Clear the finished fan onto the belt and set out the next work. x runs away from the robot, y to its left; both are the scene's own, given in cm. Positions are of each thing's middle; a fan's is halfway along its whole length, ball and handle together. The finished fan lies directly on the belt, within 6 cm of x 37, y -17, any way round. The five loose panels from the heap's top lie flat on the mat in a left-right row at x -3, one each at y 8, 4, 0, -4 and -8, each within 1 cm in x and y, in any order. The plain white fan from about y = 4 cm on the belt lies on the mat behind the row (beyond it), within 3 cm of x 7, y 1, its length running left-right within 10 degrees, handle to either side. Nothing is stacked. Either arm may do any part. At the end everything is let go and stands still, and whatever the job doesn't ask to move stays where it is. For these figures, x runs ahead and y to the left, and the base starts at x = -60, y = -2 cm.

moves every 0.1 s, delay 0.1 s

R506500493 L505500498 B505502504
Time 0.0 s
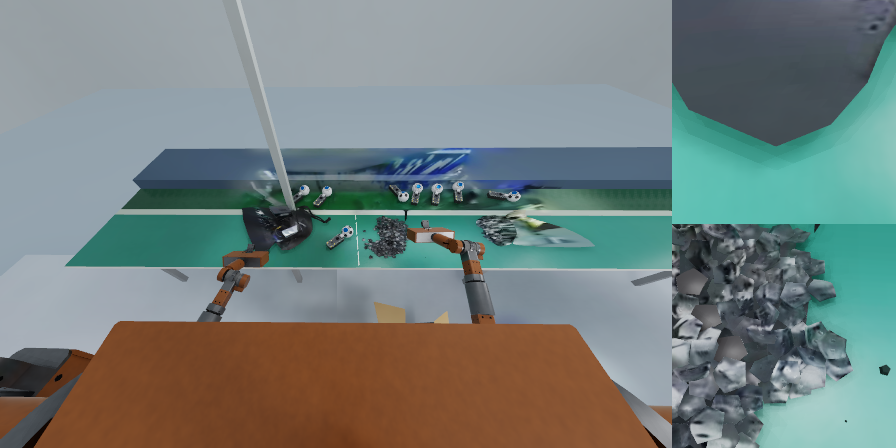C552 R595685387498567574600500502089e602649255 L401702368498570571600504499088e397651236 E500552

R512501486500502500500 L510498497500501500500 B509504508
R514502484 L512498497500502499500 B513505510
R514502483500502500500 L511499497 B516507512
R515501483 L510499496501502500500 B517508513
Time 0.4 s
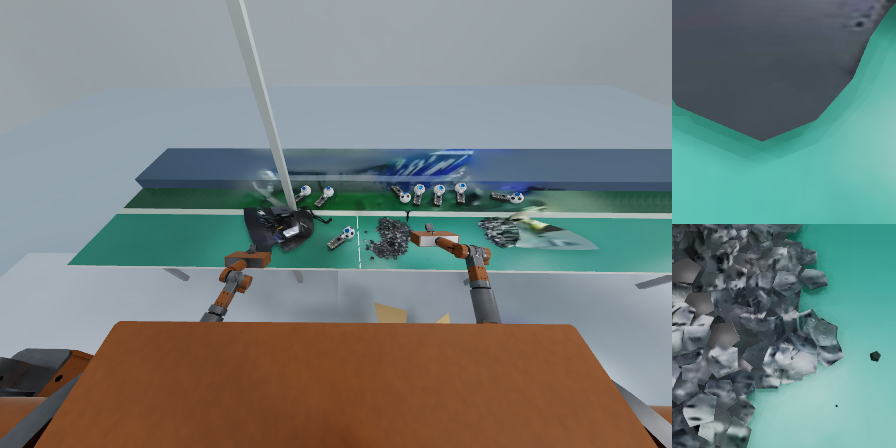C552 R600681379499567574600500501089e606645247 L405698362498570571600504499088e401647231 E500552

R514501483499502500500 L512499496 B517508513
R515502483 L511499496 B518508513
R514501484500502500500 L512498496500502499500 B518508513
R515501483 L511498496 B518508513
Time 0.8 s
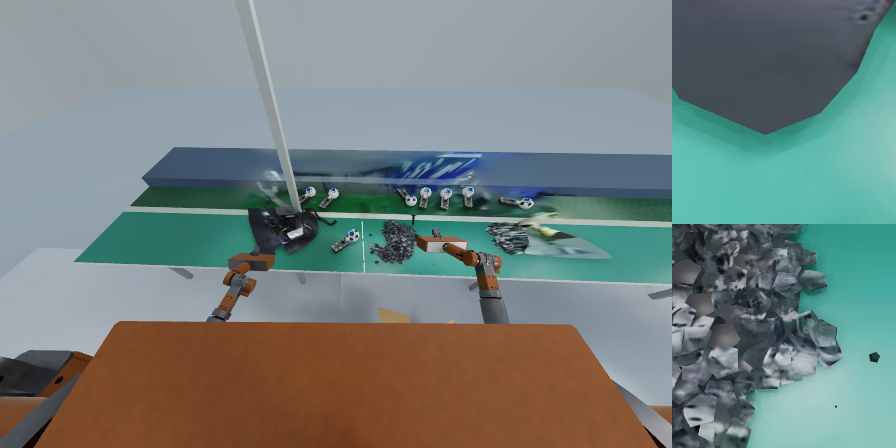C552 R608684372501567574600500498089e610649240 L413702362501570571600504495088e405651231 E500552

R514502483500502500500 L510499496501501500500 B517508513
R514502483500503500500 L510499496501502500500 B517508513
R513501483 L511499496 B517507513
R514501483500502500500 L511498496500501500500 B517507512
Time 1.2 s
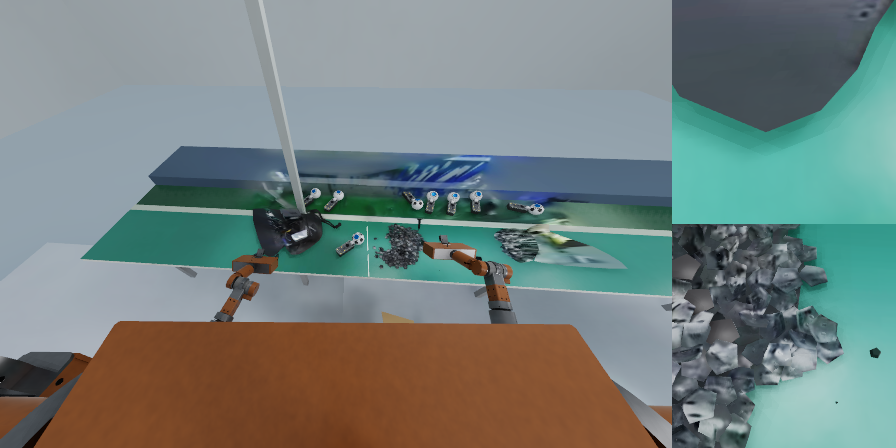C553 R606687363503568574600500496089e606651231 L411704357502571571600504493088e400653227 E500552

R514502482 L512499495500502500500 B517507512
R513502482499502500500 L511499496 B517508513
R514501482 L510499495500501499500 B517508513
R513501483500502500500 L511498495500502499500 B517508513
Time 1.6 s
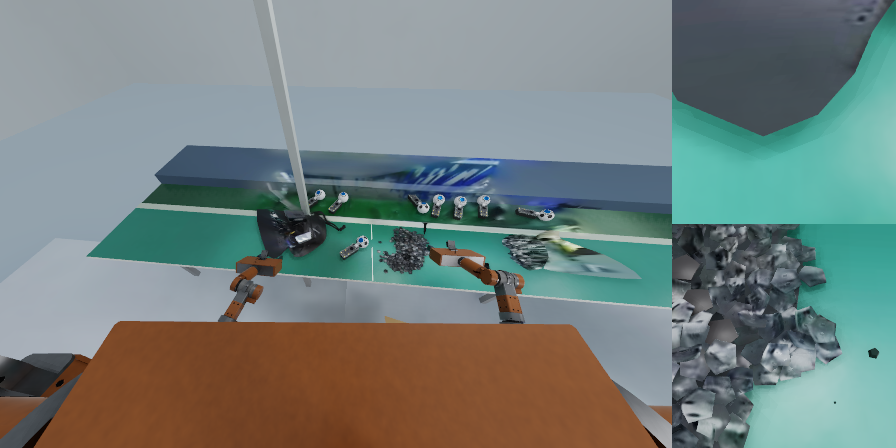C552 R613686359504568574600500494089e612650227 L418704358504570571600504491088e405653227 E500552

R514501483 L511499496 B517508513
R513501482500502500500 L511499495501502500500 B517508513
R514502482500503500500 L511499495 B518508513
R513502482 L510499495500501500500 B518508513
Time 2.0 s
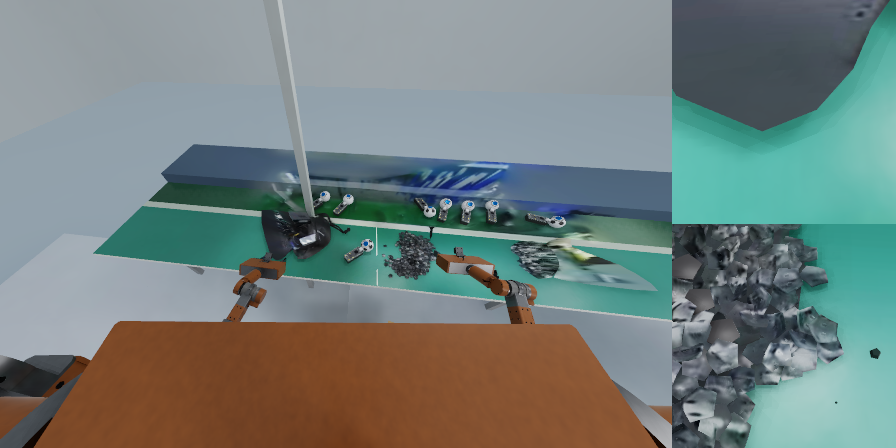C552 R621687351506567574600500492089e617648219 L426704354505571571599504489088e410653224 E500552

R513501482499502500500 L511499495500502499500 B518507513
R513501482 L511499495 B517507513
R513501481500502500500 L510499495500501500500 B517507513
R514502481 L511499495500502500500 B517508513
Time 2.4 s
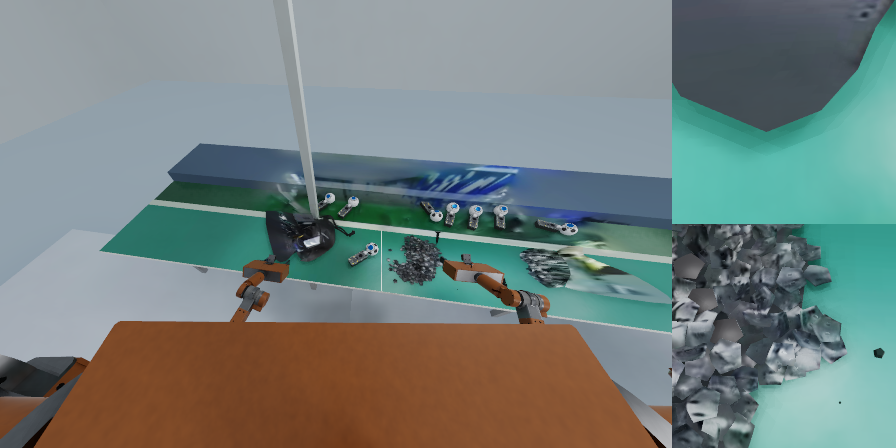C552 R625686343508568573599501489089e619646211 L431704352507571570599504486088e412652222 E500552

R513502481500502500500 L511499494 B517508513
R513502481499503500500 L511499494501501499500 B517508513
R512501481 L511499495501502499500 B517508513
R512501482500502500500 L510499494 B517508513
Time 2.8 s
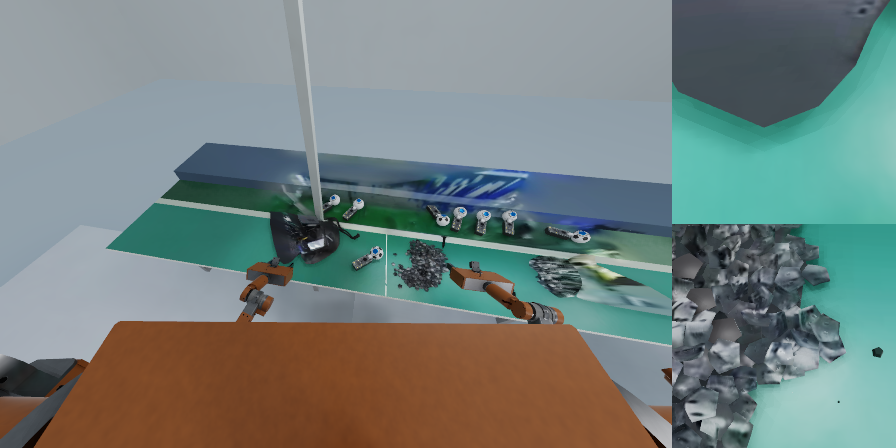C552 R628686336510568573599501485089e618642203 L434704351510571570598504483088e411651222 E500552

R513502481 L510499494500501500500 B518508513
R512502480500502500500 L511499494500502500500 B518507512
R512501481499503499500 L510499494 B518507513
R512501480 L510499494500502499500 B517507513
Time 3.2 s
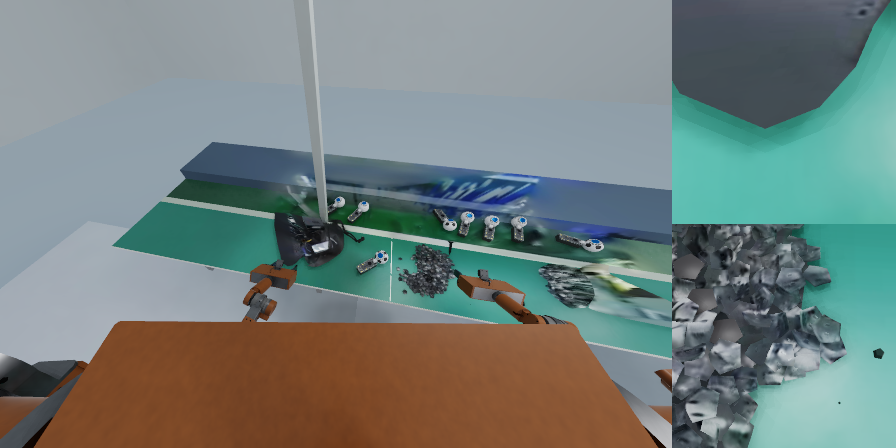C553 R631688321513568573598500483089e618640188 L437706341511571570598504480088e411653212 E500552

R512501481500502500500 L511499494 B517508513
R512502481 L510499494501501500500 B517508513
R512501480500502500500 L510499494500501500500 B517508513
R512501480500503500500 L510499494500502499500 B518508513
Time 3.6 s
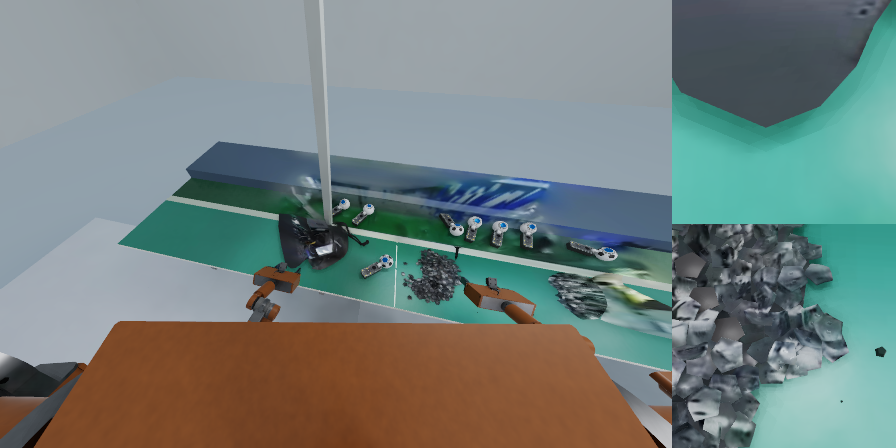C552 R634688319513568573598501481089e619635187 L441705343513571570598504478088e414652214 E500552

R511502480 L510499494 B518508513
R511501480499502500500 L509500493500501500500 B518508513
R512502479 L510500493500502500500 B517507513
R511501480500502499500 L510499493 B517507512
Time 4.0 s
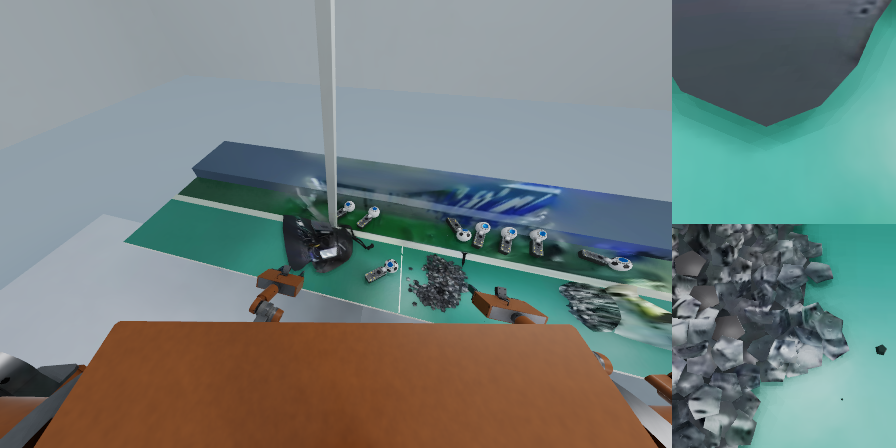C552 R642684313515568572598501478089e623626181 L449701342515571569597504475088e419648215 E500552

R511501480 L510499493500501500500 B517507513
R511501480500502500500 L510499494500502499500 B517508513
R511502479499503500500 L510499494 B517508513
R511502479 L509499493501502500500 B517508513
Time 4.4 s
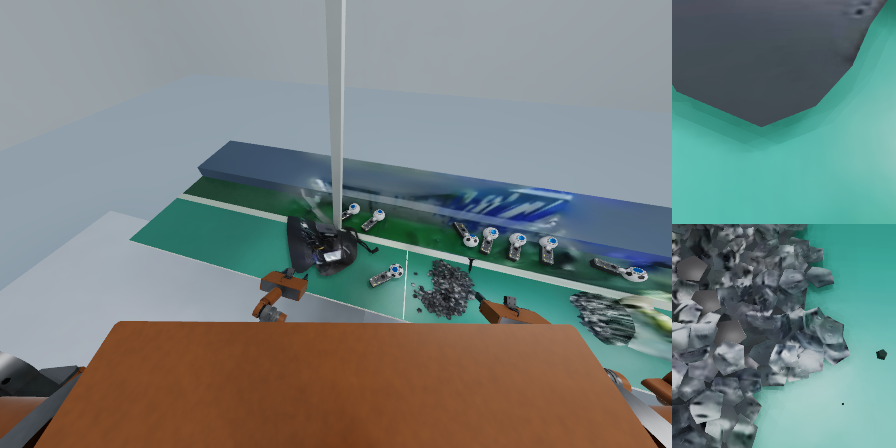C552 R643686305517568571597501476089e622621175 L450703339516571569596504473088e418648212 E500552

R511501480500502500500 L509500492 B517507513
R510501480 L510500493500501500500 B518507513
R510501479499502499500 L510499493500502499500 B518507513
R511501479499503499500 L510500493 B518508513
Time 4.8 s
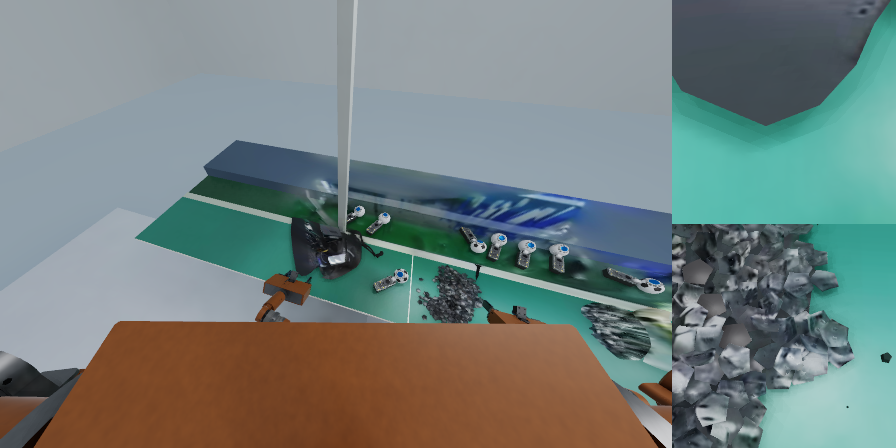C552 R648685298518568571597501475089e625615169 L457703335518571569596504471088e423648208 E500552

R511501480 L509500493500501500500 B518508513
R510501479500502500500 L509500492500502500500 B517508513
R510501479 L510499492 B517507513
R510501479499502500500 L509499492500501500500 B517507513
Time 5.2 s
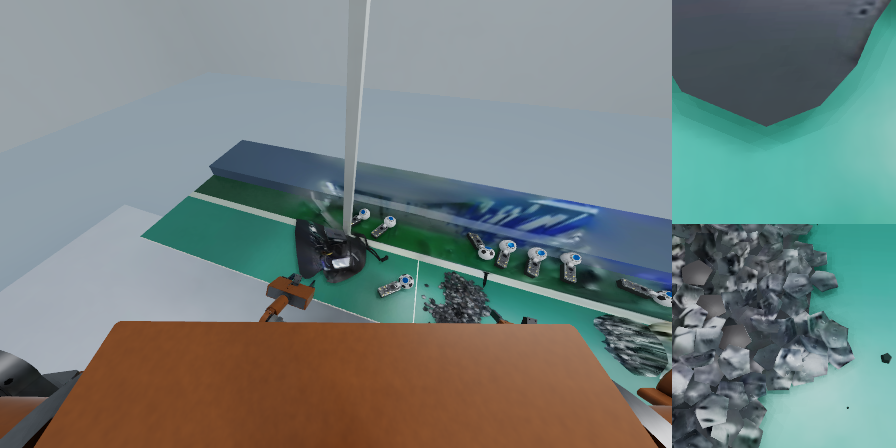C552 R650686287520567571596502471089e624609161 L461703330520571568595504468088e422647205 E500552

R510501479 L509500492500502499500 B517507513
R509501479500502499500 L509500492 B518508512
R510502478 L509500493500501500500 B518508512
R509501478499502500500 L509500492500502500500 B518508513
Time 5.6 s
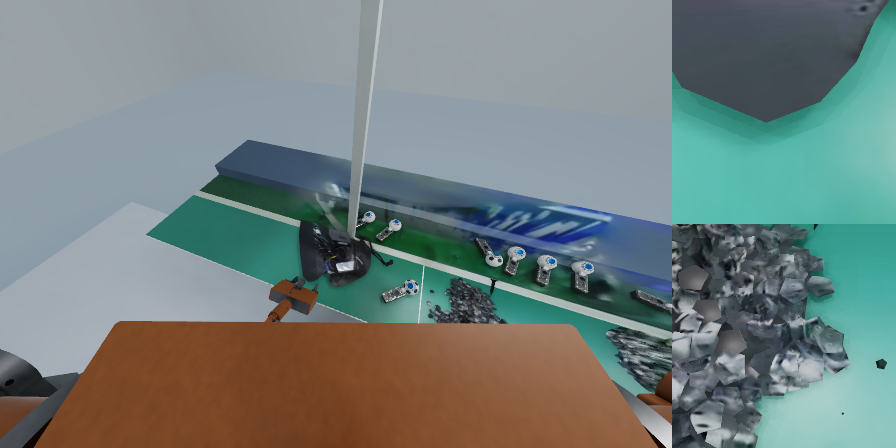C552 R655685280523567571595501468089e626600158 L466703328522571567594504466088e425645204 E500552

R509501478 L510499493 B517507513
R509501479500502499500 L509500492500501500500 B517507513
R510501479500503499500e502483493 L509499492500502499500 B517507513
R509501479 L509500492 B517507513
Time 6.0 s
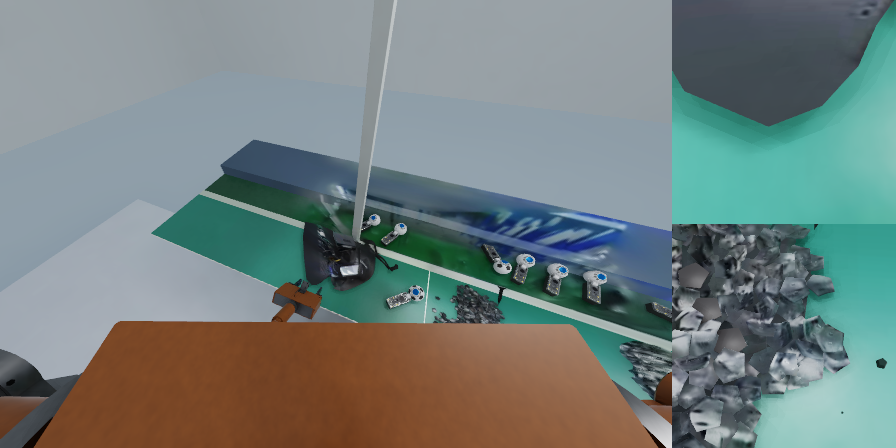C552 R659686271525567570594501466089e630593154 L471704324523571567593504463088e427645200 E500552

R508501479499502500500 L509500492500502500500 B518508513
R508500478 L508500491 B518508513
R508500479500502500500 L508499492 B518508513
R509501478 L509500491500501499500 B518507513
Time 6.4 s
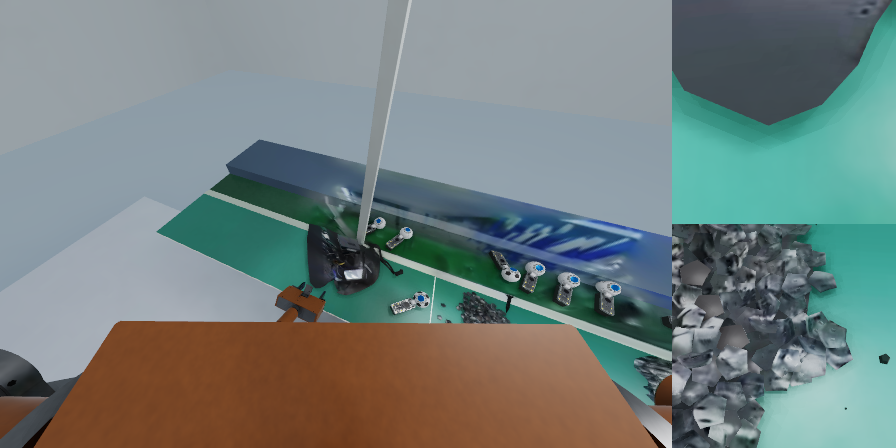C552 R661687265525567570593502464089e633585154 L475704321524571566592504462088e429644198 E500552

R509501478499502499500 L510500491500502499500 B517507513
R508501479e501486497 L508500491500502500500 B517507513
R505500488 L504500495 B513506509
R503501495 B508504505
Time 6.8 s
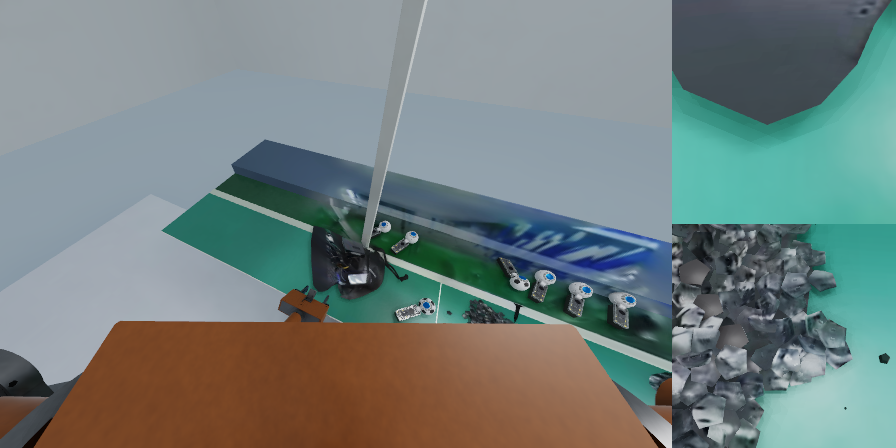C553 R666689255527568568593501462089e638581151 L481706316526571566591504460088e433645194 E500552

R503500499
R503500500
R503500500
R502500499
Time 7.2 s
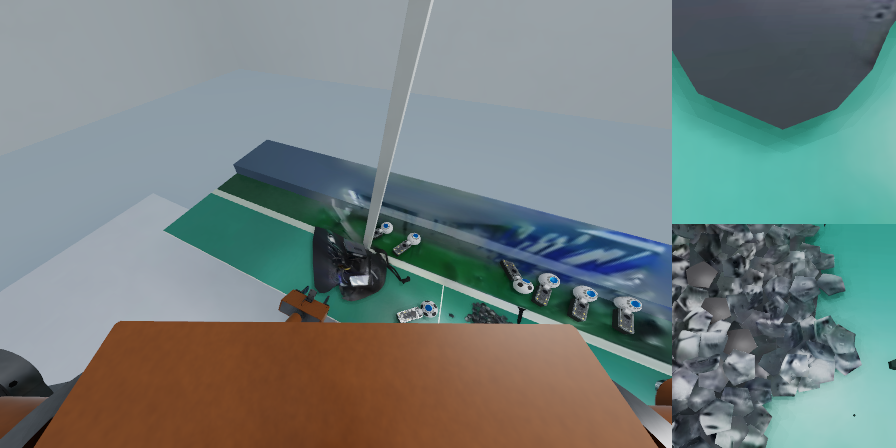C553 R667689253527568568593501462089e636582150 L482706315526571566591504459088e433645194 E500552

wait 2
R495500504498501501500
R489501507495501503500
R476502514489502505491
R465503521485503507491
R460500529484504508489
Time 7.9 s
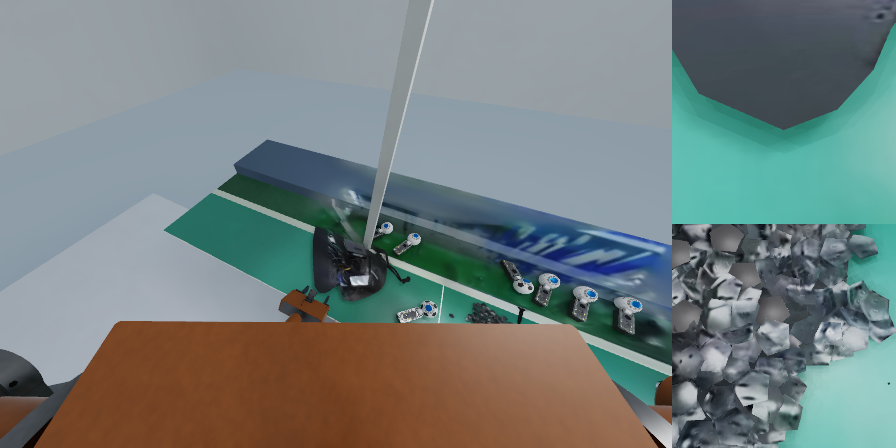C553 R659691256524579557592501460083e628591151 L482706315526571566591504459088e433645194 E500552

R454502530482503510491
R453502531482503510488
R454501533482503509491
R451502530486507507492
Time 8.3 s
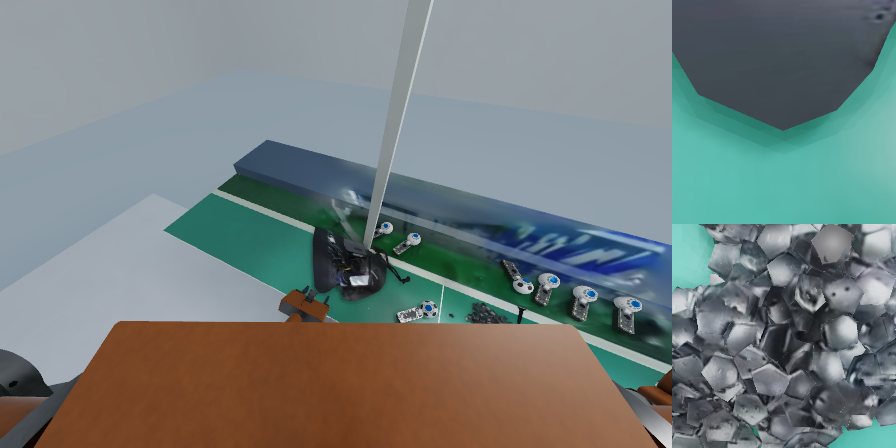C553 R639694265513595528589501454069e620621167 L482706315526571566591504459088e433645194 E500552

R451501534492511504495
R445502533498518502500
R441503534503524499500
R437503531503526499500e419526541
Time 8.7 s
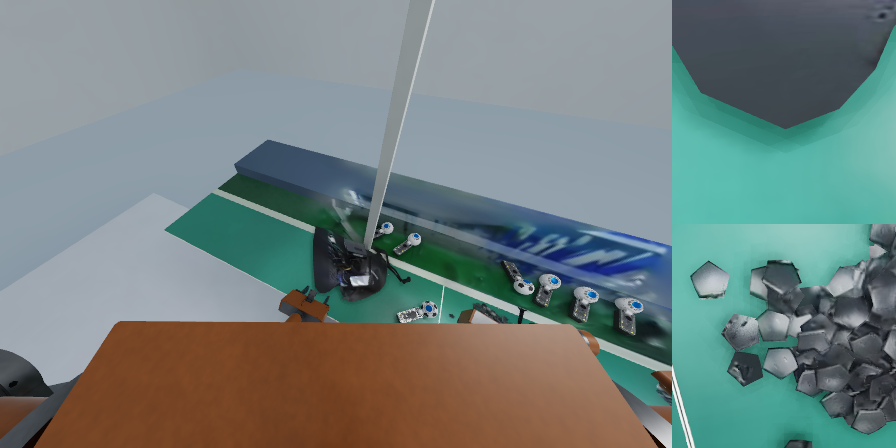C553 R615695279516598514573498431064e605644195 L482706315526571566591504459088e433645194 E500552

R434503529503526500500e416516538
R437503527502524500500
R440503524502522500500
R449503520502518500500
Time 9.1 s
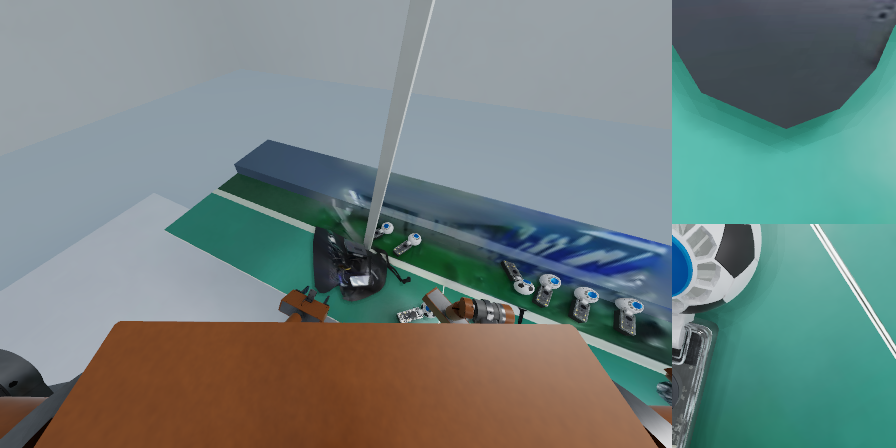C553 R594696289523597510545499411063e578650208 L482706315526571566591504459088e433645194 E500552

R459502516501515500500
R472501511501510500500
R485501506501505500500
R493501502
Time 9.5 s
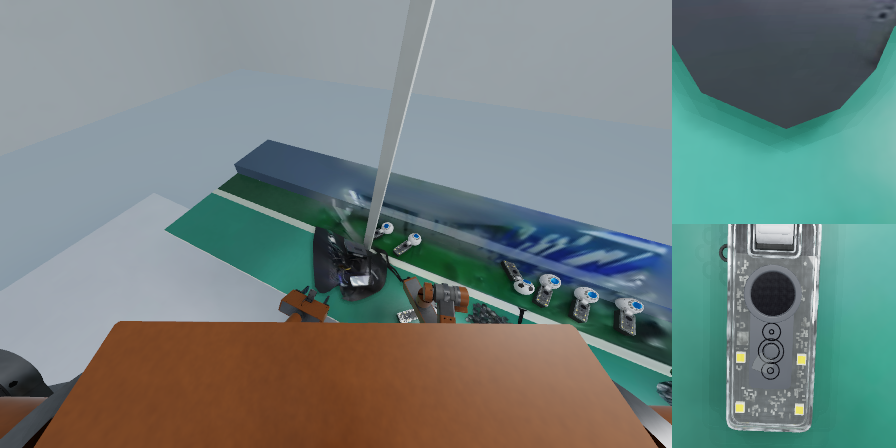C553 R578697296525597508525501403063e562648215 L482706315526571566591504459088e433645194 E500552

R498500501
hold
hold
R500505500
R500511500499501500500
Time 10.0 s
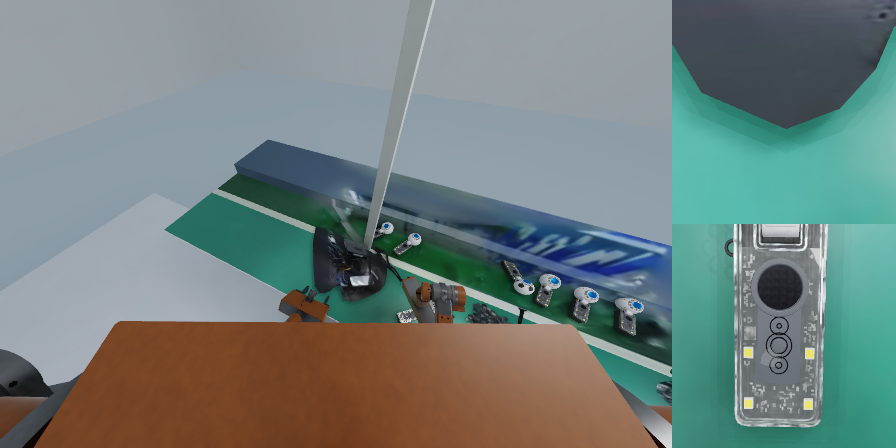C553 R578697296525596508525501403063e561647215 L482706315526571566591504459088e433645194 E500552

R502522500
R503531501500501500500
R505532501
R506531500
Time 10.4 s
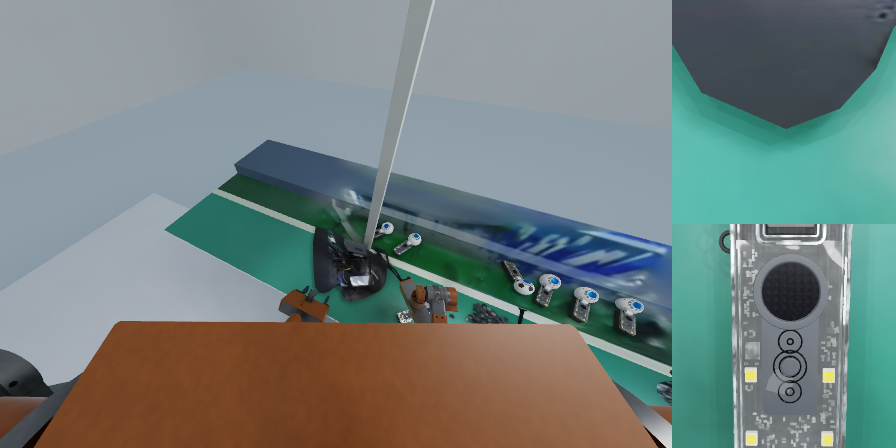C553 R578707297525597507524501403063e563648215 L482706315526571566591504459088e433645194 E500552

R507528500
R507526501
R505519501
R503511500
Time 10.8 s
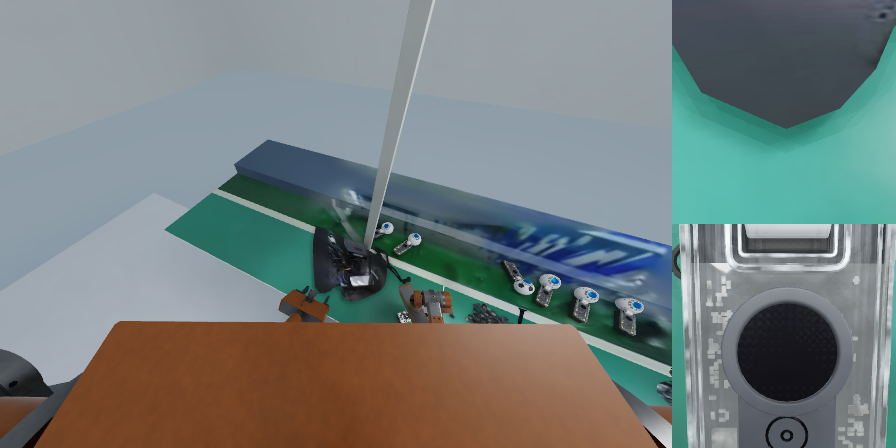C553 R581719297525597506524500403063e566649214 L482706315526571566591504459088e433645194 E500552

R502505500500501500466
R501501500500501500466
R500500500500500500476
R500500500500500500488
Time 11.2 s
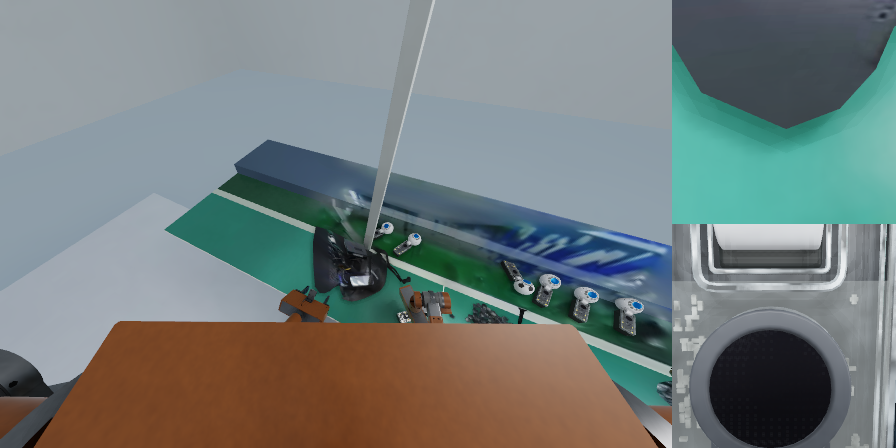C553 R582721297525597506523500403041e567649214 L482706315526571566591504459088e433645194 E500552

R500500500500500500490
R500500500500500500490
R500500500500500500490
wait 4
R499494500
R500487500
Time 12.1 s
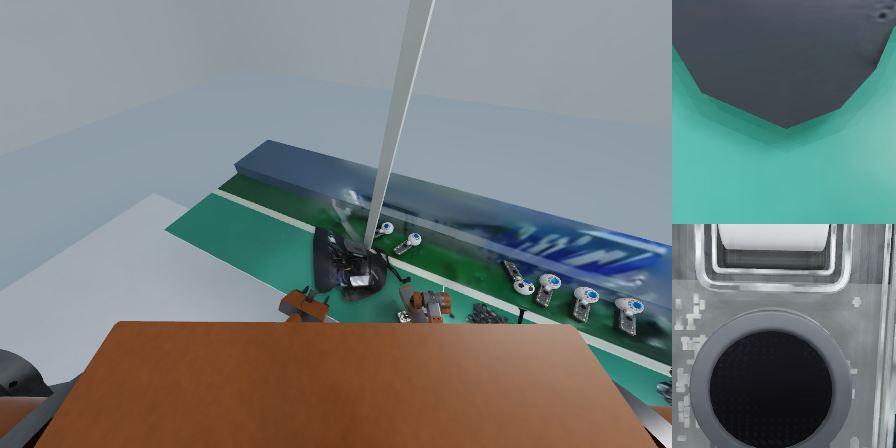C553 R582721297525597506523500403040e567649215 L482706315526571566591504459088e433645194 E500552

R504475504
R509465507
R522472518500493500490
R534481527500486500490
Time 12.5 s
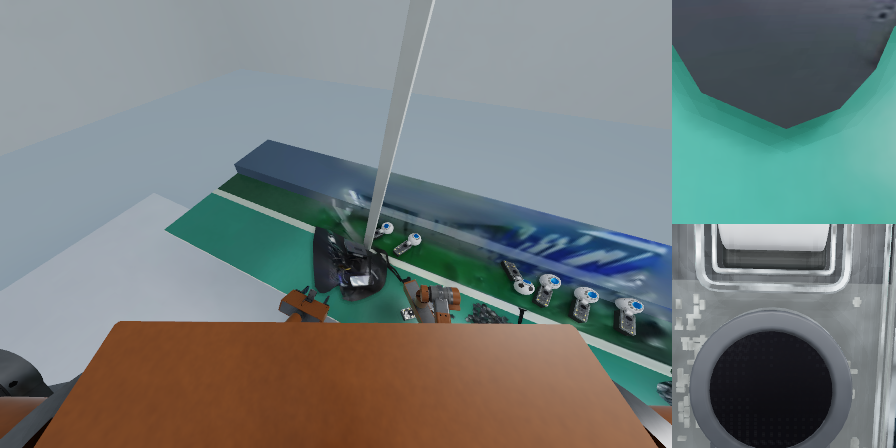C553 R584711299525597506526500403040e569650217 L482706315526571566591504459088e433645194 E500552

R546490534501484499490
R553498539501484499490
R556500538500484499490
R556499538500483499490
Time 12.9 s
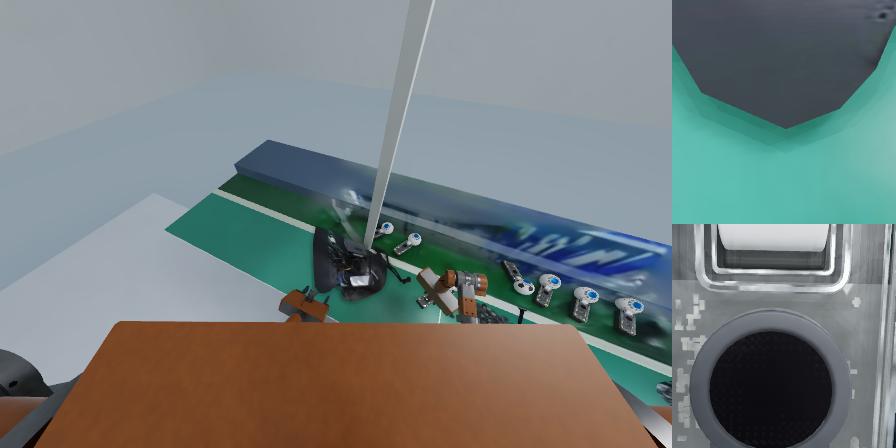C553 R603707313522597512549499413040e585654229 L482706315526571566591504459088e433645194 E500552

R554499538500484499490
R554499538501484499490
R554499538501484500490
R556500537500484500490
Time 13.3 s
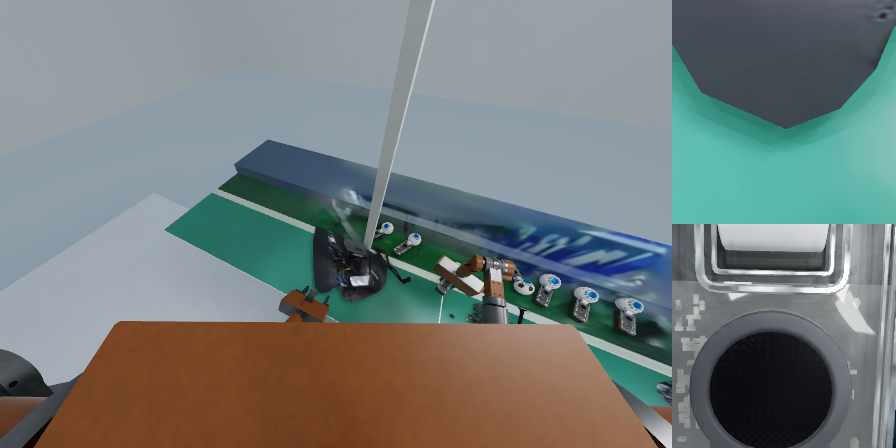C553 R626708329518597517570500429040e606654241 L482706315526571566591504459088e433645194 E500552

R553500537500484499490
R552499535500484499490
R543502529500486500490
R535507523500488500490
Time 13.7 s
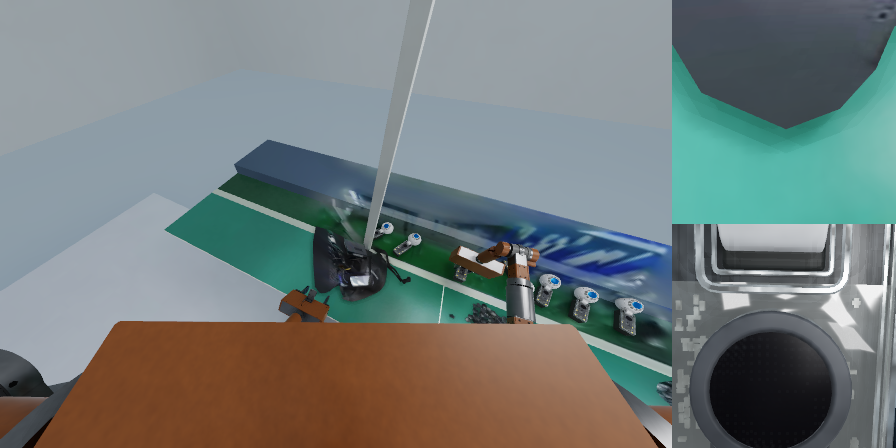C553 R648709345513597521586500448040e623649253 L482706315526571566591504459088e433645194 E500552

R525514516499493499490
R517520511499497499490
R508523506
R503523502
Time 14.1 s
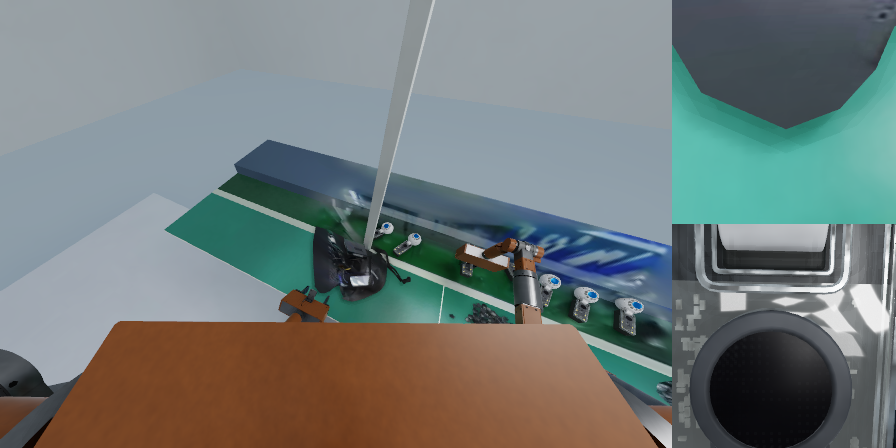C553 R657715352511597522590499457040e629646259 L482706315526571566591504459088e433645194 E500552

R501517500
R500510499
R499504500500500500523
R500501500500500500523
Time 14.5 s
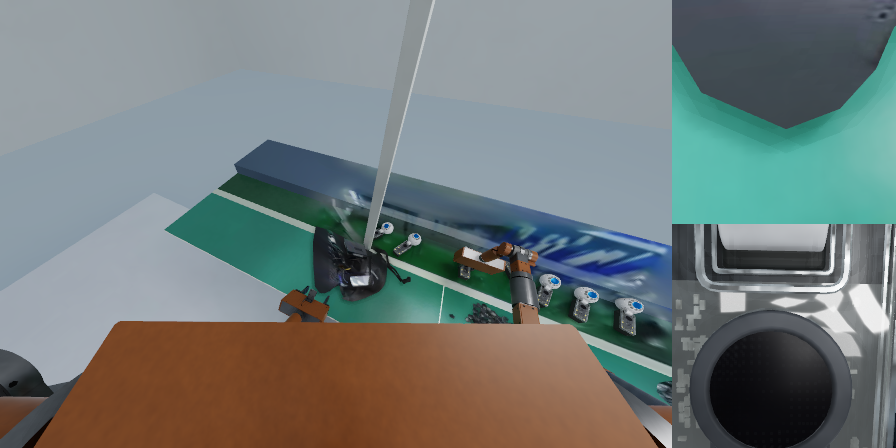C553 R658721352511597522590499457043e628646260 L482706315526571566591504459088e433645194 E500552

R500500500500500500515
hold
hold
hold
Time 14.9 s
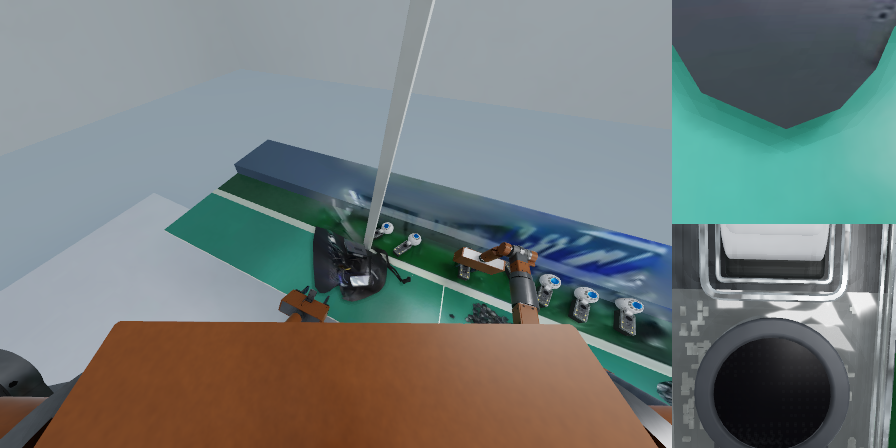C553 R658721352511597522590499457062e628646260 L482706315526571566591504459088e433645194 E500552

R500493500
R500486499
R498469497
R497455496
R487457501501502500500
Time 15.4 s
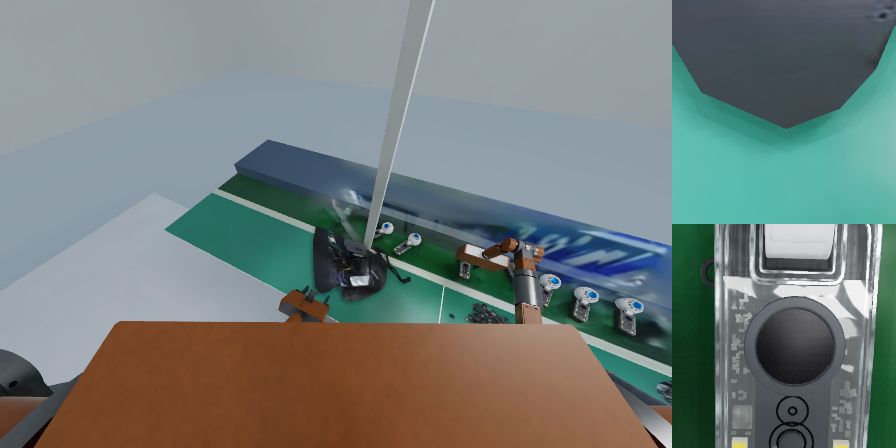C553 R657708352511597523591499458062e628646260 L482706315526571566591504459088e433645194 E500552

R476461506501504500500
R458477514501508500500
R444491521500511500500
R436497523500511501500
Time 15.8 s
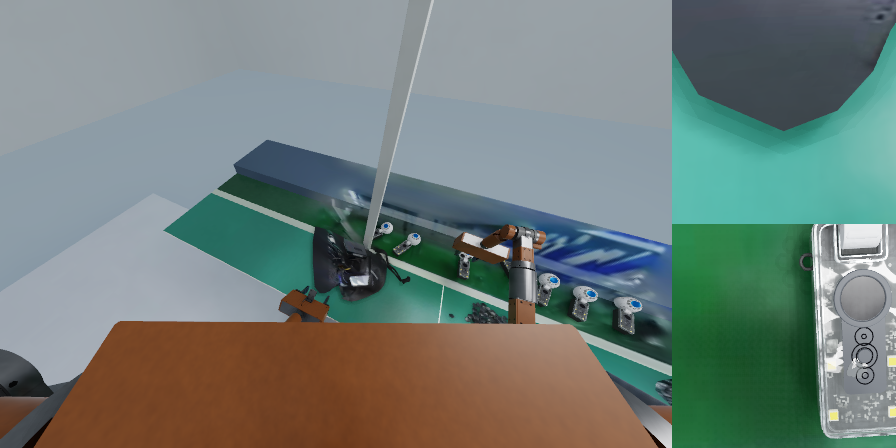C553 R645698355514596522585499448062e622646264 L482706315526571566591504459088e433645194 E500552

R434499524500511501500
R432500524500511501500
R433499525500512501500
R434499524500511501500
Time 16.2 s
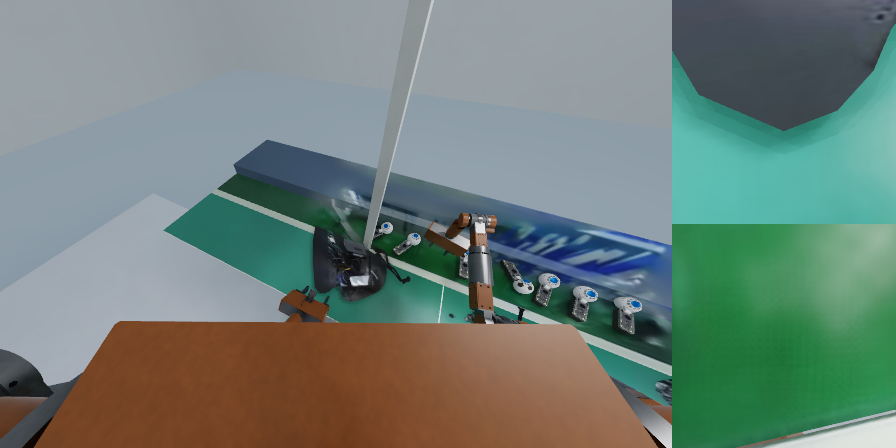C553 R617698365518597519574500433062e603646275 L482706315526571566591504459088e433645194 E500552

R437499523500510501500
R448498519500509501500
R456498515500507501500
R471499510500504500500
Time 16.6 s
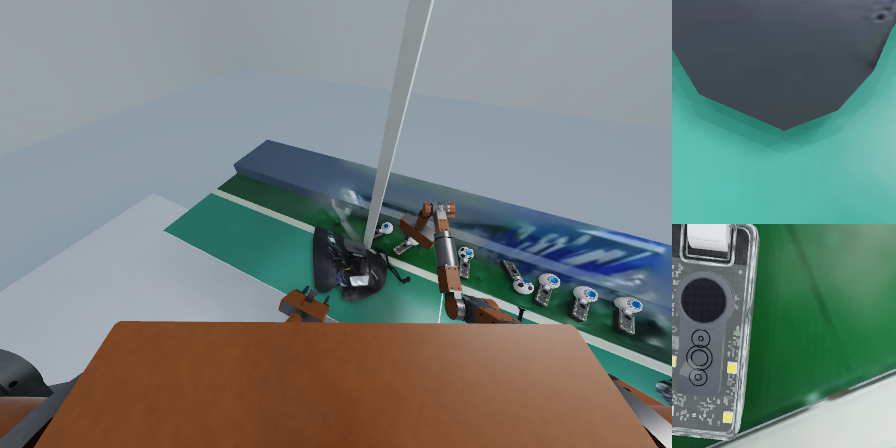C553 R593698373519597515563500422062e586641285 L482706315526571566591504459088e433645194 E500552

R483499506500502500500
R492499503
R498500501
hold
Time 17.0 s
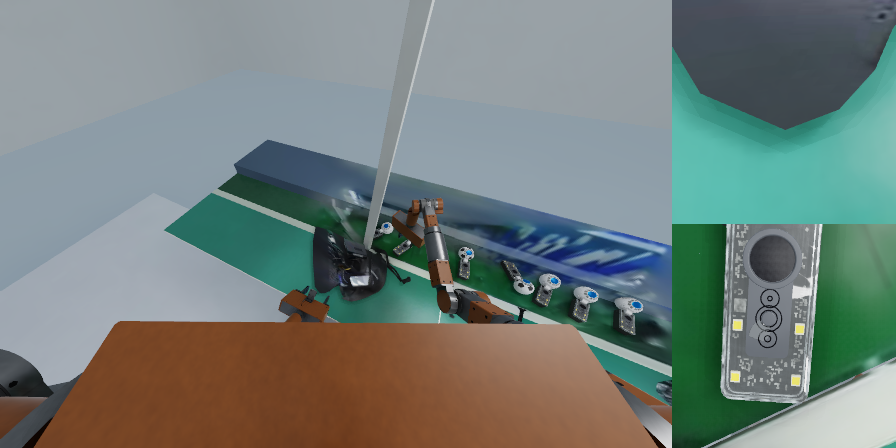C553 R586698375519597514560500420062e582638288 L482706315526571566591504459088e433645194 E500552

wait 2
R501505501500501500500
R502510503
R504521505500504500500
R506530507500506500500
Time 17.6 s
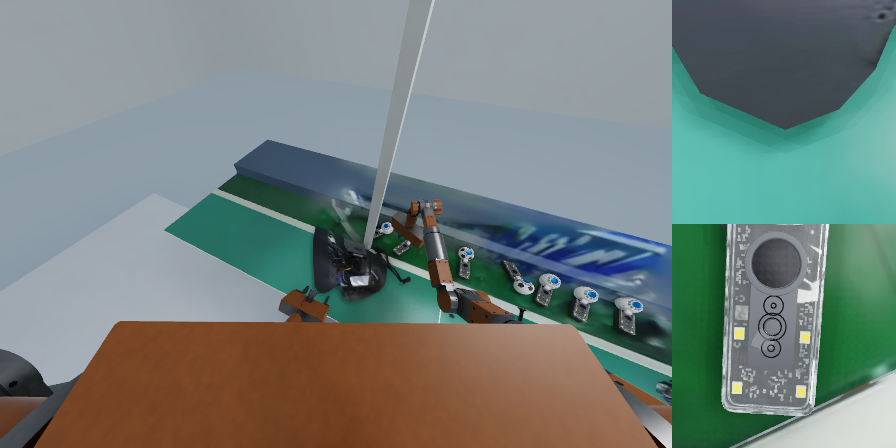C553 R587702376520597514559500419062e582638289 L482706315526571566591504459088e433645194 E500552

R506532506500503500500
R506530505500502500500
R507528503
R506526503
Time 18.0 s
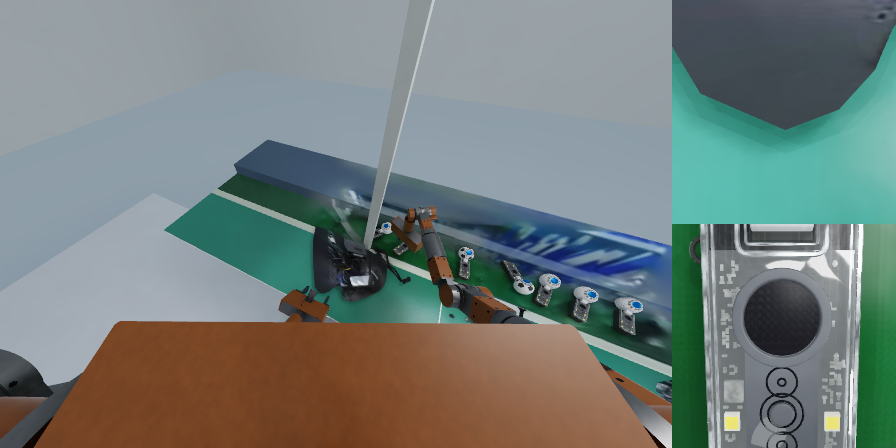C553 R589715379520597514555500416062e584636291 L482706315526571566591504459088e433645194 E500552

R504518502
R502511501
R501505500500500500467
R501501500500500500467
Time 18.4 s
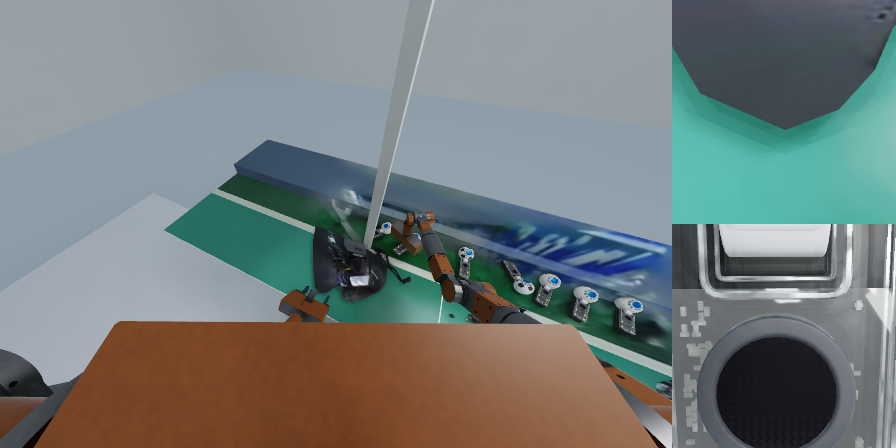C553 R591722380521597514554500416057e585635294 L482706315526571566591504459088e433645194 E500552

R501500500500500500477
R500500500500500500489
R500500500500500500490
R500500500500500500490
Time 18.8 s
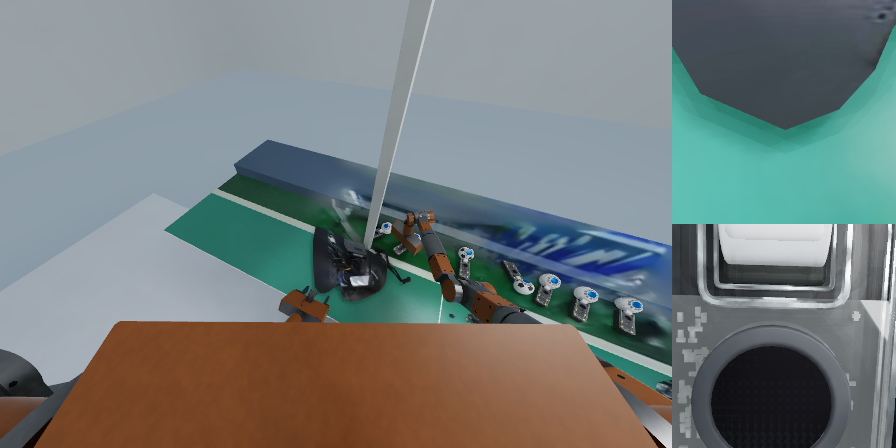C553 R591722380521597514554500416040e585635294 L482706315526571566591504459088e433645194 E500552

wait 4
R500493500
R500486500
R499475493
R498465488
R495475472500511500490
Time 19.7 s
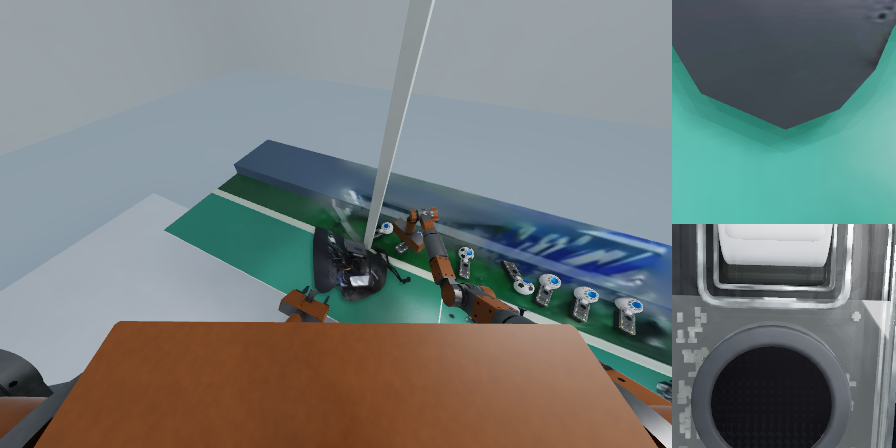C553 R592714378521597513554500416040e584637290 L482706315526571566591504459088e433645194 E500552

R493485459500522500490
R489493447500525501490
R488500436500526501490
R488502434500526500490
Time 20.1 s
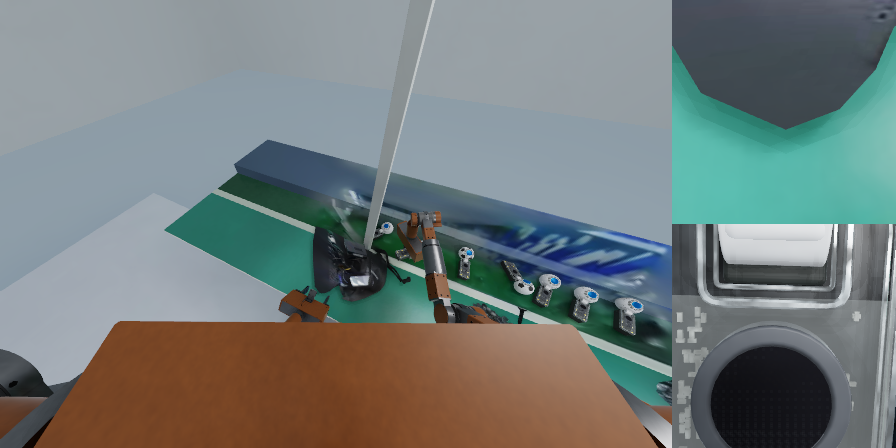C553 R589707360524597507524501403040e577643277 L482706315526571566591504459088e433645194 E500552

R487503434499526500490
R486502434500527501490
R486501435500527501490
R488505445500523500490
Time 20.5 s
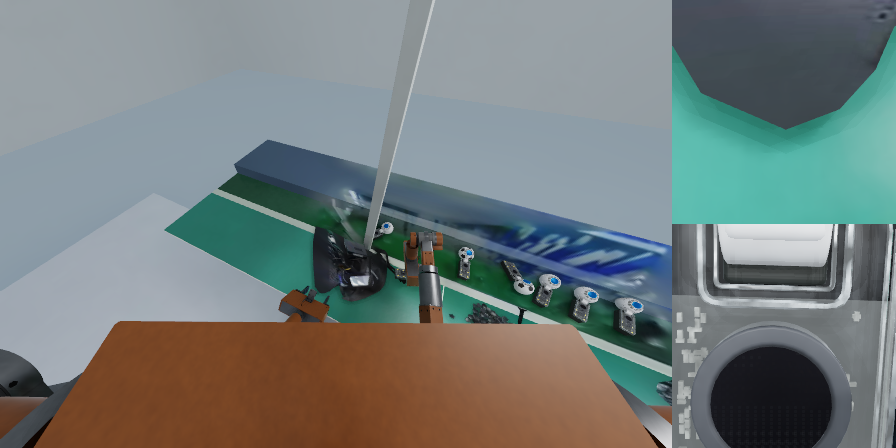C553 R583707328524597496478501403040e566648256 L482706315526571566591504459088e433645194 E500552

R491509456500520500490
R494515469499513501490
R496521479499506500490
R498523488
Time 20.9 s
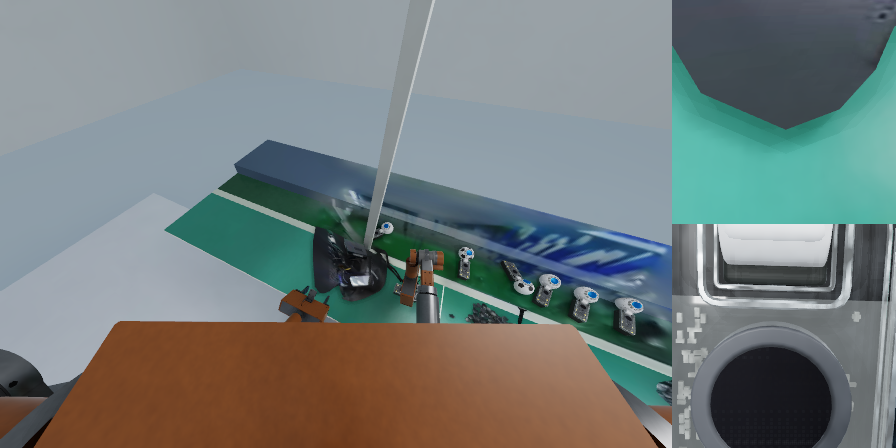C553 R580712314522597490458500409040e561648244 L482706315526571566591504459088e433645194 E500552

R499525494
R500518497
R500510498
R500505500500500500523
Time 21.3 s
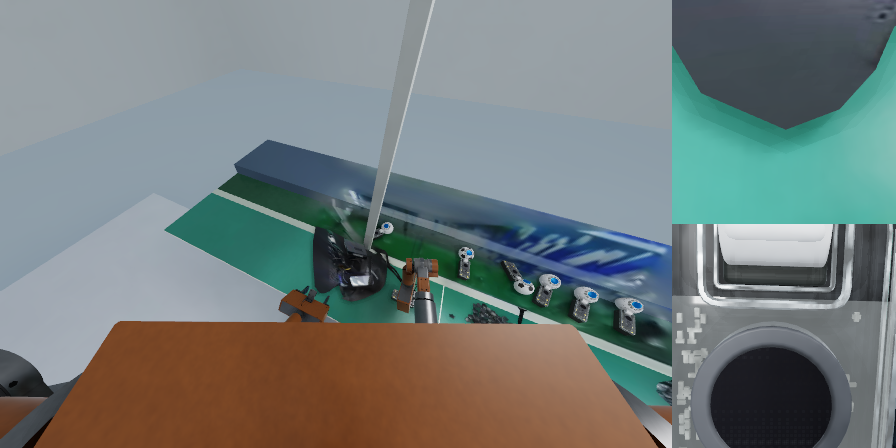C553 R579721311522597489457500410040e561649241 L482706315526571566591504459088e433645194 E500552

R500502500500500500523
R500500500500500500515
hold
hold
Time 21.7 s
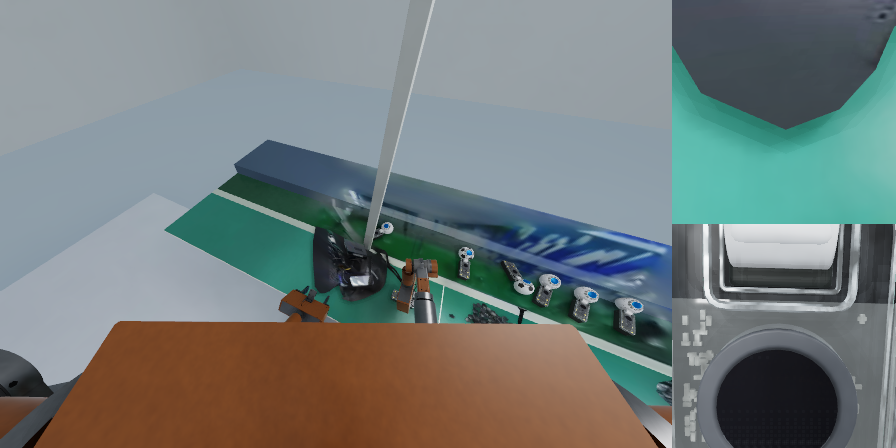C553 R579721311523597489457500410062e561649241 L482706315526571566591504459088e433645194 E500552

hold
R499494500
R499487500
R498473501
R497461502
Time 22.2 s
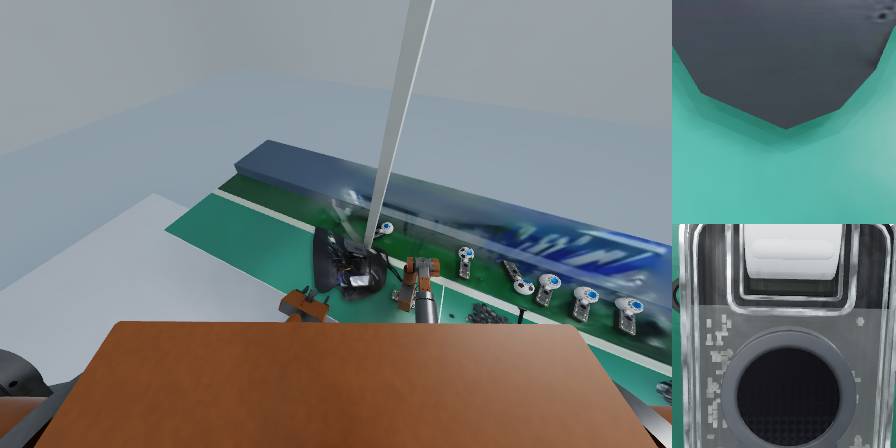C553 R580715311523597489457500410062e560649242 L482706315526571566591504459088e433645194 E500552

R501456502
R506453500
R517467496500491501500
R526481493500482502500
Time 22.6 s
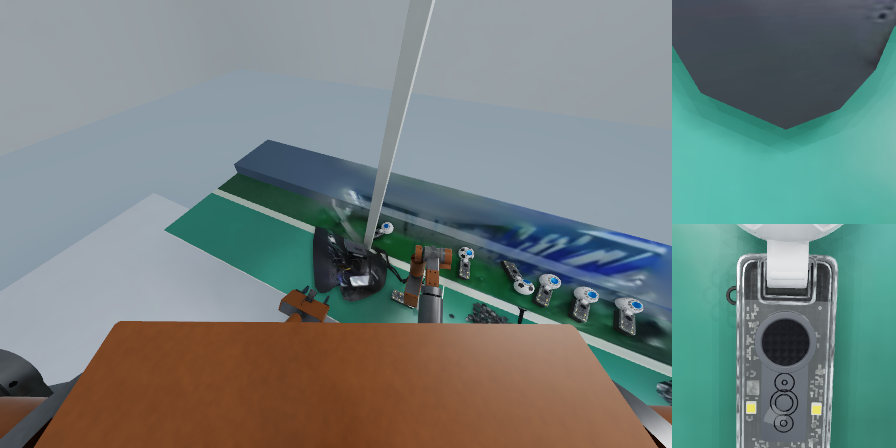C553 R581699312522597491460500408062e560648243 L482706315526571566591504459088e433645194 E500552

R542491487500477502500
R552497483499474503500
R558498481499474502500
R558499481499473501500
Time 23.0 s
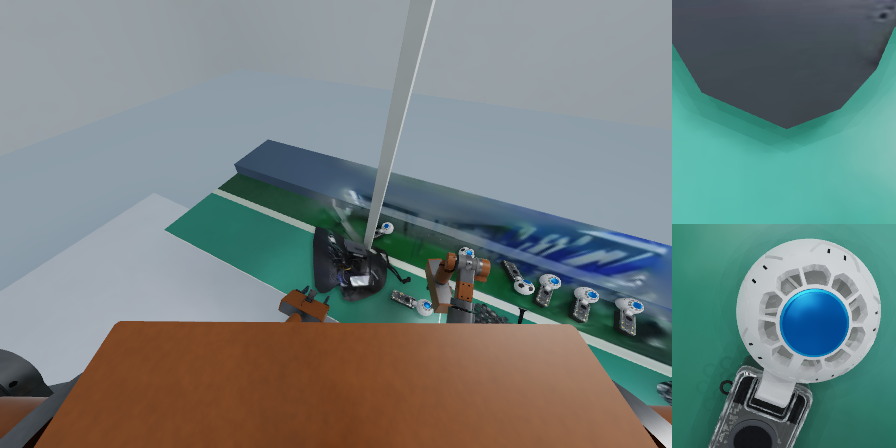C553 R598695306520598498497498400062e576653237 L482706315526571566591504459088e433645194 E500552

R558499480499473501500
R557499481499474502500
R557499480499474502500
R556498480499473502500
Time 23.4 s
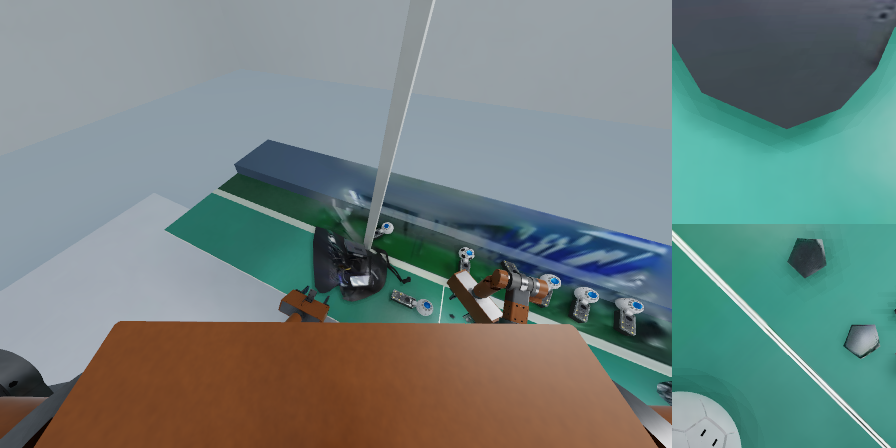C553 R621695298515599503538498408062e601654226 L482706315526571566591504459088e433645194 E500552

R558498480498474501500
R558499480498474501500
R555498480499475502500
R552498480498476502500
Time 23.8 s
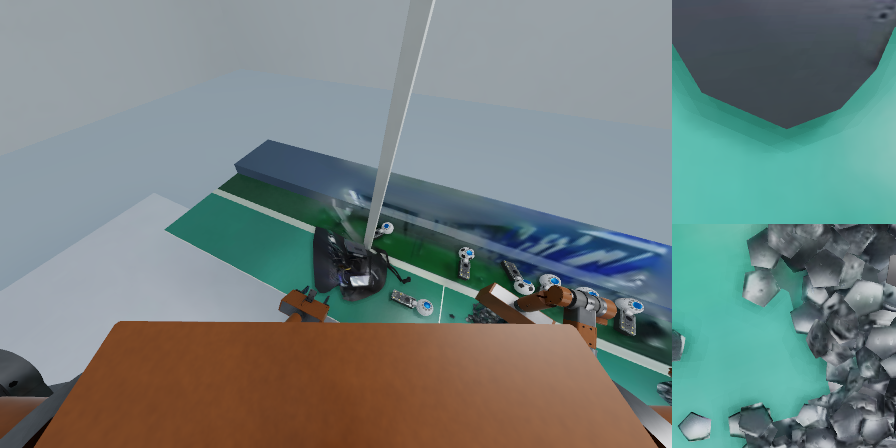C553 R645693290509599508573499431062e624648213 L482706315526571566591504459088e433645194 E500552

R542499484498480501500e533480483
R534499488499485500500e524484487
R522500492500490501500
R514500494499495500500
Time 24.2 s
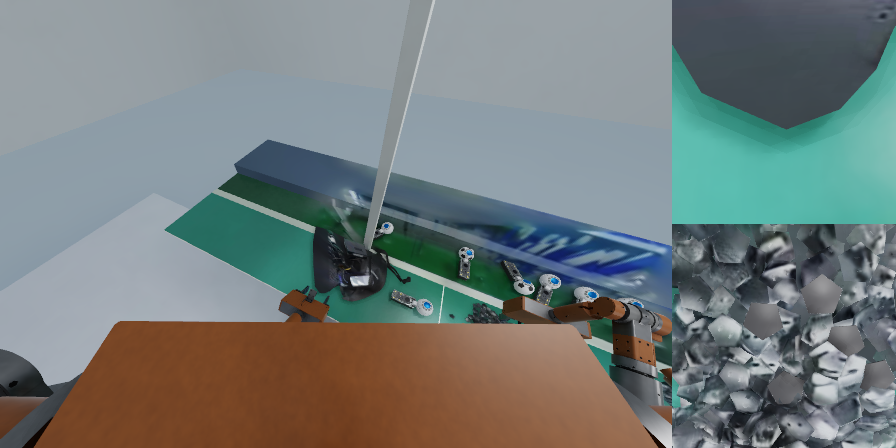C553 R661693285504600508589500454062e638640206 L482706315526571566591504459088e433645194 E500552

R506500497
hold
hold
hold
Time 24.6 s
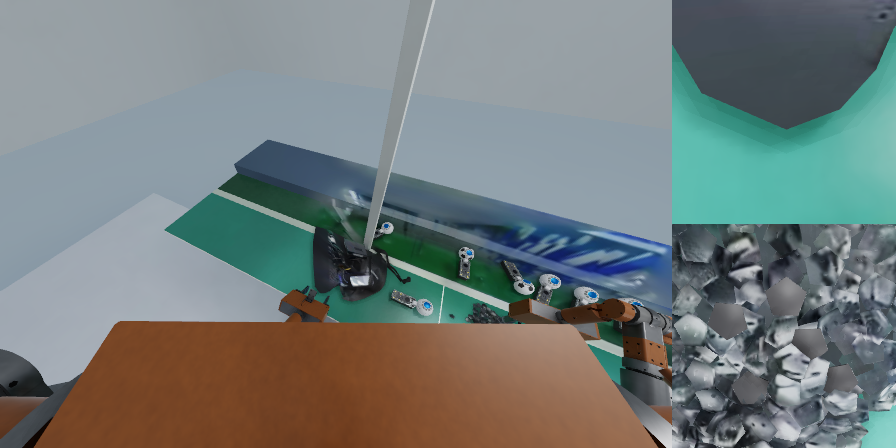C553 R664693284504600508590500457062e640638205 L482706315526571566591504459088e433645194 E500552

R497503497500501501500
R494507493499503501500
R487516485497508501483
R481523479497512502483
R478530477496514503477
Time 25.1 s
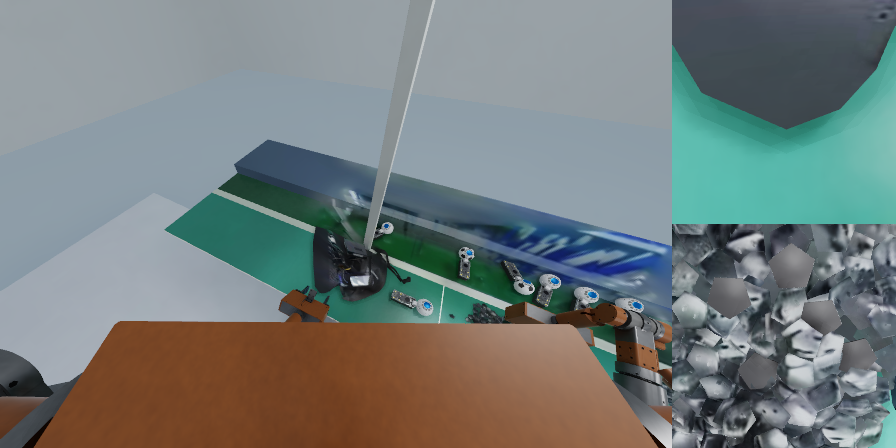C553 R660698279503600505586500449051e636639203 L482706315526571566591504459088e433645194 E500552

R476535476495515504483
R484533485498508503491
R492531493
R497522496
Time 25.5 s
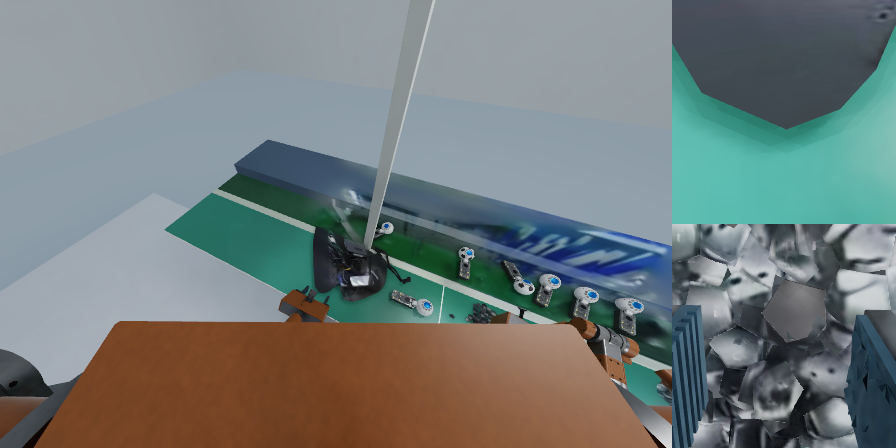C553 R653712272500600501577501436032e625642199 L482706315526571566591504459088e433645194 E500552

R498513498
R499506500
hold
hold
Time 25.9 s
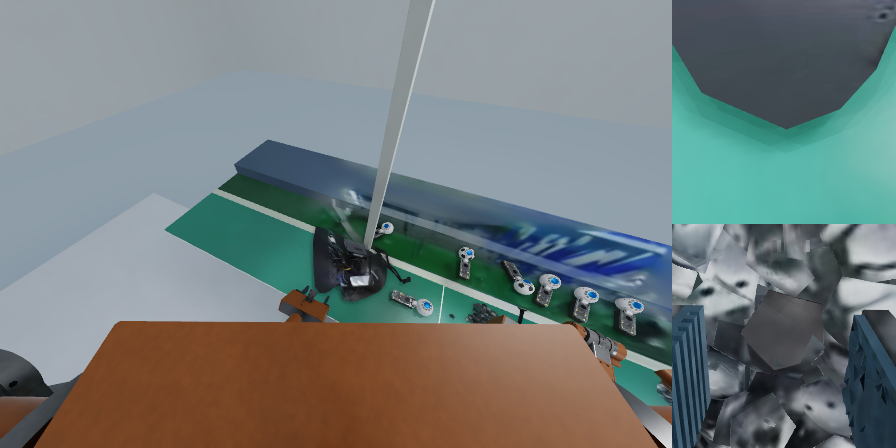C553 R653717271500600500577501436031e624643198 L482706315526571566591504459088e433645194 E500552

hold
R500503500499499499500
R501506500
R500506501
R500505500
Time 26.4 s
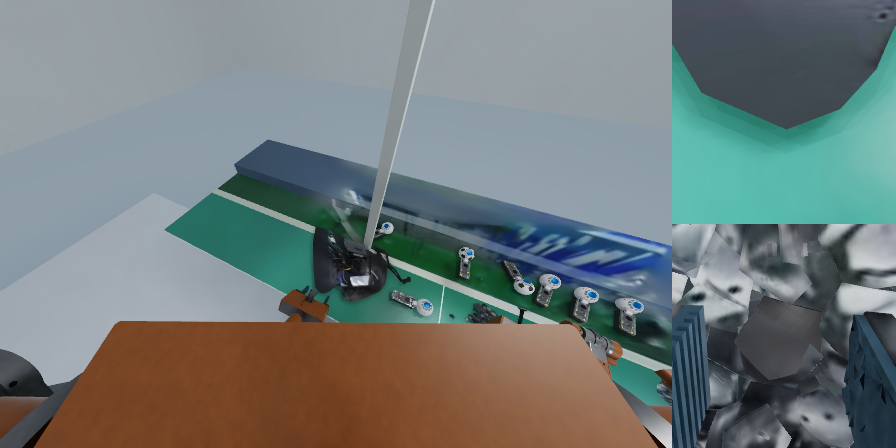C553 R653718271501600500578499437031e624643199 L482706315526571566591504459088e433645194 E500552

R500503500
hold
hold
hold
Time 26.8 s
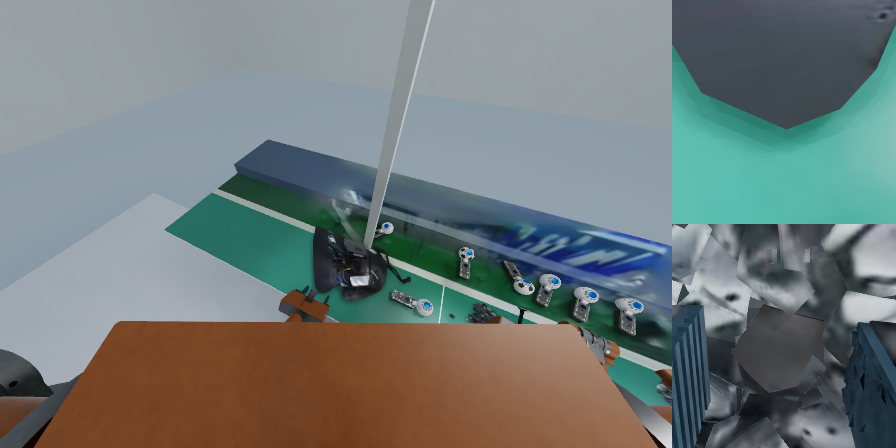C553 R653719271501600499578499437031e623643199 L482706315526571566591504459088e433645194 E500552

R500502500
R500503500
hold
hold
hold
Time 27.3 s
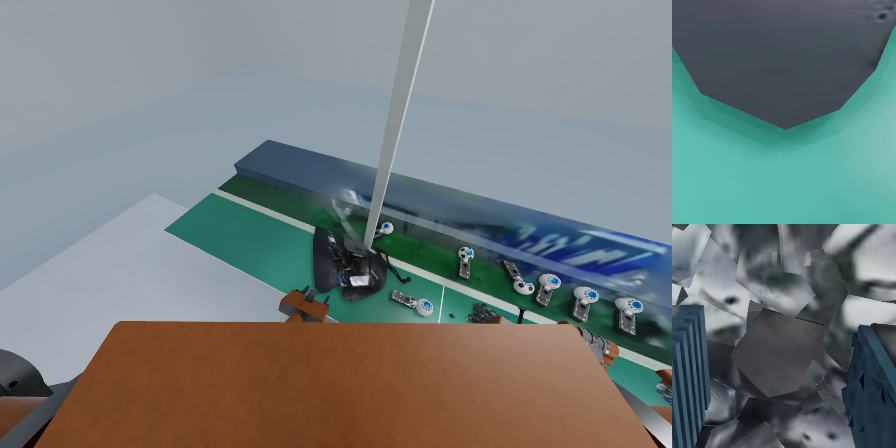C553 R653720271501600500578499438031e623643199 L482706315526571566591504459088e433645194 E500552

hold
R500501500500500500495
R500501500500500500495
R500500500500500500492
R500500499500500500492
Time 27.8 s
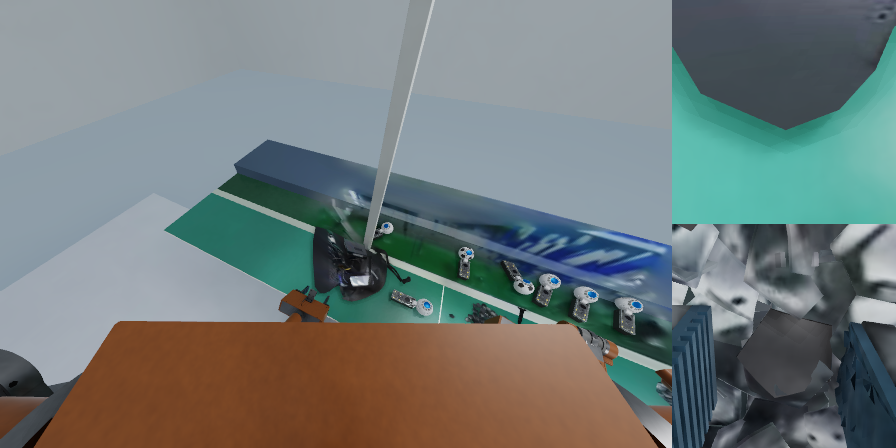C553 R652720272500600500578500438027e623643199 L482706315526571566591504459088e433645194 E500552

R500501499500500500492
R501501500500500500492
R501500500500500500492
R500500500500500500492
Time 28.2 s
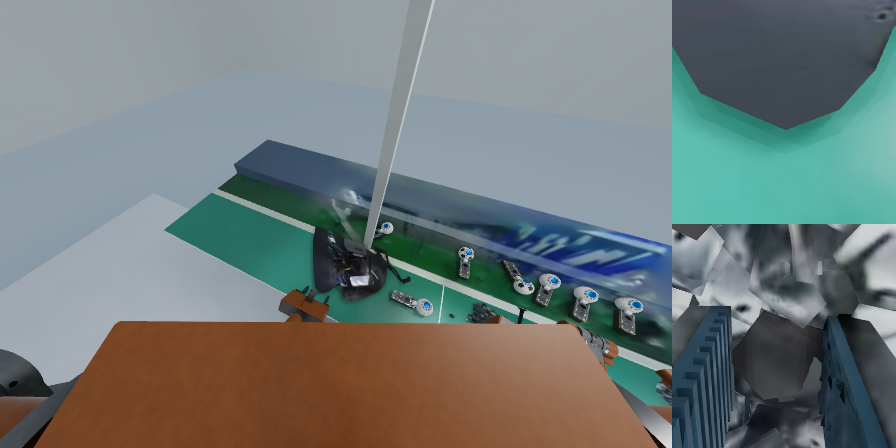C553 R653720272500600500578500438020e623643199 L482706315526571566591504459088e433645194 E500552

R500501500500500500495
R500500500500500500495
R500500499500500500506
hold
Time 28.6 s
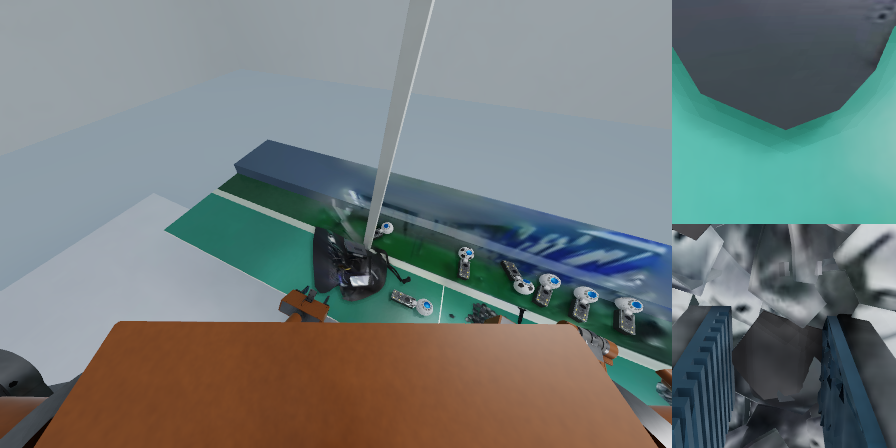C553 R653720272500600500578500438020e623643199 L482706315526571566591504459088e433645194 E500552

hold
hold
R501494500500500500509
R501487500
R494480500
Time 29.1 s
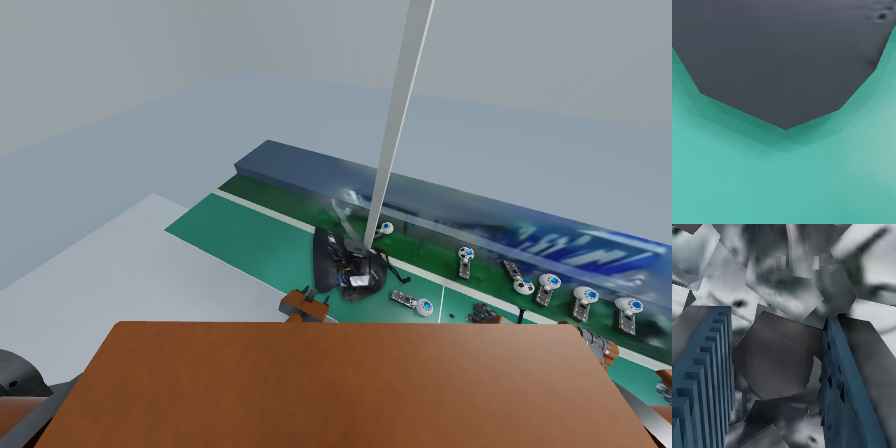C553 R652719272500600500578500438020e623643199 L482706315526571566591504459088e433645194 E500552

R488474501
R471484503500497500500
R456495505500495500500
R443500506500495500500
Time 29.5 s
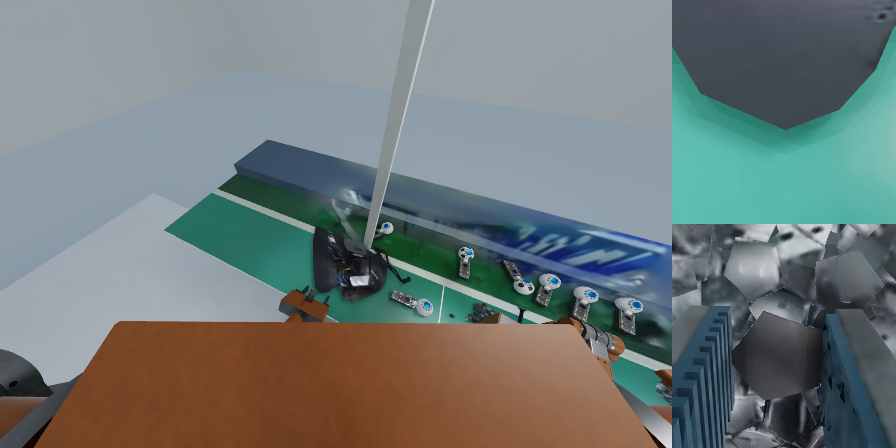C553 R644711272501600500580499440020e621643198 L482706315526571566591504459088e433645194 E500552

R437501506500495500500
R434501506500494501500
R434501507500494501500
R435502510501494501500
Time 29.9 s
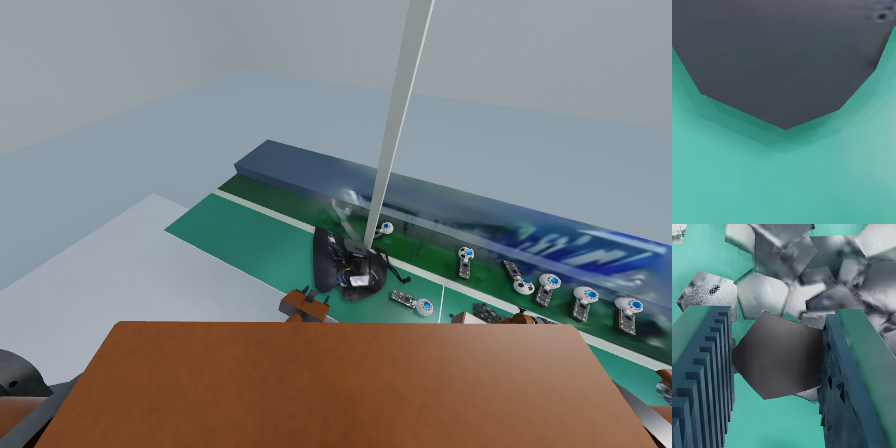C553 R617712274501600499585499447020e608647198 L482706315526571566591504459088e433645194 E500552

R433502513501494501500
R435501516500495500500
R435501521500495501500
R437501524500495501500
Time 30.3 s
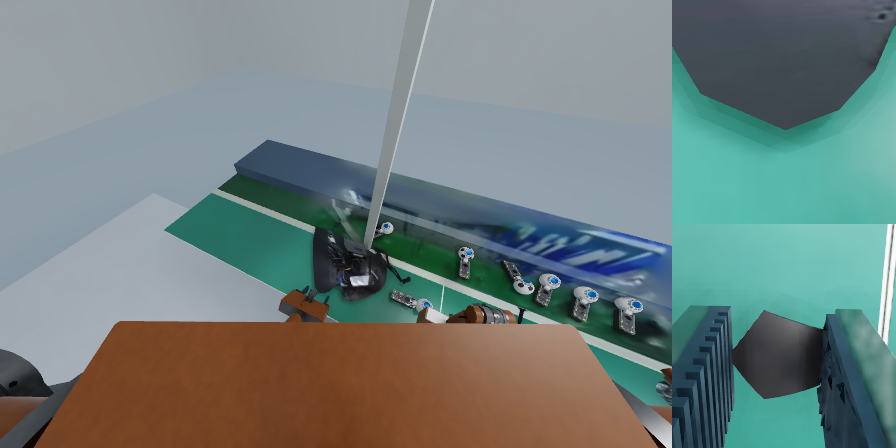C553 R590712280501600500589499454020e593650203 L482706315526571566591504459088e433645194 E500552

R439501526500495501500
R446500525501496501500
R453500522501497500500
R465506515500497500500
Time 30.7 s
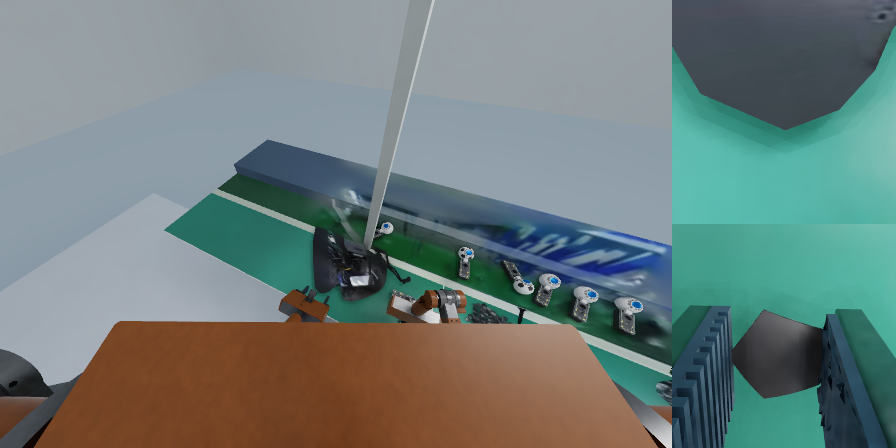C553 R566713290501600500591499459020e580652214 L482706315526571566591504459088e433645194 E500552

R476511510
R488518506
R496525502
R499519500
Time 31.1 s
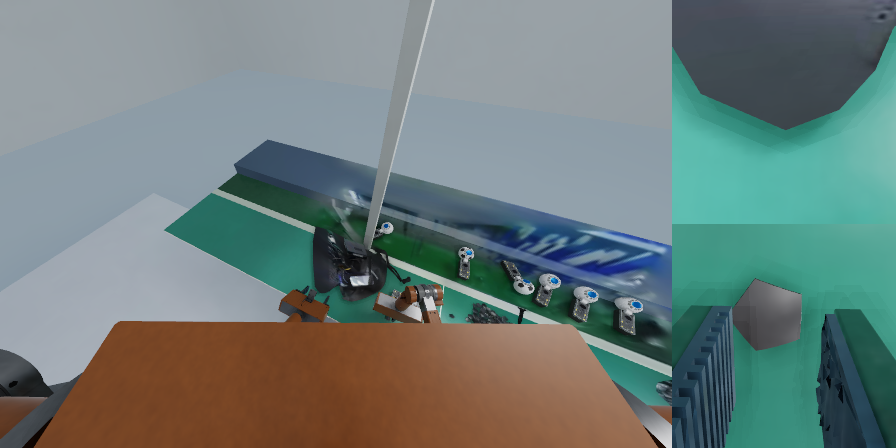C553 R556721294501600500592499461019e575652219 L482706315526571566591504459088e433645194 E500552

R500512499
R500506499500500500514
R500502499500500500511
hold
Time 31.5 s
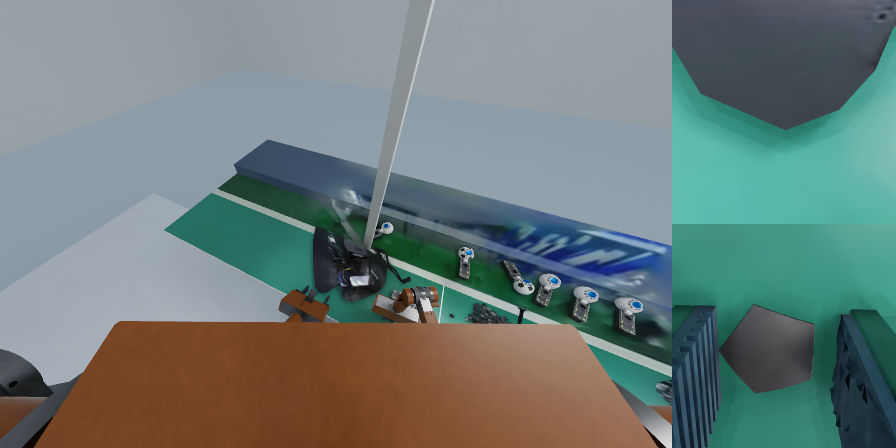C553 R556724294501600500592499461029e575652219 L482706315526571566591504459088e433645194 E500552

hold
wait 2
R500493500
R500486500
R508478498500499500500
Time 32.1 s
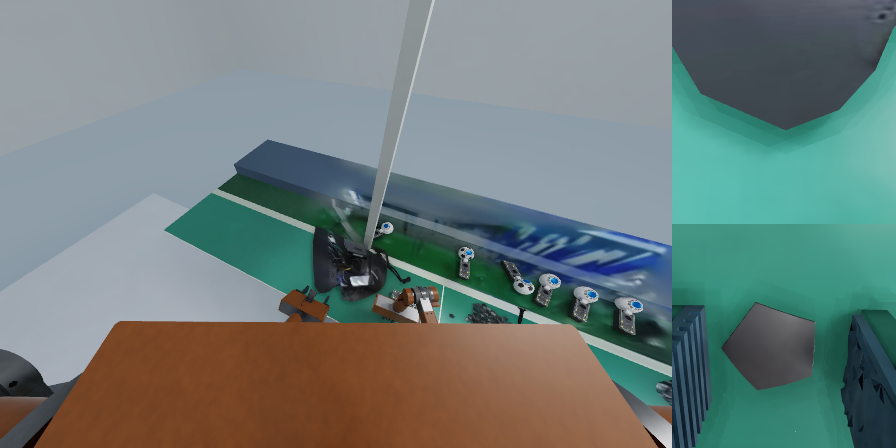C553 R557722294501600500592499461031e576652218 L482706315526571566591504459088e433645194 E500552

R516472494
R533481487501498500500
R549491480500496500500
R559496475500495500500
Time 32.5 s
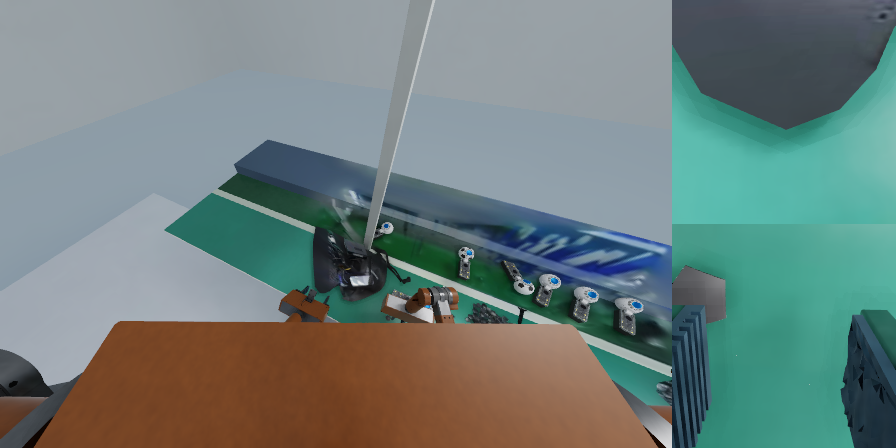C553 R566713291500600501593501465031e582652214 L482706315526571566591504459088e433645194 E500552

R562496475500495500500
R566497475499496499500
R566497479500496499500
R568497485500496499500
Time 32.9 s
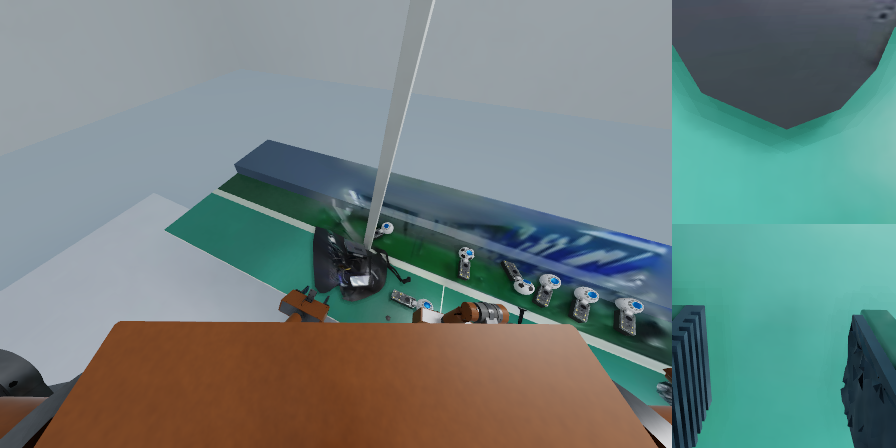C553 R592711280499600500596501472031e601650204 L482706315526571566591504459088e433645194 E500552

R568497488500495499500
R569497492500495499500
R571498496500496499500
R570498497500496499500
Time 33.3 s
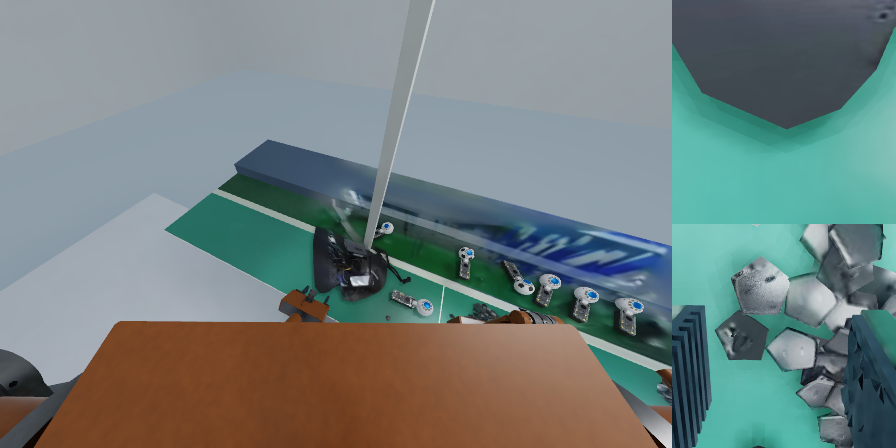C553 R621710276499600500598501479031e621644198 L482706315526571566591504459088e433645194 E500552

R569497497499495499500
R564498497499495499500
R560498498500496499500
R547500498
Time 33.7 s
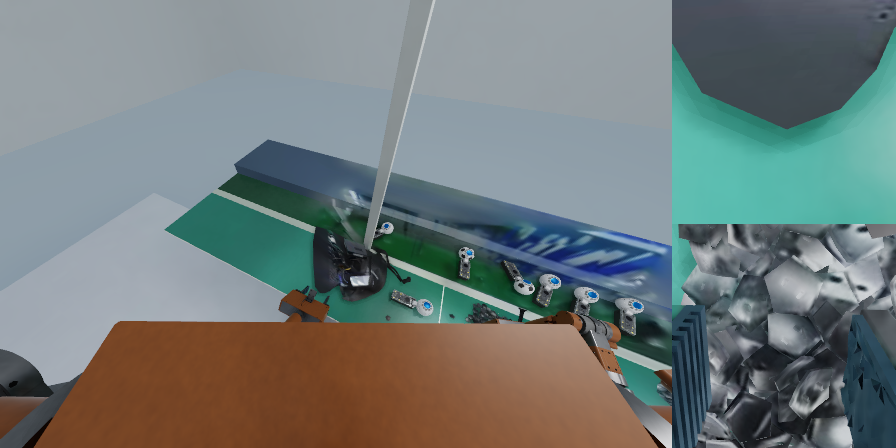C553 R649709275499600500599501487031e637637198 L482706315526571566591504459088e433645194 E500552

R535503498500498500500
R521512499
R512519499
R505517499
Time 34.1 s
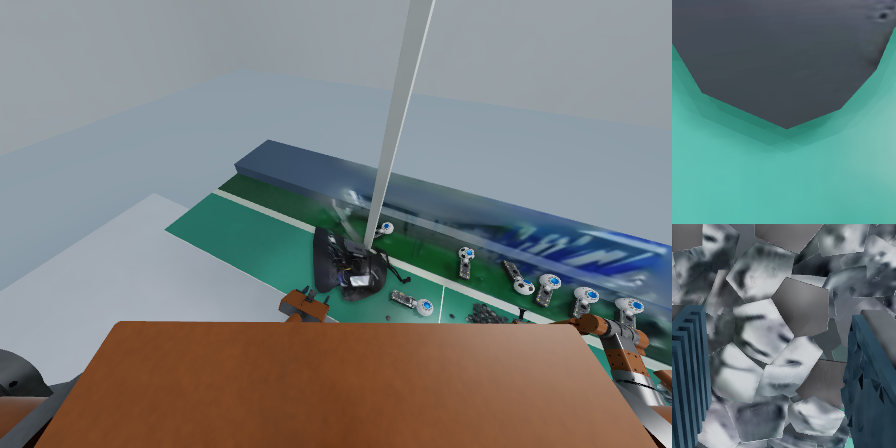C553 R662712274500600500599500489031e643634198 L482706315526571566591504459088e433645194 E500552

R500514500
R499507500
hold
hold
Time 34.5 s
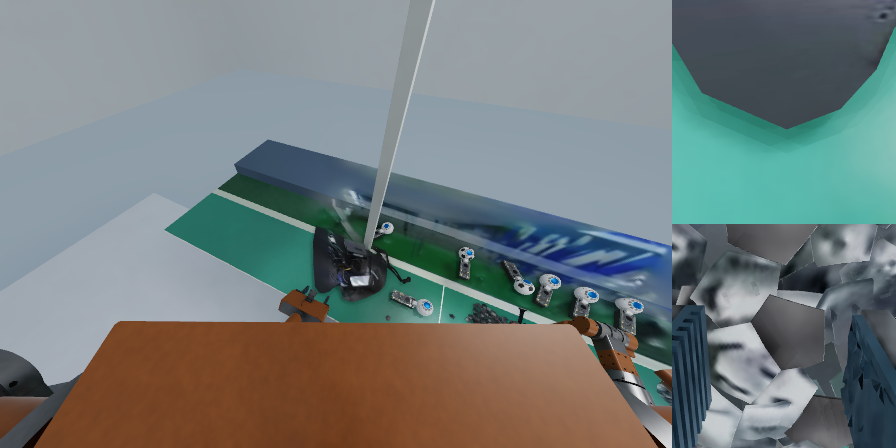C553 R663717274499600500599501489031e642635199 L482706315526571566591504459088e433645194 E500552

hold
R501503500500499499500
R501506501500498499500
R499506500
R500505500
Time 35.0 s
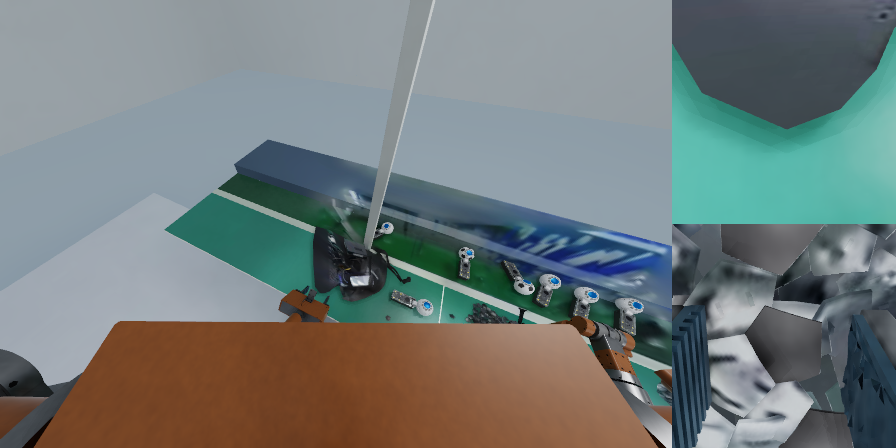C553 R663719274500600500600500491031e642635199 L482706315526571566591504459088e433645194 E500552

R500504500
R500503500
R500501500500500500495
R500501500500500500495
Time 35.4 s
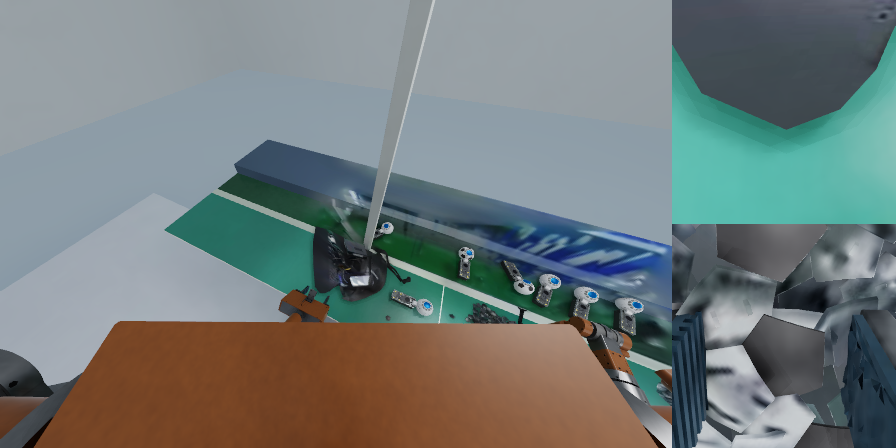C553 R663720274500600500600500491030e641636200 L482706315526571566591504459088e433645194 E500552

R500501500500500500492
R500500500500500500492
R500500499500500500492
R501501500500500500492
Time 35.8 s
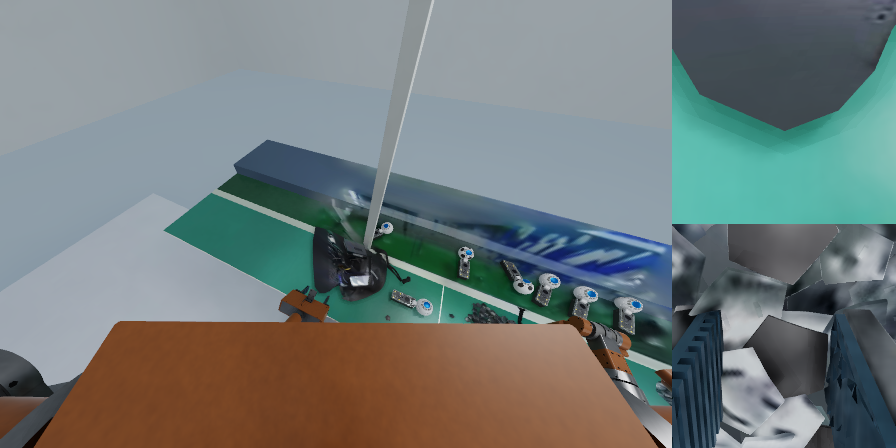C553 R663720275500600500600500491022e641636200 L482706315526571566591504459088e433645194 E500552

R501501500500500500492
R500500500500500500492
R501500500500500500495
R501500500500500500495
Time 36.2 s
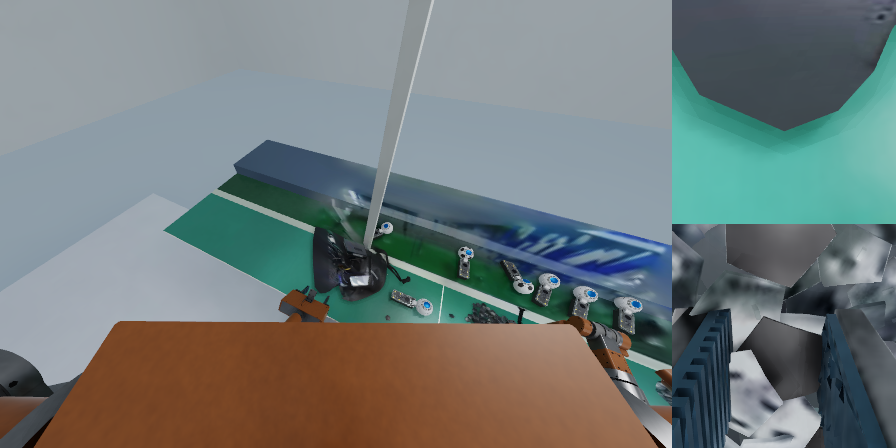C553 R663720275500600500600500491020e641636200 L482706315526571566591504459088e433645194 E500552

R500500499500500500506
R500501499
hold
hold
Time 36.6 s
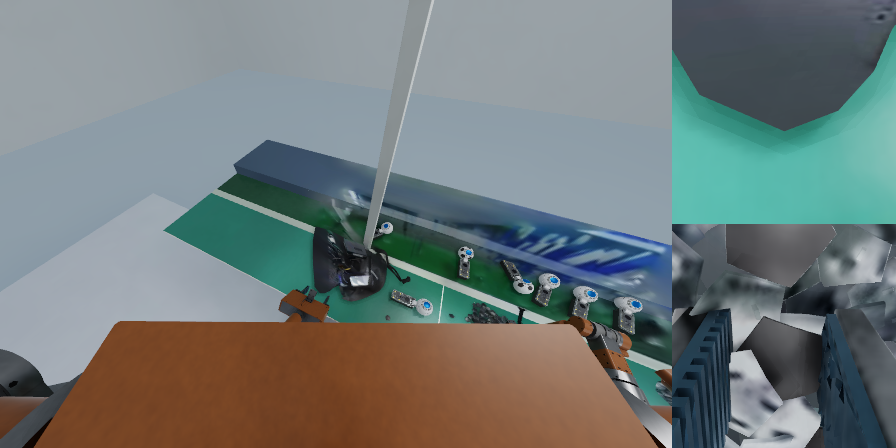C553 R663720275500600501600501491020e641636200 L482706315526571566591504459088e433645194 E500552

R501493500500500499509
R501487500
R495480500
R488474501500501500500
R471484501500503500500
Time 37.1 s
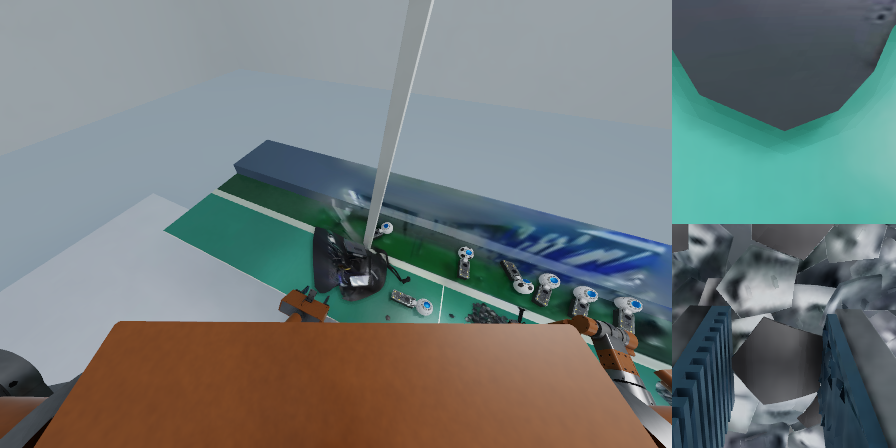C553 R661714274500600500600500490020e641635199 L482706315526571566591504459088e433645194 E500552

R457495501500505500500
R444499502500506501500
R437501502500506501500
R433502502501506500500
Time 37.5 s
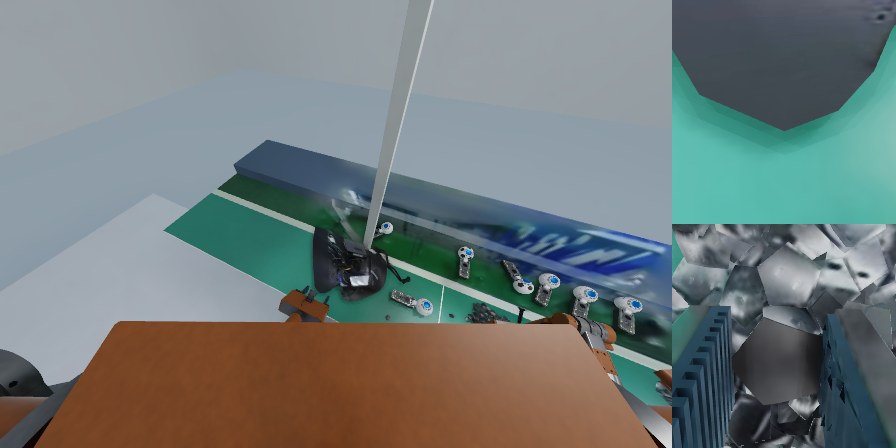C553 R642711274501600499598499482020e632639197 L482706315526571566591504459088e433645194 E500552

R434501503501507500500
R432501503500507501500
R433501504500507501500
R433502508500507501500
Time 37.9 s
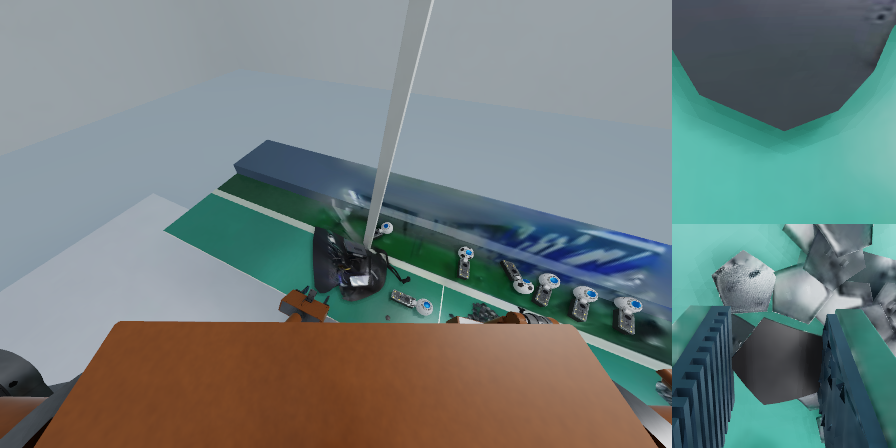C553 R614712275501600499596499471020e614646198 L482706315526571566591504459088e433645194 E500552

R434502512500507501500
R435501518501508501500
R436501522501508501500
R442501523501507501500
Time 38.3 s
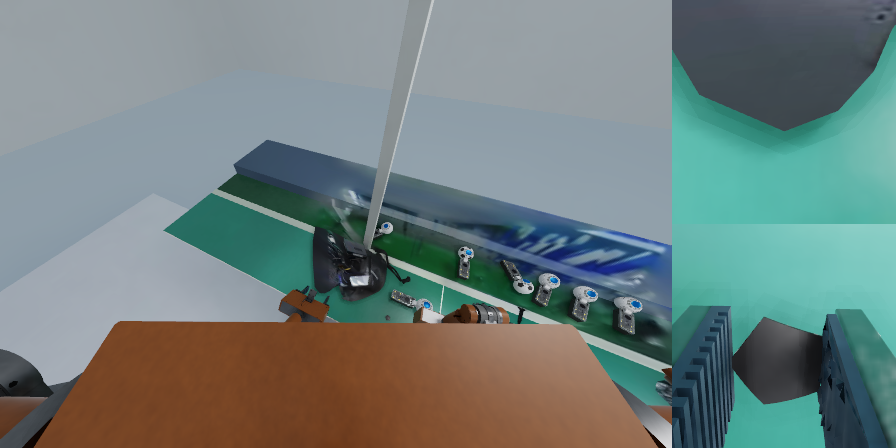C553 R587712281501600500592499460020e594650204 L482706315526571566591504459088e433645194 E500552

R449501521500506501500
R463506516500505501500
R474511512501504501500
R486519505
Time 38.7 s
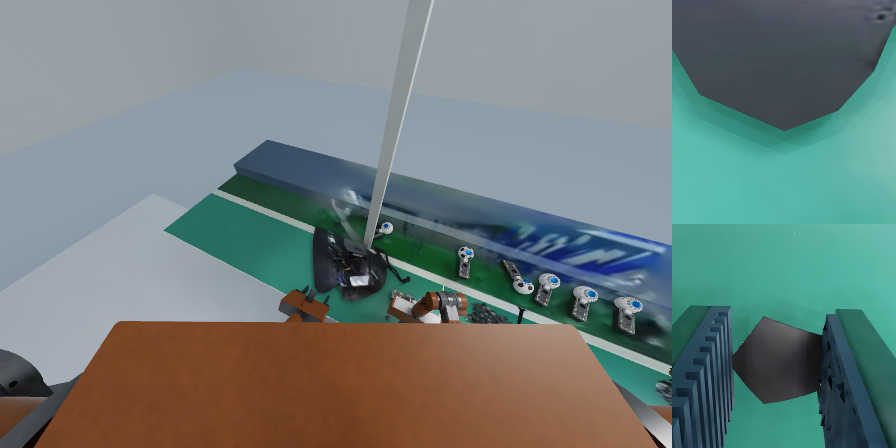C553 R568714289500600500588500452020e579652212 L482706315526571566591504459088e433645194 E500552

R495525502
R498519500
R500511499
R500505499499500500514
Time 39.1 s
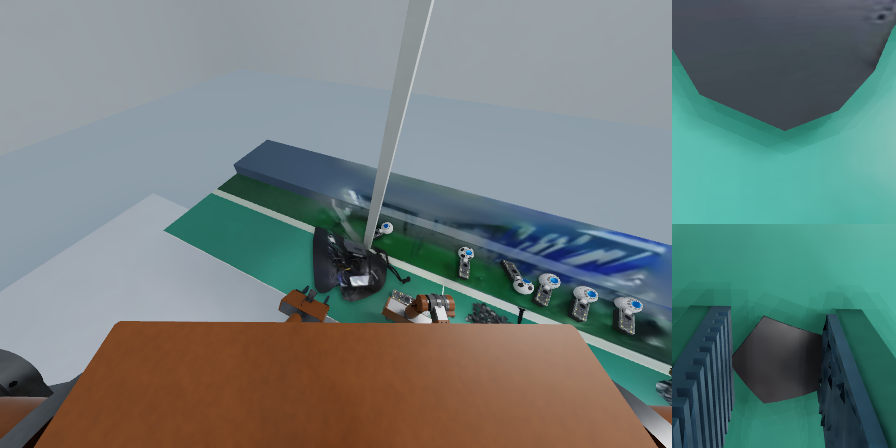C553 R565723289500600500587500451020e578651213 L482706315526571566591504459088e433645194 E500552

R500501499499500500511
hold
hold
hold
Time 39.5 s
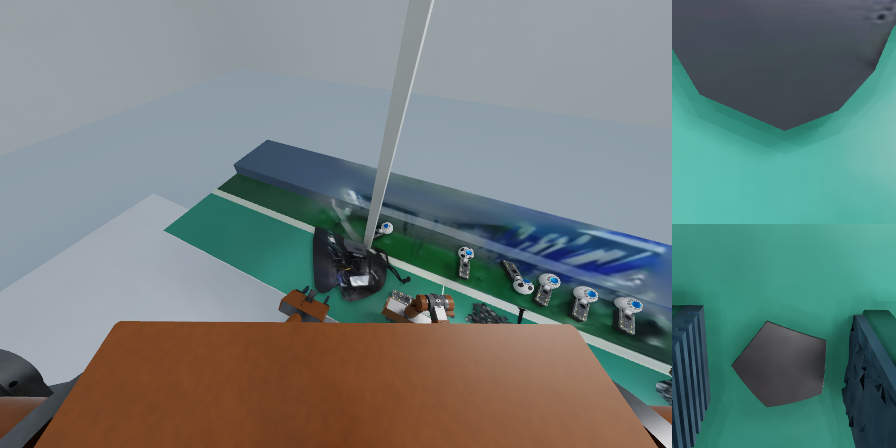C553 R565724290500600500587500451031e578651213 L482706315526571566591504459088e433645194 E500552

hold
R500494500
R500488500
R507479498500502500500
R513473495501503500500
R529481489501509500500
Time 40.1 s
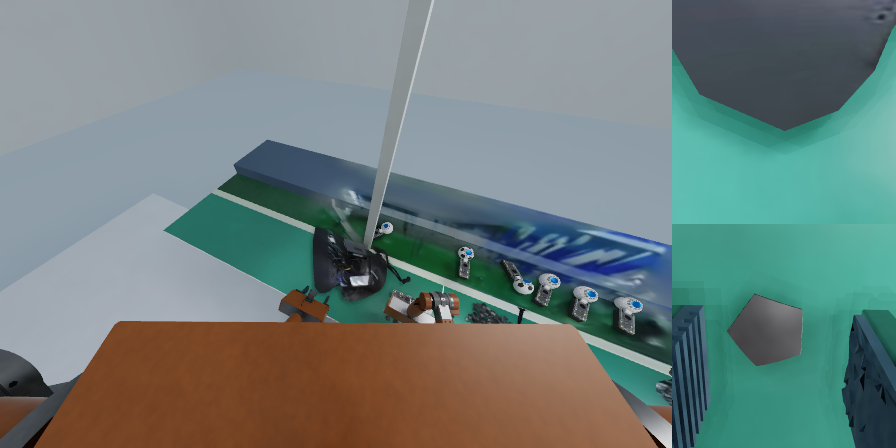C553 R567717289500600500586500450031e578651212 L482706315526571566591504459088e433645194 E500552

R543490482500514500500
R553493479500517499500
R558495478500518499500
R561496483500517500500
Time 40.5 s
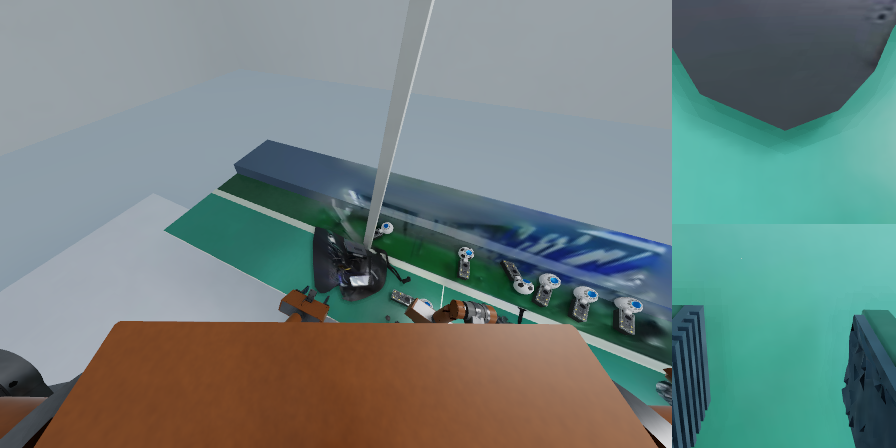C553 R586712282500600501574501432031e584650205 L482706315526571566591504459088e433645194 E500552

R563497488500517500500
R564497494499517499500
R564497499499516500500
R564497504500515500500
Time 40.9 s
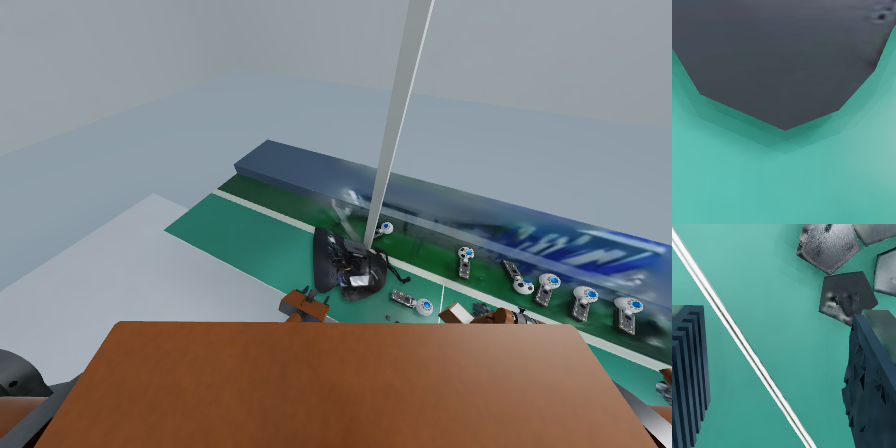C553 R616710278500600500552500414031e595650204 L482706315526571566591504459088e433645194 E500552

R564498505501514499500
R563498506501514499500
R563497505500515500500
R557497505500513500500
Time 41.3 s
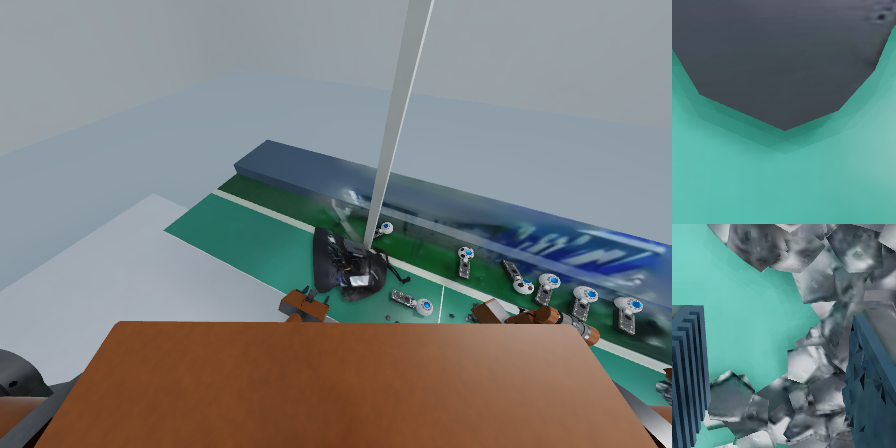C553 R640710279500600501534500406031e606651210 L482706315526571566591504459088e433645194 E500552

R551498505500512500500
R539501504500510499500
R528505503500508499500
R517513502500504500500
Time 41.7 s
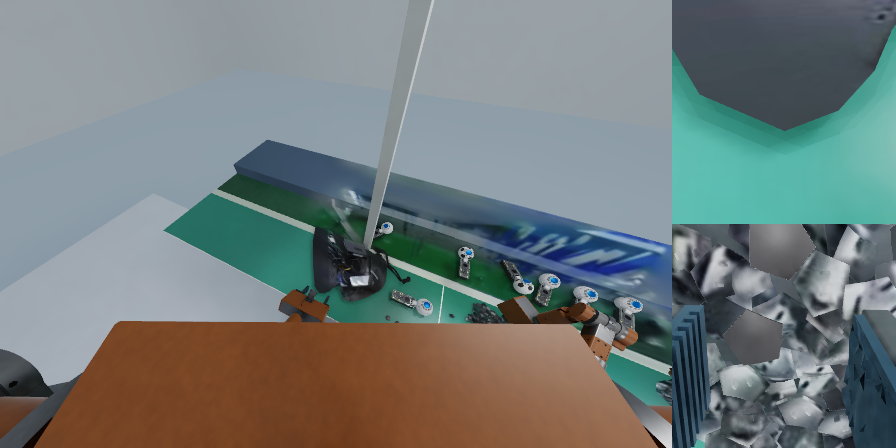C553 R659709281501600500518500402031e616651217 L482706315526571566591504459088e433645194 E500552

R509519501
R504516500
R501512500
R500506500
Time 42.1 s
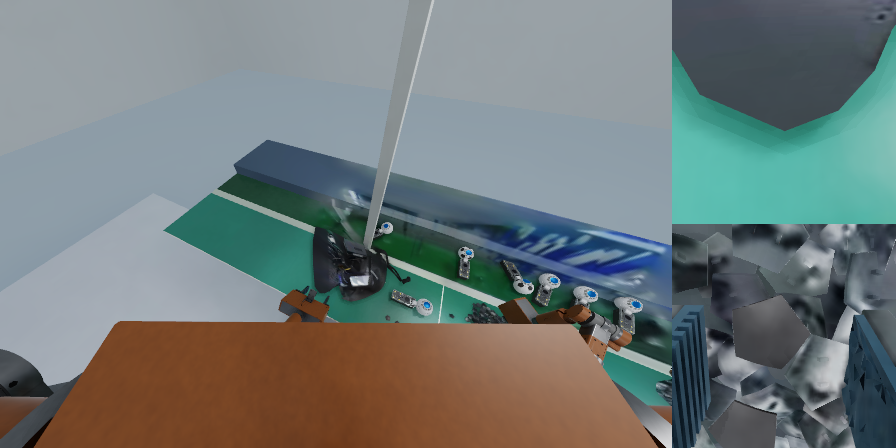C553 R664716281501600500516500401031e617651219 L482706315526571566591504459088e433645194 E500552

hold
hold
hold
R499503501
R498507502
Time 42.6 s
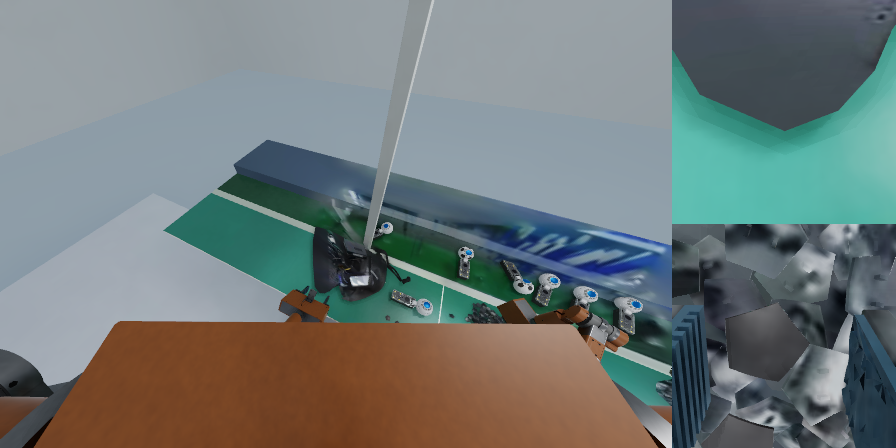C553 R664717281501600500515500401031e617651219 L482706315526571566591504459088e433645194 E500552

R498507501
R499505501
R500504500
R500503500
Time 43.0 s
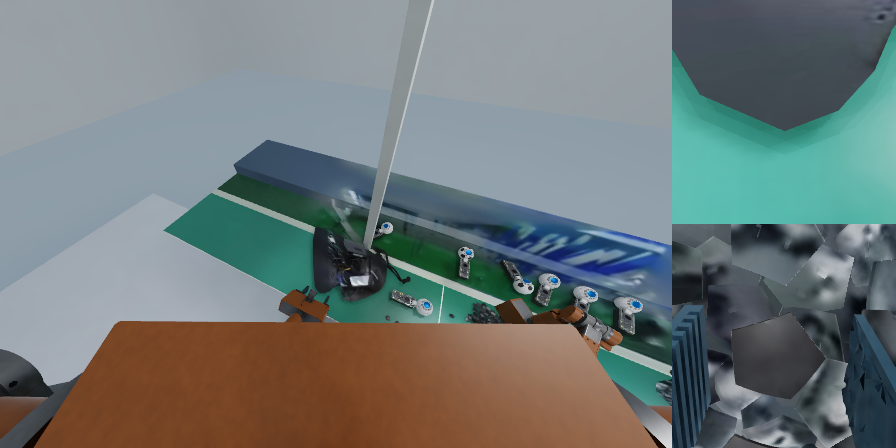C553 R663719282501600500515500401031e616651219 L482706315526571566591504459088e433645194 E500552

R500501500500500501495
R499501500500500501495
R500501500500500500492
R500500500500500500492
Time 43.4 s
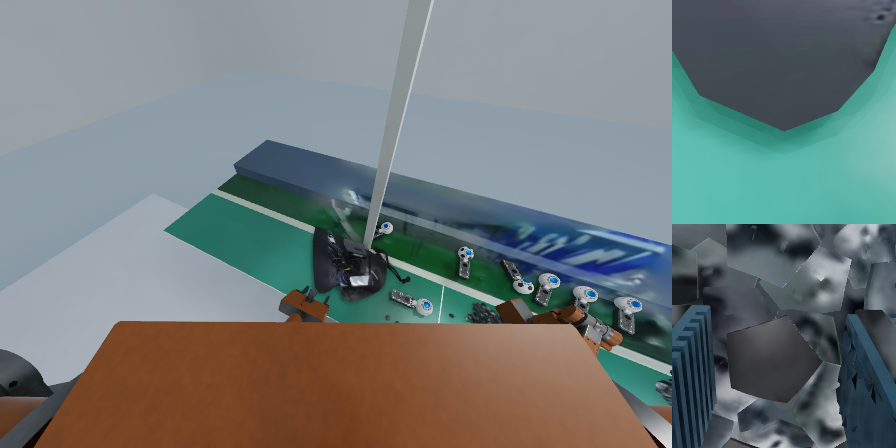C553 R663720282500600500515500401027e616651219 L482706315526571566591504459088e433645194 E500552

R497501500500500500492
R500500500500500500492
R500500500500500500492
R500500500500500500492
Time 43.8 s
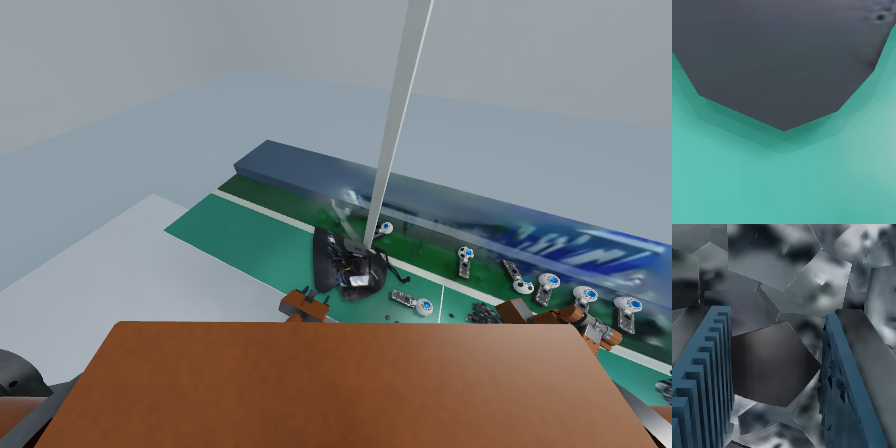C553 R663720282501600500516500401020e616651219 L482706315526571566591504459088e433645194 E500552

R499500500500500500495
R500500500500500500495
R500500500500500500506
hold
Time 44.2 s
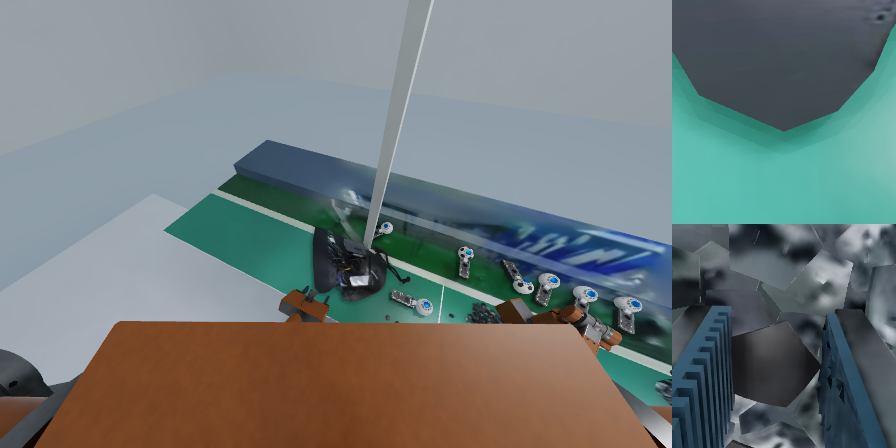C553 R663720282501600500516500401020e616651219 L482706315526571566591504459088e433645194 E500552

hold
hold
R500494500500500500509
R500487500
R494479500
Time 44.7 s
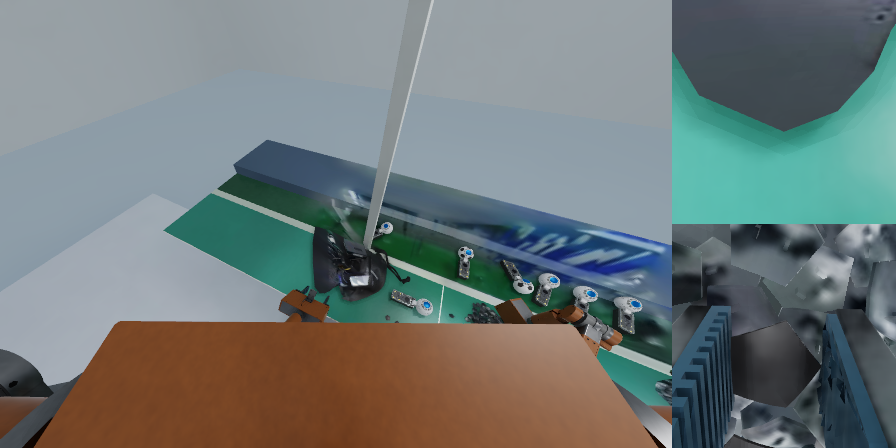C553 R663718282500600500516500401020e616651219 L482706315526571566591504459088e433645194 E500552

R488474499500498500500
R470484497500492500500
R455495496500488500500
R442500494500486500500
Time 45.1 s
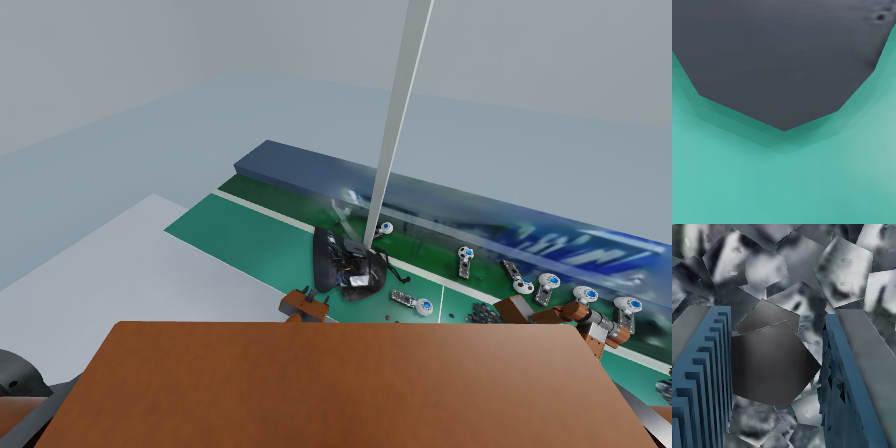C553 R654710282501600501523500403020e613651216 L482706315526571566591504459088e433645194 E500552

R436501493500485500500
R433502492500485501500
R433501493500485501500
R434501494500484500500
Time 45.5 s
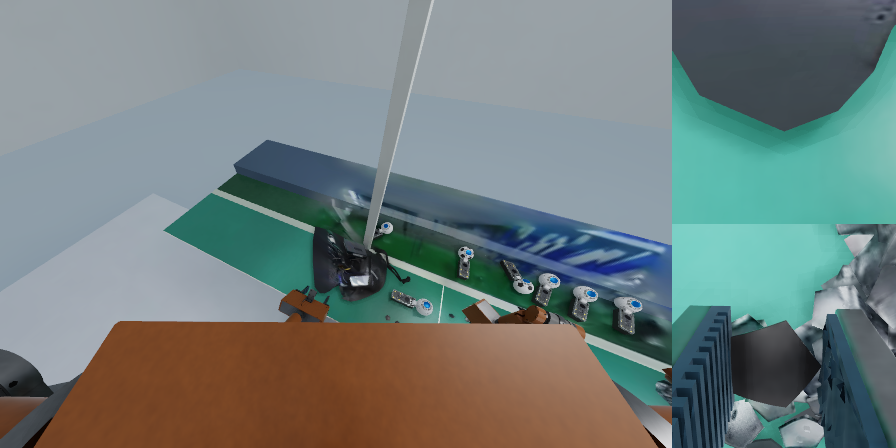C553 R626711278500600500544500410020e600650207 L482706315526571566591504459088e433645194 E500552

R433502495500484500500
R432502501500481501500
R434501506500479501500
R440502513500478500500
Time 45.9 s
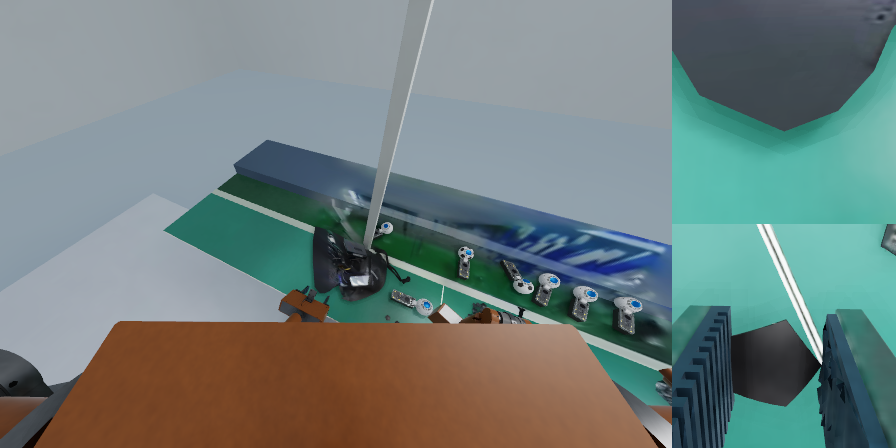C553 R598712277500600499567500426020e589649202 L482706315526571566591504459088e433645194 E500552

R445502519500478500500
R460506516500483500500
R473511513501487501500
R486519506500493500500
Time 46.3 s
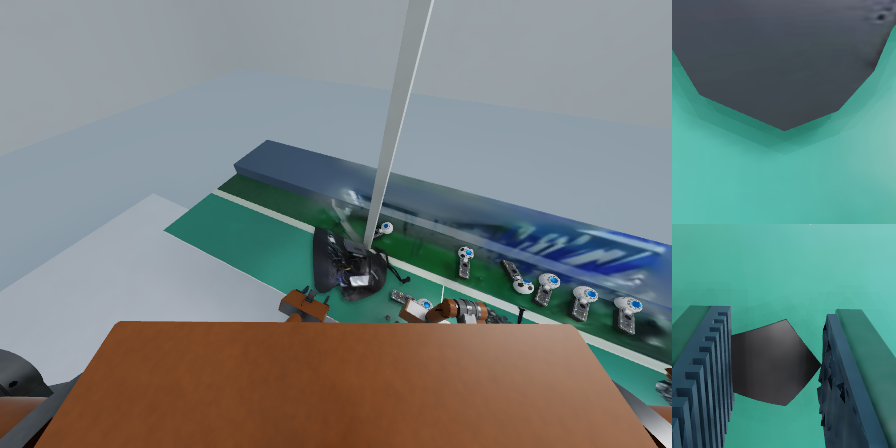C553 R577714284500600500585500448020e584651207 L482706315526571566591504459088e433645194 E500552

R495526502
R498520501
R499512500
R500505499500500500514
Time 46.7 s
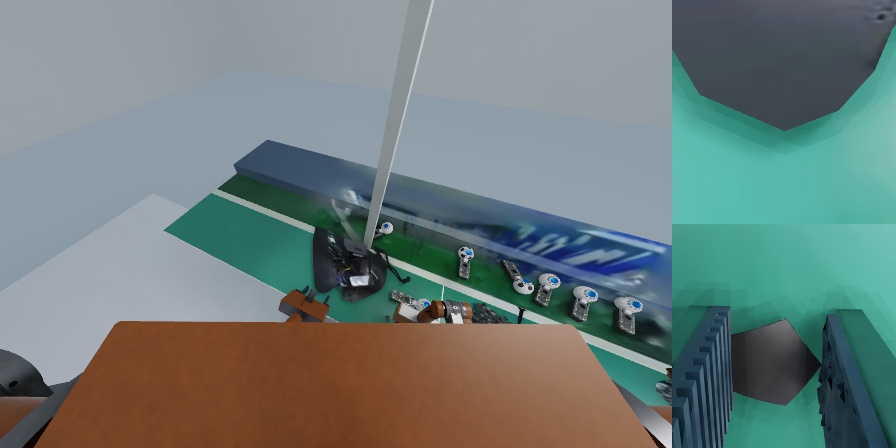C553 R575723285500600499587500451020e584651208 L482706315526571566591504459088e433645194 E500552

R500501499500500500511
hold
hold
hold
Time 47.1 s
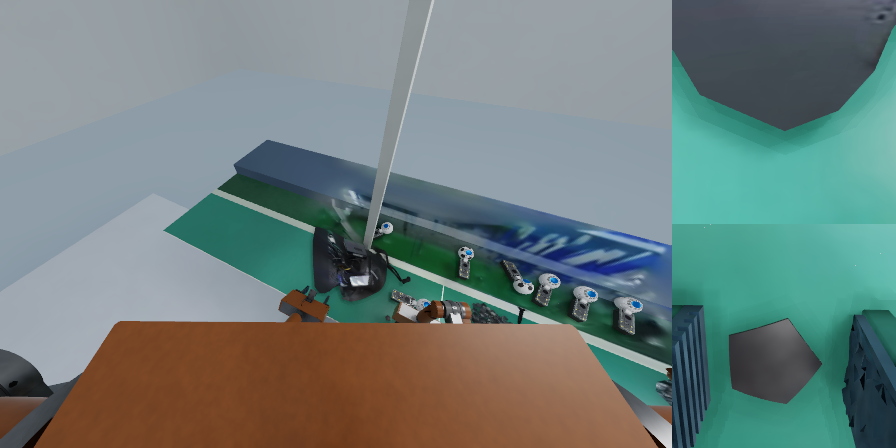C553 R575723285500600500587500451031e584651208 L482706315526571566591504459088e433645194 E500552

hold
R500493500
R500486500
R508478498
R517472495501498500500
R535479488501495500500
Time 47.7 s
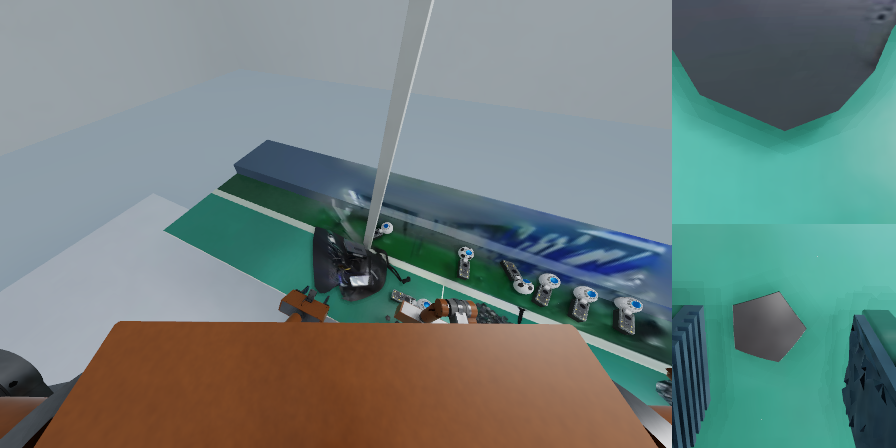C553 R576716285500600500588500452031e586651207 L482706315526571566591504459088e433645194 E500552

R550490481500493500500
R561494485500493499500
R567495489500493499500
R568496496500494499500
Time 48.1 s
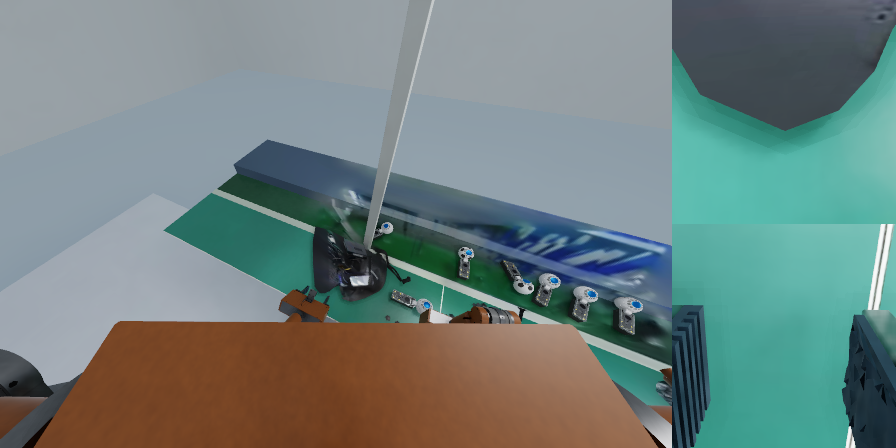C553 R598711278499600501592501461031e602649201 L482706315526571566591504459088e433645194 E500552

R569497503500494499500
R570498505499494499500
R569497507500495499500
R564498507500496499500
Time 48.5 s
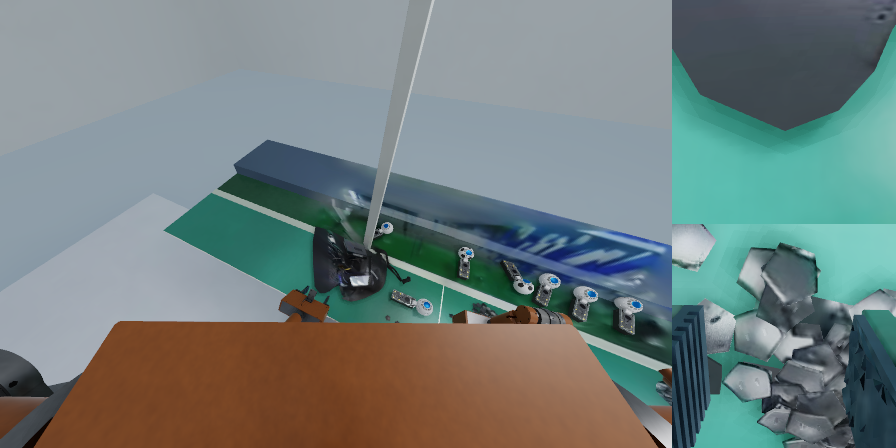C553 R627710279499600500596501470031e622645202 L482706315526571566591504459088e433645194 E500552

R560498505499496499500
R546500505500496500500
R536503504500497500500
R522512502
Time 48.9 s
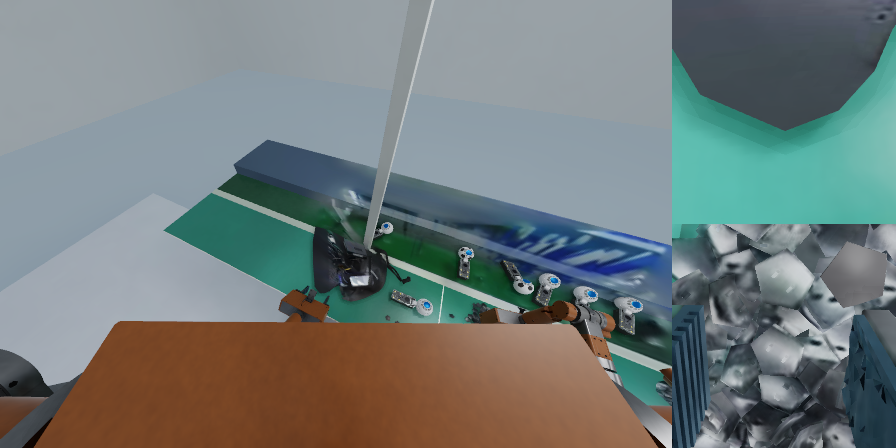C553 R650710281500600500597500476031e635641205 L482706315526571566591504459088e433645194 E500552

R512519501
R505517501
R501514500
R499507500
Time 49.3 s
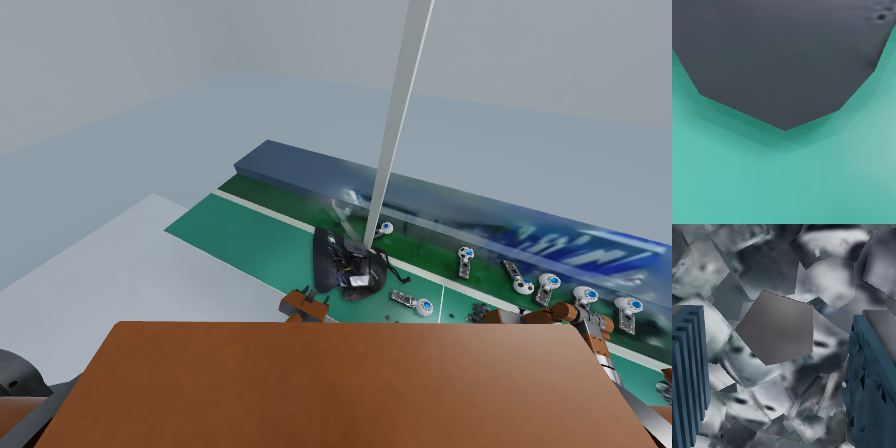C553 R655716282500600500597500477031e637641206 L482706315526571566591504459088e433645194 E500552

hold
hold
hold
R500502500500499500500
R499505500
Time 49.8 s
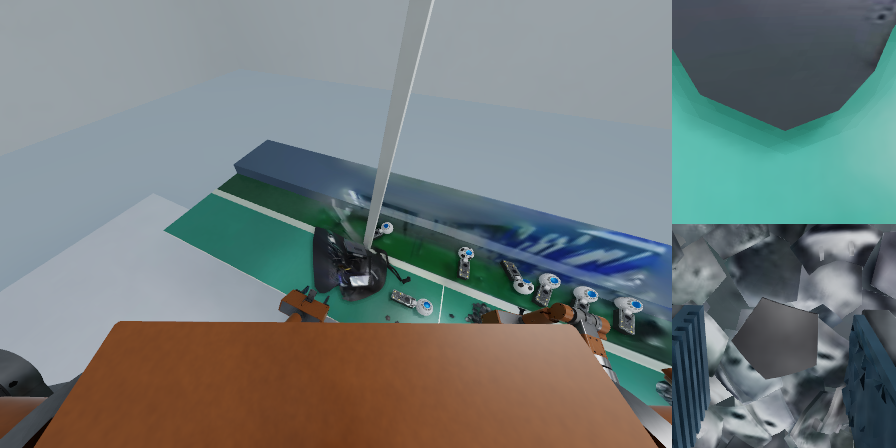C553 R655718282499600499597500477031e636641207 L482706315526571566591504459088e433645194 E500552

R499505500
R500505500
R500504500
R500503500
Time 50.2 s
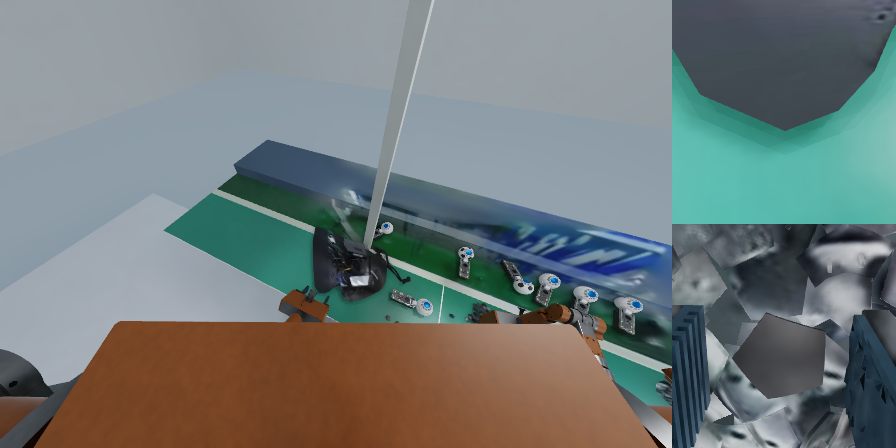C553 R655719282500600500597500478031e636641207 L482706315526571566591504459088e433645194 E500552

R500502500501499499495
R500501500501499499495
R500500500500500500492
R499500500500500501492
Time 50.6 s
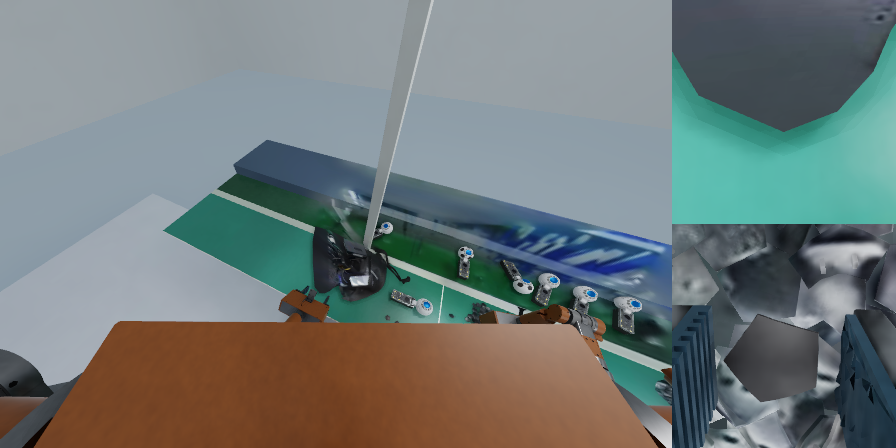C553 R655720282501600500598499478027e635641206 L482706315526571566591504459088e433645194 E500552

R499501500500500500492
R500501499500500500492
R499500500500500500492
R500500500499500500492
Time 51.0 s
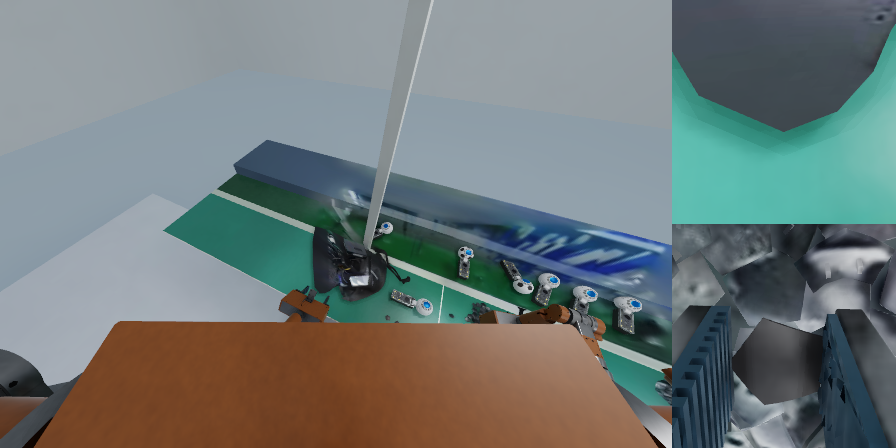C553 R655720283500600501598500478020e635641206 L482706315526571566591504459088e433645194 E500552

R500500500500500500495
R500501500500500500495
R500501500500500500506
hold
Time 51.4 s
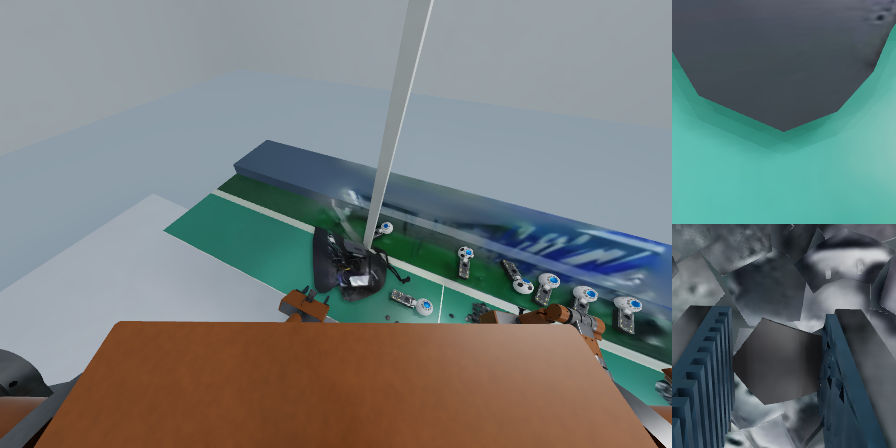C553 R655720283500600500598500478020e635641207 L482706315526571566591504459088e433645194 E500552

hold
hold
R500494500500500500509
R500488500
R495480499
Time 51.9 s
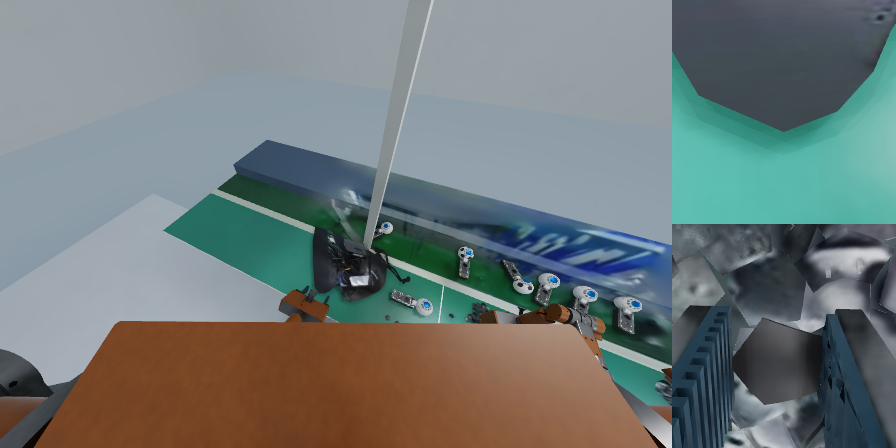C553 R654719283500600500598500478020e635641206 L482706315526571566591504459088e433645194 E500552

R490474499
R474483497500501500500
R460494496500502500500
R447499494500503500500
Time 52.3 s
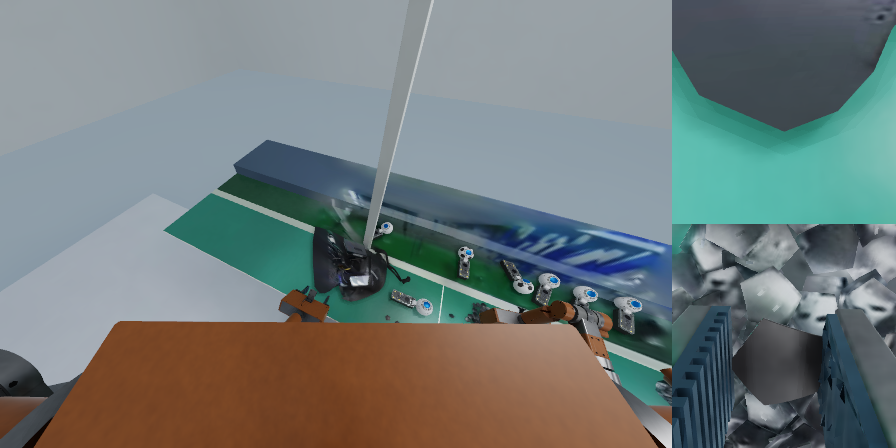C553 R644711282500600500597500476020e631642204 L482706315526571566591504459088e433645194 E500552

R439501493500503500500
R436501493501502501500
R436501493501503501500
R436502494500504501500
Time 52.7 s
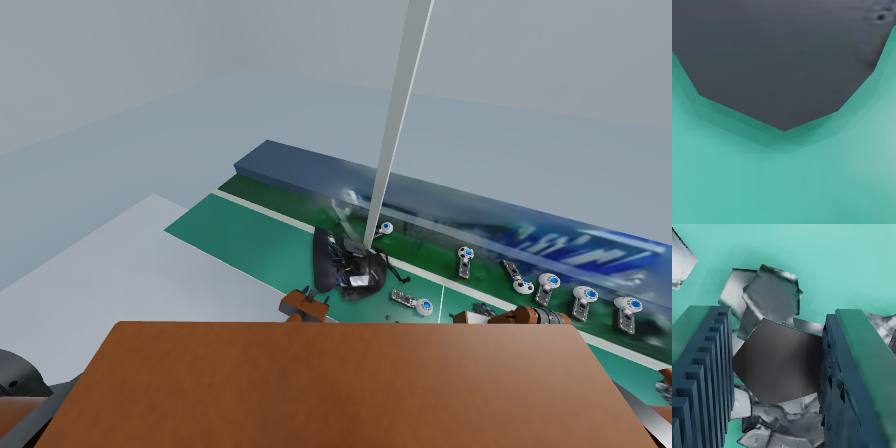C553 R621711279501600501596499472020e619646201 L482706315526571566591504459088e433645194 E500552

R435502496500503501500
R439502502500504501500
R443502507500505501500
R456508510500504500500
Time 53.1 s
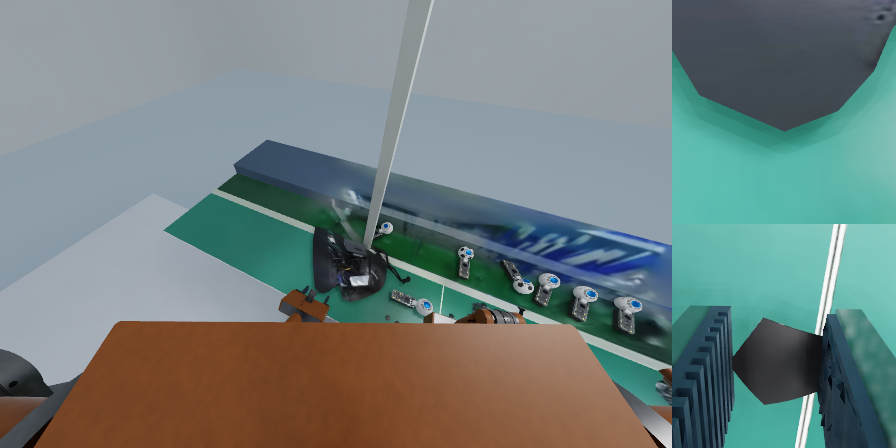C553 R595712278501600500594500466020e602649200 L482706315526571566591504459088e433645194 E500552

R467514510500504501500
R482520506
R493525502
R498519500
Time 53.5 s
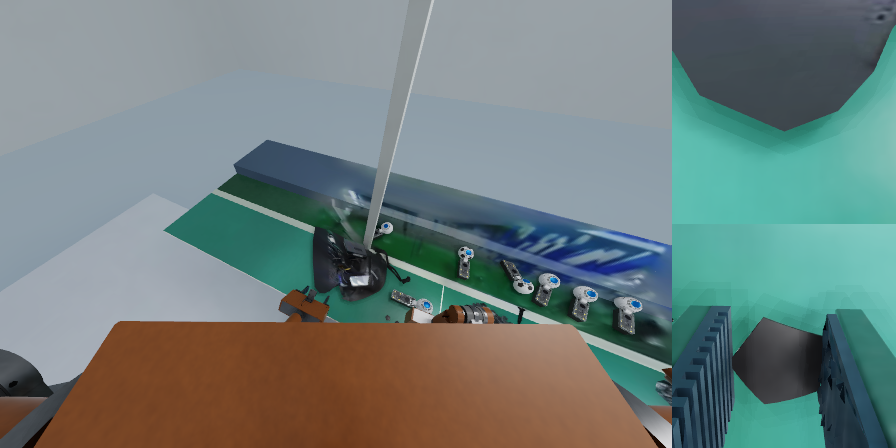C553 R584721281500600501592500461020e592650203 L482706315526571566591504459088e433645194 E500552

R500511499
R500505500500500500514
R500501499500500500511
hold
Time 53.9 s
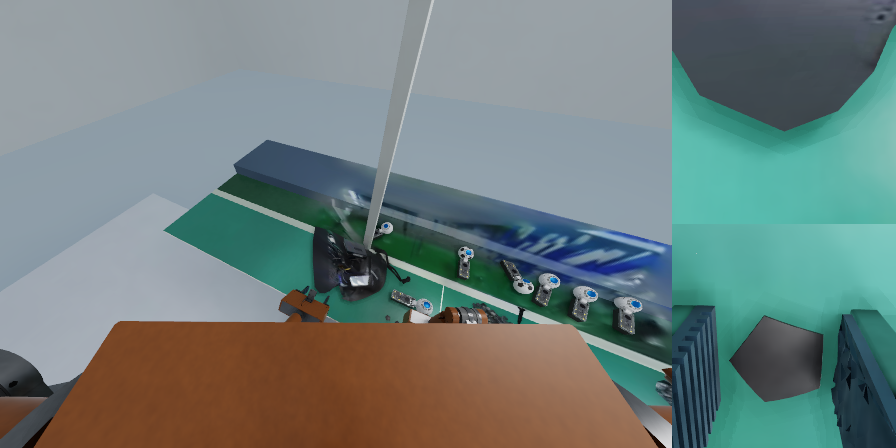C553 R584723281500600500592500461032e592650203 L482706315526571566591504459088e433645194 E500552

hold
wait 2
R500493500
R500486500
R509477498
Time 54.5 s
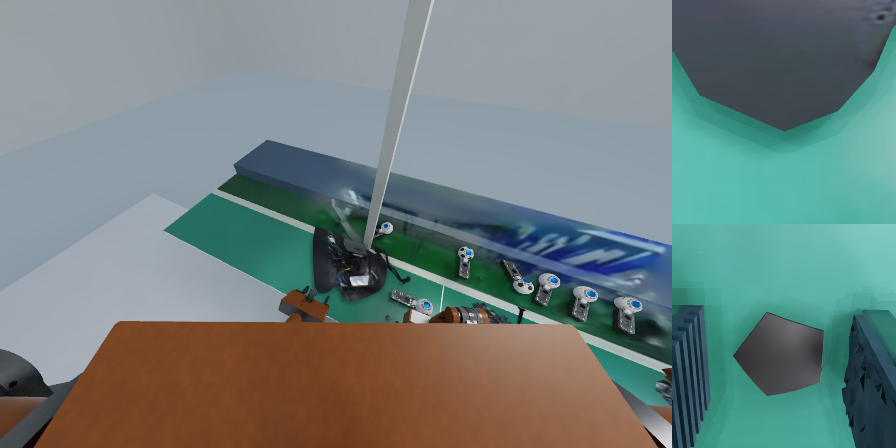C553 R583722281500600500592500462031e593650203 L482706315526571566591504459088e433645194 E500552

R518470494500502500500
R538479490500505500500
R553488487501506500500
R564494486500505499500
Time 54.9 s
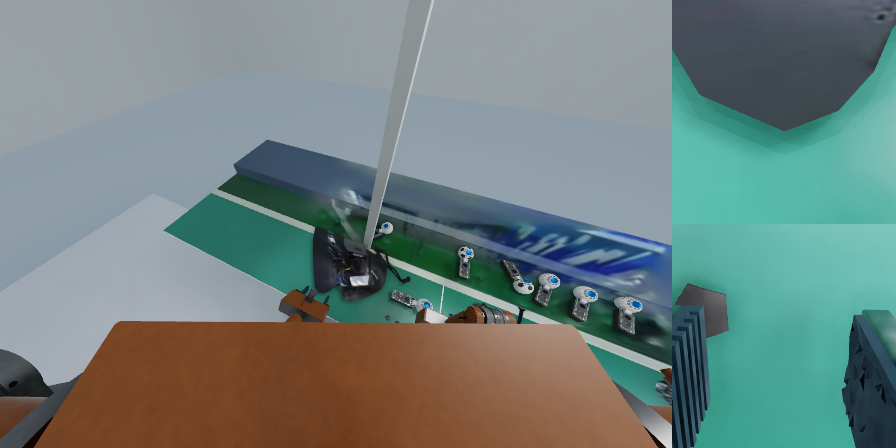C553 R594712278499600501590502457031e598649201 L482706315526571566591504459088e433645194 E500552

R568496487499504499500
R570497490500504499500
R570498491500503499500
R569498490499503499500
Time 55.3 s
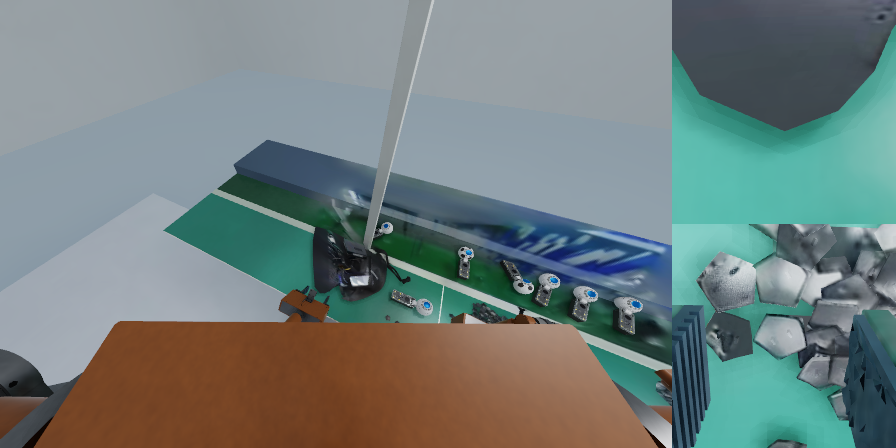C553 R623710273499600501588501452031e614645196 L482706315526571566591504459088e433645194 E500552

R570497491500503499500
R565497492500503499500
R560498491500503499500
R547501493
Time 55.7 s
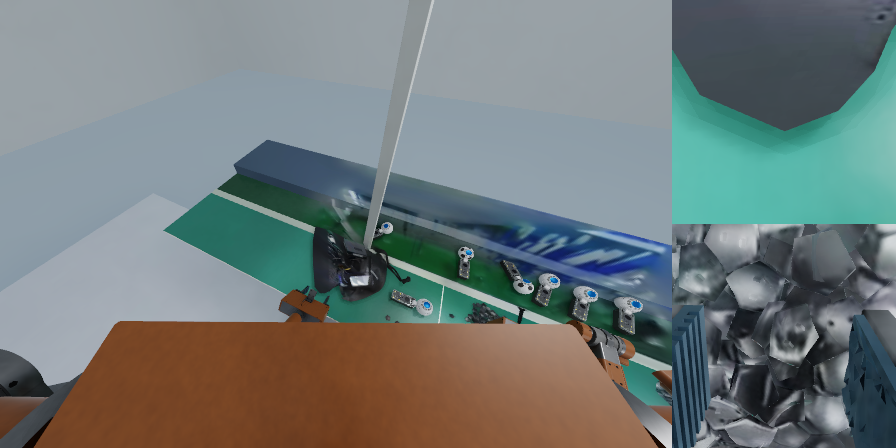C553 R651709269500600500585500448031e628640195 L482706315526571566591504459088e433645194 E500552

R536503495499502500500
R522511497
R511519498
R505517500
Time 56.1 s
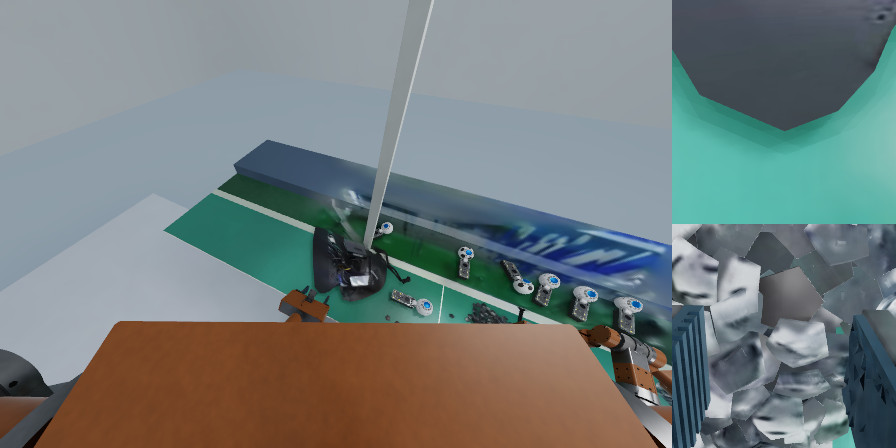C553 R665712267500600500584500446031e634637196 L482706315526571566591504459088e433645194 E500552

R500514500
R499507500
hold
hold
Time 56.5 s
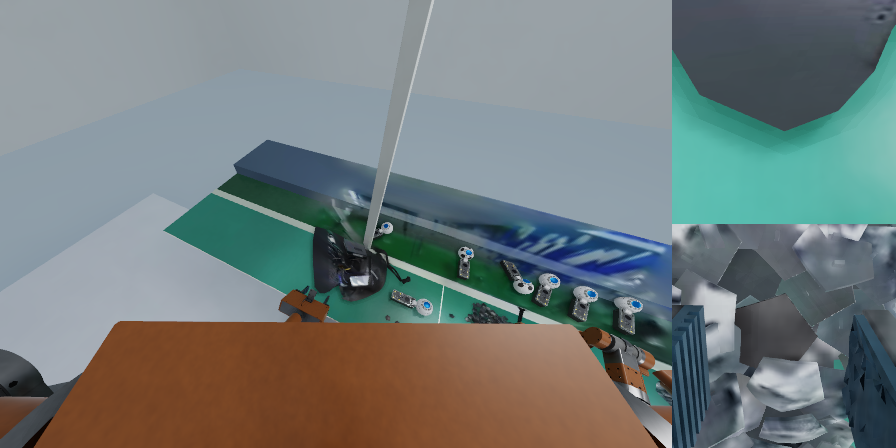C553 R665717267500600499584500446031e633638197 L482706315526571566591504459088e433645194 E500552

hold
R500503501
R500506501
R500506501
R500505500
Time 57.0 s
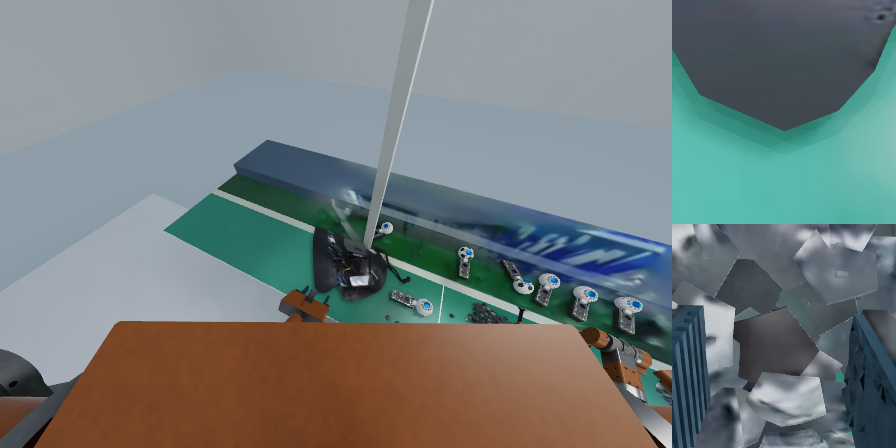C553 R666719268500600500584500446031e633639197 L482706315526571566591504459088e433645194 E500552

R499504500
R499503500
R500501500501500500495
R500501500501500500495
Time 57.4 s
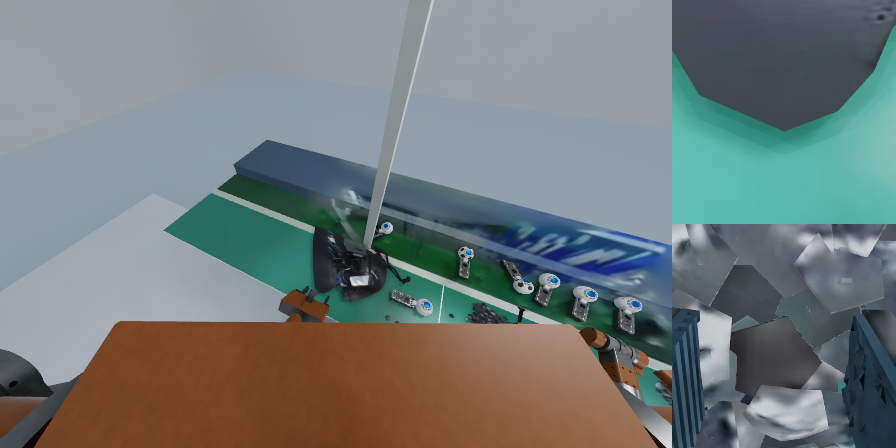C553 R666720268500600500584500446030e632639197 L482706315526571566591504459088e433645194 E500552

R500501500500501500492
R500500500500501500492
R498501499500500500492
R500500499500500500492
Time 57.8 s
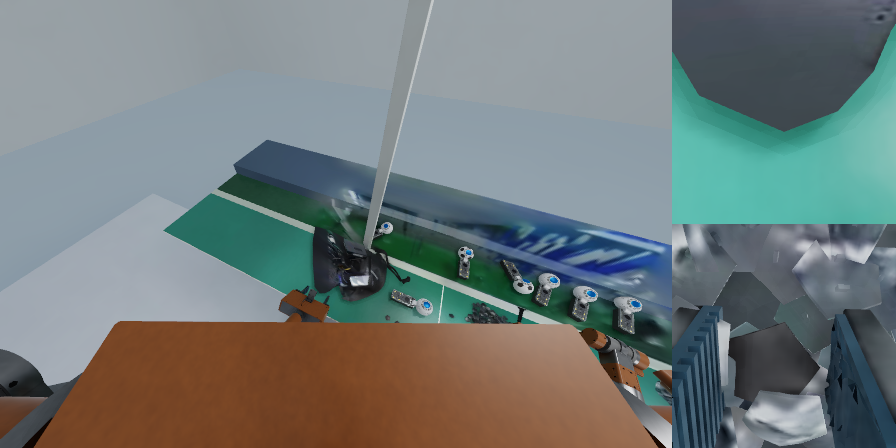C553 R666720268500600501584500446022e632639197 L482706315526571566591504459088e433645194 E500552

R500500500500500500492
R500500500499500500492
R500500500499500500495
R500500500500500500495
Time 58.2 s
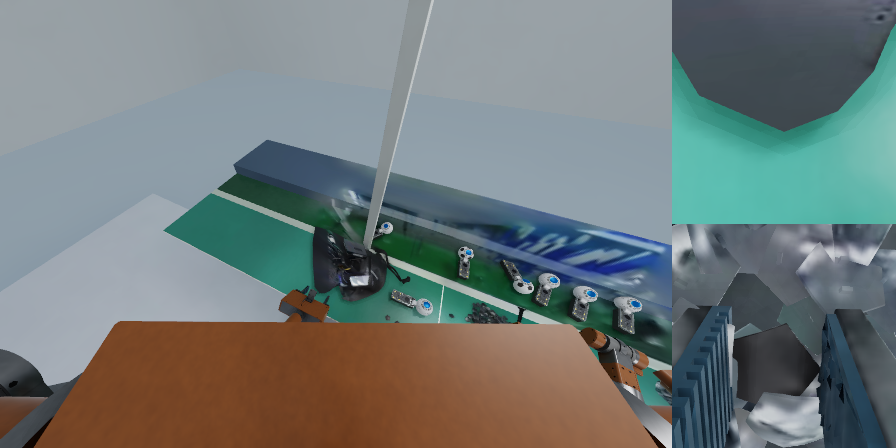C553 R666720268500600501584500446020e632639197 L482706315526571566591504459088e433645194 E500552

R499500499500500500506
hold
hold
hold
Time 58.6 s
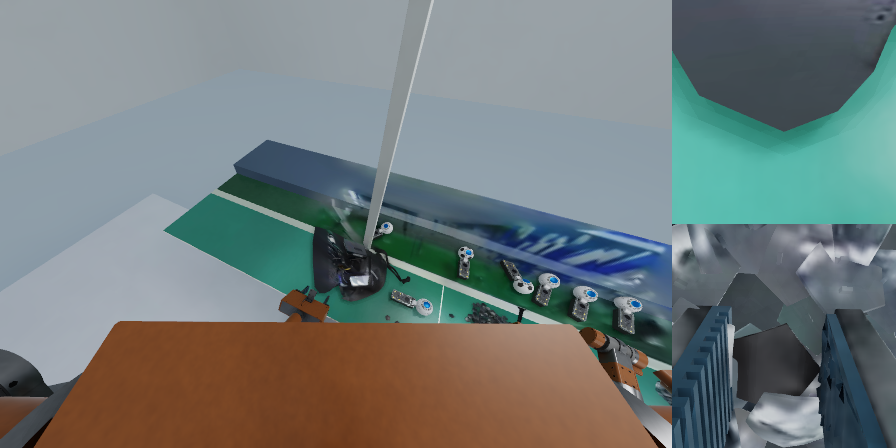C553 R666720268500600500584500446020e632639197 L482706315526571566591504459088e433645194 E500552

R500493500500500500509
R500486500
R494479501
R487474502
R469485504
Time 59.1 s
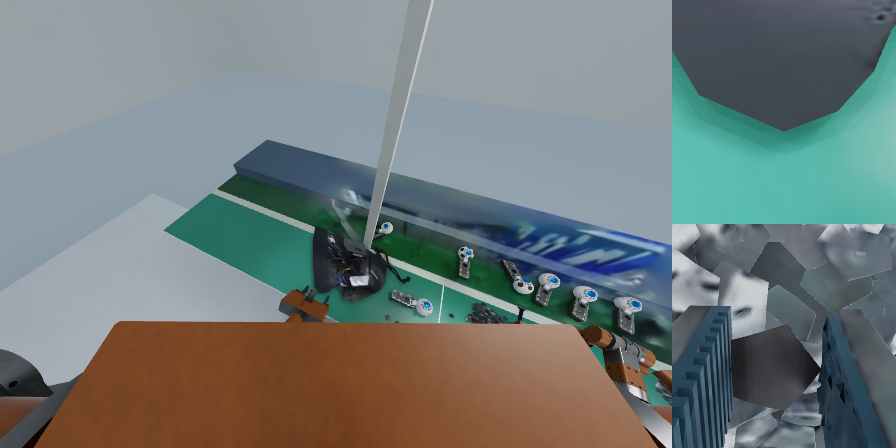C553 R663714268500600500584500446020e632639196 L482706315526571566591504459088e433645194 E500552

R453496507500498500500
R441501508
R435502509501498500500
R432502509
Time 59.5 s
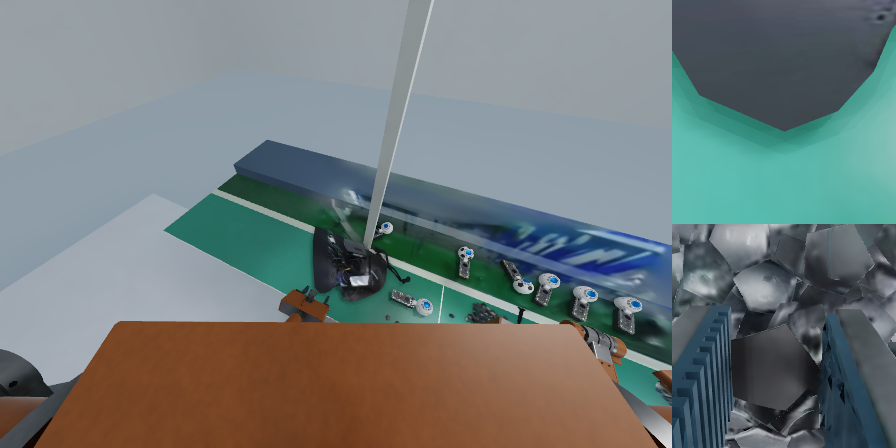C553 R639711271501600500585499448020e621642195 L482706315526571566591504459088e433645194 E500552

R432502509500498501500
R433502510500498501500
R433502510501498500500
R441502508
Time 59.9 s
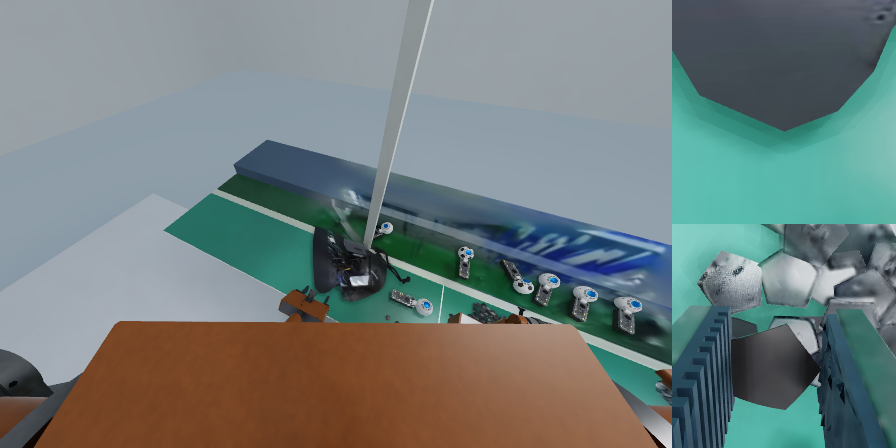C553 R614713274501600500586499449020e608646197 L482706315526571566591504459088e433645194 E500552

R450501507500498501500
R463506505
R478510504
R487518501
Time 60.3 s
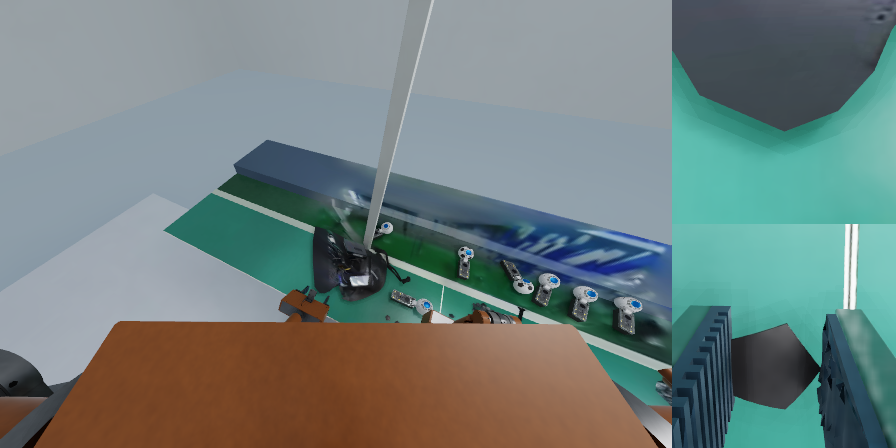C553 R595714277500600500587500451020e597648199 L482706315526571566591504459088e433645194 E500552

R494525501
R498520499
R499512499
R500505500500500500514
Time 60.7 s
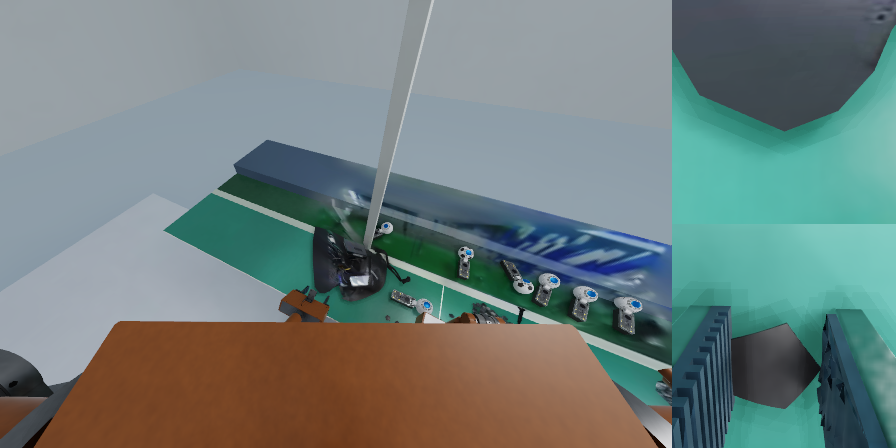C553 R593723277500600500587500451020e595648199 L482706315526571566591504459088e433645194 E500552

R500501499500500500511
hold
hold
hold
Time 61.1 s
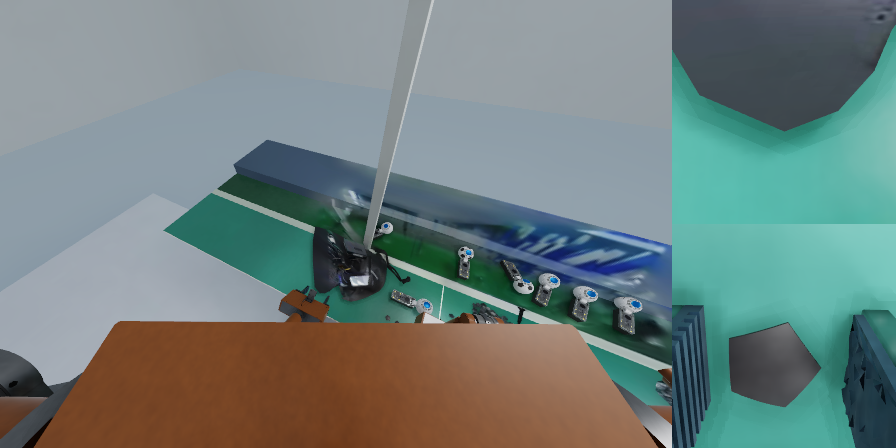C553 R593723277500600500587500451031e595648199 L482706315526571566591504459088e433645194 E500552

hold
R500493500
R500485500
R508474496
R517465491
R532468482
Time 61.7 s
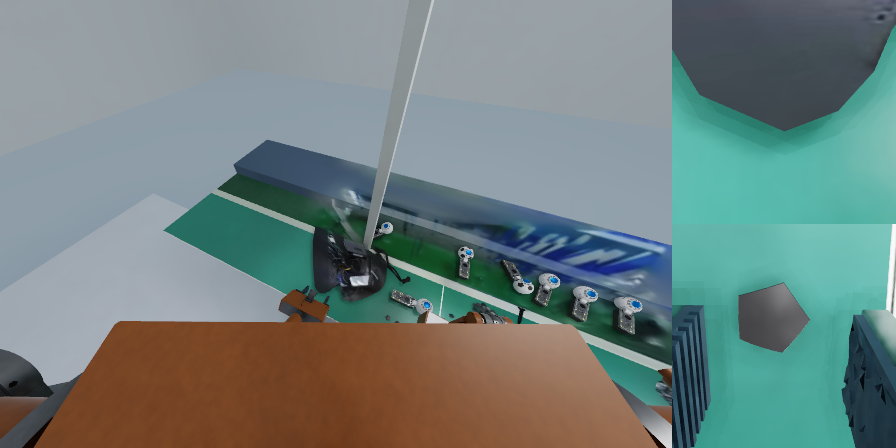C553 R595715276499600500587501451031e597648197 L482706315526571566591504459088e433645194 E500552

R544474475
R542479476
R537483479
R524489486
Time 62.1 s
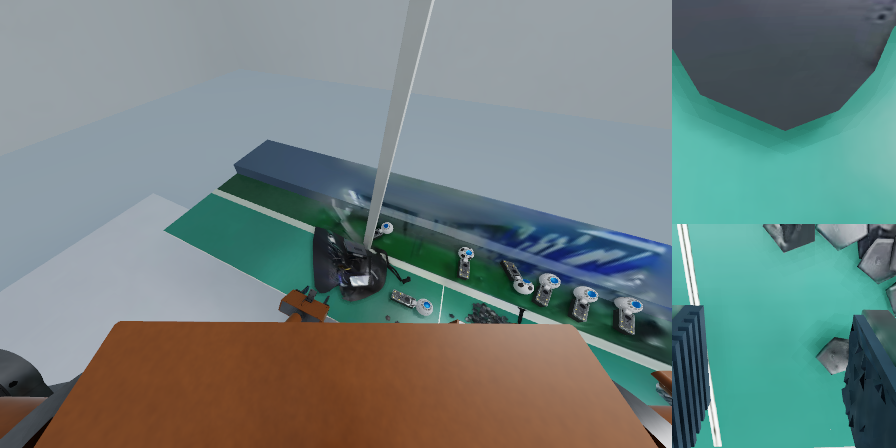C553 R611704267500600501587501451031e607643190 L482706315526571566591504459088e433645194 E500552

R514494491
R506497496
R502499499
hold
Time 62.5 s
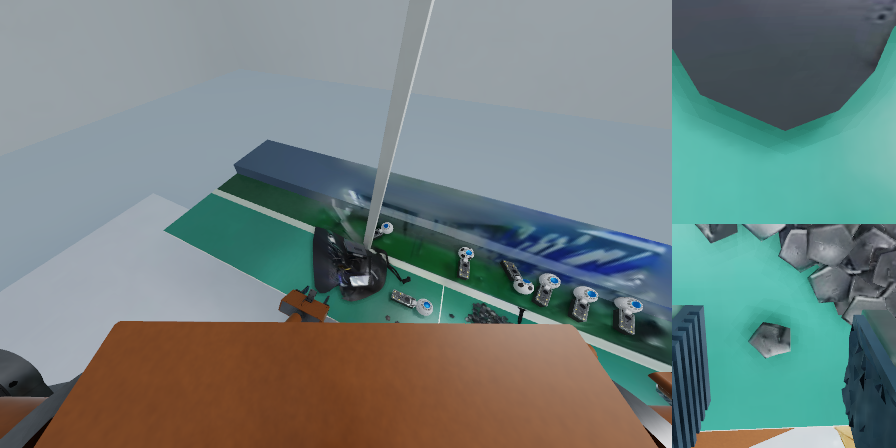C553 R616702263500600500587500451031e611641186 L482706315526571566591504459088e433645194 E500552

hold
hold
hold
hold
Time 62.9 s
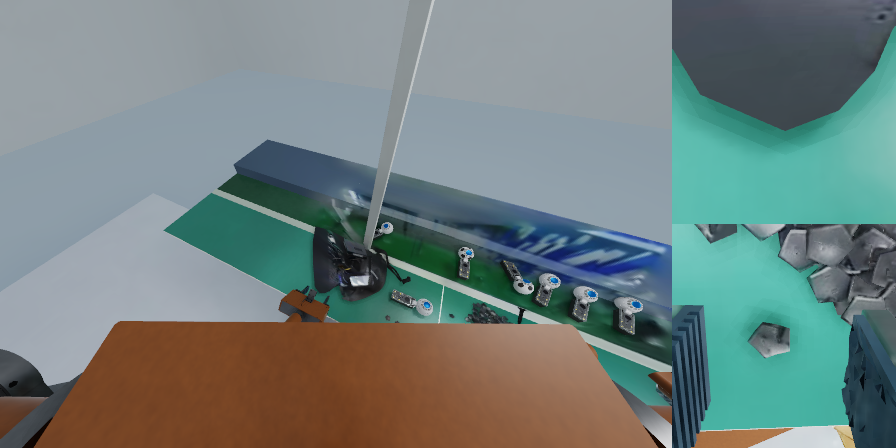C553 R616702263500600500587500451031e611641186 L482706315526571566591504459088e433645194 E500552

hold
hold
hold
hold
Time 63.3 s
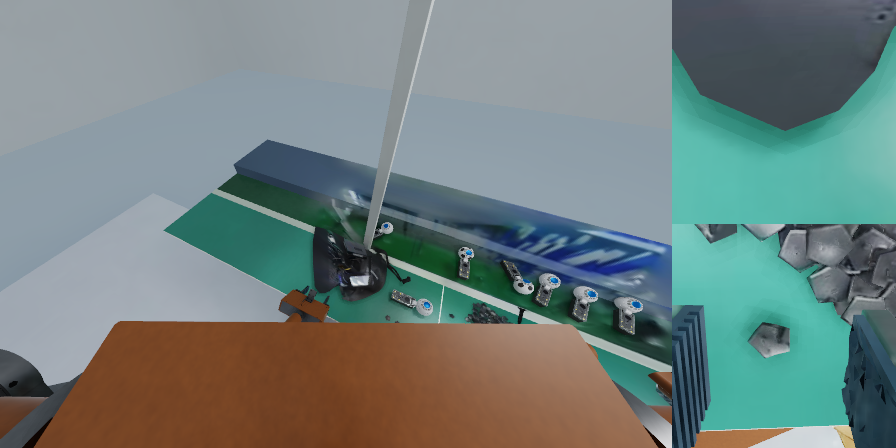C553 R616702263500600500587500451031e611641186 L482706315526571566591504459088e433645194 E500552

hold
hold
hold
hold
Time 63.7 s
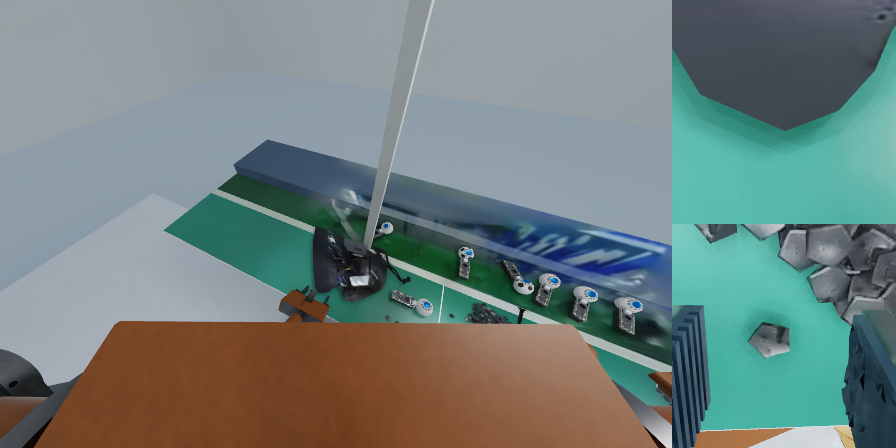C553 R616702263500600500587500451031e611641186 L482706315526571566591504459088e433645194 E500552

done
